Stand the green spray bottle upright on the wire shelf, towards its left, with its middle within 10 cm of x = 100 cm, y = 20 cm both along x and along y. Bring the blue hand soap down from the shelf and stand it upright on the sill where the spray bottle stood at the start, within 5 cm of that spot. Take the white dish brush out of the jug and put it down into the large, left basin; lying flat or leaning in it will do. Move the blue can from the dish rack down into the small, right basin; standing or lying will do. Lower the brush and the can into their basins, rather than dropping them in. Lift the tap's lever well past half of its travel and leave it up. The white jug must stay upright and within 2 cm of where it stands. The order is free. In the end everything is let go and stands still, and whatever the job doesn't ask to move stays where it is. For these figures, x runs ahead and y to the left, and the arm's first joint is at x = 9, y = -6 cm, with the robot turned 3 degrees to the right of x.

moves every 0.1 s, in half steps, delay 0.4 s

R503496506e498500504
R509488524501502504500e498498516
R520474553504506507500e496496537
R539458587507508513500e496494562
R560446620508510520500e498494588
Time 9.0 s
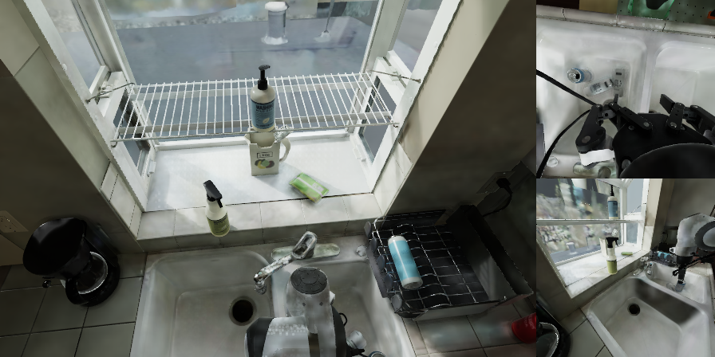C550 R520723285505598482402502481088e519615186

R583438648511512526500e506496613
R607434667512514527500e515500635
R632432676515514527500e531508648
R654432679518512527500e546518655
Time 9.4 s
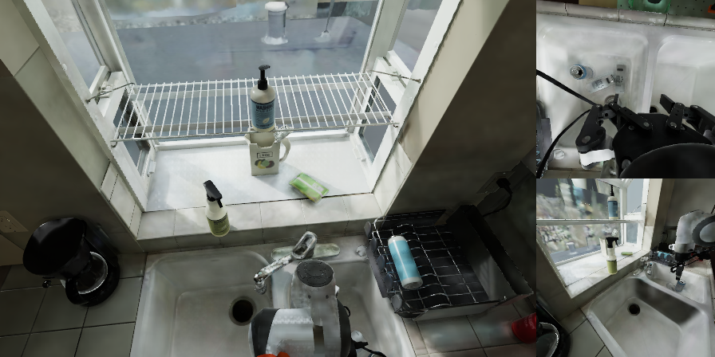C550 R524719293502599486401499484088e519615190

R677434674521510527500e563528656
R697436663522510526500e576540652
R712442646525508523500e589550642
R718448627526506519500e600558628
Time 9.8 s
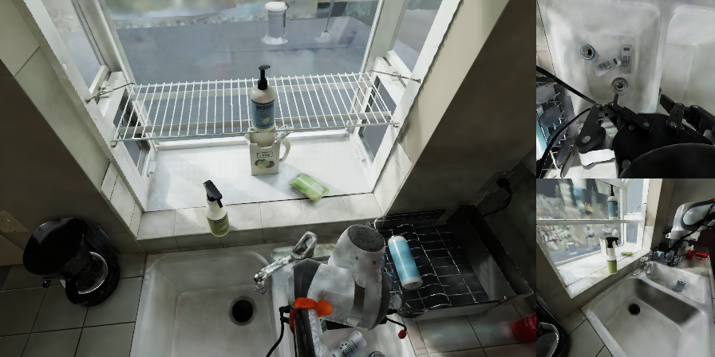C550 R545707320488599500401488492088e523615207

R715454607528504518500e608566610
R702460587528502515500e608568593
R684464568525500512500e603568576
R656470550522500509500e592564559
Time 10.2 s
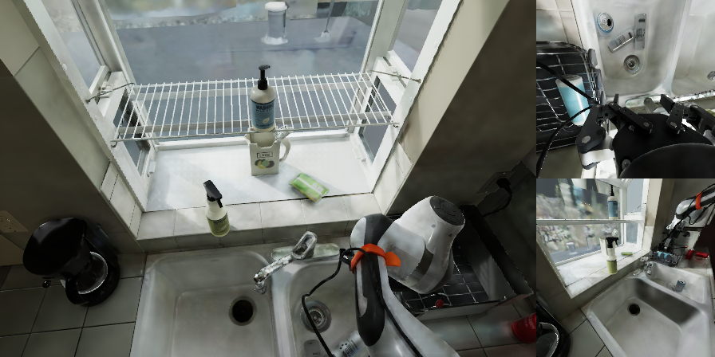C550 R577698339480597516402481497088e533620224

R621476537518498507500e575556544
R579482527514496506500e554542531
R539488521508496506500e536530521
R514492514504494504500
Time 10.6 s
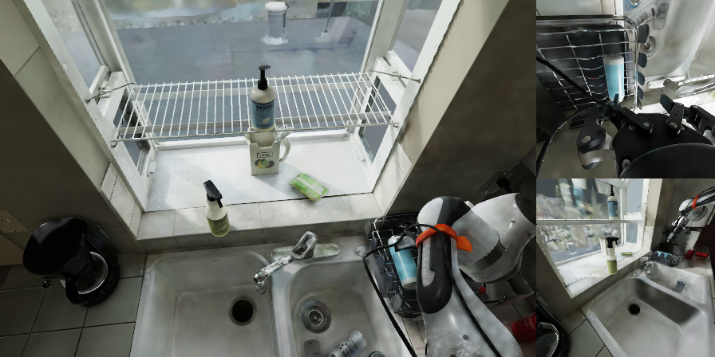C550 R603694346478594528402478497088e544627232

R498492510503494506500
R497494506501494504500
R499494501501496504500
R500496500501496504500
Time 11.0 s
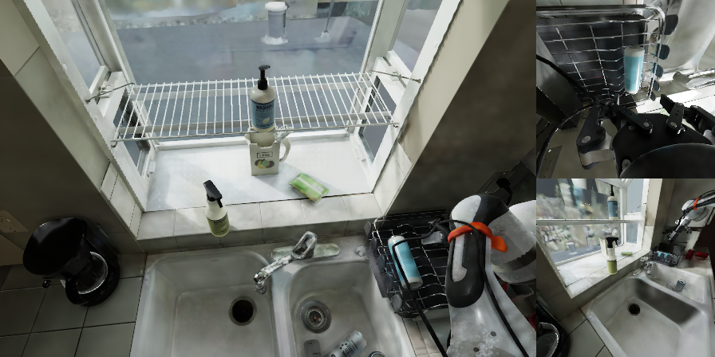C550 R613693349478592533403478497088e550631236

hold
hold
hold
hold
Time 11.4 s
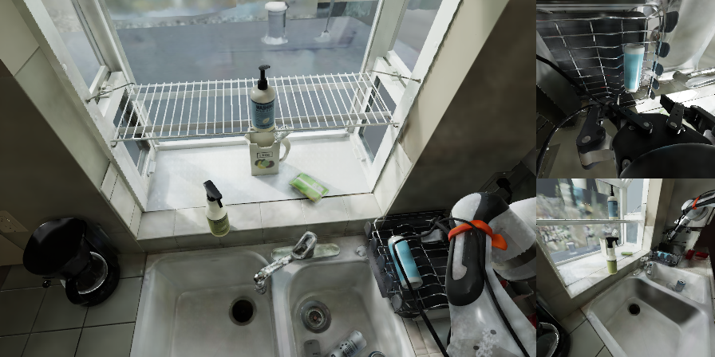C550 R613692350477592533403477496088e551632237

hold
hold
hold
hold
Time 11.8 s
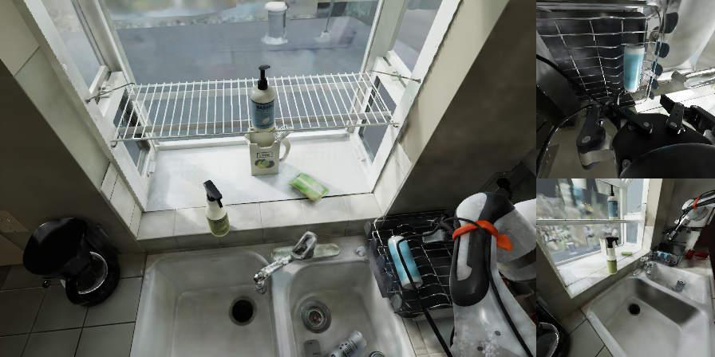C550 R613692350475591533403476494088e552633237

hold
R493530498500500500492
R486558500500500500492
R484566498500500500495
R483584502501500499493
R482590504502502496493
R483578502502502496492
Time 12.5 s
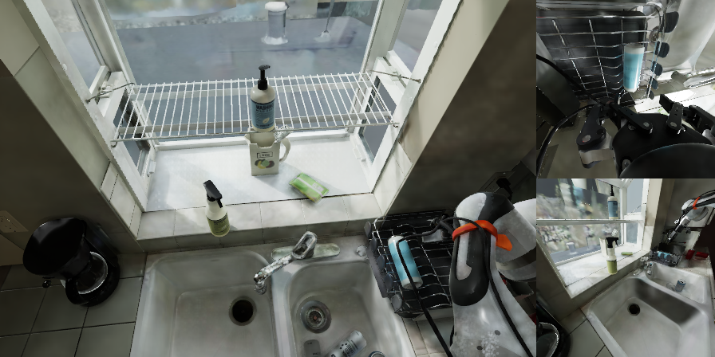C550 R612694350474591532403475494079e552633237

R482578501
R480574500503502494500
R486558500503502494500
R486554497503502494500
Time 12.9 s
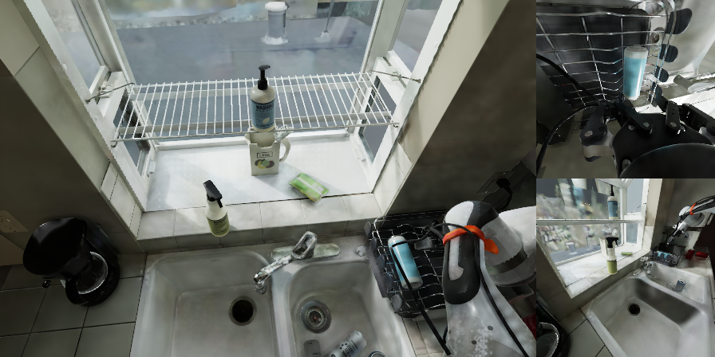C550 R610706350473591531404474494072e552633238

R487548498503502494500
R487544498503502494500
R490534498503502494500
R492530497
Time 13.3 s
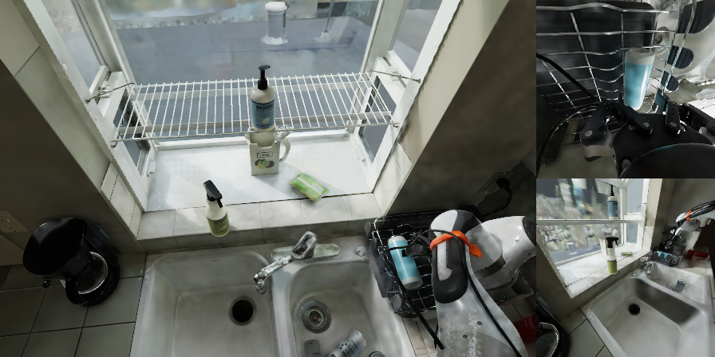C550 R607716350473591531404474494072e551633238

R493526498
R493526498
R493526498
R494526500
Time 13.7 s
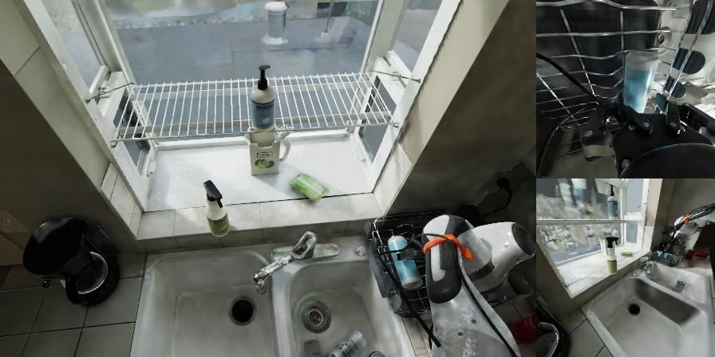C550 R606720350473591531404474494072e551633239

R494526500
R494524500
R496518501
R497512500
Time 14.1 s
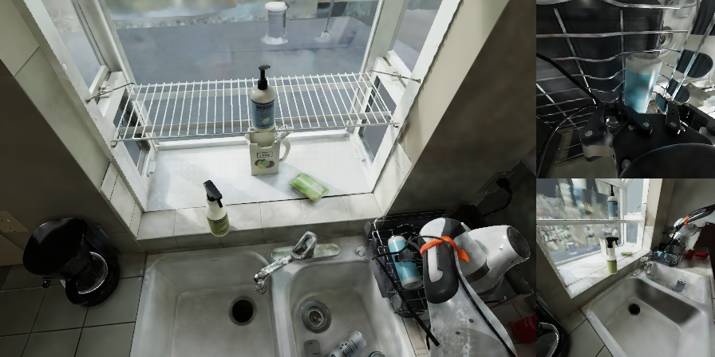C550 R606723350474591531404474494072e551633239

R499508501
R500506500
R500506500
R499506499
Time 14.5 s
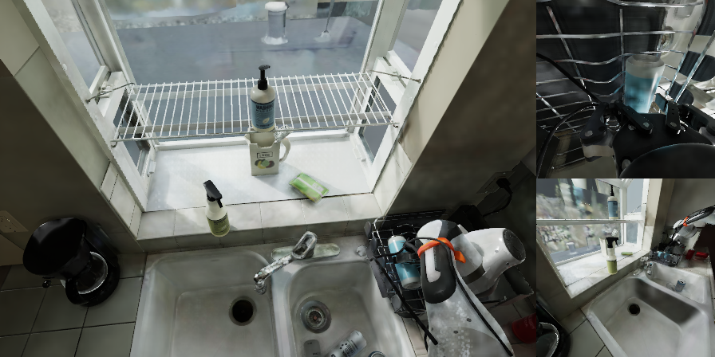C550 R605725350473591531404474494072e551633239

R499504496
R499502493
R500500492
R500500492
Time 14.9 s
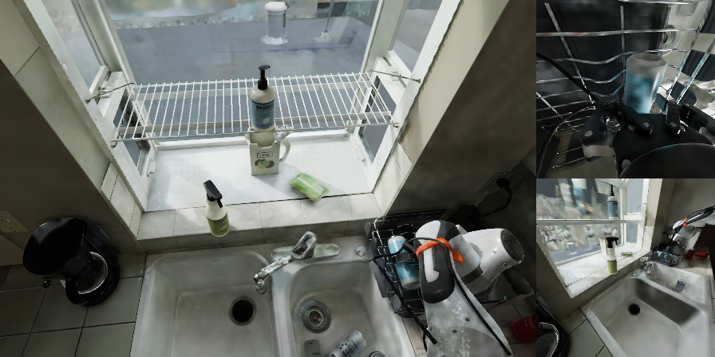C550 R605726351475591532403475494072e550633239

R500500494
R502498496
hold
hold
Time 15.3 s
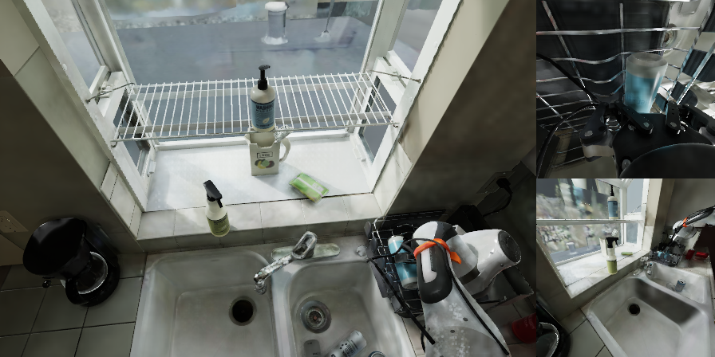C550 R605726350476591533403476494072e550633239

hold
hold
R499500501500498500460
R499500501500498500460
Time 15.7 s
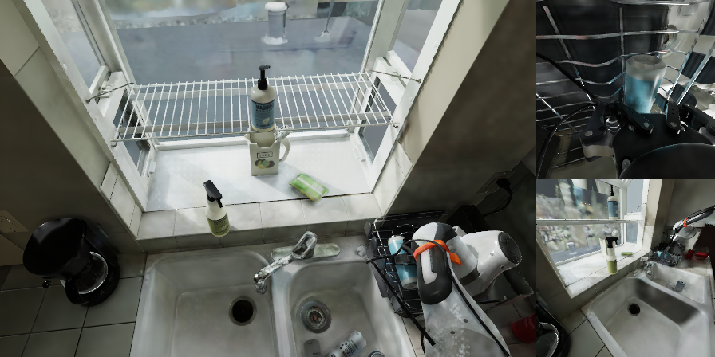C550 R605726350476591533403476494072e550632238

R499500501500500500460
R499500501500500500460
R499500501500500500460
R499500501500500500460
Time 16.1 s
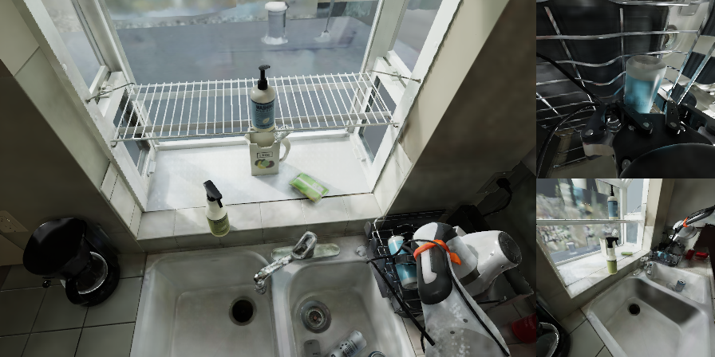C550 R605726350476591533403477494060e550632238

hold
hold
hold
hold
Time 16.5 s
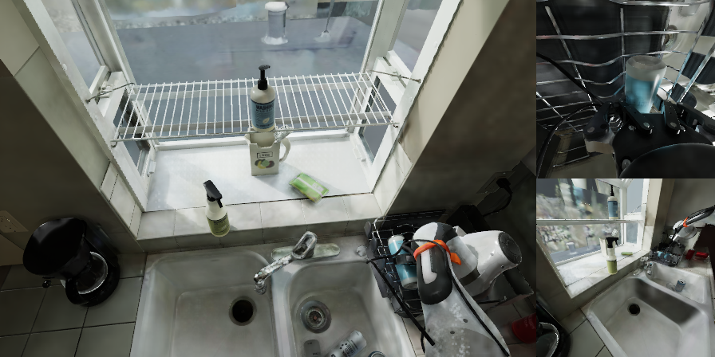C550 R605726350476591533403477494059e549632238

R510462502
R518424502
R516392496500502500490
R506372486497504497490
R479380473496510493490
R458394462493514490490
R436416453492522488490
R422436444492528488490
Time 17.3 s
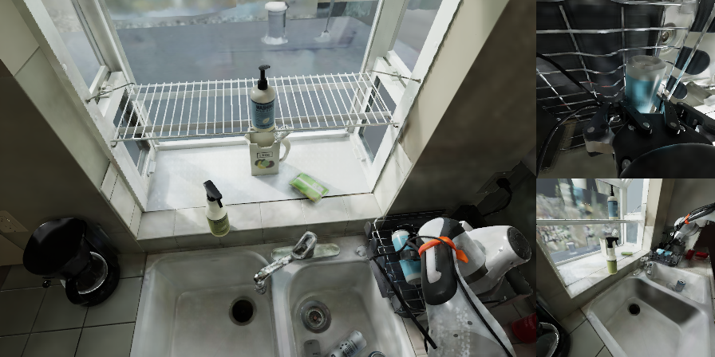C550 R607712350478591536402479494059e547629235

R416462444493538490490
R416480447492544491490
R415498449493550493490
R415506451494554494490
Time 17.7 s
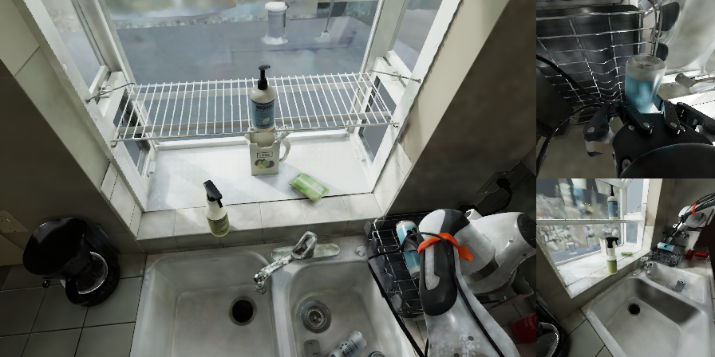C550 R600699348484592536402483501059e540624228

R415508454496556496490
R415506454496558496490
R416506456496558496490
R419504459497558494490
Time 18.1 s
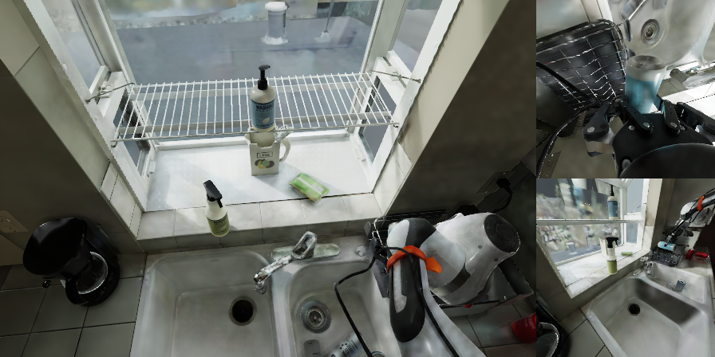C550 R587696343495593536404485524059e531618218

R424516462497558494490
R433528465497556494490
R446552469497554491490
R458570474497552491490
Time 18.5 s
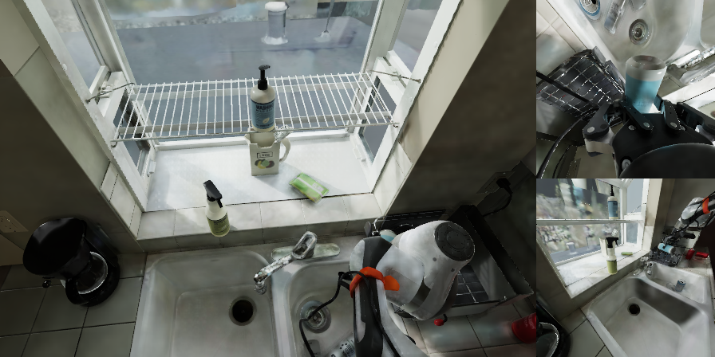C550 R572697337506594533416487552059e523615209

R476558481499540493490
R489566486499536493490
R502570490499534493490
R503580494499534493490
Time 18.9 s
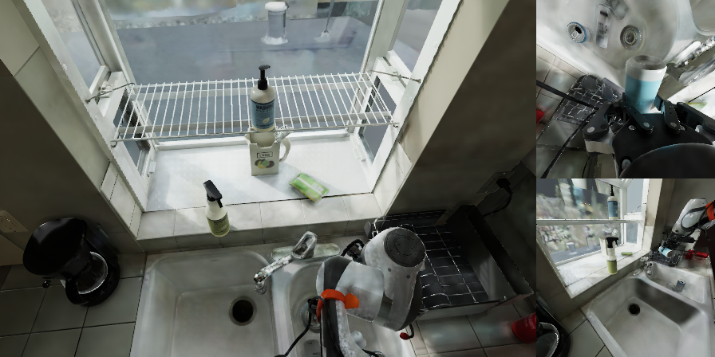C550 R563703333515595529430490570059e519615205

R501592499499532493490
R500598503499530493490
R501600504500530494490
R504574510502522496490
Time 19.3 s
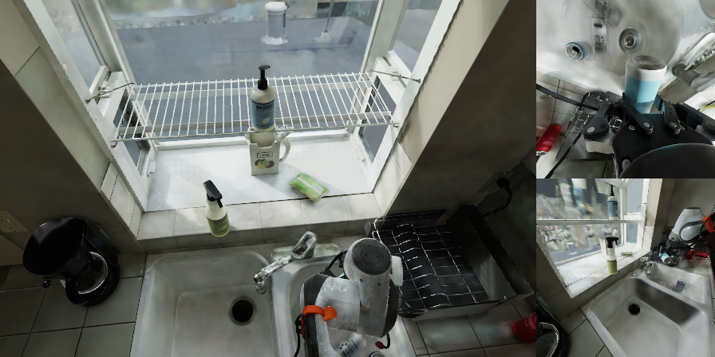C550 R560716330522595524444493582059e518615207

R505572511500516497490
R507574513500514497490
R507586513502512496490
R507572513501510499490
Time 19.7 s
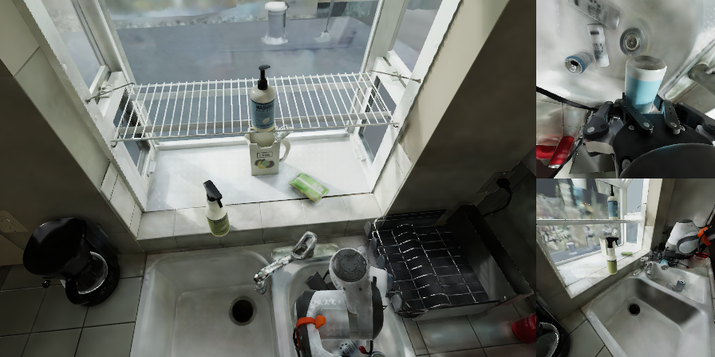C550 R558729329527594520453495588059e520616212

R505578514503506500490
R507580516
R510590516
R508572514
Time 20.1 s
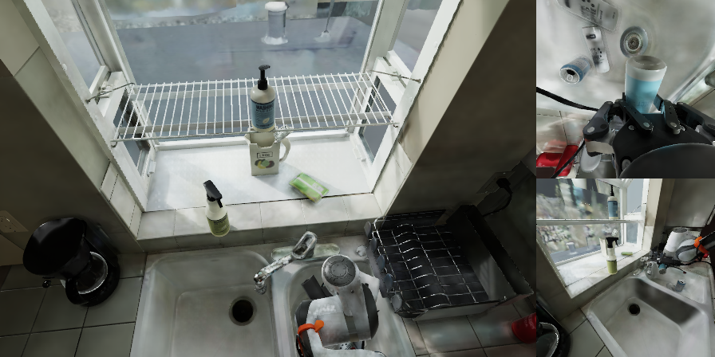C550 R558741328529594517458496591059e525617219

R510578516
R510580516
R509590519
R508570523
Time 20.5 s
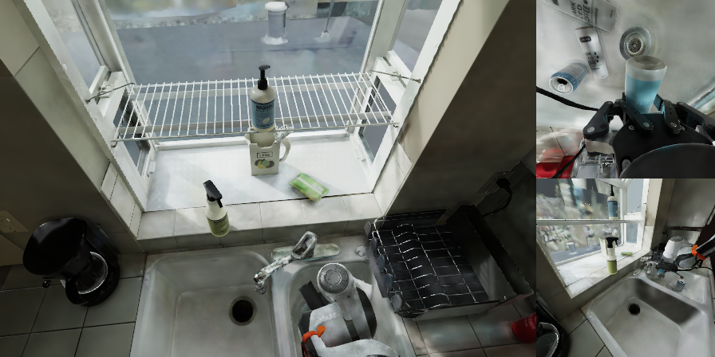C550 R558751328529594518458496591059e529620225

R508574526
R508578528
R508582528
R508570526
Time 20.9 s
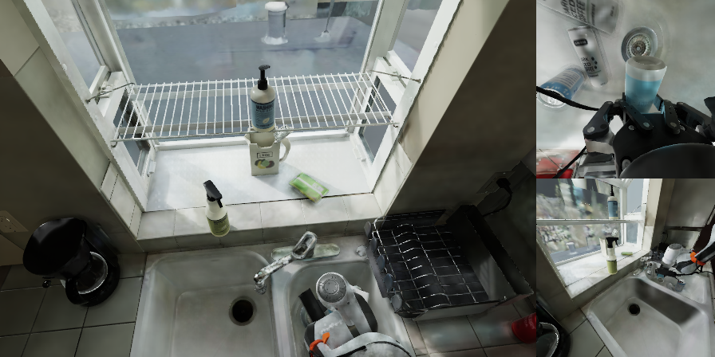C550 R558763326529594517458496591059e534623232

R509564527
R509554527
R509548527
R508544526
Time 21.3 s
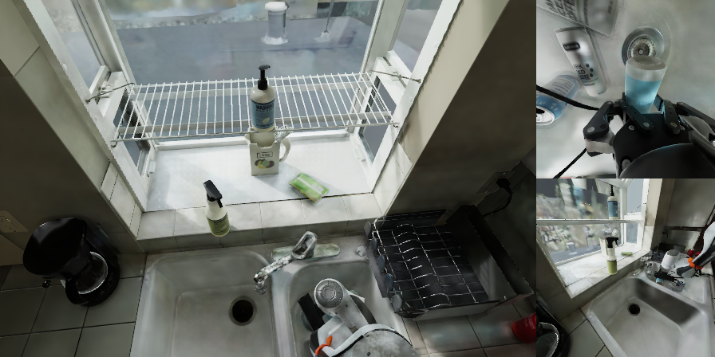C550 R558773326529594517458496591059e537628239

R509538524
R509528524
R509524524
R509522524
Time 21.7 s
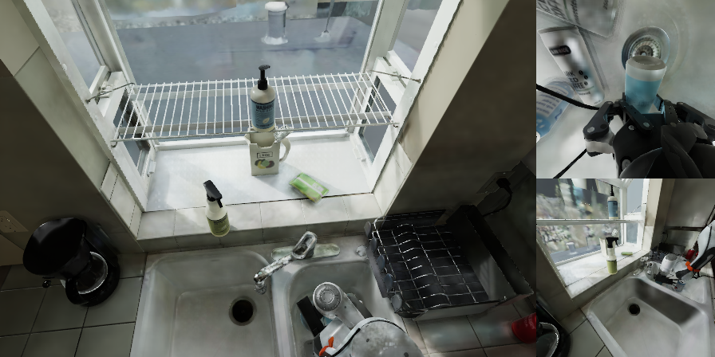C550 R558780327529594517459496591059e539632244

R509524521
R509526521
R508524520
R508518520
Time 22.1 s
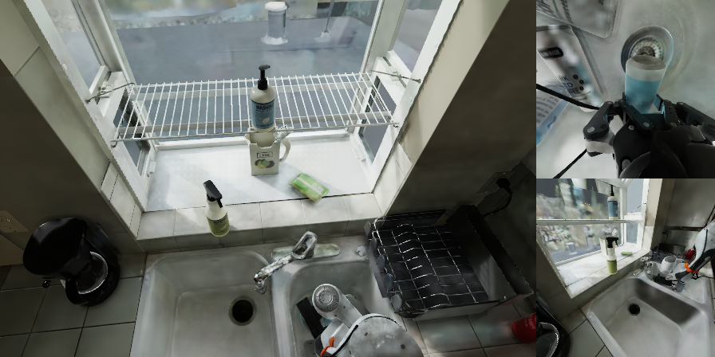C550 R558784327529594517459496591059e539634247

R508514520
R508508520
R508506520
R508506520504502499521
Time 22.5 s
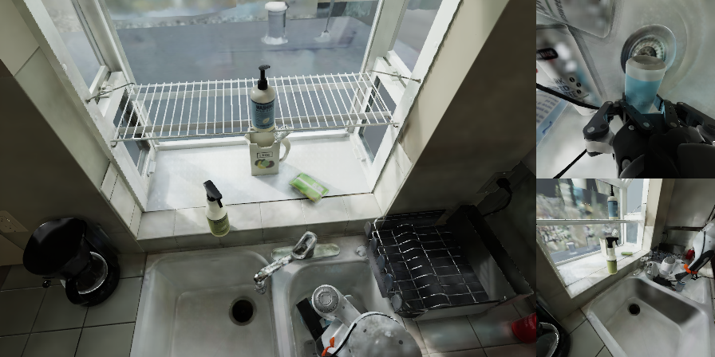C550 R558786327529594517459496591059e539635248

R509506519504502499521
R507508516501502499521
R505506511501500499514
R501504507
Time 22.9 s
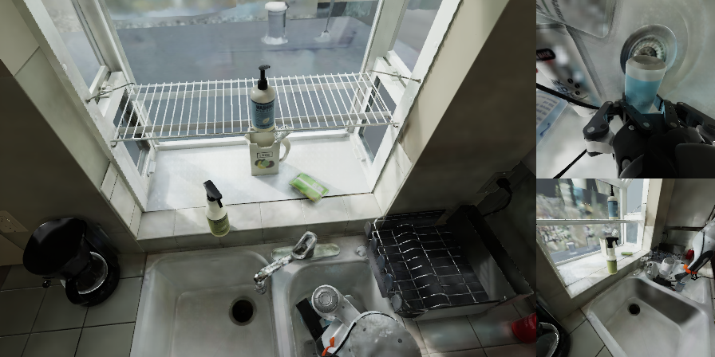C550 R558786328529594517459496591059e540636249

hold
hold
hold
hold
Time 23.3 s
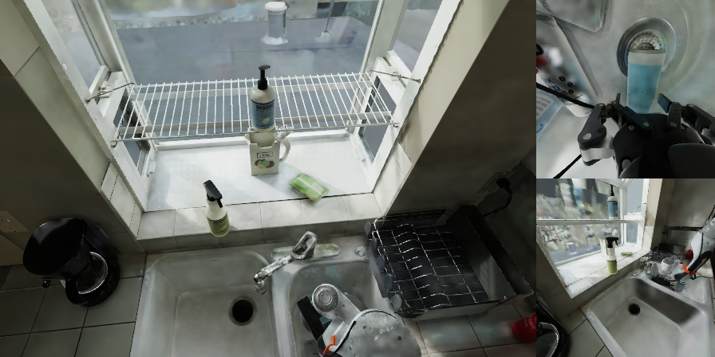C550 R559787330529594518459495591081e540637250

R502498496
hold
hold
hold
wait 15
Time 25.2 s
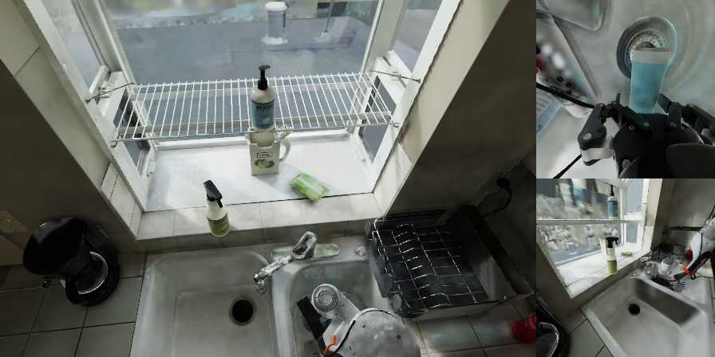C550 R559787330530594518459495591081e540637250

R499456501
R499414501
R500372500
R502348493
R505338482494500497500
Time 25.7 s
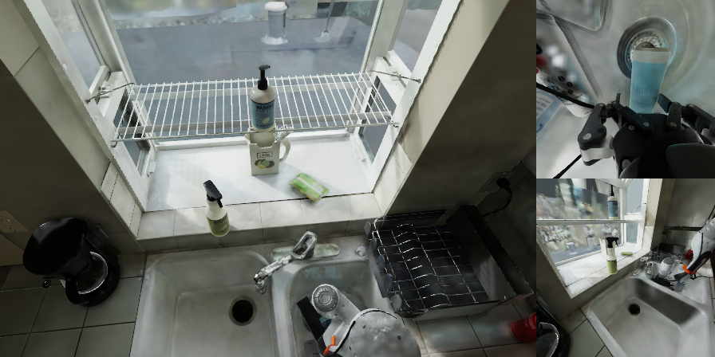C550 R559786330530594519459495591081e539636248

R503338475493498498500
R501340472492498500500
R501340472492498500500
R498346474493494498500
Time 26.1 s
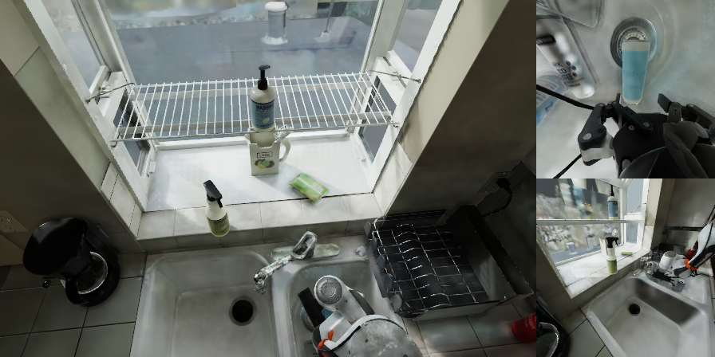C550 R559767333529593521460491591081e536628239

R495350477494490497500
R488362481494482494500
R485372484496474493500
R476384490497464491500
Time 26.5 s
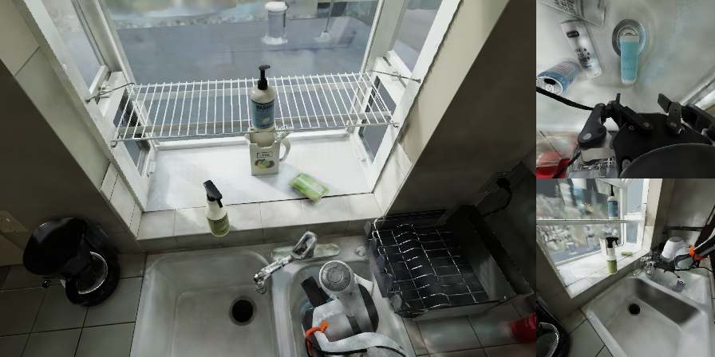C550 R560743333530593521460492591081e528619223

R470394492497456489500
R465400495499450487500
R462404495499448487500
R462404498499446487500
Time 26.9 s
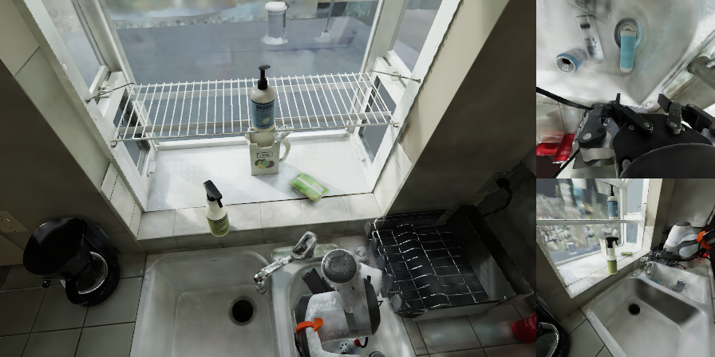C550 R559721333532591526451492587081e519615210

R463404499502446487500
R450414503500450489500
R438426504502456490500
R419450508499466493494
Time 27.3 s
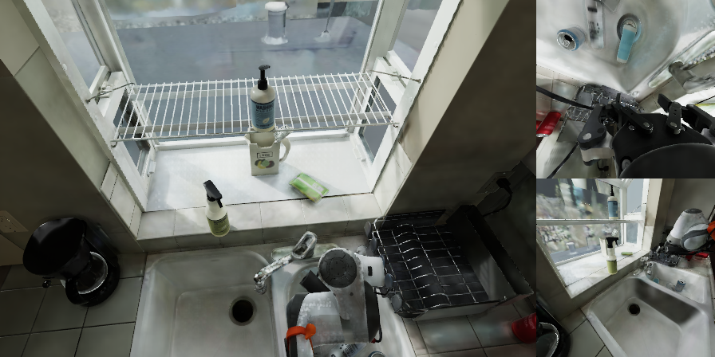C550 R554706334532588536431495572081e514614200

R408468508496474496494
R412484506496482498495
R408496508494488500495
R406502509493494501495
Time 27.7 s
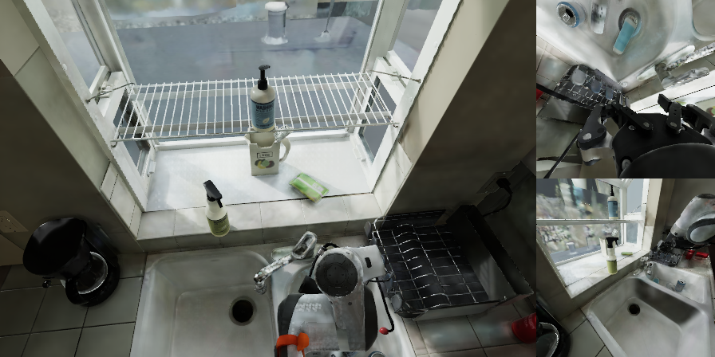C550 R545692336529584547416499554077e511615192

R399504510491498503500
R421502510491500503500
R422504517494500503500
R420508524494500503500
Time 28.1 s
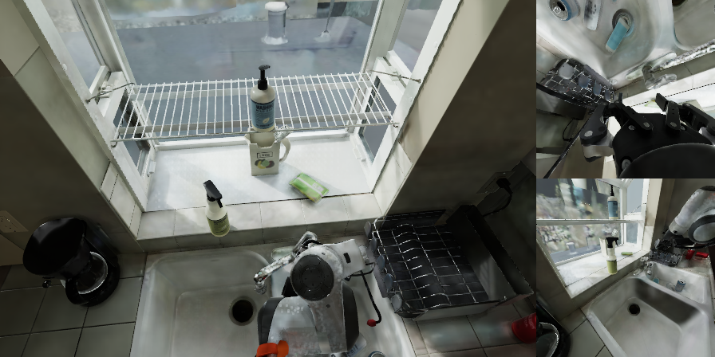C550 R534690337527583549413500549069e510615190

R432512524493500501500
R457530533493500501500
R485542539493502501500
R503550544493502501500
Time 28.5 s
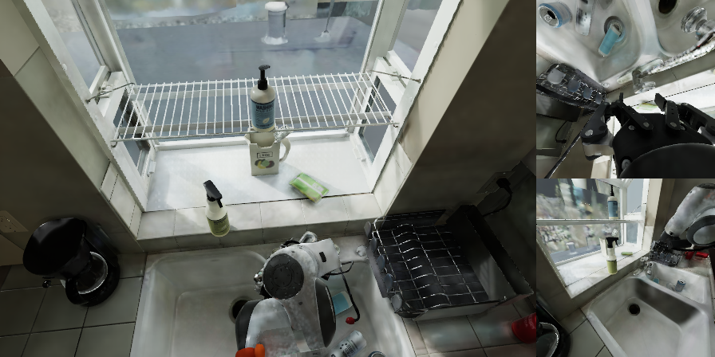C550 R522691337526583549412499548069e508615191

R507548548
R506540550
R503532547
R500524541
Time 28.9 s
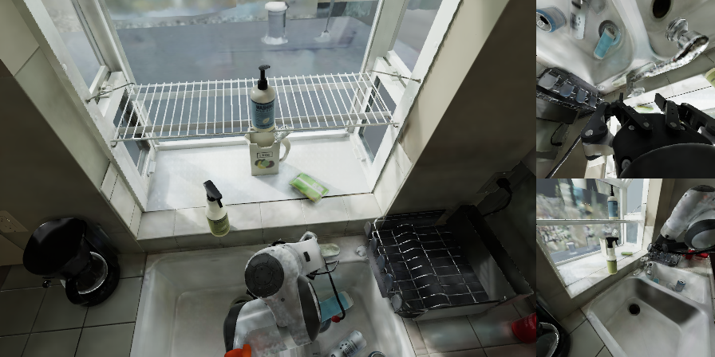C550 R517695339527584547413500549069e508615194

R501518538
R499516537
R499516534
R499518534
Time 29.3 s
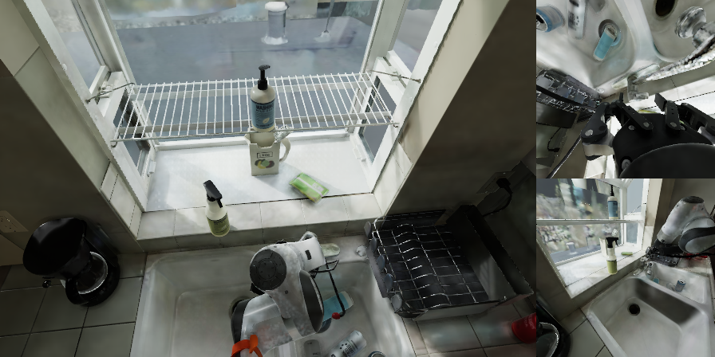C550 R519701342527585546413501549069e510615199

R498514532
R498508530
R495504527
R495500527
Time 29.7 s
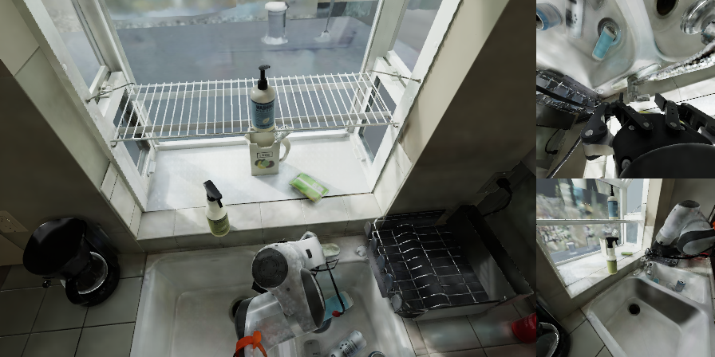C550 R520704343527585546413501549069e511615202

R495500524
R495500524
R497502523
R498504516
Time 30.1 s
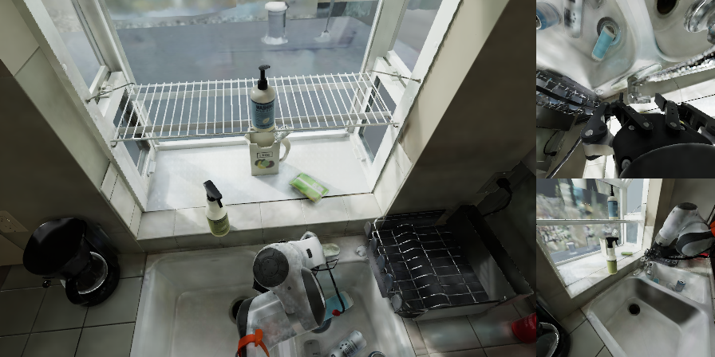C550 R520704344527585546413501549069e511615203

R500504508
hold
hold
R499498496
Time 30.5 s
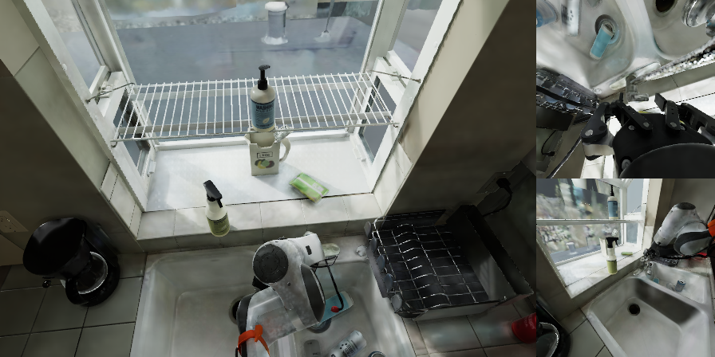C550 R519704347526585546413500549069e512615205

R500496494
R500498494
R502498496
R502498496
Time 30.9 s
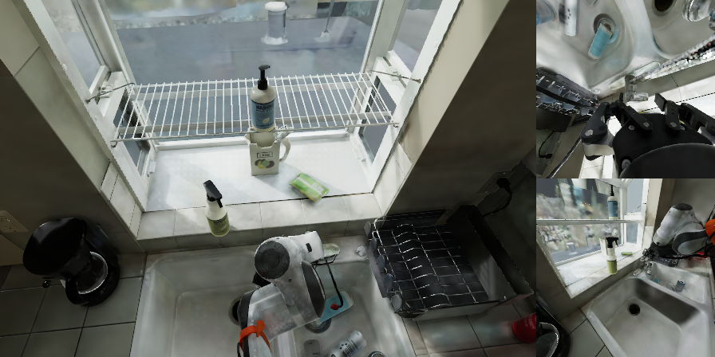C550 R519705348525585546413500549069e512615206

R502498496
R502498496
R502498496
R502498496
R502500496
R502500496
R502502496
R502502496
R502502496
R502502496
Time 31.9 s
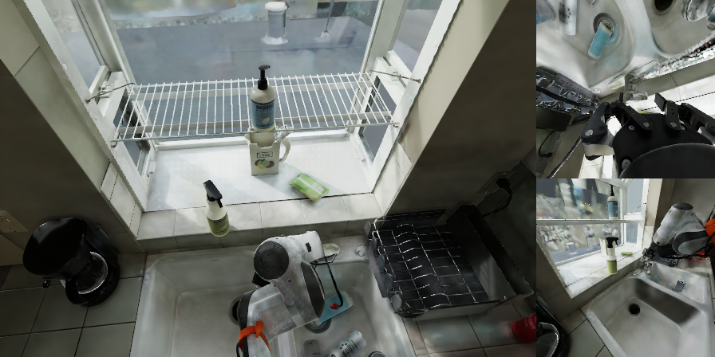C550 R519704347526585546413500549069e512615206

R502502496
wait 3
R500500500500500500460
R500500500500500500460
R500500500500500500460
R500500500500500500460
R500500500500500500460
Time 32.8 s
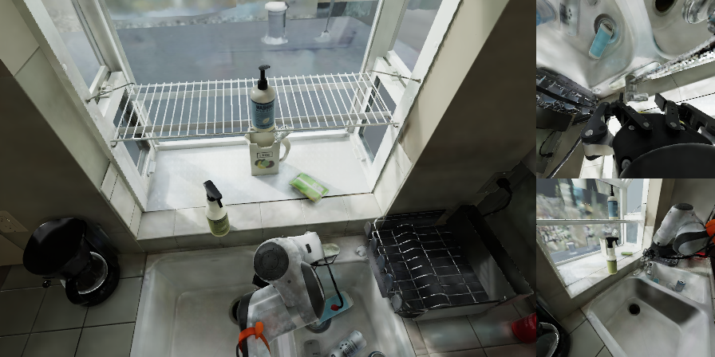C550 R519704347526585546413500549066e512615206

R501500499500500500461
R501500499500500500461
R501500499500500500461
hold
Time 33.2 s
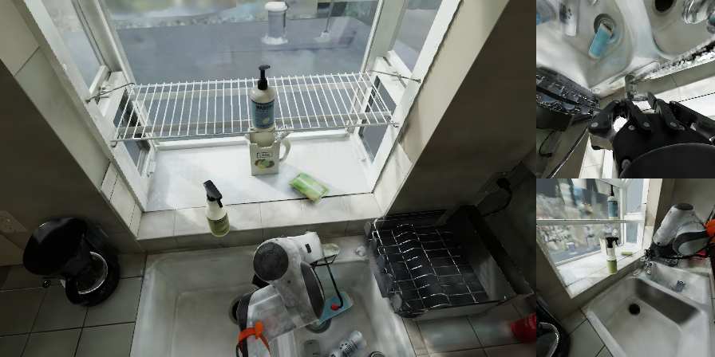C550 R519704347526585546413500549040e512615206

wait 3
R506492506490500504490
R508484512480500511490
R512478519471500516490
R514472523467500518490
R515474524466500519490
R516474526467500518490
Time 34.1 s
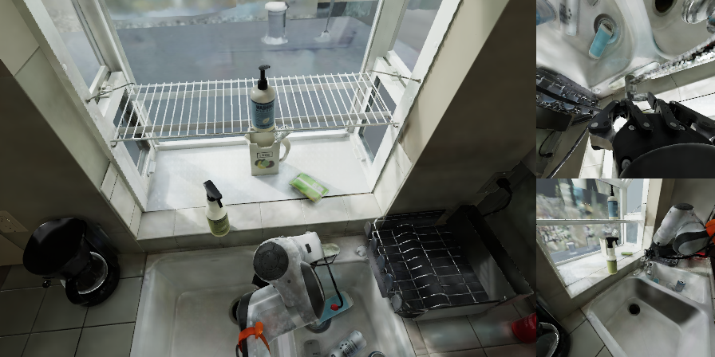C550 R519704347525586545412500548040e513615207

R516474529468500519490
R518474530470500518490
R519476532471500516490
R518476533473500518490
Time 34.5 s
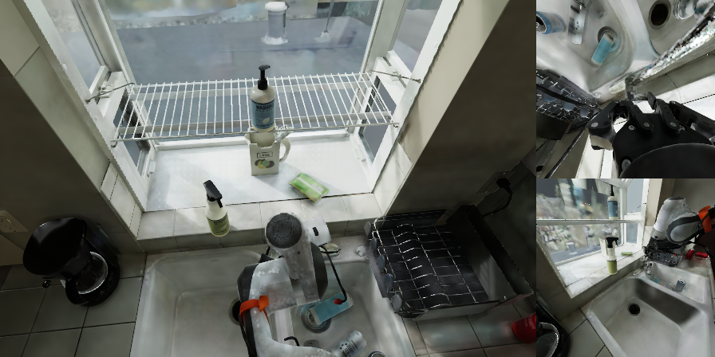C550 R521701350517594530413501549040e516616214

R519478534474500516490
R519478534474500516490
R515482530481500512490
R514486526488500511490
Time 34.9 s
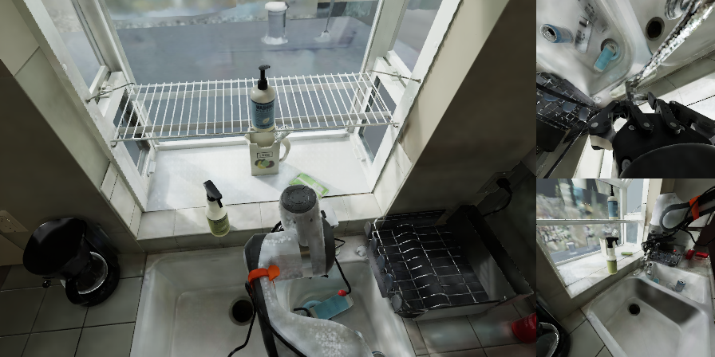C550 R522699351512598518413501549040e520618221

R509490521496500507490
R509492519
R508492517498500504523
R508492517498500504523
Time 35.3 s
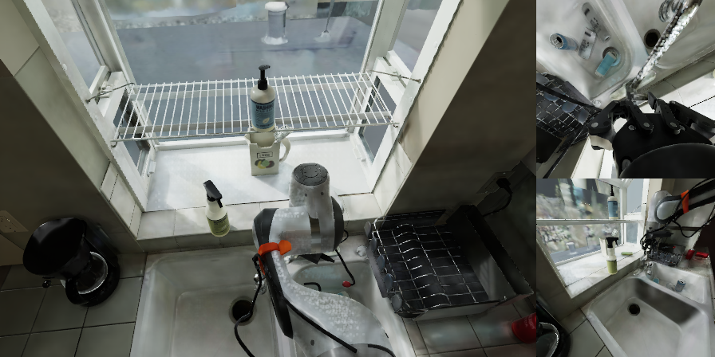C550 R523698353507599509413502549040e523620228

R508492517500500503523
R500498514500498503515
R488510508498498504506
R483514502
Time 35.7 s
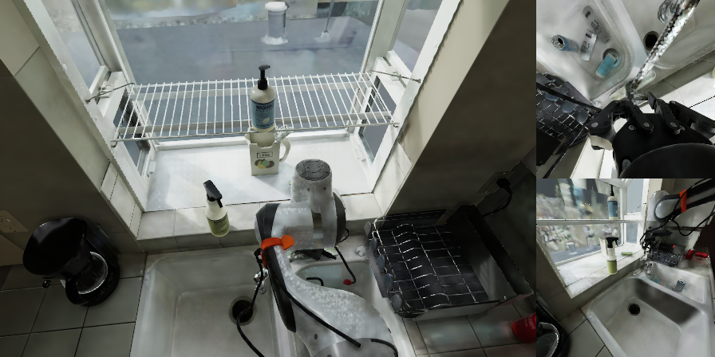C550 R524697354506600507413502549047e524621230

R484512501
R490506498
R494500497
R497496497
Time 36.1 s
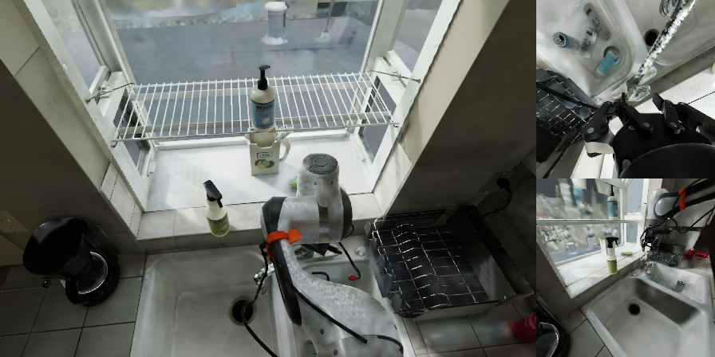C550 R525696356505600507413501549062e525622232

R500496497
R500496497
R497466494503500497526
R493434493504500496526
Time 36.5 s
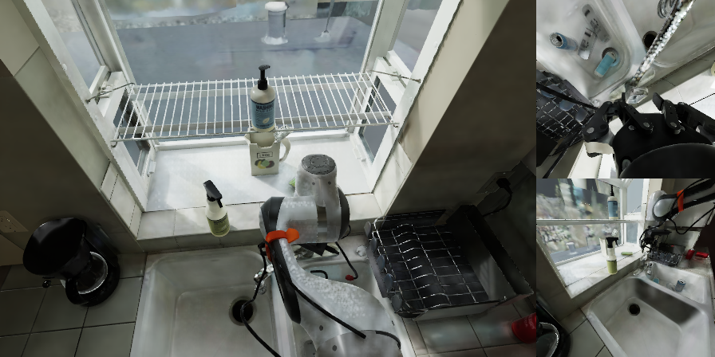C550 R524697356504600507412500548062e525622232

R476414484510500493523
R464406477516502490514
R450410468520502486500
R442416459522504485500
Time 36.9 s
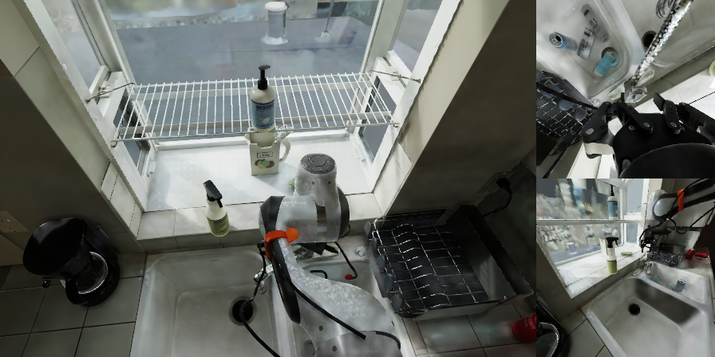C550 R523694356504600508412500548074e524622231

R460448464516504488500
R482478473512504489500
R505502485507506493500
R516514496506506494500
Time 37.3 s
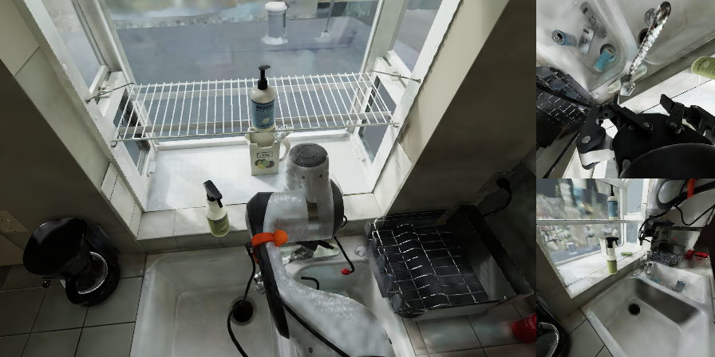C550 R516679355507598516412499547088e521619225

R516514502506506497500
R515510505506504497500
R513506502504504496500
R510500499504502496500
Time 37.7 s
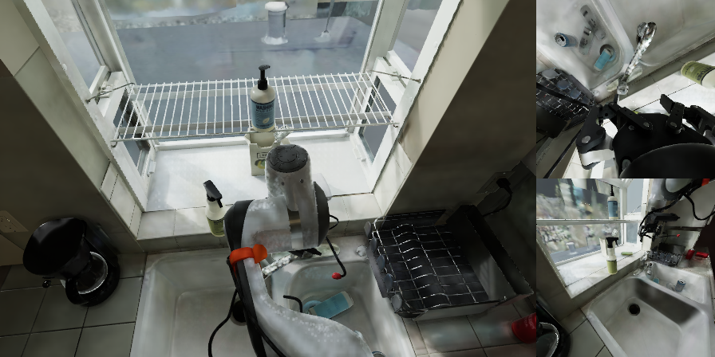C550 R512675351510598519412500547088e518617220

R506496497
R503496497
R503498497
hold
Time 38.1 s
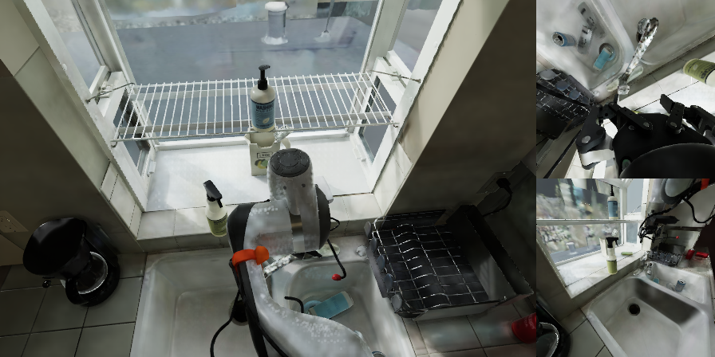C550 R514677352511597521412499548088e518617219

hold
R501502504
R500500503
R498500504
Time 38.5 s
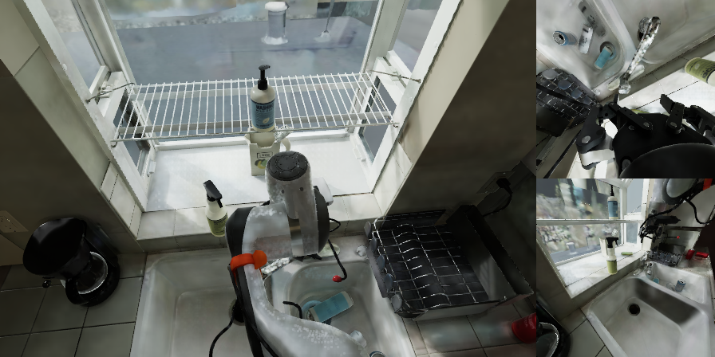C550 R514676351512597522413500548088e517617218

R498500504
R498500504
R498500504
R498500504
R498500504
R498500504
R498500504
R498500504
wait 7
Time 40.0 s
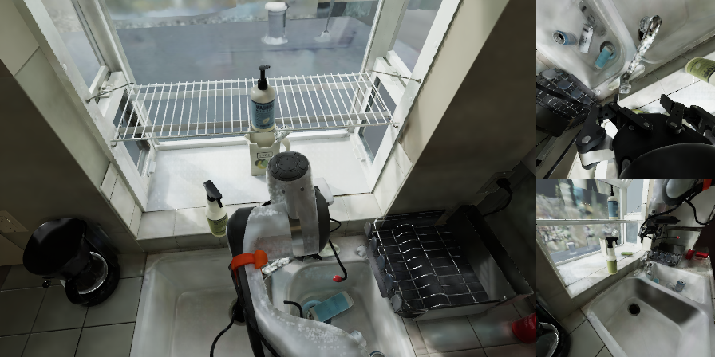C550 R514677351512597522413500549088e517617218

hold
R497502497e499500501
R497508497497502494500e500500503
R497518497497506489500e498502504
R494530497499510482500e496502507
R490540496502516476500e493502507
R486548494505518470500e490502507
R482552495509520466500e486502505
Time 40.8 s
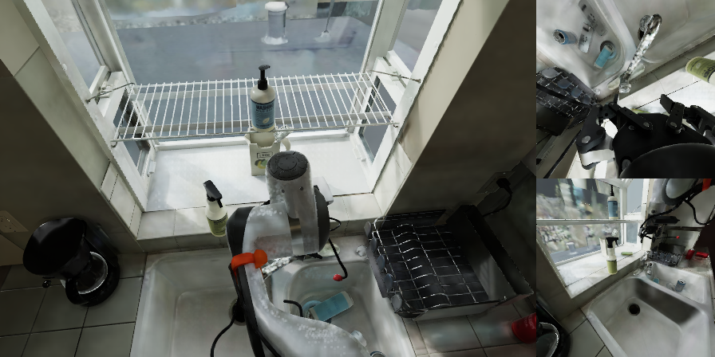C550 R514677352514597522412502548088e517617219

R476554498515518461500e483502505
R469552505522516459500e479502507
R459550509529512458500e474502505
R449546513536508460500e473504504
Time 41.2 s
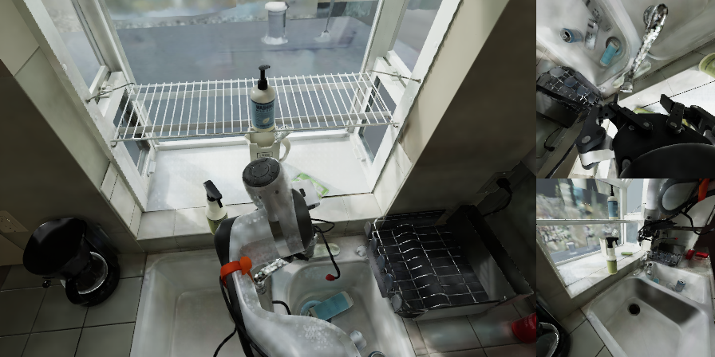C550 R513682352530593521417514554088e516618221

R437542516543502461500e469502502
R422536517547496466500e469502499
R406532515552488470500e468502498
R392528512554482476500e468502495
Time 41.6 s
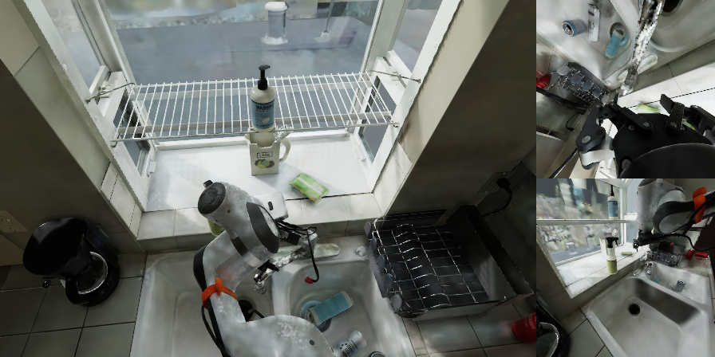C550 R507689355552580530425526561088e513619224

R382528507556474483500e468502492
R373528500553470488500e469502491
R367528491550464494500e469502488
R367528483545462498500e472502488
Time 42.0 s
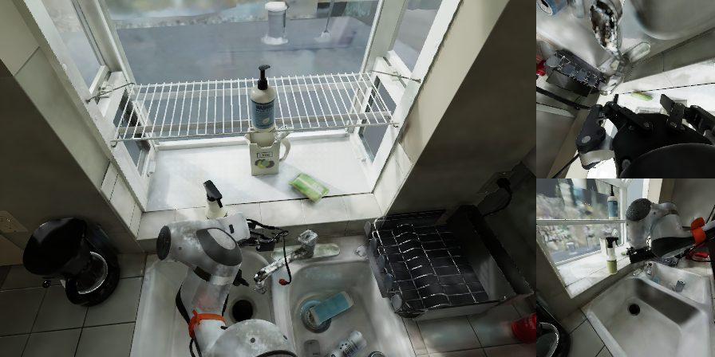C550 R489693359563556554426523563088e507620225

R372528476541462502500e473500487
R380528470534462506500e478500485
R395528468527464508500e481500485
R414526468520470509500e486498486
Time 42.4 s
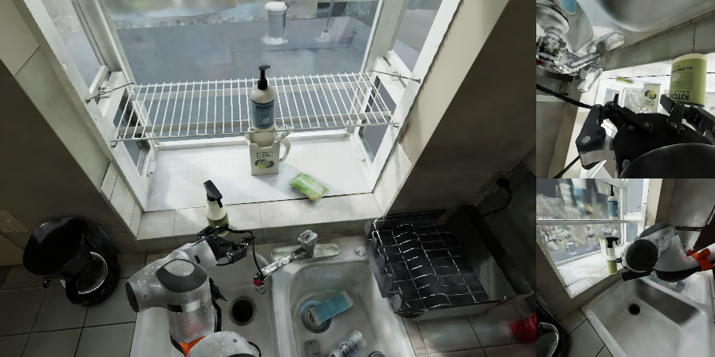C550 R470695360555537575417513555088e502621226

R437522472513476507500e490498487
R462518478508484506500e497496489
R486514486504490504500e502496490
R502512490501494504500
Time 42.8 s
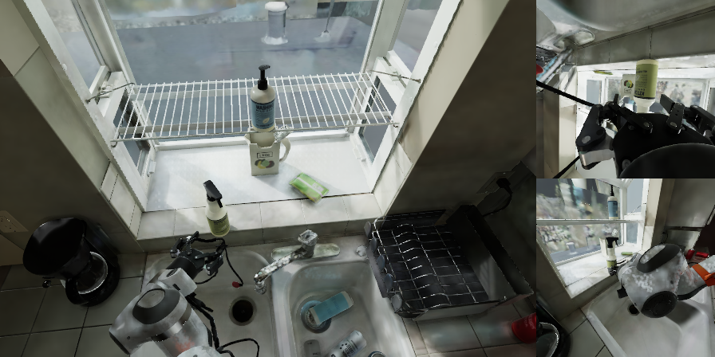C550 R450698356539523589408504539088e498622225

R510510493
R512510492
R510510490
R510510490
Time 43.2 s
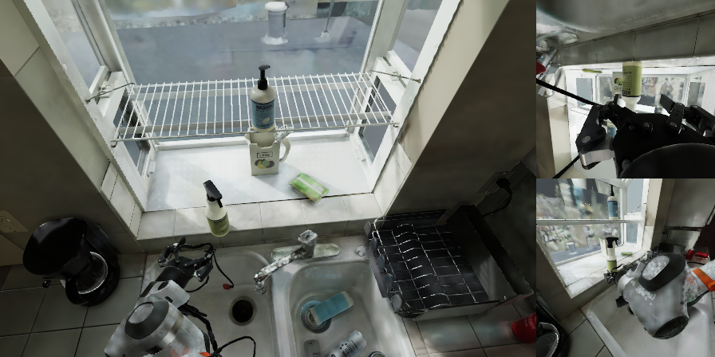C550 R444699355533519592406501533088e496622224

R510508490
R509502492
R504496493
R503494494
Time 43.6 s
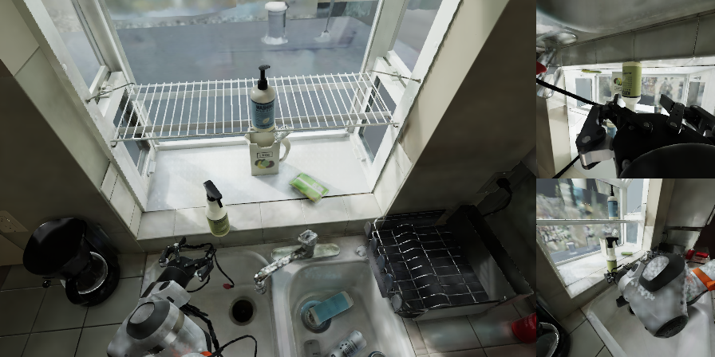C550 R445700355532520593406501533088e496622224

R500494497
hold
hold
hold
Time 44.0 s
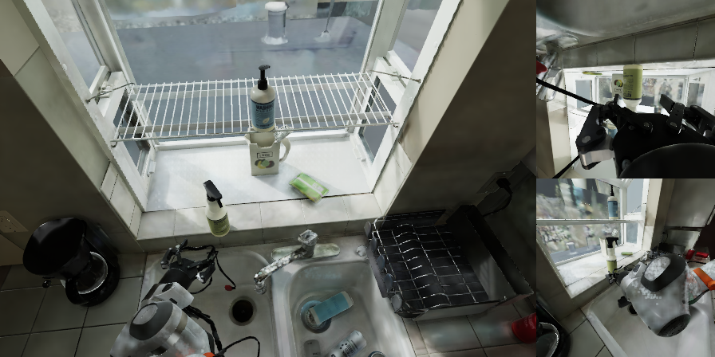C550 R446701354532520593405500532088e497622224

hold
R509502530
R517504558
R520504570
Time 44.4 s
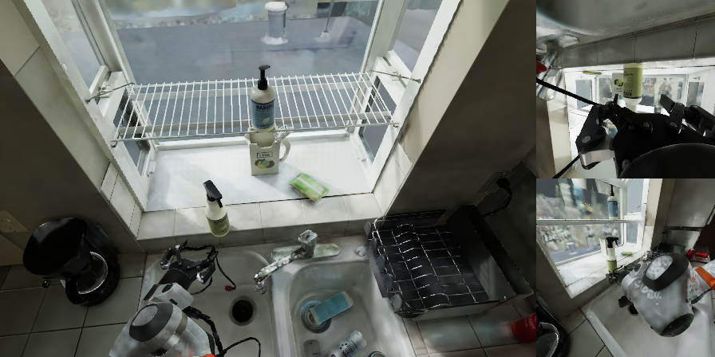C550 R446700353531520593405500532088e497621223

R522508590
R518512599
R511514587
R508516584
R504518576
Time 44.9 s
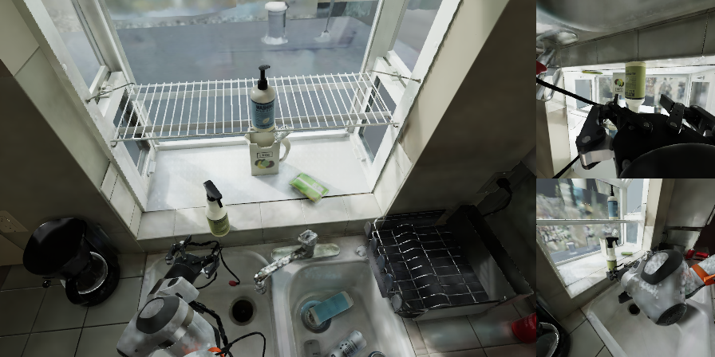C550 R451700361531520593405499532088e497622226

R503518572
R499514557
R497514552
R498512547
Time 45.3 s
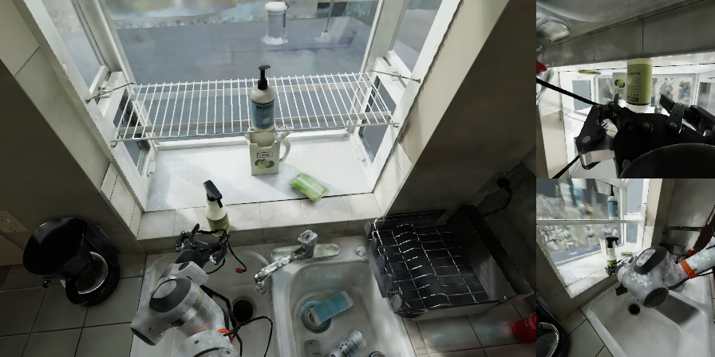C550 R453701369532520593405499532088e496624230

R499510545
R500510544
R499510542
R498512541
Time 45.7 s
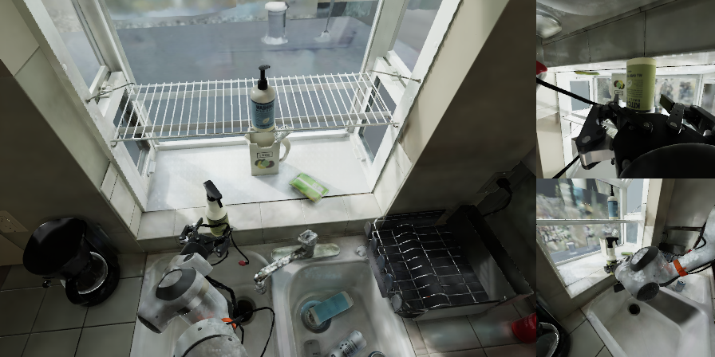C550 R455702374532520593405499532088e495627234

R499512540
R498512535
R496510531
R494508525
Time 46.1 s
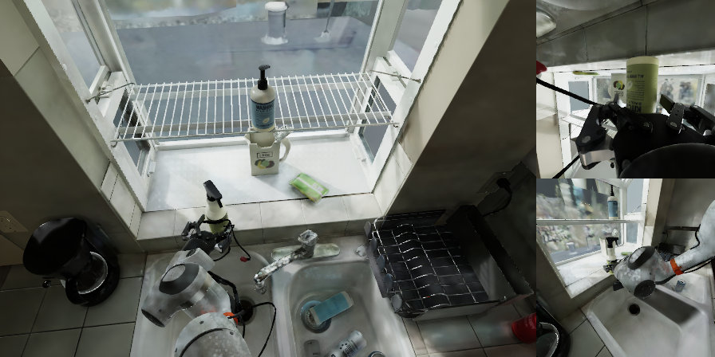C550 R456703378532520593405499533088e494628236

R494506522
R492506521
R494506520
R495508518
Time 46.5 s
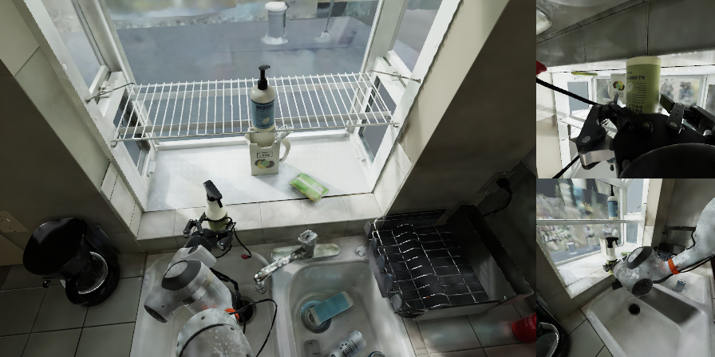C550 R456703380532520593405499533088e494629237

R495506513
R496504507
R496500501
R497498497
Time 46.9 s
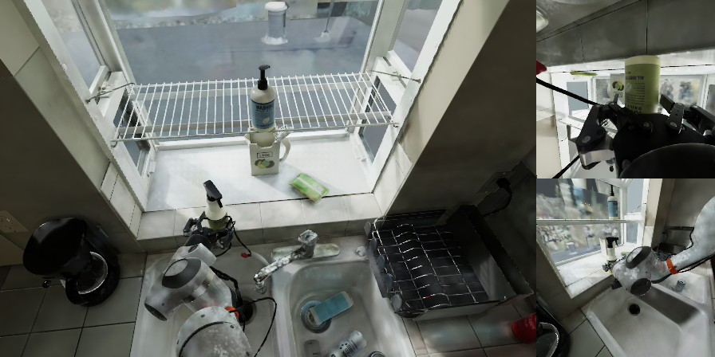C550 R456704381532520593405499532088e493630238

R499498496
R502498496
R504498496
R504498496
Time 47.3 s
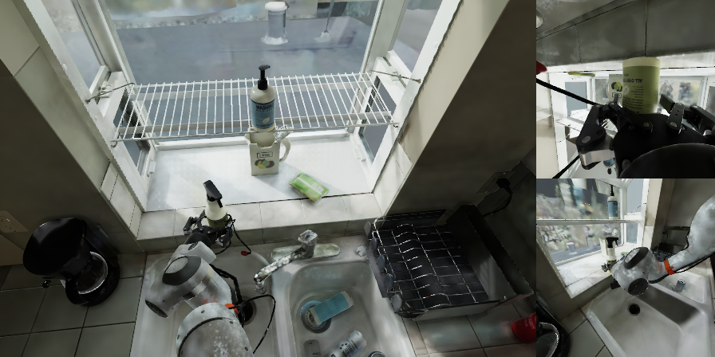C550 R455705383531520593405500532088e493631239

R504498496
R502498496
R502498496
R502498496
R502498496
R502498496
R502498496
R503498494
R504498496
R504500496
R503500497
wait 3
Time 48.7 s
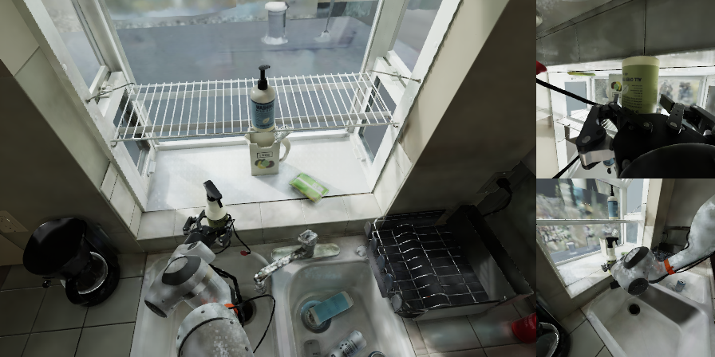C550 R455704382531520593405500532088e493630239

hold
R500500500500502500460
R500500500500502500460
R500500500500502500460
R500500500500502500460
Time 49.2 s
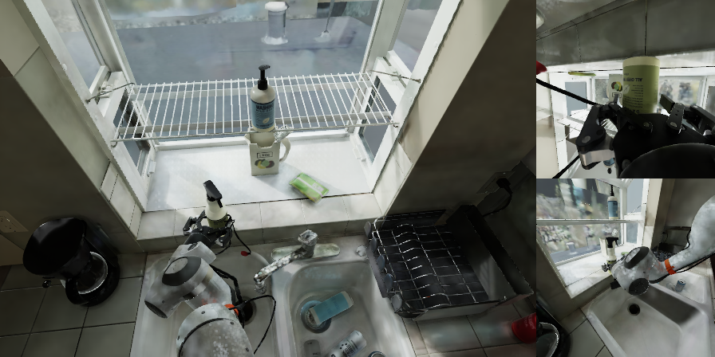C550 R455704382531521593405500532086e493630239

R500500500500500500460
R500500500500502500460
R500500500500502500460
hold
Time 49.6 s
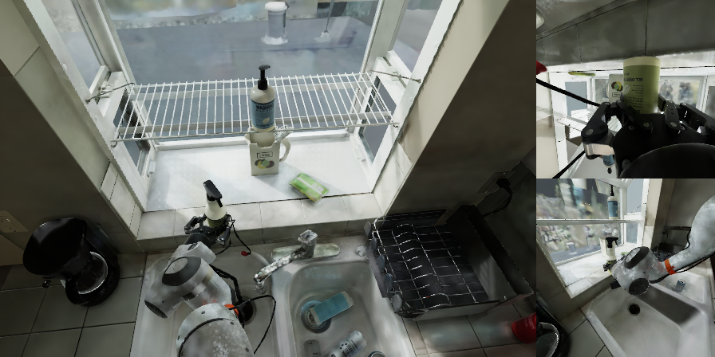C550 R455704382531520593405500532066e493630239

hold
hold
hold
R499468501500498500490
R499436501
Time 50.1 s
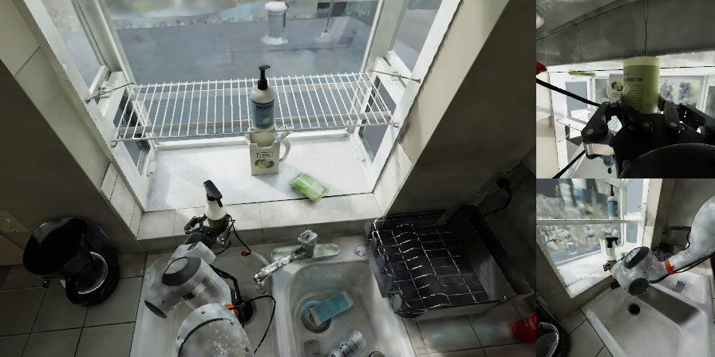C550 R455704382532520593405500533066e493630239

R487394504500486500490
R476354509501472501490
R467332512501462501490
R470324515504456502490
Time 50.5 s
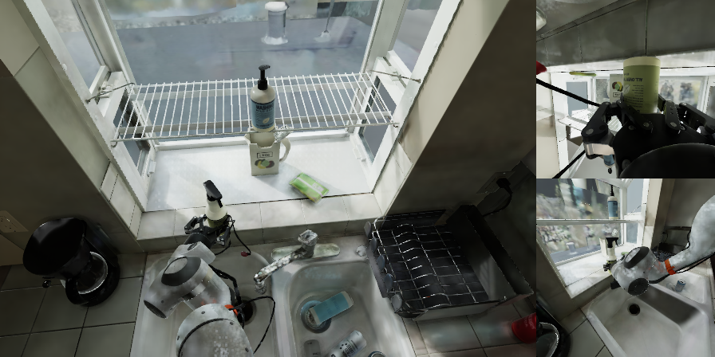C550 R456704382533521592406501533066e494629238

R473330515506454500490
R471340513504454499490
R471350513504454499490
R469354513506456497490
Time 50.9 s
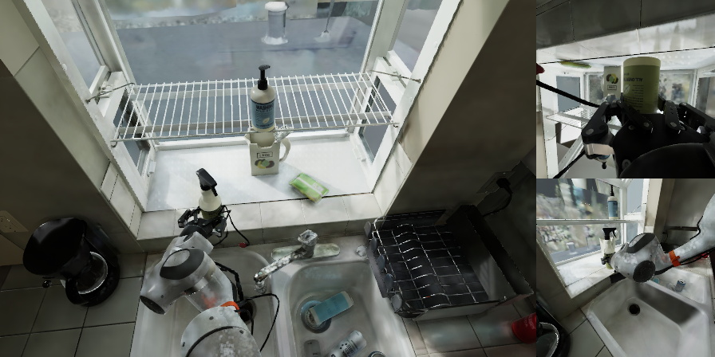C550 R451686382521523595402500521066e499625233

R467358515506456497490
R469360516506458497490
R469364516506460500490
R471366516506460500490
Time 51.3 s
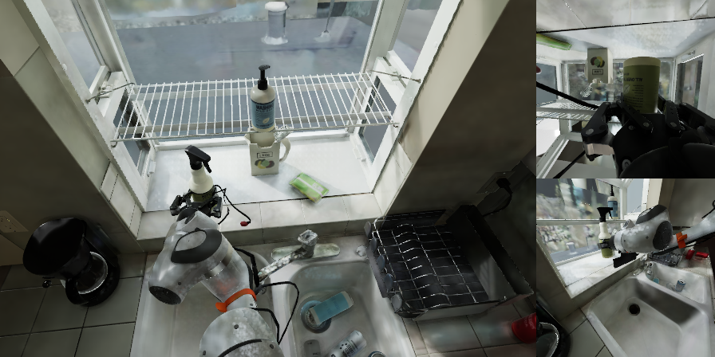C550 R447666383500523597400499500066e504622229

R474384516506466500490
R477400516506470500490
R480422517506476500490
R480436517506480500490
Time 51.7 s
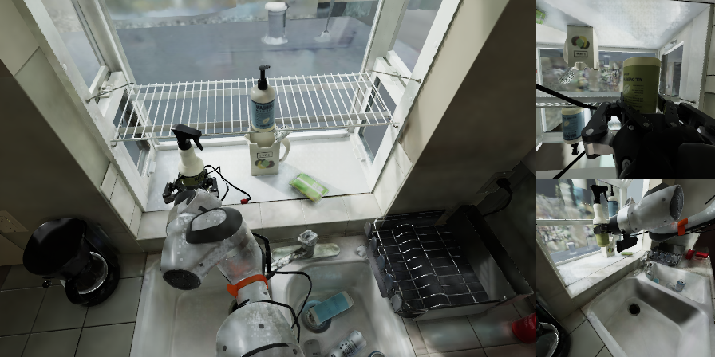C550 R443649384482523596402499482066e507621229

R481442512506484500490
R486444508507486502490
R490440504507486502490
R494438503507488502490
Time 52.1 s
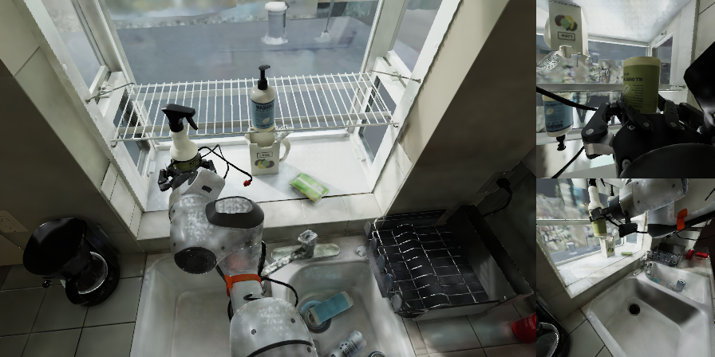C550 R441638385472524593404499471066e509622230

R499430501508490503490
R501424501508494503490
R504414504507496502490
R507400507507500502490
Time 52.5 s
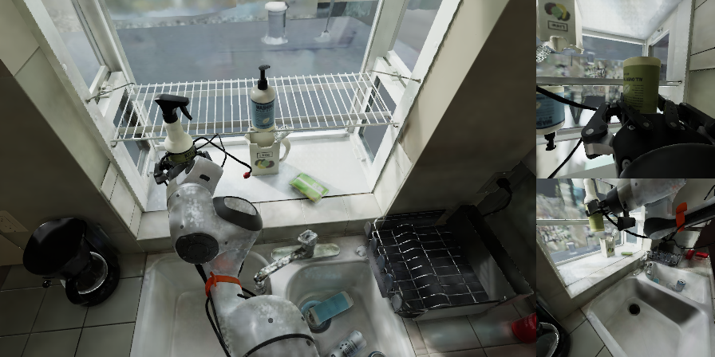C550 R438632386467524591406500466066e510622231

R505398523507500502490
R503400538508502503490
R499420559507502504490
R495440582507500504490
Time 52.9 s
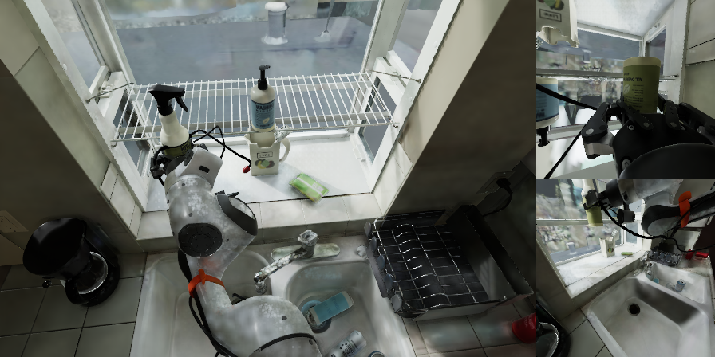C550 R438627386465524590407500464066e511622232

R491456595507500507490
R491464600507500507490
R489466599510500507490
R488464595510500507490
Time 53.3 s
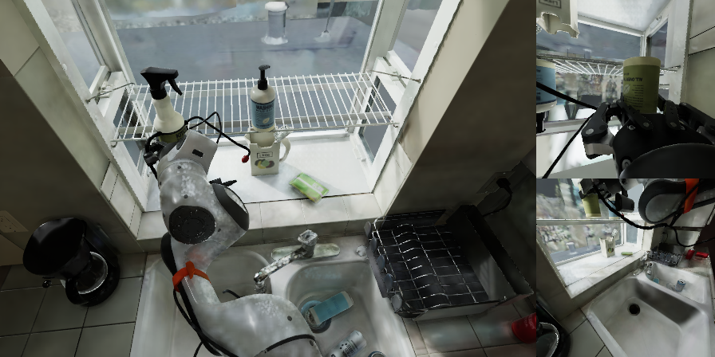C550 R437619389466525591407502465066e510624235

R488462586510500507490
R490460579508500506490
R493460573510500504490
R494460569511502506490
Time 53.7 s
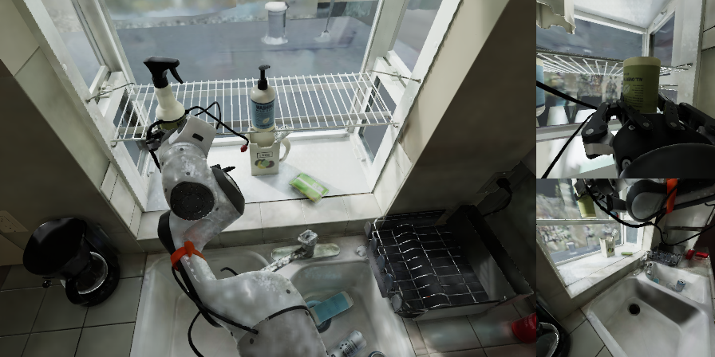C550 R435620400466525590407501464066e509631246

R499468562510502507490
R500476555510502507490
R503476541510502507490
R506480530508502506490
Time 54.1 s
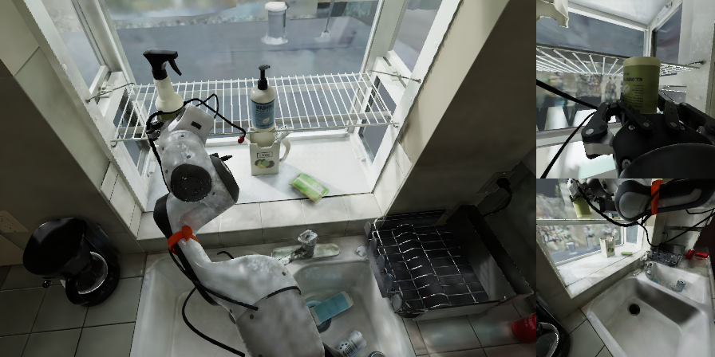C550 R432620408465526590407501464066e505639255

R508486520507502504490
R508490514507502504490
R508496512506502503490
R508502512506502503490
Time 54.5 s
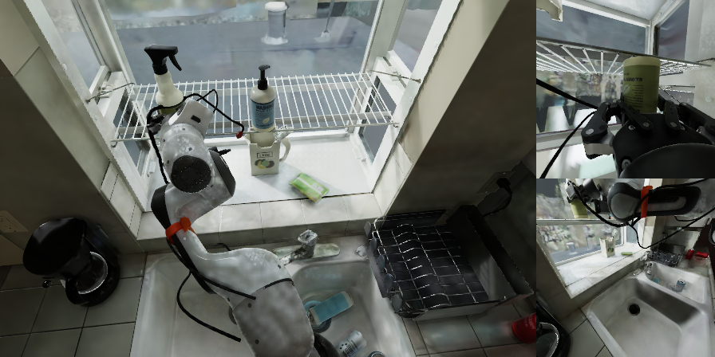C550 R431621413465524590407500464066e502646260

R508508512506502503490
R508508512506502503490
R508506512506502503490
R510506510506502503490
R510506510506502503490
R510506510506502503490
R510506510506502503490
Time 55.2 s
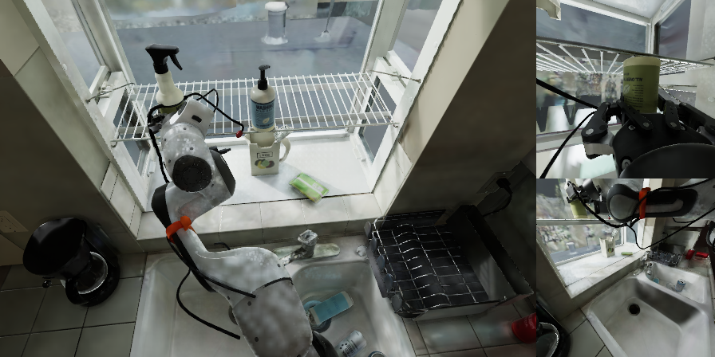C550 R431621414465524590407500464066e502647261

R510508510
R510506507
R508506506
R507506504
R506506503
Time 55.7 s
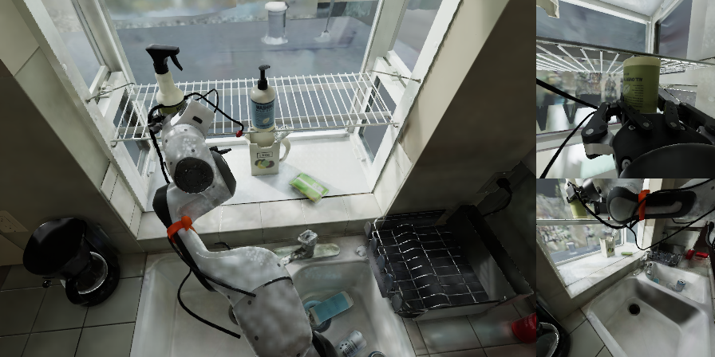C550 R431621414464521591407500463066e502648261

R506506503
R506506503
R504506502
R504506502
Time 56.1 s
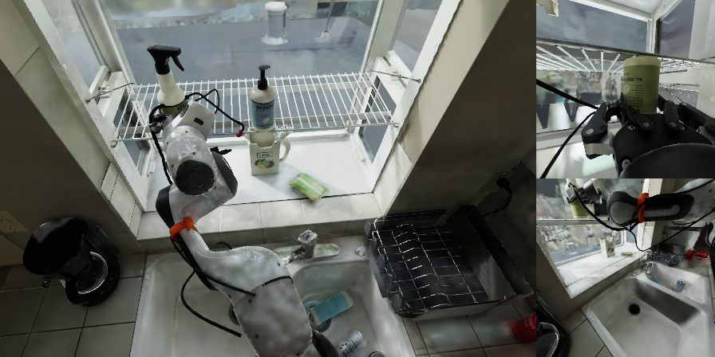C550 R431621415464520591407500464066e502648261

R504506502
R503506500
R503506500
R501506501
R501506501
R501506501499500499522
R501506501499500499522
R500506500499500499522
R497500497500500500514
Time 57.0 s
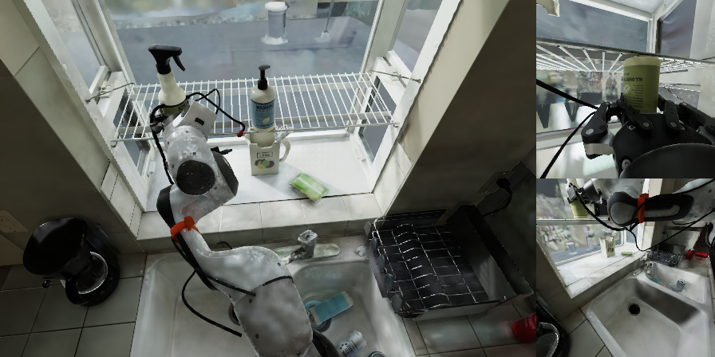C550 R432621415465520591407500464066e502648262

R490490493500498500505
R489484491
R489484491
R490486493
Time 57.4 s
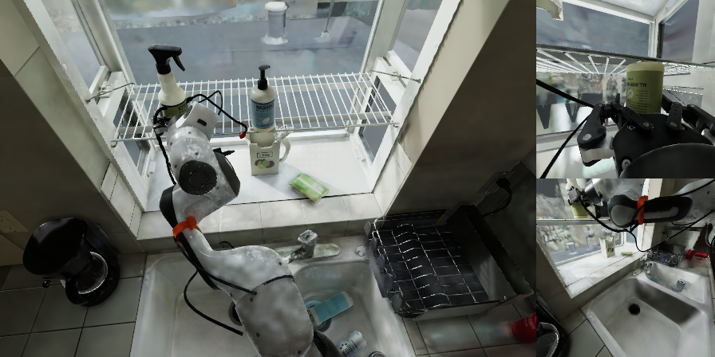C550 R434624416466522591406500465088e503648262

R494490494
R497494497
hold
hold
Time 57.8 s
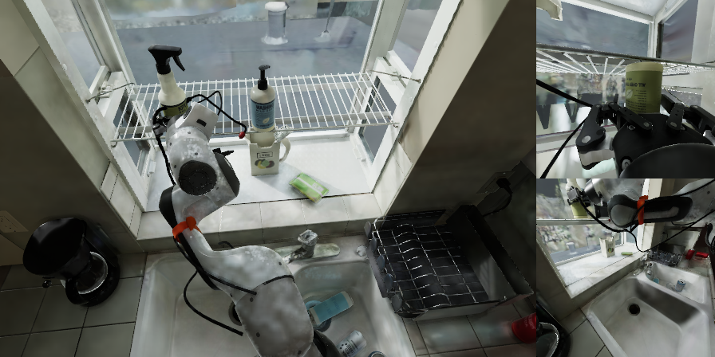C550 R432622415465521591407500464088e503648262

hold
hold
hold
hold
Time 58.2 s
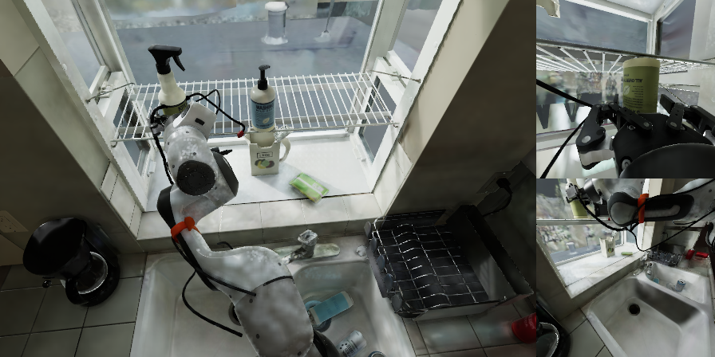C550 R432621415465521591407500464088e503648261

hold
hold
hold
R504502490
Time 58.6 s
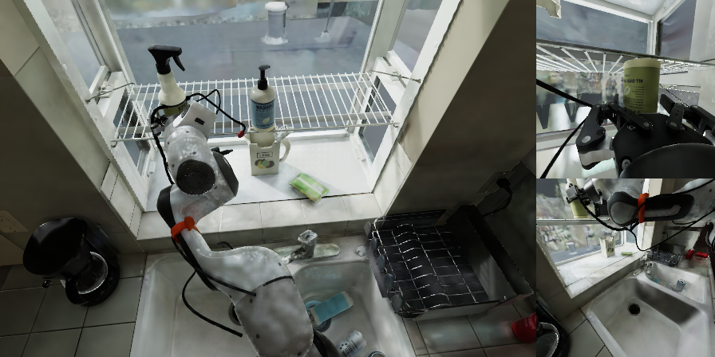C550 R432622415465521591407500464088e503647261

R509502478
R514502462
R521502450
R528504440
R534508431
R540512426
R543516420
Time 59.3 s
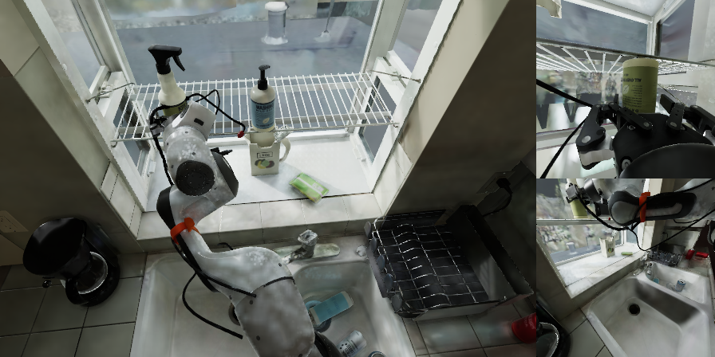C550 R432621413464521591407501463088e504644259

R560528421491506503500
R575538422486510505500
R592550434477514508500
R596558444471516511500
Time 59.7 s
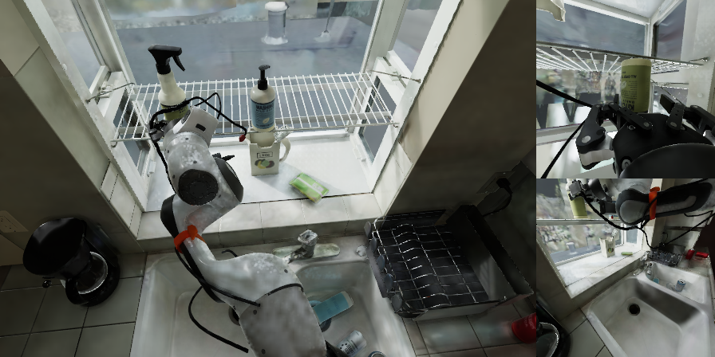C550 R434619405464521591407500463088e508636252

R583556454473514509500
R583560459472514508500
R584560464469514508500
R587558467469514508500
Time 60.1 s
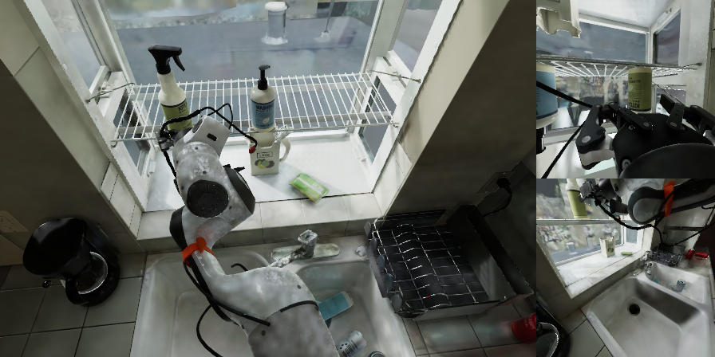C550 R445623399468527591405494468088e513628243

R591556468467516506500
R594554468467516506500
R590552470469516508500
R593550472470518509500
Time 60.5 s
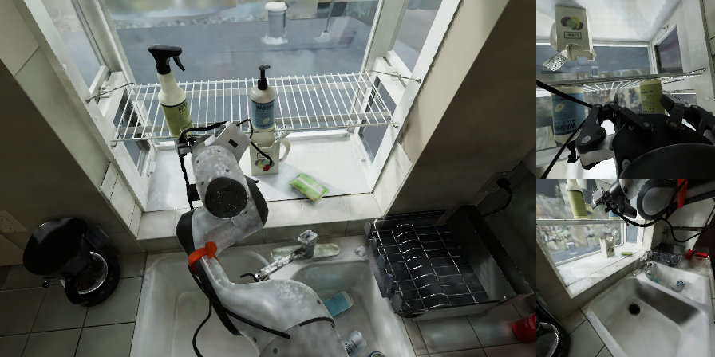C550 R456631396471540587404485475088e516624236

R595550475471518511500
R592548478473518509500
R595546481480516511500
R597546485483518514500
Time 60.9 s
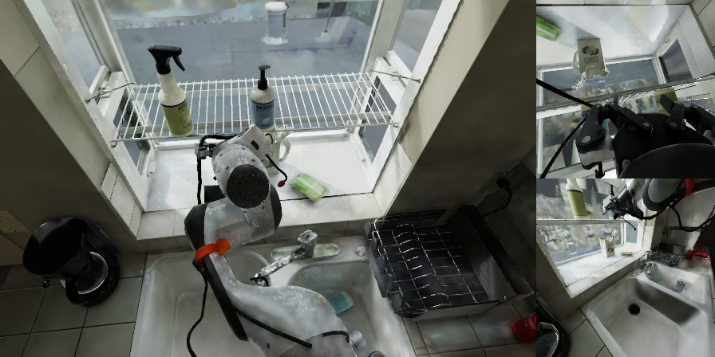C550 R468638393475553581404477485088e518622233

R591544488488516514500
R595544492494516517500
R596544497500518520500
R591538499504518518500
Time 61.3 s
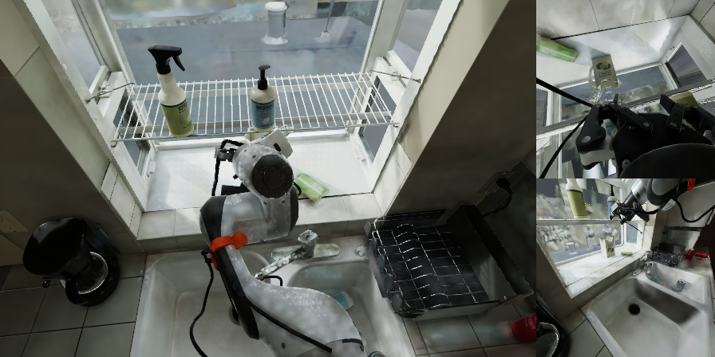C550 R481646392476561575405469496088e520621231

R593538505511518520500
R595536509516518523500
R595536512521520525500
R593534513521520522500
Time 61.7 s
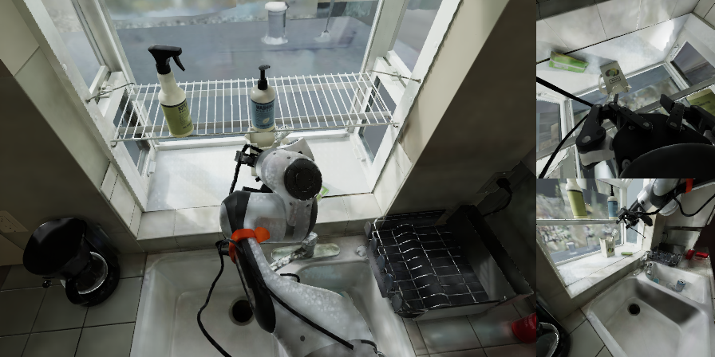C550 R493653393474561575409459502088e522621230

R587534516521520519500
R583532517521518519500
R580530526521518519500
R580530534518518519500
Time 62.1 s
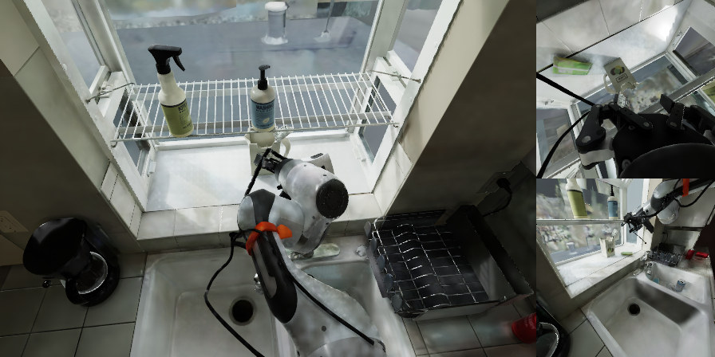C550 R502657395471553580414448503088e525621230

R571528554517518517492
R559522568515516516492
R547510563512514513495
R535502563510512510493
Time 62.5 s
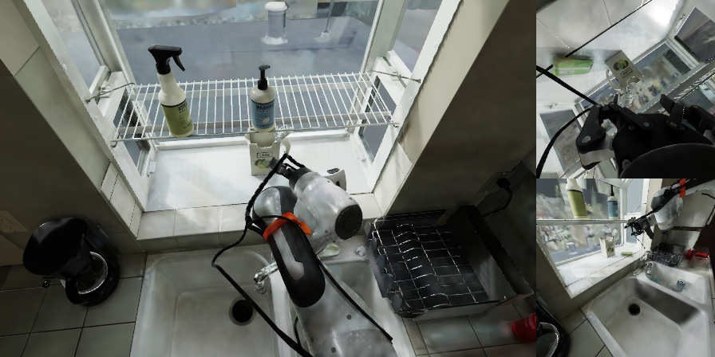C550 R511663398471542586421439503086e531624234

R528496559507510507493
R523492556506510503493
R522494546504510502500
R522496540504510502493
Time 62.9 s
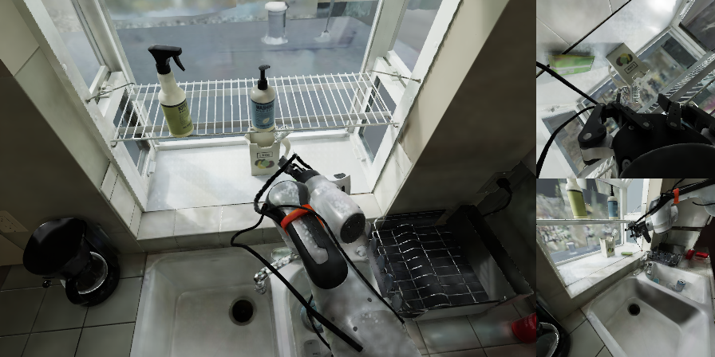C550 R514666404471537588424435503080e536628239

R523498536501510501493
R526498533501512501495
R525498532501512501500
R522498532501510501500
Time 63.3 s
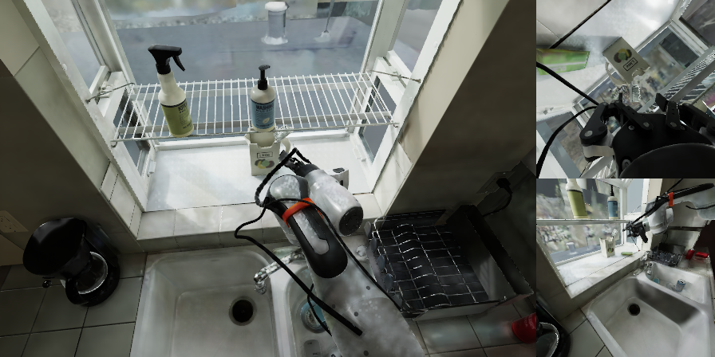C550 R513665410470535589425434501068e536631245

R523498530501510501500
R525500526501510501500
R525502520500508503500
R527502516500508503500
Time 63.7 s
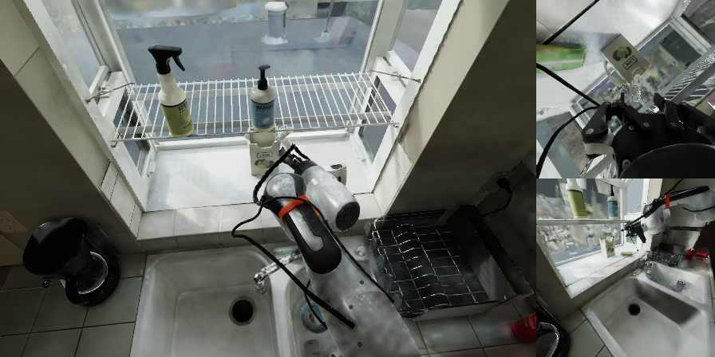C550 R512665413471535589425434501065e535633247

R528502512500508503500
R527502511500508500500
R525502509500508500500
R522502509500508500500
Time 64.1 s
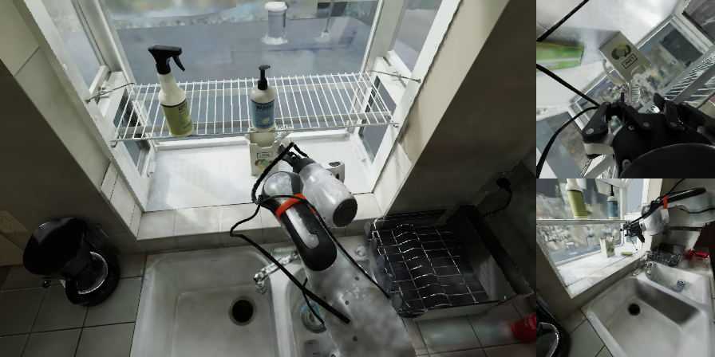C550 R512665415471534589425434501065e534634249

R514500506
R508500503
hold
hold
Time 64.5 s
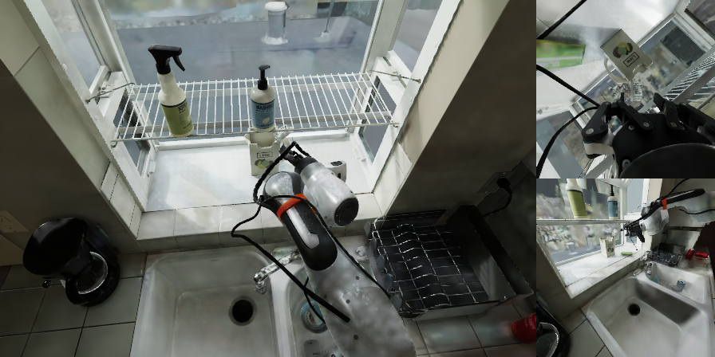C550 R514665416473535590425434503065e534635249

hold
hold
hold
R489500527507504502500
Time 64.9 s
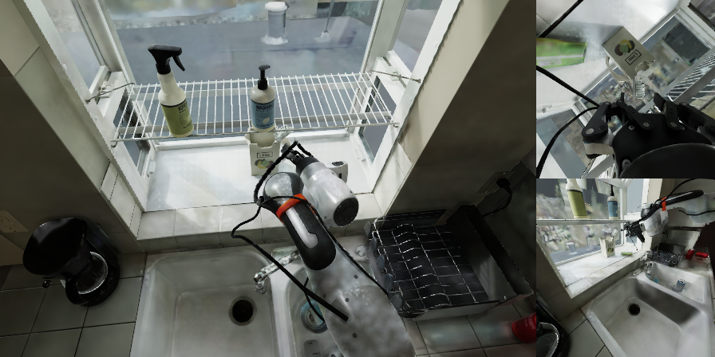C550 R515665417475534590425434504065e534635250

R479500556516508502500
R479500553516508502500
R476504565517508503500
R480502572517510503500
R484498576518510502500
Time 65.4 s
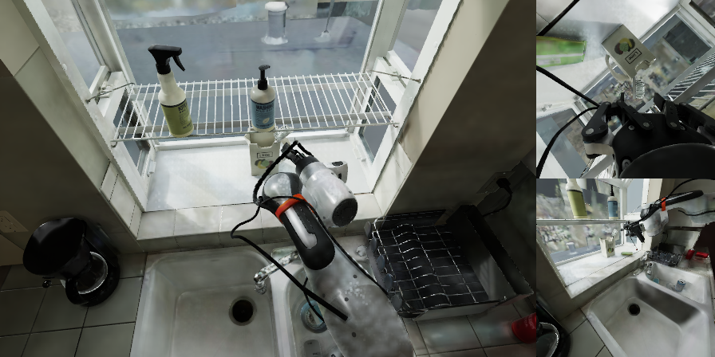C550 R515664418477532592425434504065e534637252

R486498577517510503500
R490500573513506502500
R496502568508504503500
R502498551506502503500
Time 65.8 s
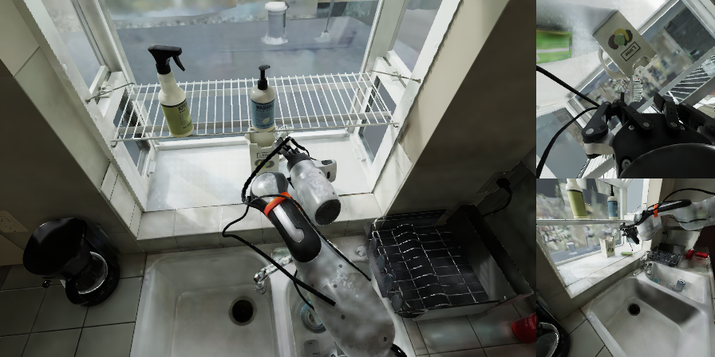C550 R510666428481524595425434502065e530646261

R500498544
R499498540
R499500537
R499502531
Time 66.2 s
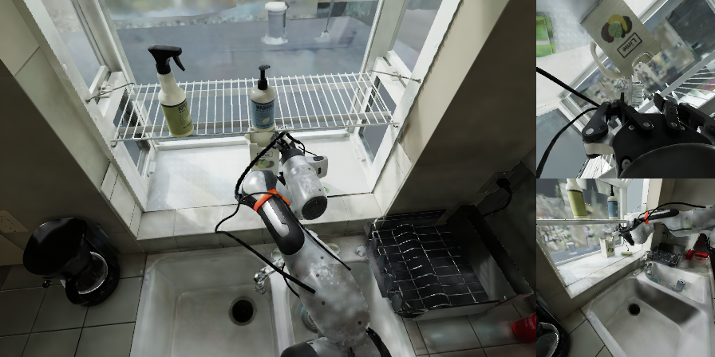C550 R508667436484520597426433502065e525654267

R497504528
R498506527
R498506527
R498506527
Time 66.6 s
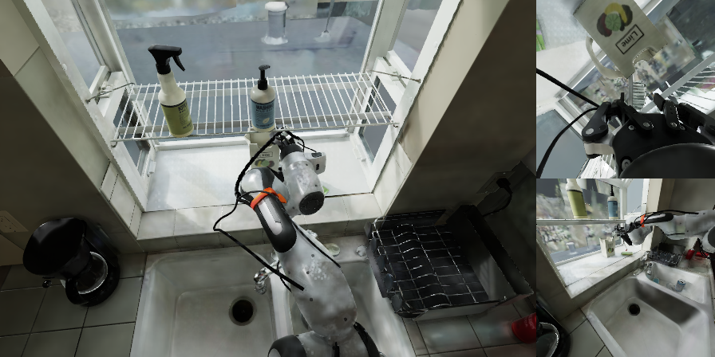C550 R508666440484519597426433501065e521659270

R498506521
R501504516
R501504510
R503504509
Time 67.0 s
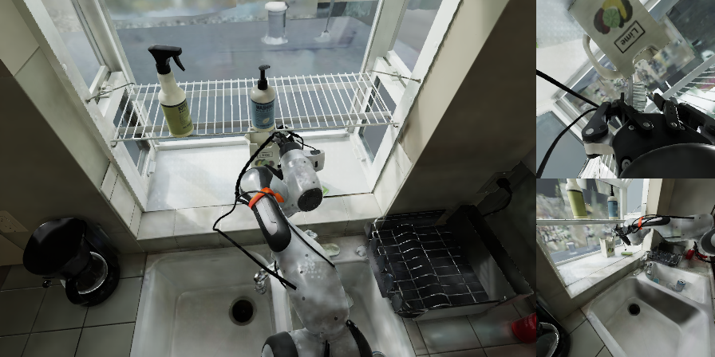C550 R507667442484519597426433501065e519663272

R503504506
R503506506
R504506504
R503504503
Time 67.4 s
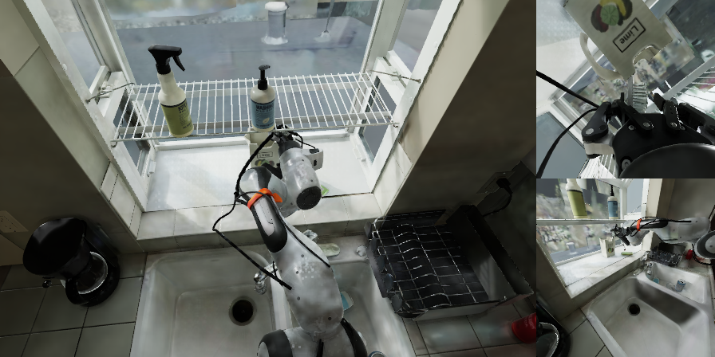C550 R507667444484518597426433501065e518665273

hold
hold
hold
hold
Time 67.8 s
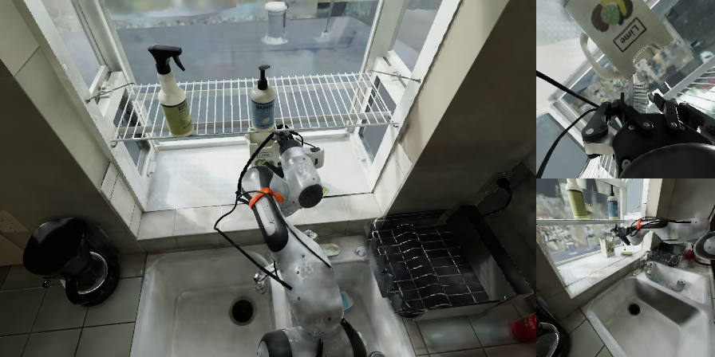C550 R507667444483519597426433500065e518666274

hold
R499500499499500499460
R499500499499500499460
R499500499500500500460
R499498499500500500460
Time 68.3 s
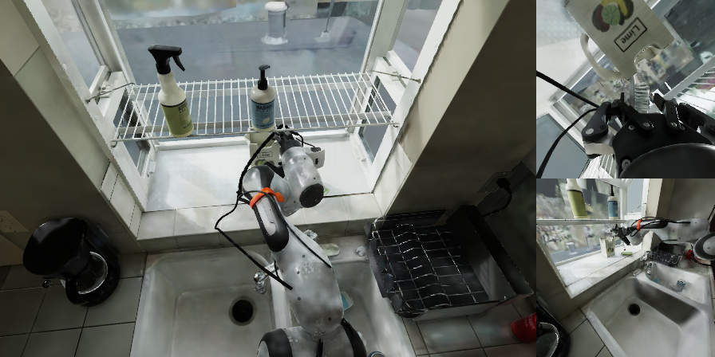C550 R507667444483519597426432500065e518667274

R500498497500500500460
R500498497500500500463
R500498497500500500463
R500498497500500500463
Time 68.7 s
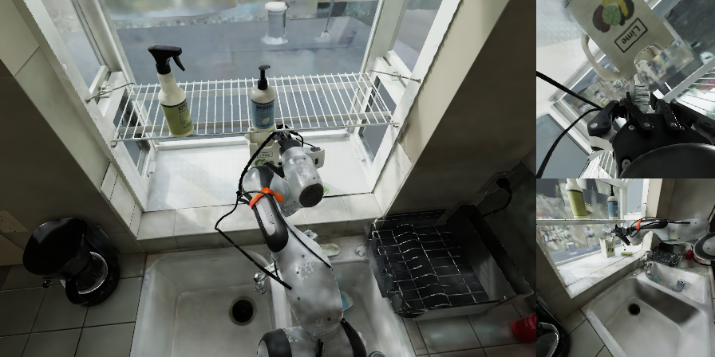C550 R507668444483520597426433501038e518667274

hold
hold
hold
hold
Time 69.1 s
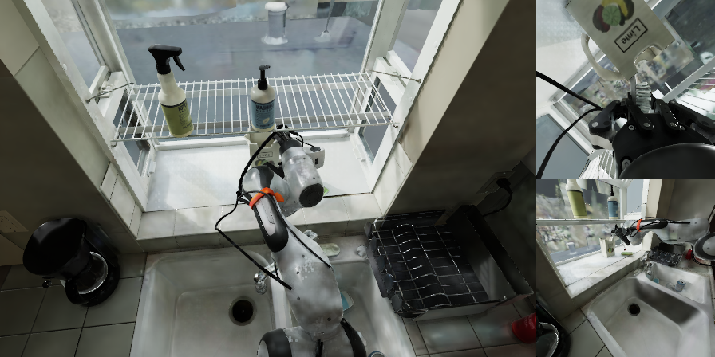C550 R507668444483520597426433501038e518667274

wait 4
R503502500
hold
hold
hold
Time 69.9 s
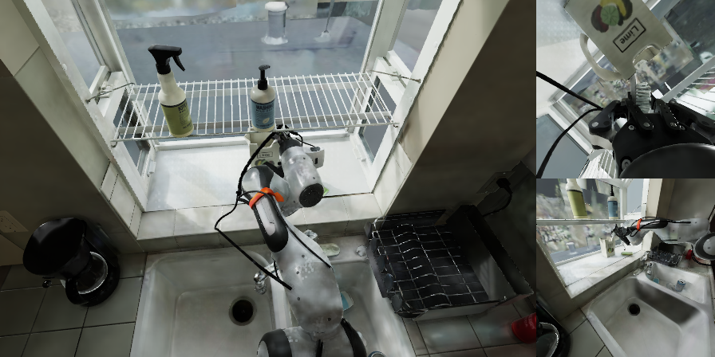C550 R507667444483520596426432500037e518666274

R483482500512502486490
R466462499523502475490
R448454497528502462490
R438458496528500457490
R439472494524500450490
R445482495520500445490
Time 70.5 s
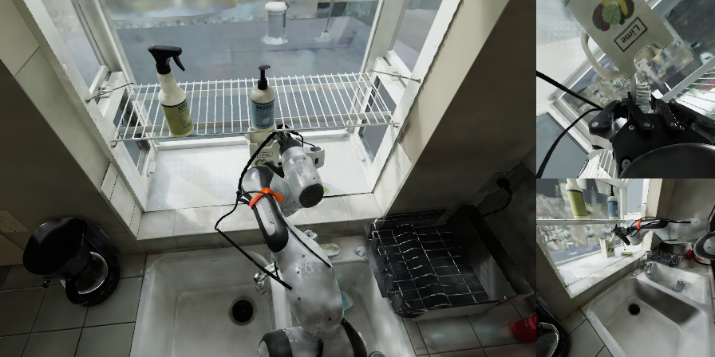C550 R505664444484516597422438497037e517666274

R451486492518502444490
R451484492517502442490
R447482487515500441490
R442478486515500441490
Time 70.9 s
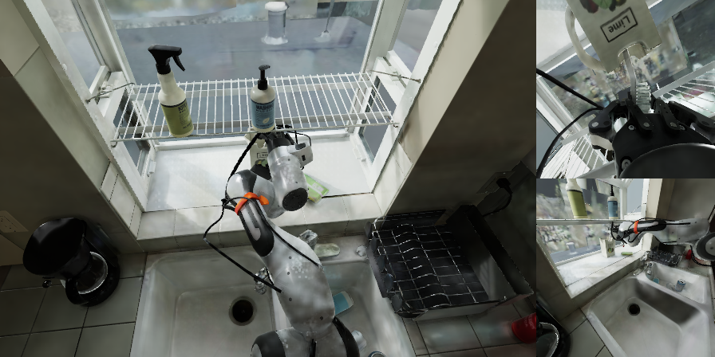C550 R497659442485509599411456491037e513666273

R438476482514500445490
R434478480514500448490
R427480479515500452490
R424482478515500455490
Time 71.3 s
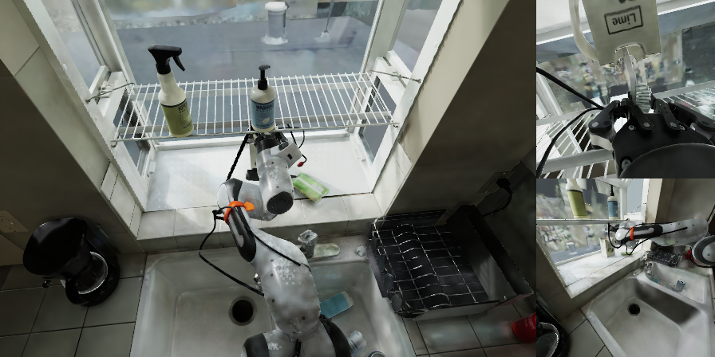C550 R490657441488506599402483489037e509667273

R417486477515500455490
R413488475517500454490
R407492472518500449490
R403498471520500448490
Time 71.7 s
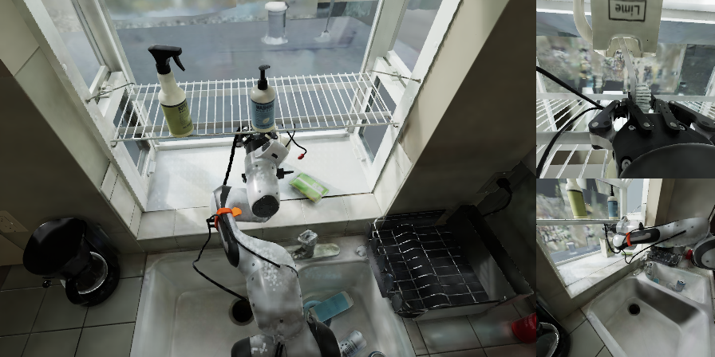C550 R481655439489502599401509489037e502666271

R403504471521496444490
R402506469520492440490
R403508471517488440490
R406508471514486437490
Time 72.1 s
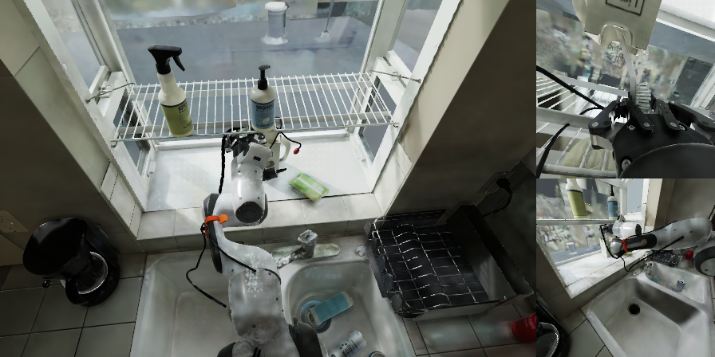C550 R473655436490499600405529491038e496665270

R409508468507484438490
R410510464503482439490
R416508456497480439490
R421508449493480440490
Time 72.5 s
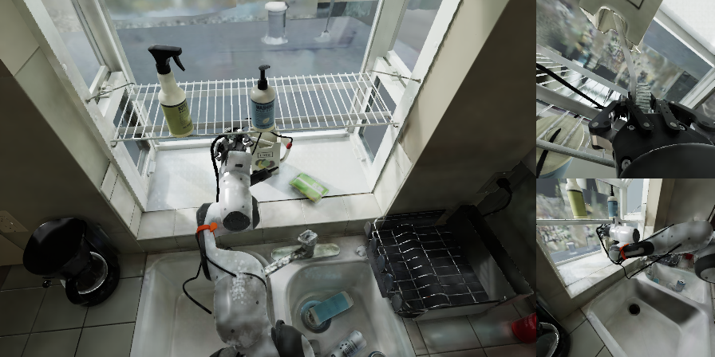C550 R463658432486496599418557490037e492664268

R428508439487480446490
R437510431483482450490
R448504422480484461490
R460496414479488470490
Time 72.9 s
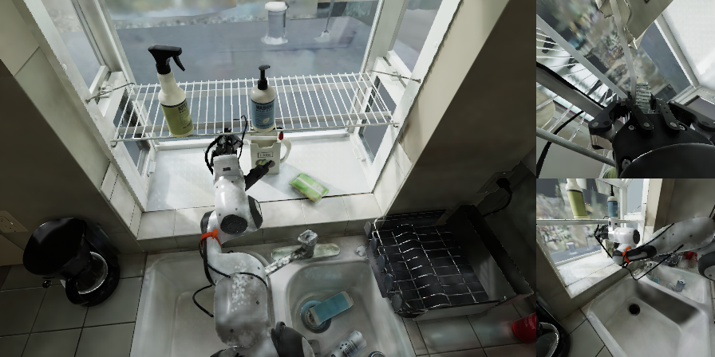C550 R457660429479501598436575485037e492660266

R467490404477490475490
R471490397475490480490
R466494389469492482490
R462496382465494484490
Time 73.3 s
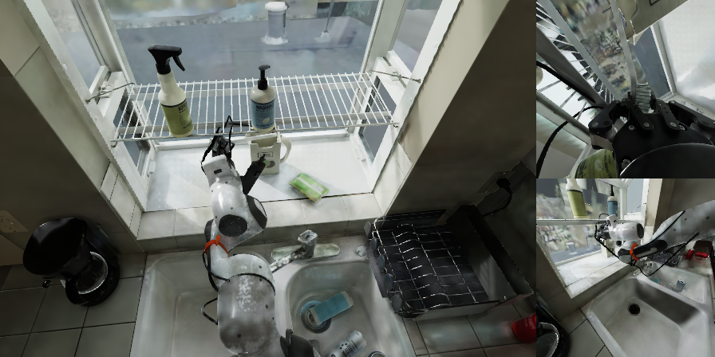C550 R454661420474514596454585475037e495647258

R465496400471496487490
R461498402469498488490
R457504403466502491490
R461506418469502491490
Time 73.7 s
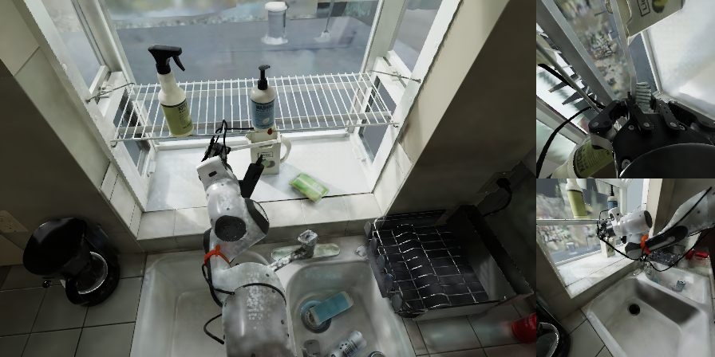C550 R452660409473527593459584464037e499636249

R461504416468504492490
R461504413466506494490
R468502426472506497490
R468500420472508499490
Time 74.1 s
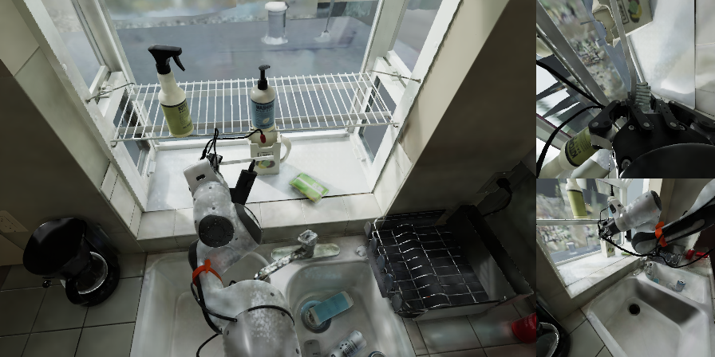C550 R448661396475542587461578451037e503627238

R468502414470510501490
R471502420472512499490
R471500414473512498490
R474500409473514498490
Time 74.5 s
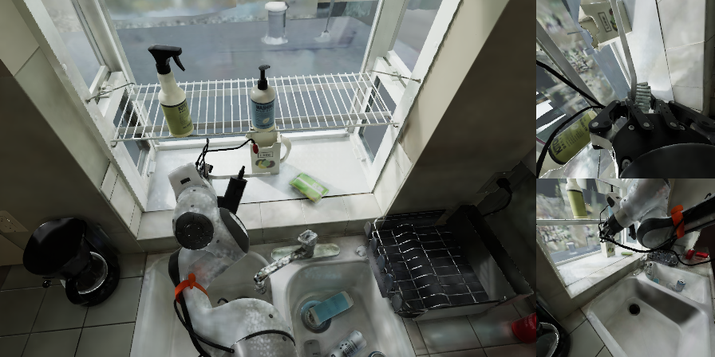C550 R445663385480556581462571441037e505622230

R478500410475514497490
R481498408475516497490
R482498406475516497490
R482496409477516497490
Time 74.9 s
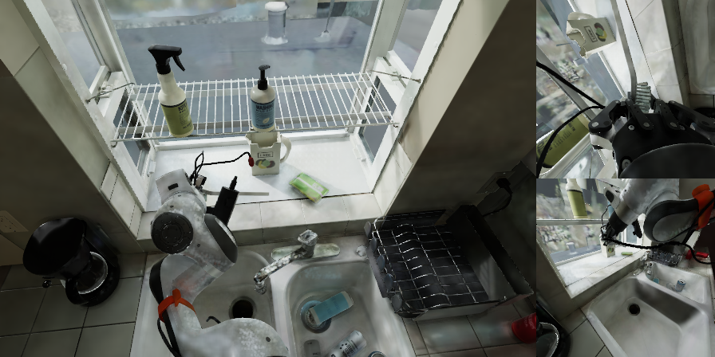C550 R443666372486567572460563433037e507619223

R484496408477516497490
R482496406476516495490
R482496406476518495490
R479496406476518498490
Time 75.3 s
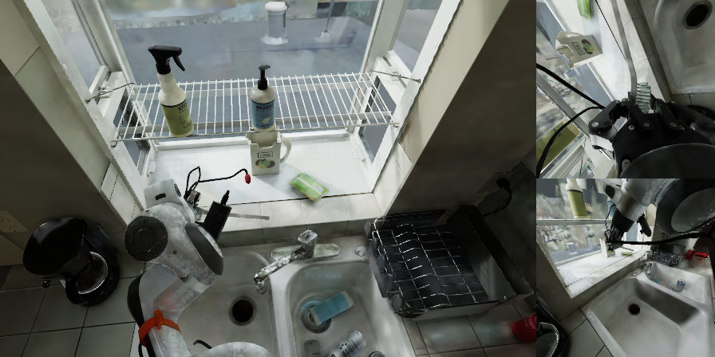C550 R442669358493577563457555428037e509617217

R478498405476518498490
R477498403475518497490
R479494432483512500490
R477500433480514500490
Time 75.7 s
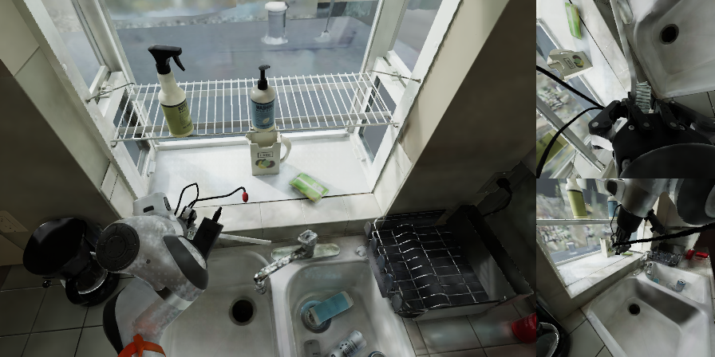C550 R442671344502585553453548426038e510616212

R479510432477516499490
R479516429476516498490
R479530434475516499490
R480544442475518499490
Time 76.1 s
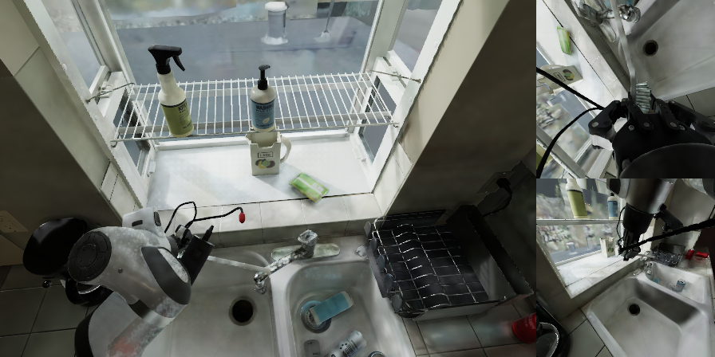C550 R442673331508590543450541424038e511615209

R481546454479516501490
R481558471479516501490
R481568483479516501490
R480578491479516501490
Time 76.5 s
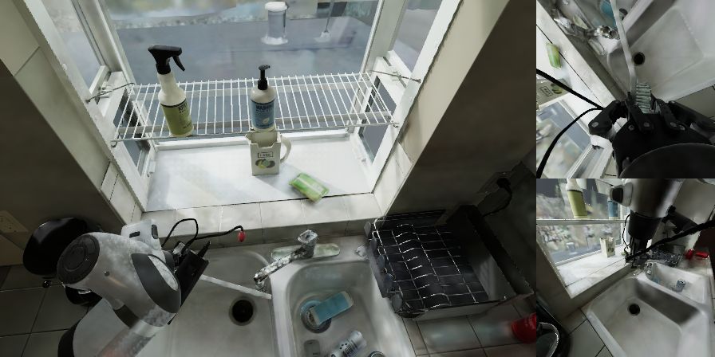C550 R443680320514594530445533423038e510615209

R480556502484512501490
R483558508486512503490
R484560510486514503490
R486572508483516502490
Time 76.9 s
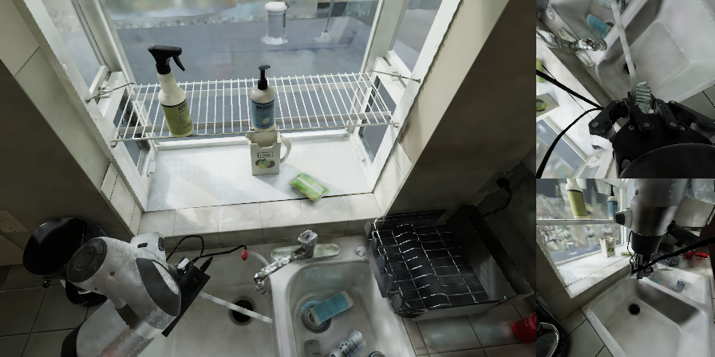C550 R444691314518597519440526424038e509616210

R483558511487514504490
R480564514487514504490
R478568515487514504490
R480578517484514504490
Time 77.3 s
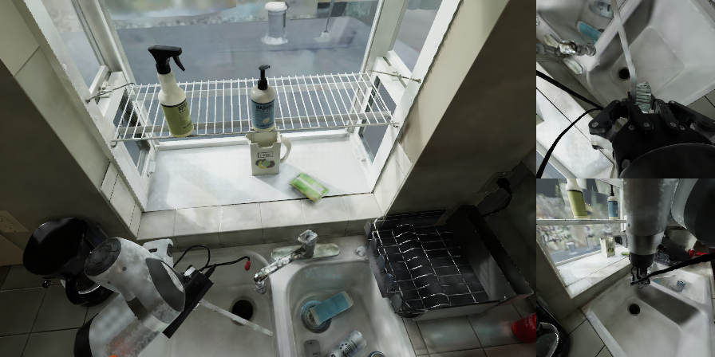C550 R446704312521597509436520425038e506617215

R477564519489512505490
R475568523490512504490
R473572523491512505490
R474582522491512505490
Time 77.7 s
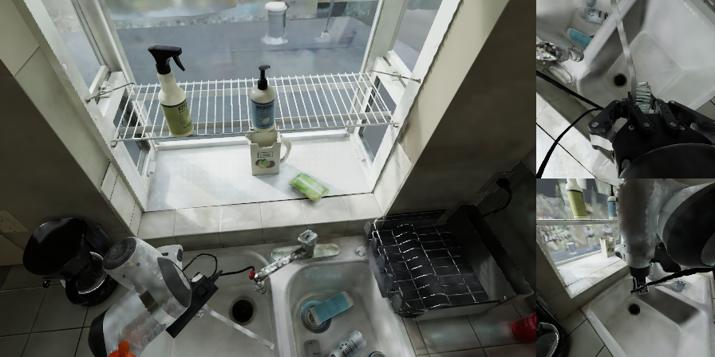C550 R448714310522597500433515427038e503619219

R473568523494510506490
R473572523496510504490
R471574525497508506490
R470584523497508506490
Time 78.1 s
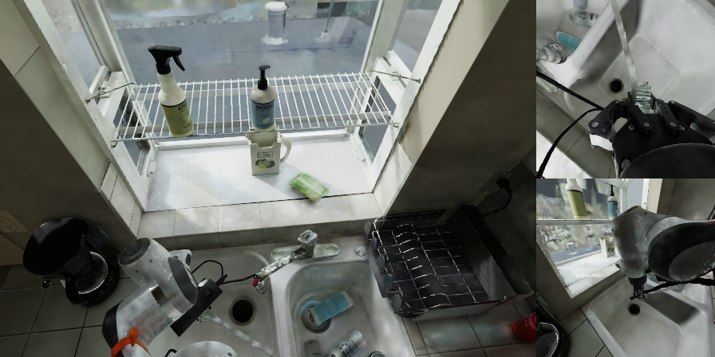C550 R449726310523597492430511429038e500621224

R471568525500508506490
R471574525501506504490
R470578526503506506490
R468586525503506506490
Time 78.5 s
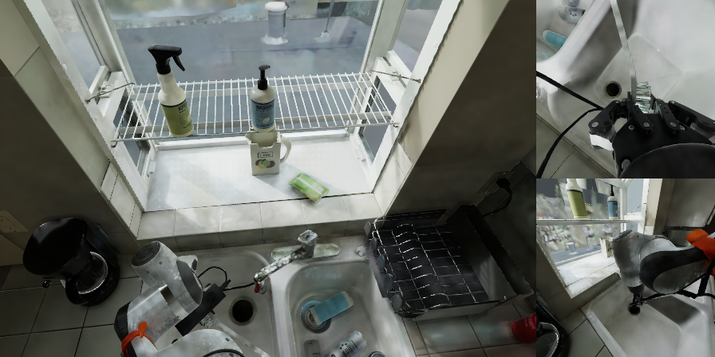C550 R450737309523596488429508430038e497624229

R470572526503506506490
R470576526503504506490
R468580528504504504490
R468588528504504504490
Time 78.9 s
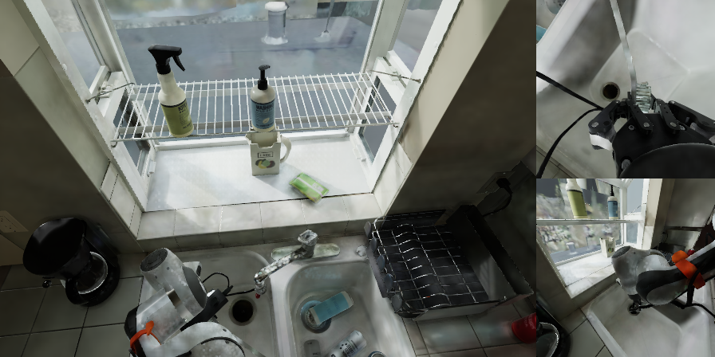C550 R450749309523596486428507431038e495627234

R470574526504504504490
R471578528504504504490
R471582528506504503490
R471590528507504504490
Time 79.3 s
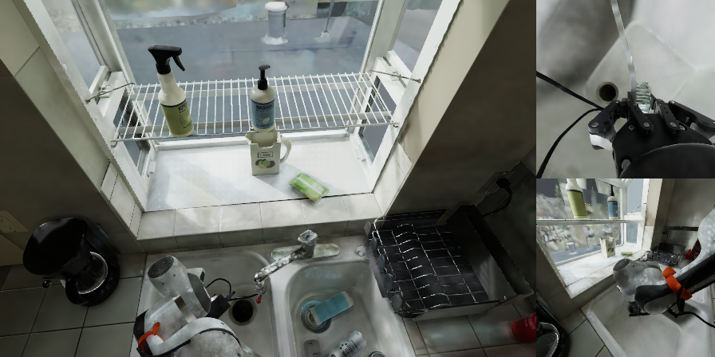C550 R450761309523596485428507431038e492630238

R471576528506502503490
R472582529506502503490
R472584532506502503490
R472590535507502502490
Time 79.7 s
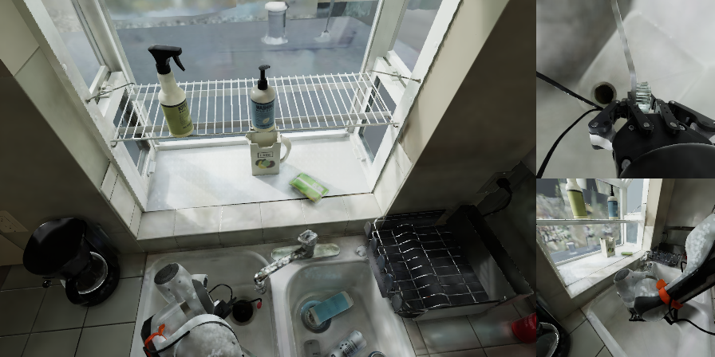C550 R450775309522596485427506432038e489636244

R472578535507502502490
R471574536507500502490
R468564539507500502490
R468556539507500502490
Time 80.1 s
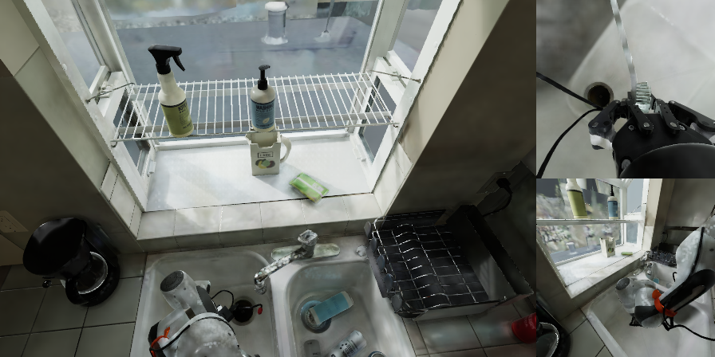C550 R450786308522596484427505432038e486641248

R468550539507502502490
R468544539506502503490
R468538539506502503490
R471534539506502503490
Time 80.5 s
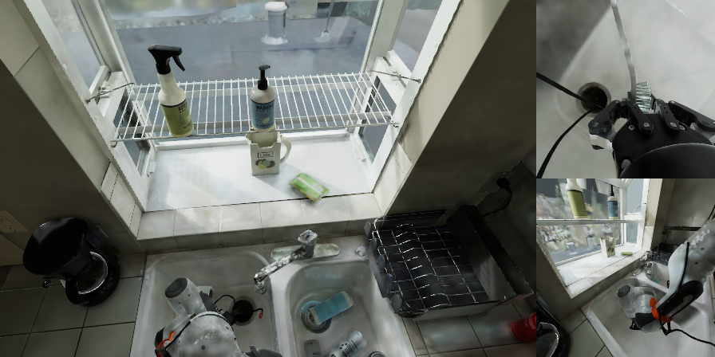C550 R450794307522596485427506432038e484645251

R471532539507502502490
R471530536507500502490
R471530536507500502490
R470526535507500502490
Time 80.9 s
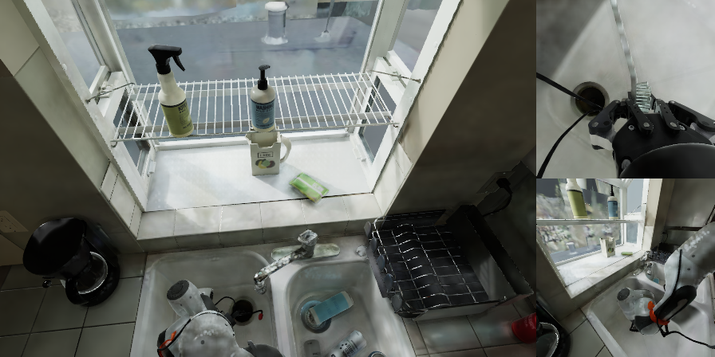C550 R450799308521596484427505432038e483648254

R471520536507502502490
R471516536507502502490
R472512535507502502490
R472510535507502502490
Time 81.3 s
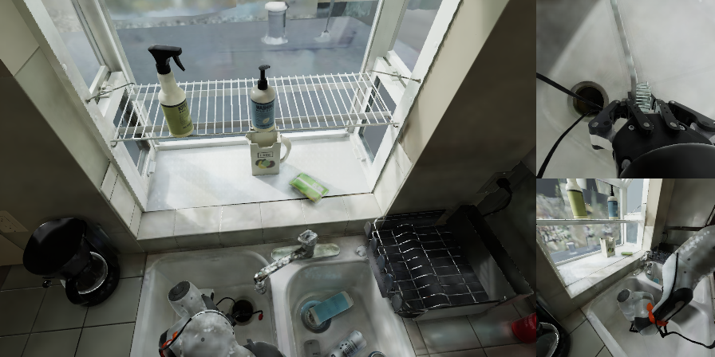C550 R450802308522596485427506432038e482650255

R472510535504500502525
R474510531504500502525
R480508525504500502525
R490504515503500500518
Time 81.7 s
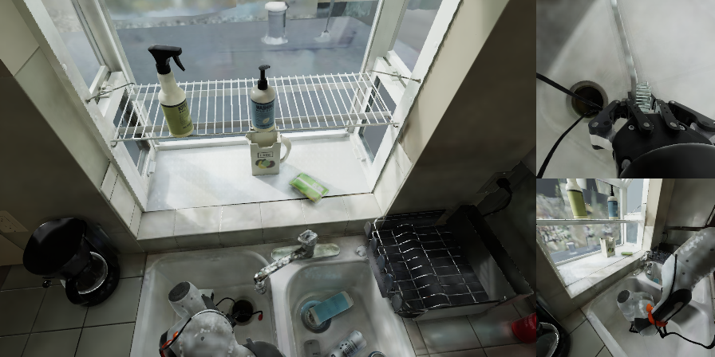C550 R449803309521597485427506432038e482652256

R496500507500500500508
hold
R503496497
R503496494
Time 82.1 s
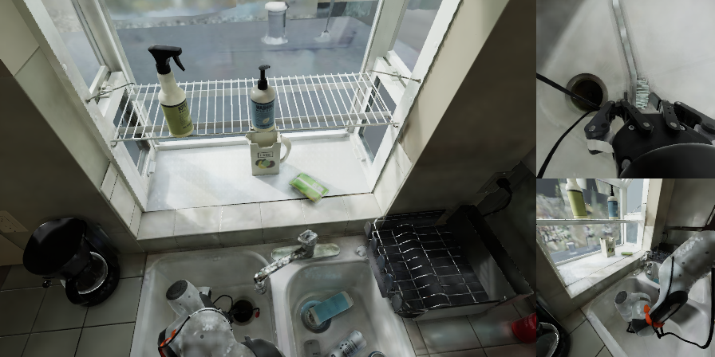C550 R446804312521597487426507433062e481654257

R503496494
R503496494
R503496494
R504496496
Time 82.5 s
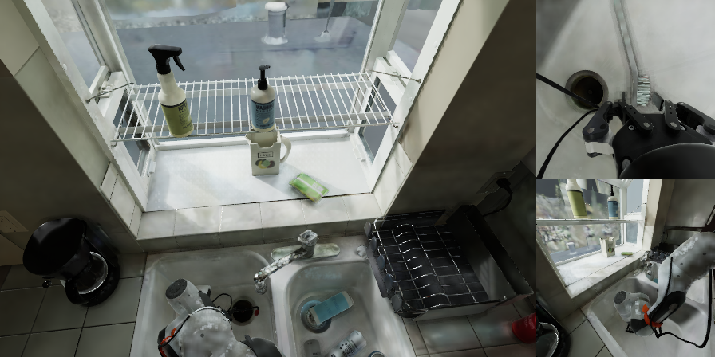C550 R446804313520597487426507433062e481654257

R504496496
R504496496
R503496497
R501496499
R501496499
R501496499
R501496499
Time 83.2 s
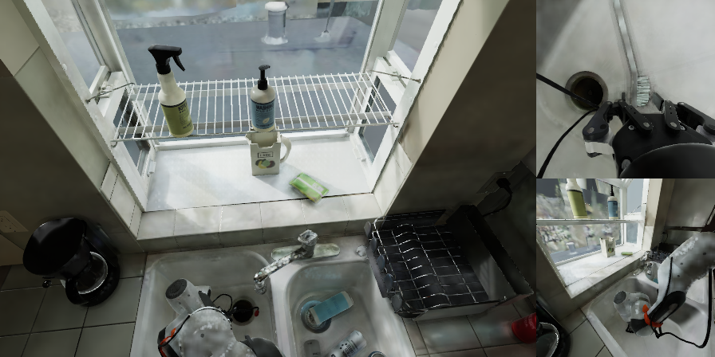C550 R446804313521597487426507433062e481654257

R501496499
R500496497
hold
hold
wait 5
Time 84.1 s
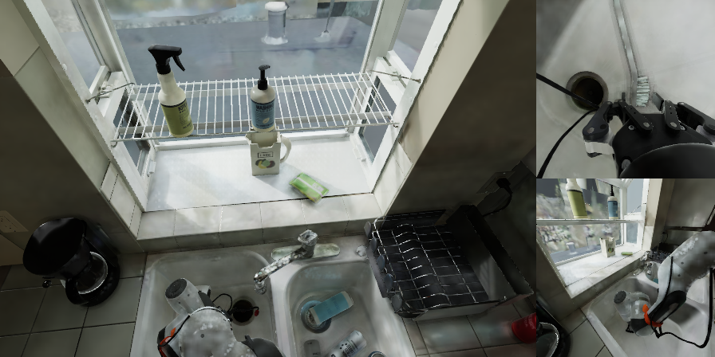C550 R446804312521597487426507433062e481654257

hold
R499452501
R500404503
R500364506506504503500
R501340510513504505500
R504336510521508508509
R507342510525510509509
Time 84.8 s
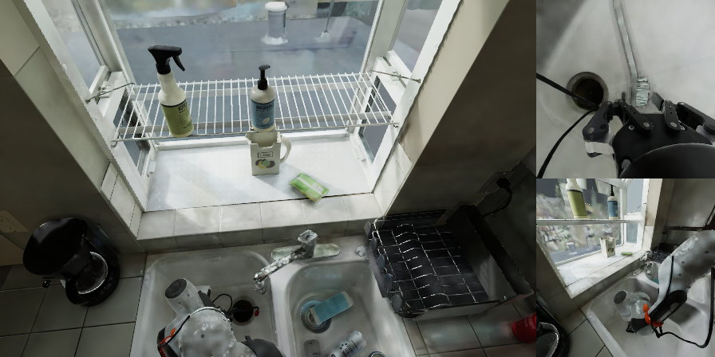C550 R446800312521597487427507432062e483651255

R508346512531514509512
R505350517534516512506
R504350524538516514510
R505352531539516515506
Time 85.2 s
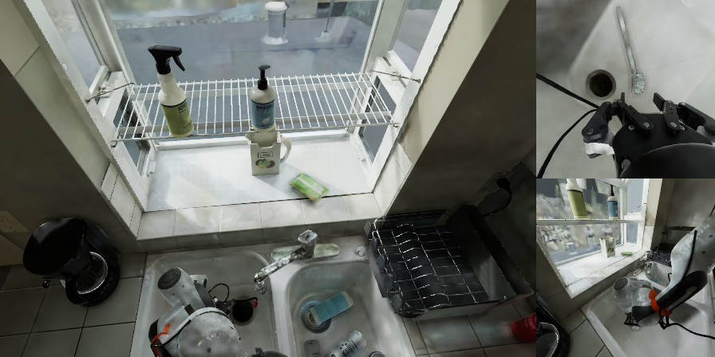C550 R445774317516599496425510435072e490637245

R512354538541518516509
R516356546541518516505
R524358554541518516500
R528362561542518518500
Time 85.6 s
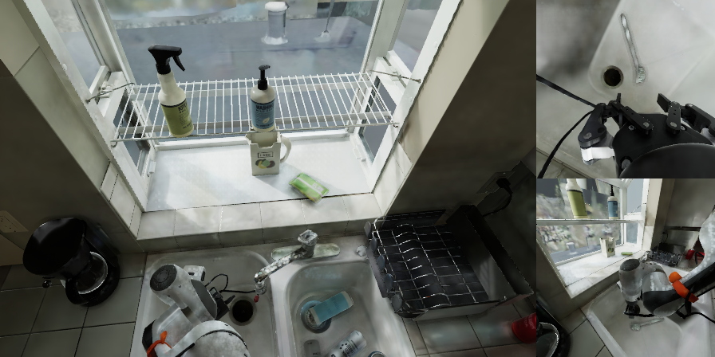C550 R445754320512599509421515441083e497626234

R534364567541516519500
R537368573541516519500
R542370579541516519500
R542372582541516519500
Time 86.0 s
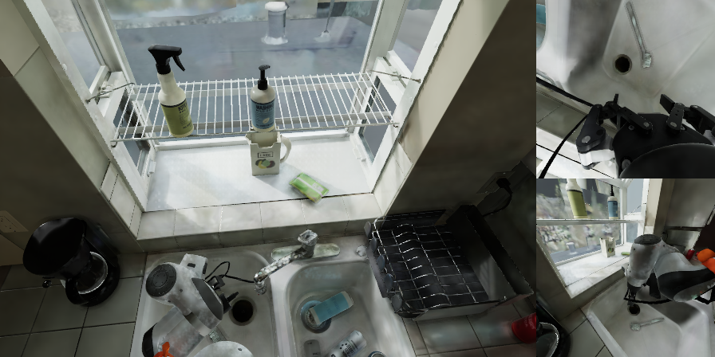C550 R449729328506595529415520451088e505619221

R543372583541516519500
R542372584541516519500
R542372584541516519500
R539370587541516519500
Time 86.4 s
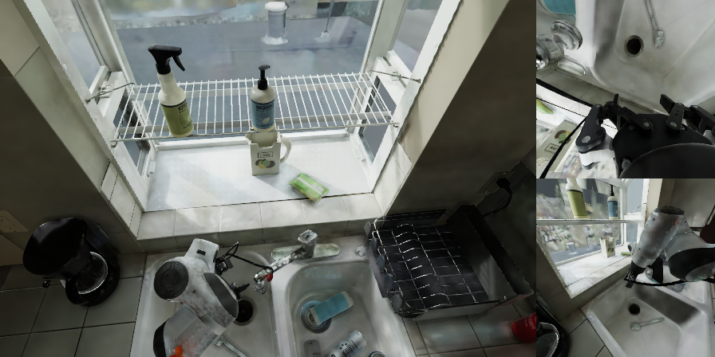C550 R456711338502589545411522460088e511616214

R538366591541516519500
R537364594541514519500
R537364597541514519500
R539364598541514519500
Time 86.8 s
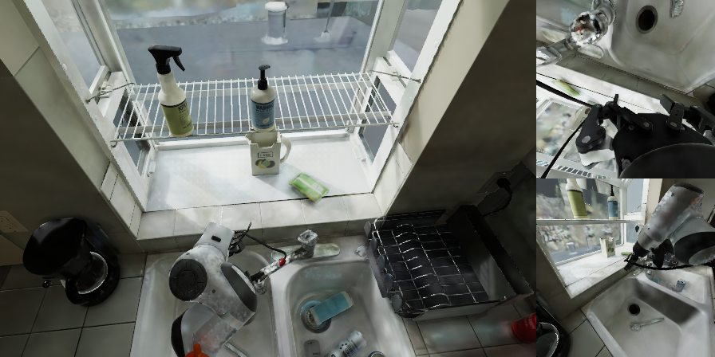C550 R465690350500577563406522473088e515615209

R537364600541514519500
R536364601541514519500
R534366603541514519500
R533368607541512519500
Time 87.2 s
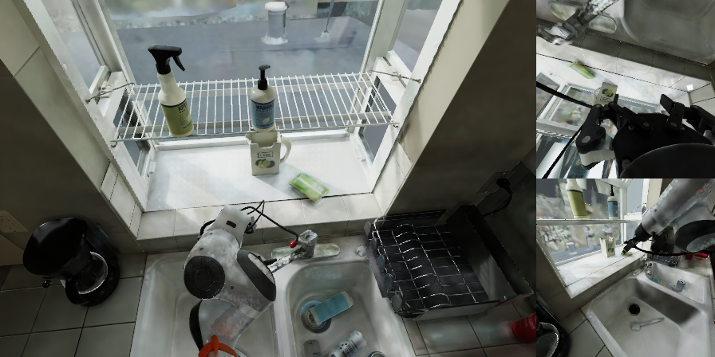C550 R472673360499565576404519482088e517615207

R533370610541512519500
R531370614539512518500
R531372614539510518500
R529372614539510518500
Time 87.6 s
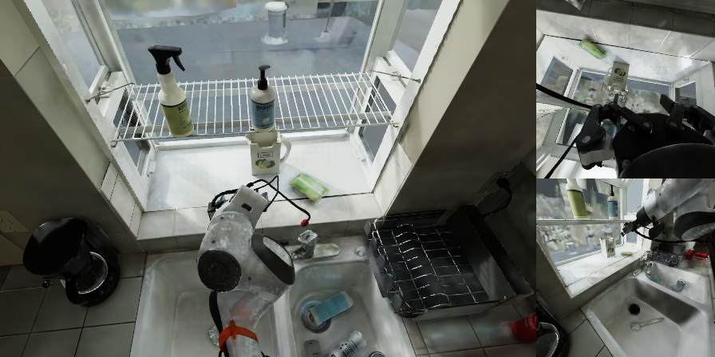C550 R480652370501549587401515493088e518615209

R526378611539508518500
R523384608538508516500
R506422588528504512500
R491456566517500509500
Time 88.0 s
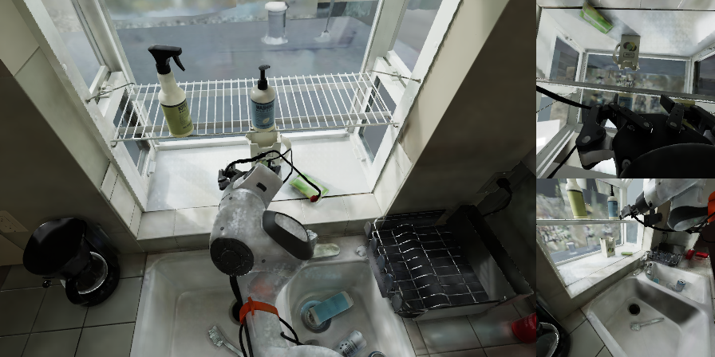C550 R488633382505533594400508503088e517616214

R479484548508496506500
R475494535507494504500
R478498529506494503500
R480500525504494504500
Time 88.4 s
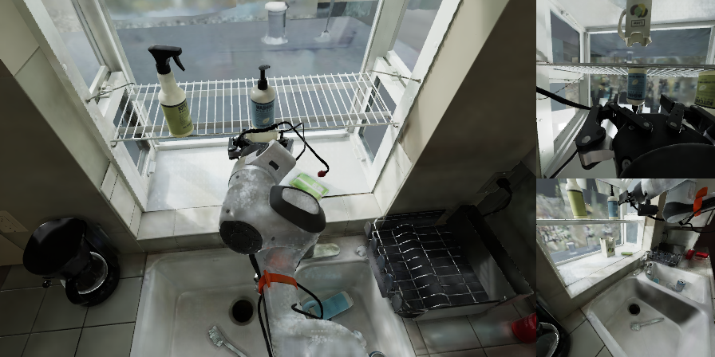C550 R494619391510520597400502510088e517618221

R484502524503496503500
R488500517
R493498510
R497496503
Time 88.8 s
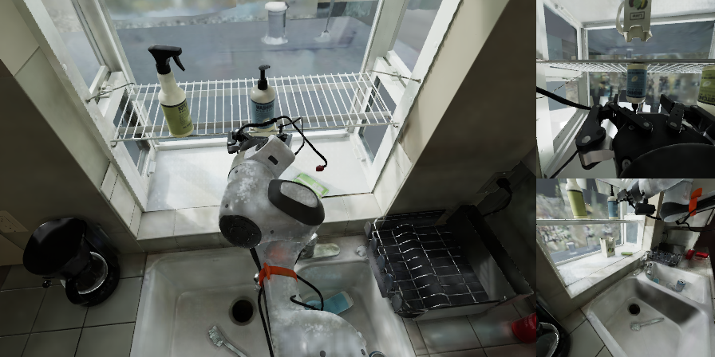C550 R492618393508518598400501508088e516619224

R500498497
R500500494
R500502494
R499502493
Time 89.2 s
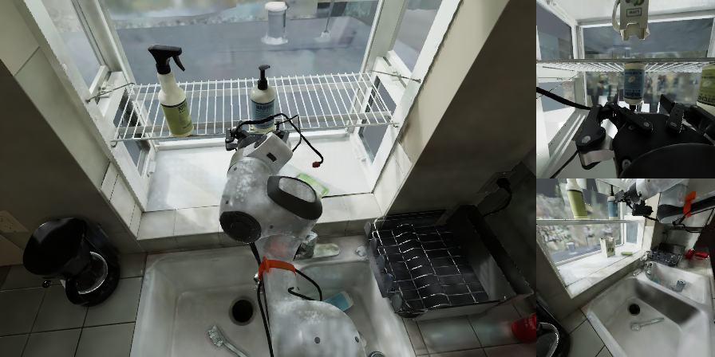C550 R491618396507517598400500507088e515620227

R500502494
R500502494
R503502494
R503502494
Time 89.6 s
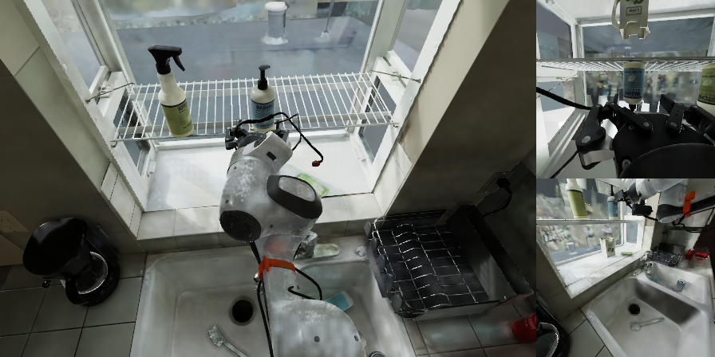C550 R491618396507517598400500507088e515620227

R503502494
R503502494
R502504496
R502504496
R502504496
R500504497
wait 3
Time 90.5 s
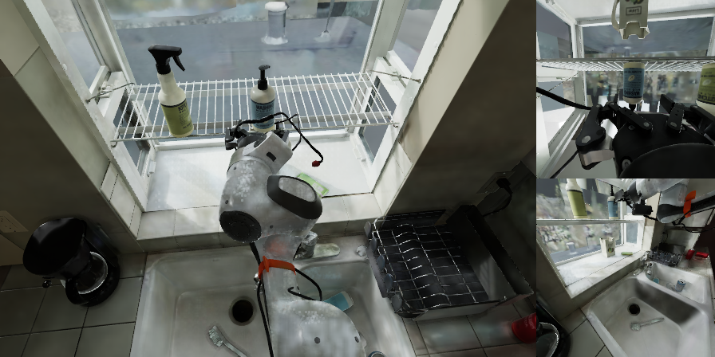C550 R491618396507517598400500507088e515620227

hold
hold
R504500530
R504500560
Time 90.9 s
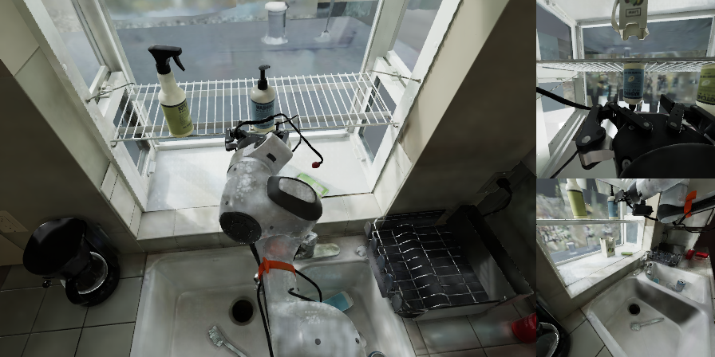C550 R491618395507518598400500507088e515620227

R505502586
R506504605
R504502593504500496500
R502500589504498496500
R501496579506498497500
R503492572506498497500
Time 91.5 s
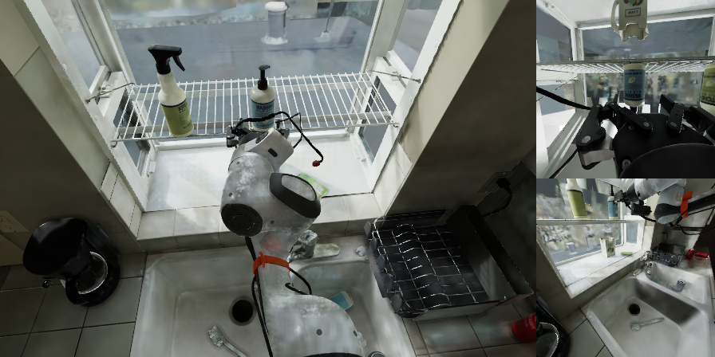C550 R492620401507520598400498508088e514622231

R503492561506498497500
R503492555506500497500
R503494550504500496500
R503494547
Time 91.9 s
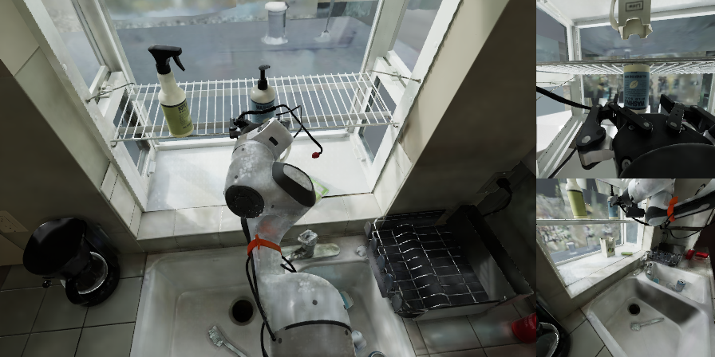C550 R492621410507520598400499507088e513627240

R505494545
R506496544
R506496544
R505496540
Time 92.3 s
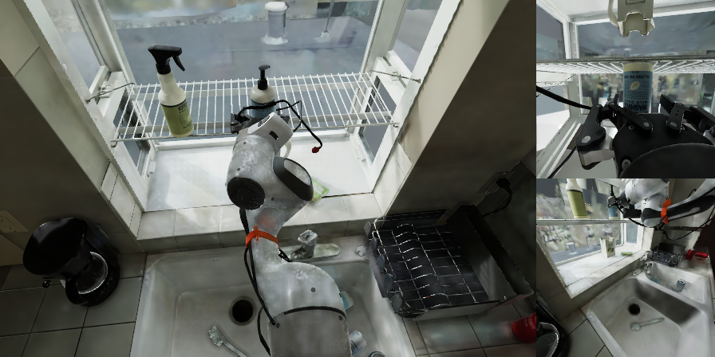C550 R492622414507519598400499507088e513629245

R505496534
R506494527
R507494521
R508494520
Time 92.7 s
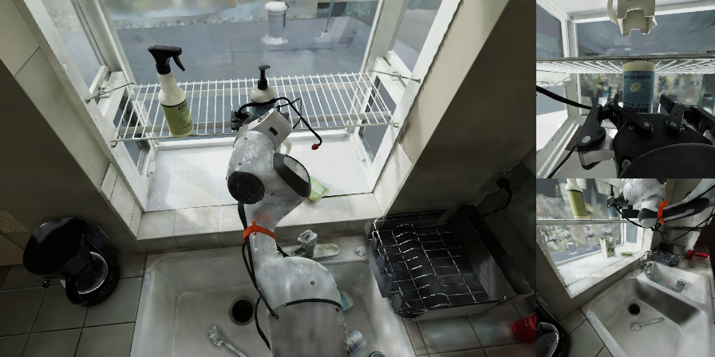C550 R492622418507519598400500507088e512632248

R507494519
R505496517
R501496513
R500496508
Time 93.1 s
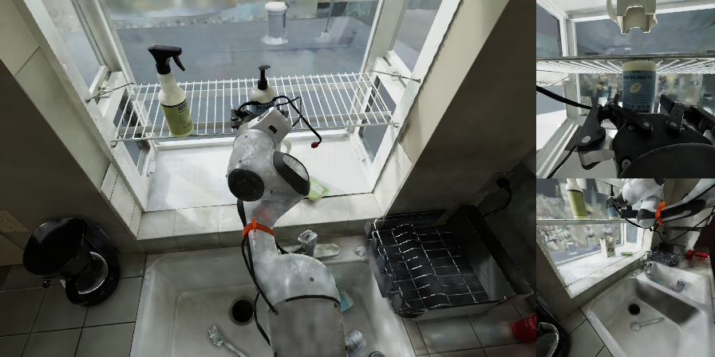C550 R492622419507519598400500507088e513633250

R499496501
hold
hold
hold
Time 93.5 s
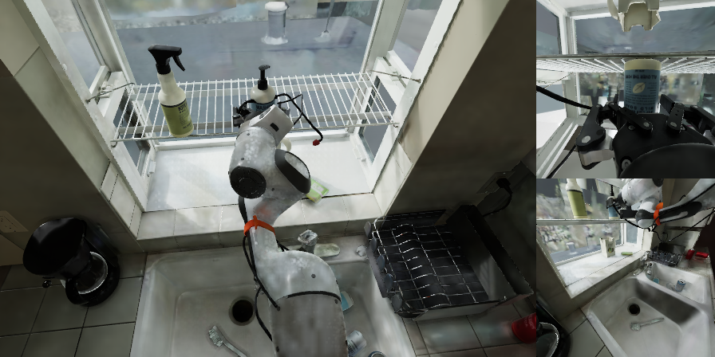C550 R493622421507518598400500507088e513635251

R500502497
R500502497
R500502497
R500502497
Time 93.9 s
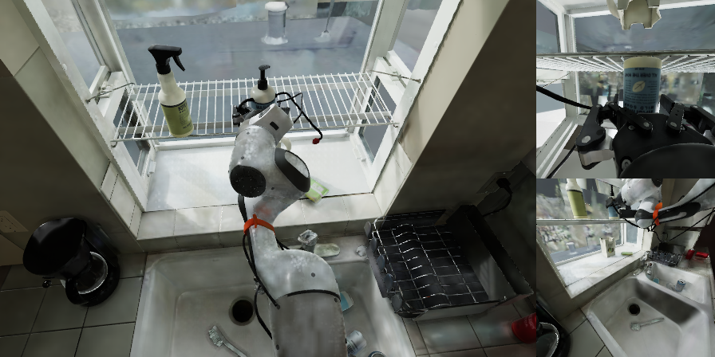C550 R493621421507518598400500507088e513635252

R500502497
R500502497
R500502497
R500502497
R500502497
R500502497
R500502497
R500502497
R500502497
R500502497500500500460
R500500497500500500460
R499500496500500500460
R500498497500500500460
R500500497500500500460
R499500499501500501460
R499500499501500501460
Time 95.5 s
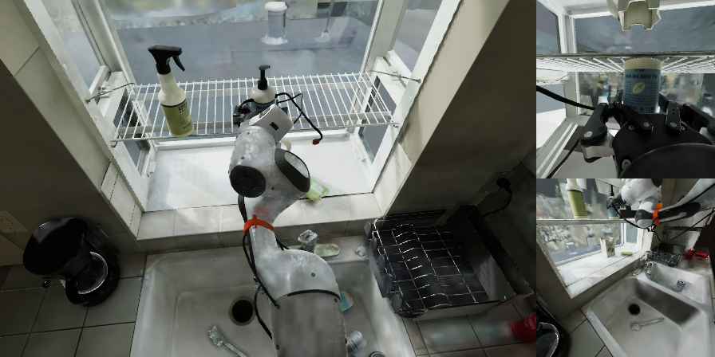C550 R493621421507518598400500507066e513635252

hold
hold
hold
hold
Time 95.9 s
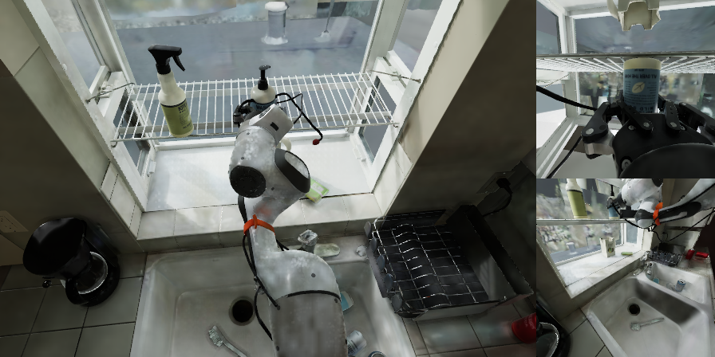C550 R493621421507518598400500507066e513635252

R500478494
R499456487
R498456466
R496458446
R497468425
R496476412
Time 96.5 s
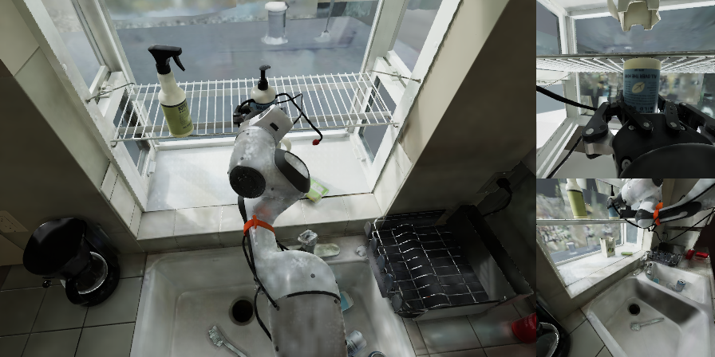C550 R493621420507518598400500507065e513634250

R498480400
R498484391
R493492388
R488500387
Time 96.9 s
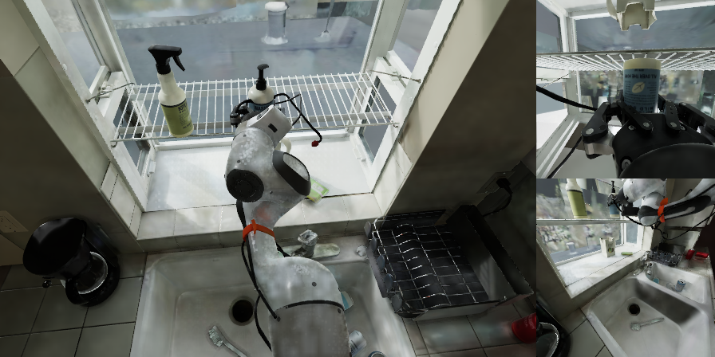C550 R491618413507518598400500508065e513629244

R489500413
R479518434501500499490
R471536453501504499490
R472530471
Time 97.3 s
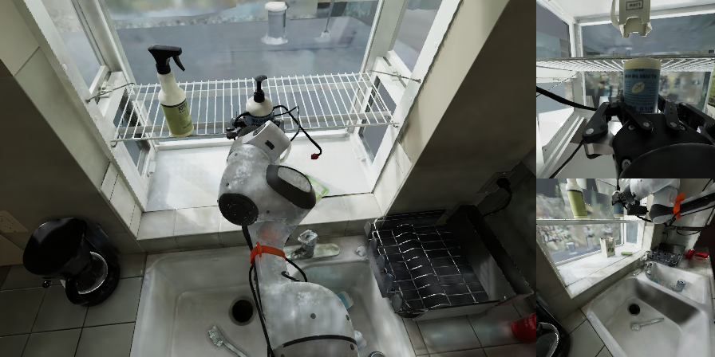C550 R490619399508518598400500509065e514622231

R469538482504508499490
R466538491506510497490
R463544494507510499490
R470522498507508499490
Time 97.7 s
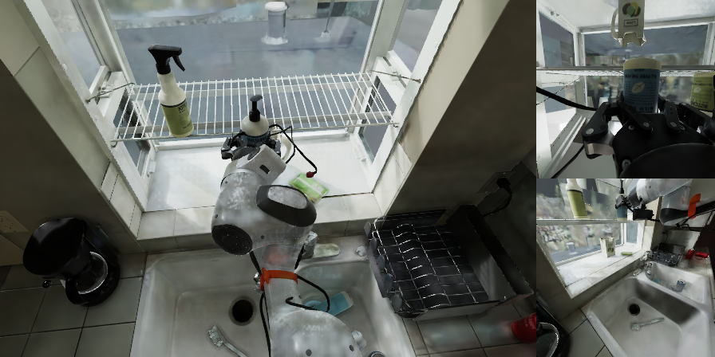C550 R487627391508520598400500509065e515618223

R467522501507508499490
R466526502509510497490
R459538503509512497490
R463526508509508497490
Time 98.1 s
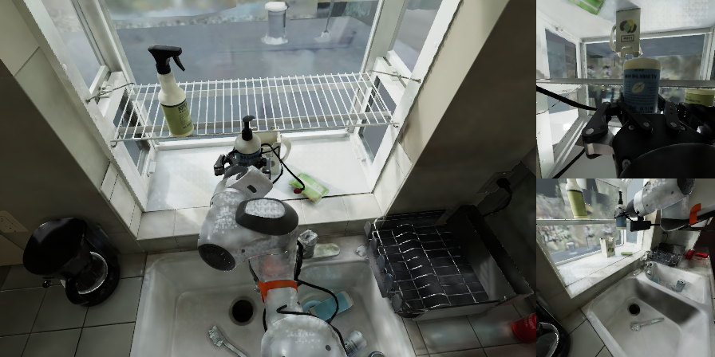C550 R481640388512521597401499512065e514618222

R460530510509508497490
R462532512509508497490
R459540512509510497490
R463526513509508497490
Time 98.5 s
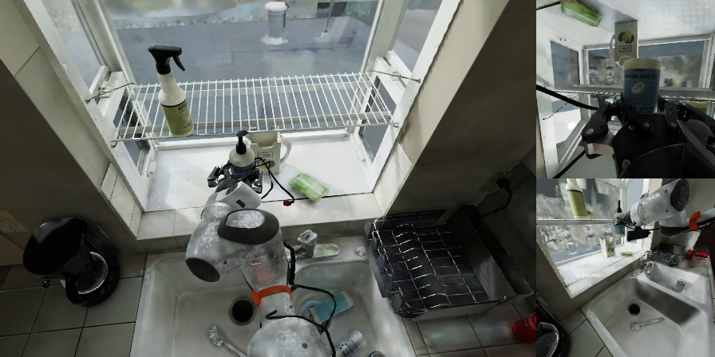C550 R477649386516521597401499516065e512618222

R459530515509508497490
R457532513509510497490
R454542513509510497490
R459528515509508497490
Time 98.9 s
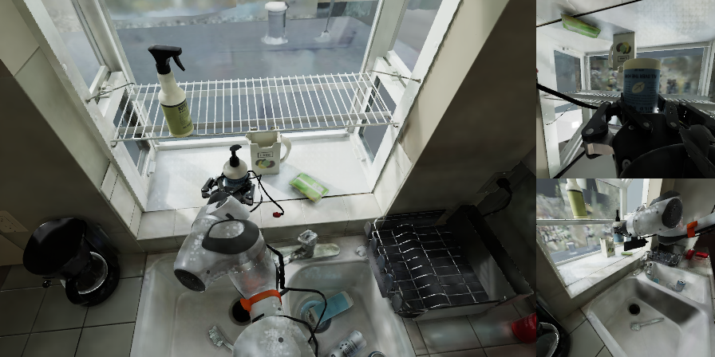C550 R473660385519521596402500520065e510619224

R457530516509508497490
R456534517509508497490
R453542517509510497490
R459528517509508497490
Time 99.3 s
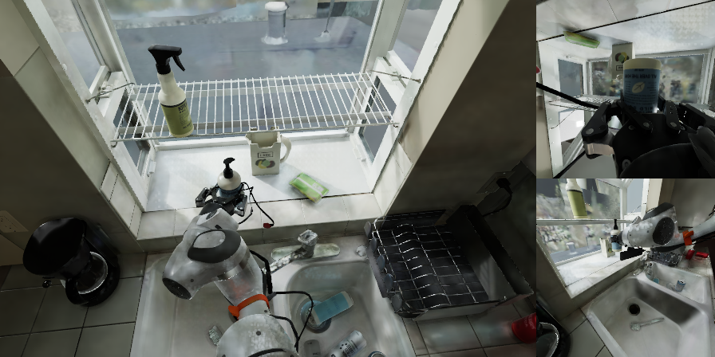C550 R468670384523521595403500524065e507620227

R457534519509506497490
R457538519509506497490
R454546519509508497490
R461532520509506497490
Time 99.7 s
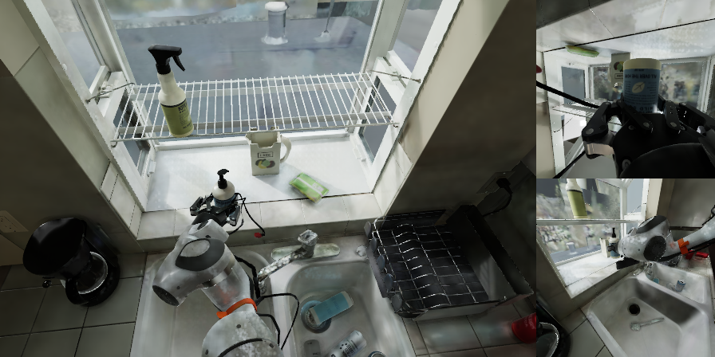C550 R462681382528521594404500528065e503623230

R467534523509504497490
R475528526510504499490
R482524528510502499490
R482520528510502499490
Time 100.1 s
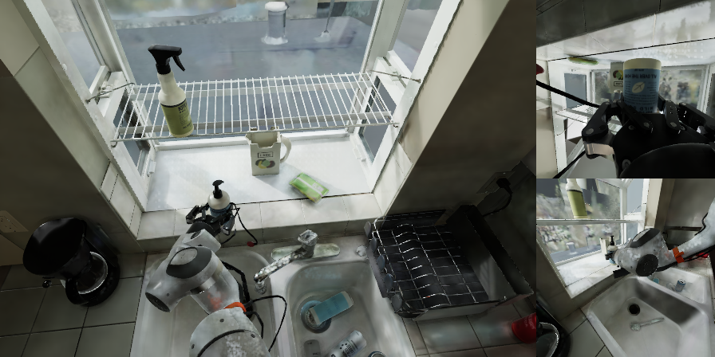C550 R458692381531522593405501531065e499626234

R481514526509502497490
R480506525509500497490
R480498525509500497490
R482492525510500499490
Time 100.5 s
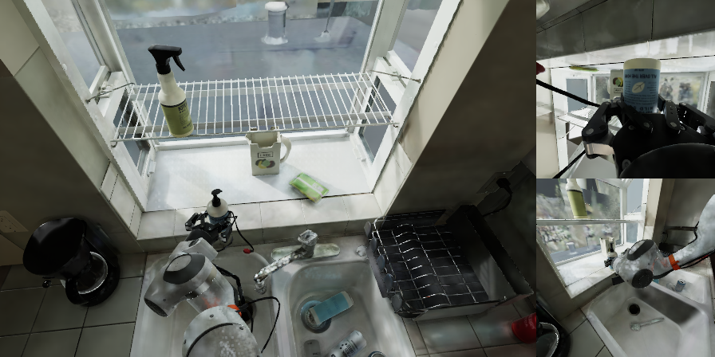C550 R458700381531521592405500532065e496628237

R484490527510500499490
R484492527509500497490
R484498524507500499490
R484500524507500499490
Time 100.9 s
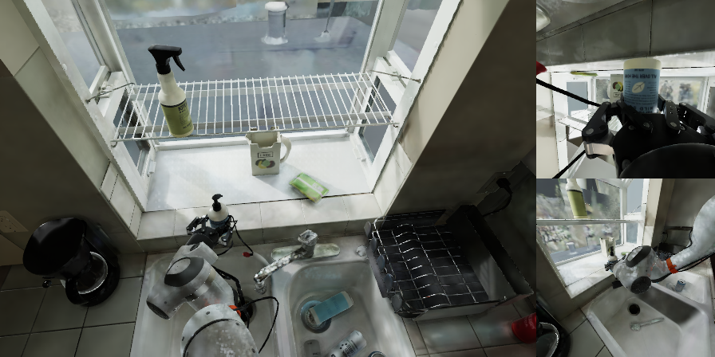C550 R457705381532521592405501532065e495629239

R484500524
R484500524
R484500524
R484500524
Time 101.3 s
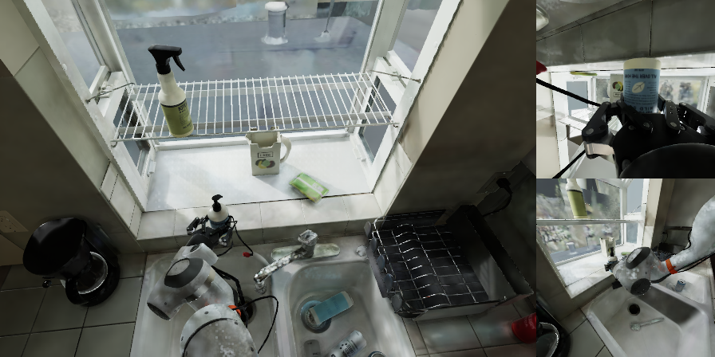C550 R457705381532520593405500532065e495630239

R485500522
R487500518
R491500514
R496500507
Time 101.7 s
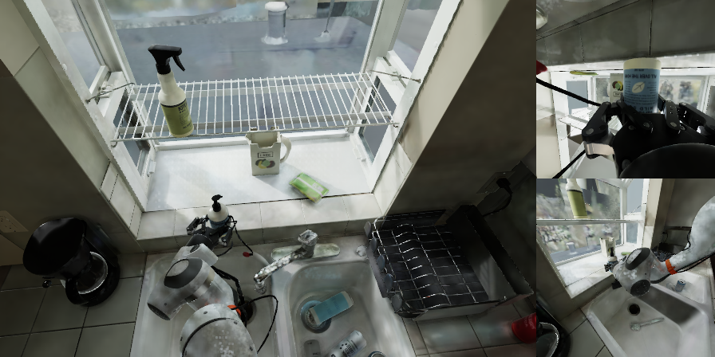C550 R457705382532518593405500532065e494630240

hold
hold
R504500496
R504500496
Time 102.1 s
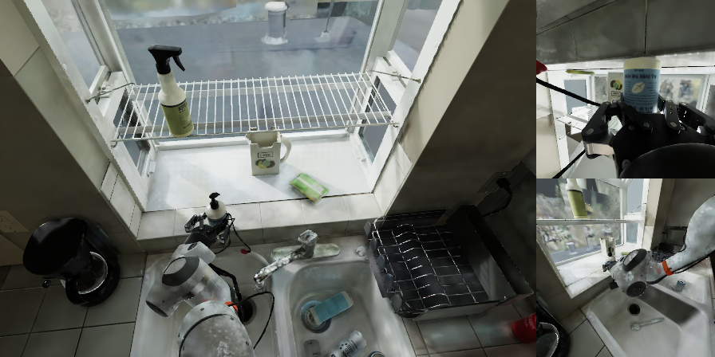C550 R455704385532517593405500532065e493632241

R504500496
R504500496
R504500496
R504500496
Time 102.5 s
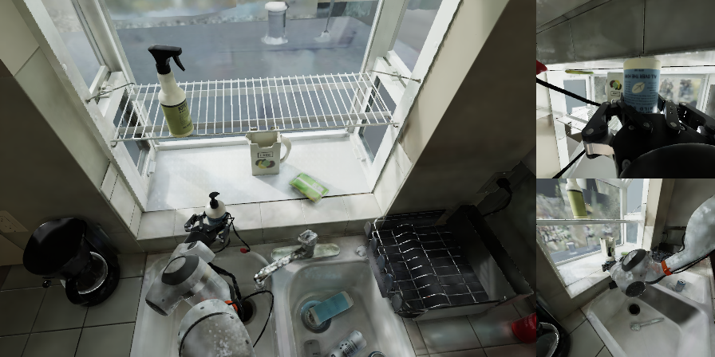C550 R455704385532517593405500533065e493632242

R504500496
R504500496
R504500496
R504500496
R504500496
R504500496
R502500496
R502500496
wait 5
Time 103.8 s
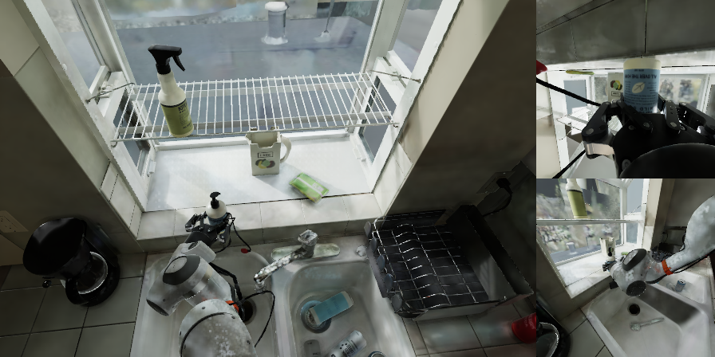C550 R455704385532517593405500533065e493632241

hold
R497500500499500499522
R497500500500500500522
R497500500500500500522
R499498501500500500515
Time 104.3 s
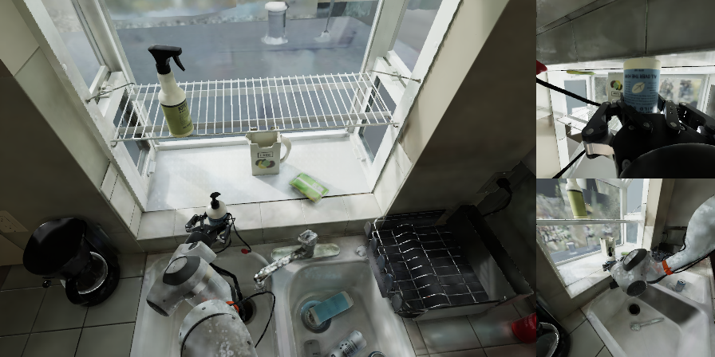C550 R455705384532517593405500532065e493632241

R499498501500500500506
hold
hold
hold
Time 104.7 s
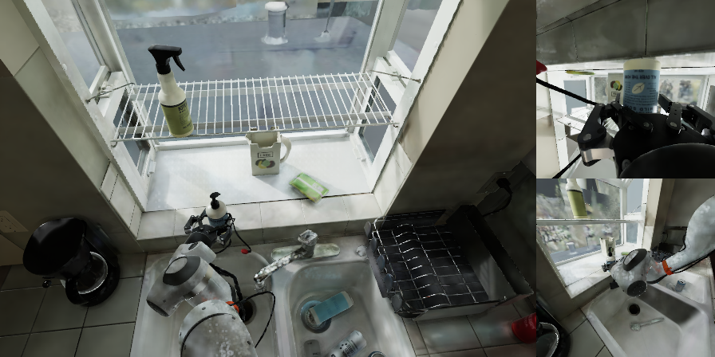C550 R455705384532518593405500532088e493632241

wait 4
R491494476
R481486451
R476478429
R477470412
R484458408
R491452409501506499500
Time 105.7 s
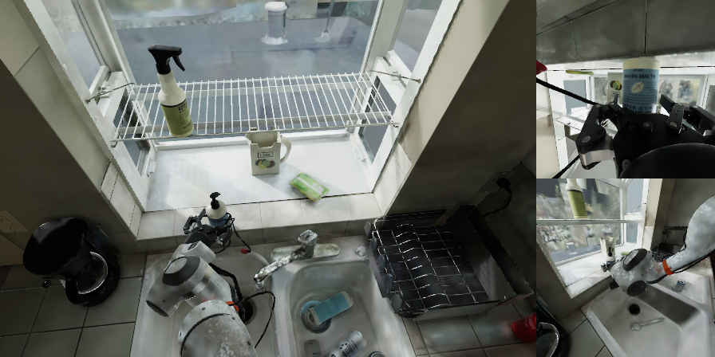C550 R454704383531517594405500531087e494631240

R496444412501508499500
R499442415501508499500
R506458436501508499500
R512476458501506499500
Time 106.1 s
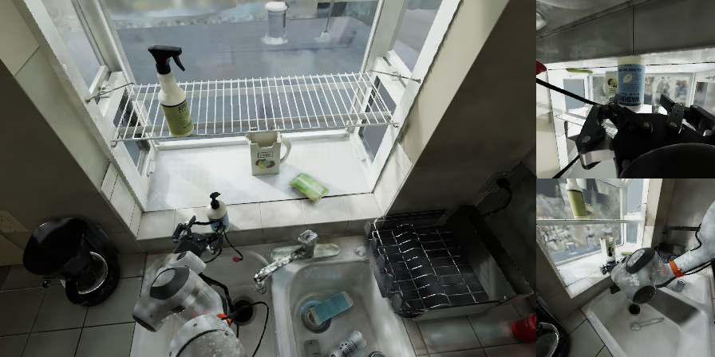C550 R448699372529518594404499529087e495627233

R517492478500506497500
R519502488500508497500
R517502492500508497500
R516502493501508499500
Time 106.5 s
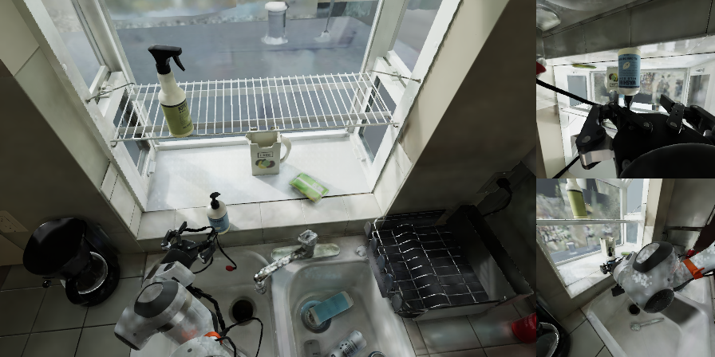C550 R445692363529518594404499530087e497623227

R509500495
R504500496
hold
hold
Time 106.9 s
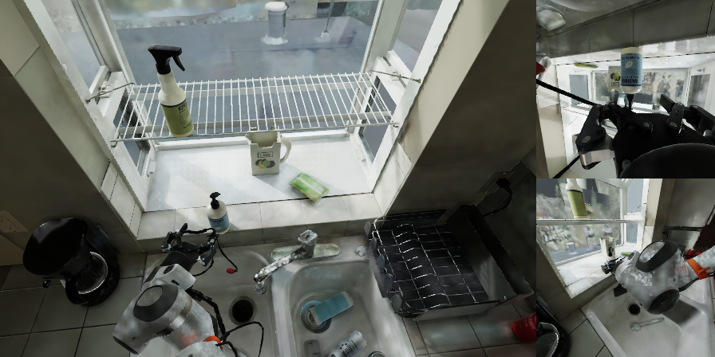C550 R447692363531518593405500531087e498622226

hold
hold
hold
hold
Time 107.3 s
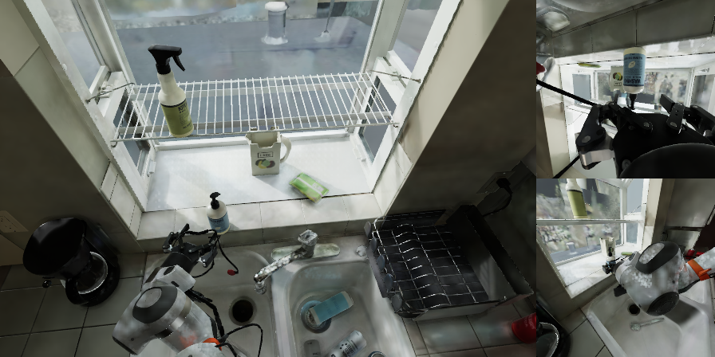C550 R448692362532518593406500533087e498622225

hold
hold
hold
hold
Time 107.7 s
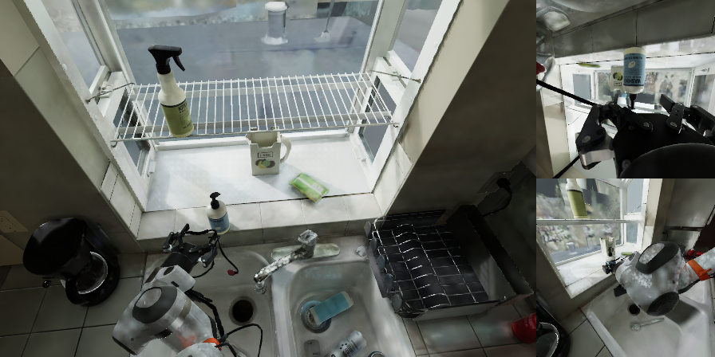C550 R448692362532517593406500533087e498622225

hold
hold
hold
hold
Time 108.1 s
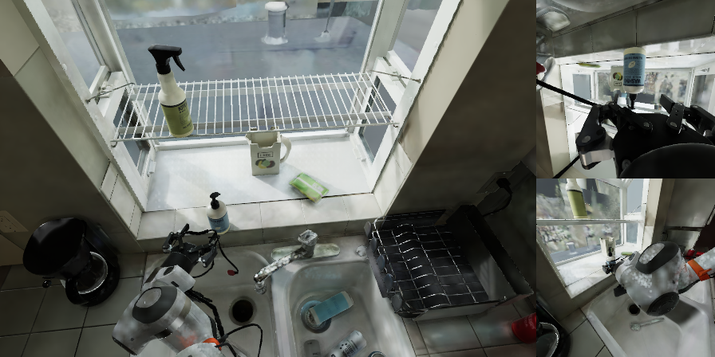C550 R448692362532517593406500533087e498622225

hold
hold
hold
hold
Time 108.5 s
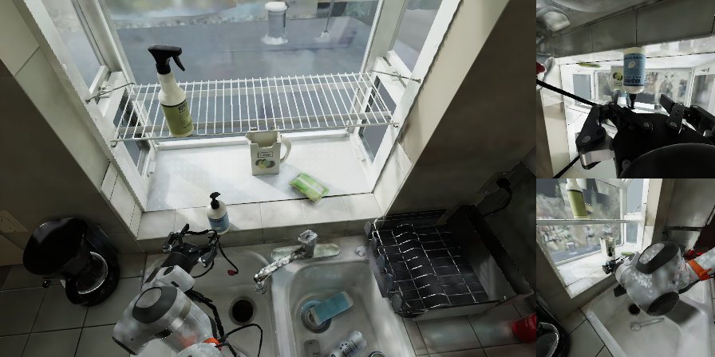C550 R448692362532517593406500533087e498622225

done
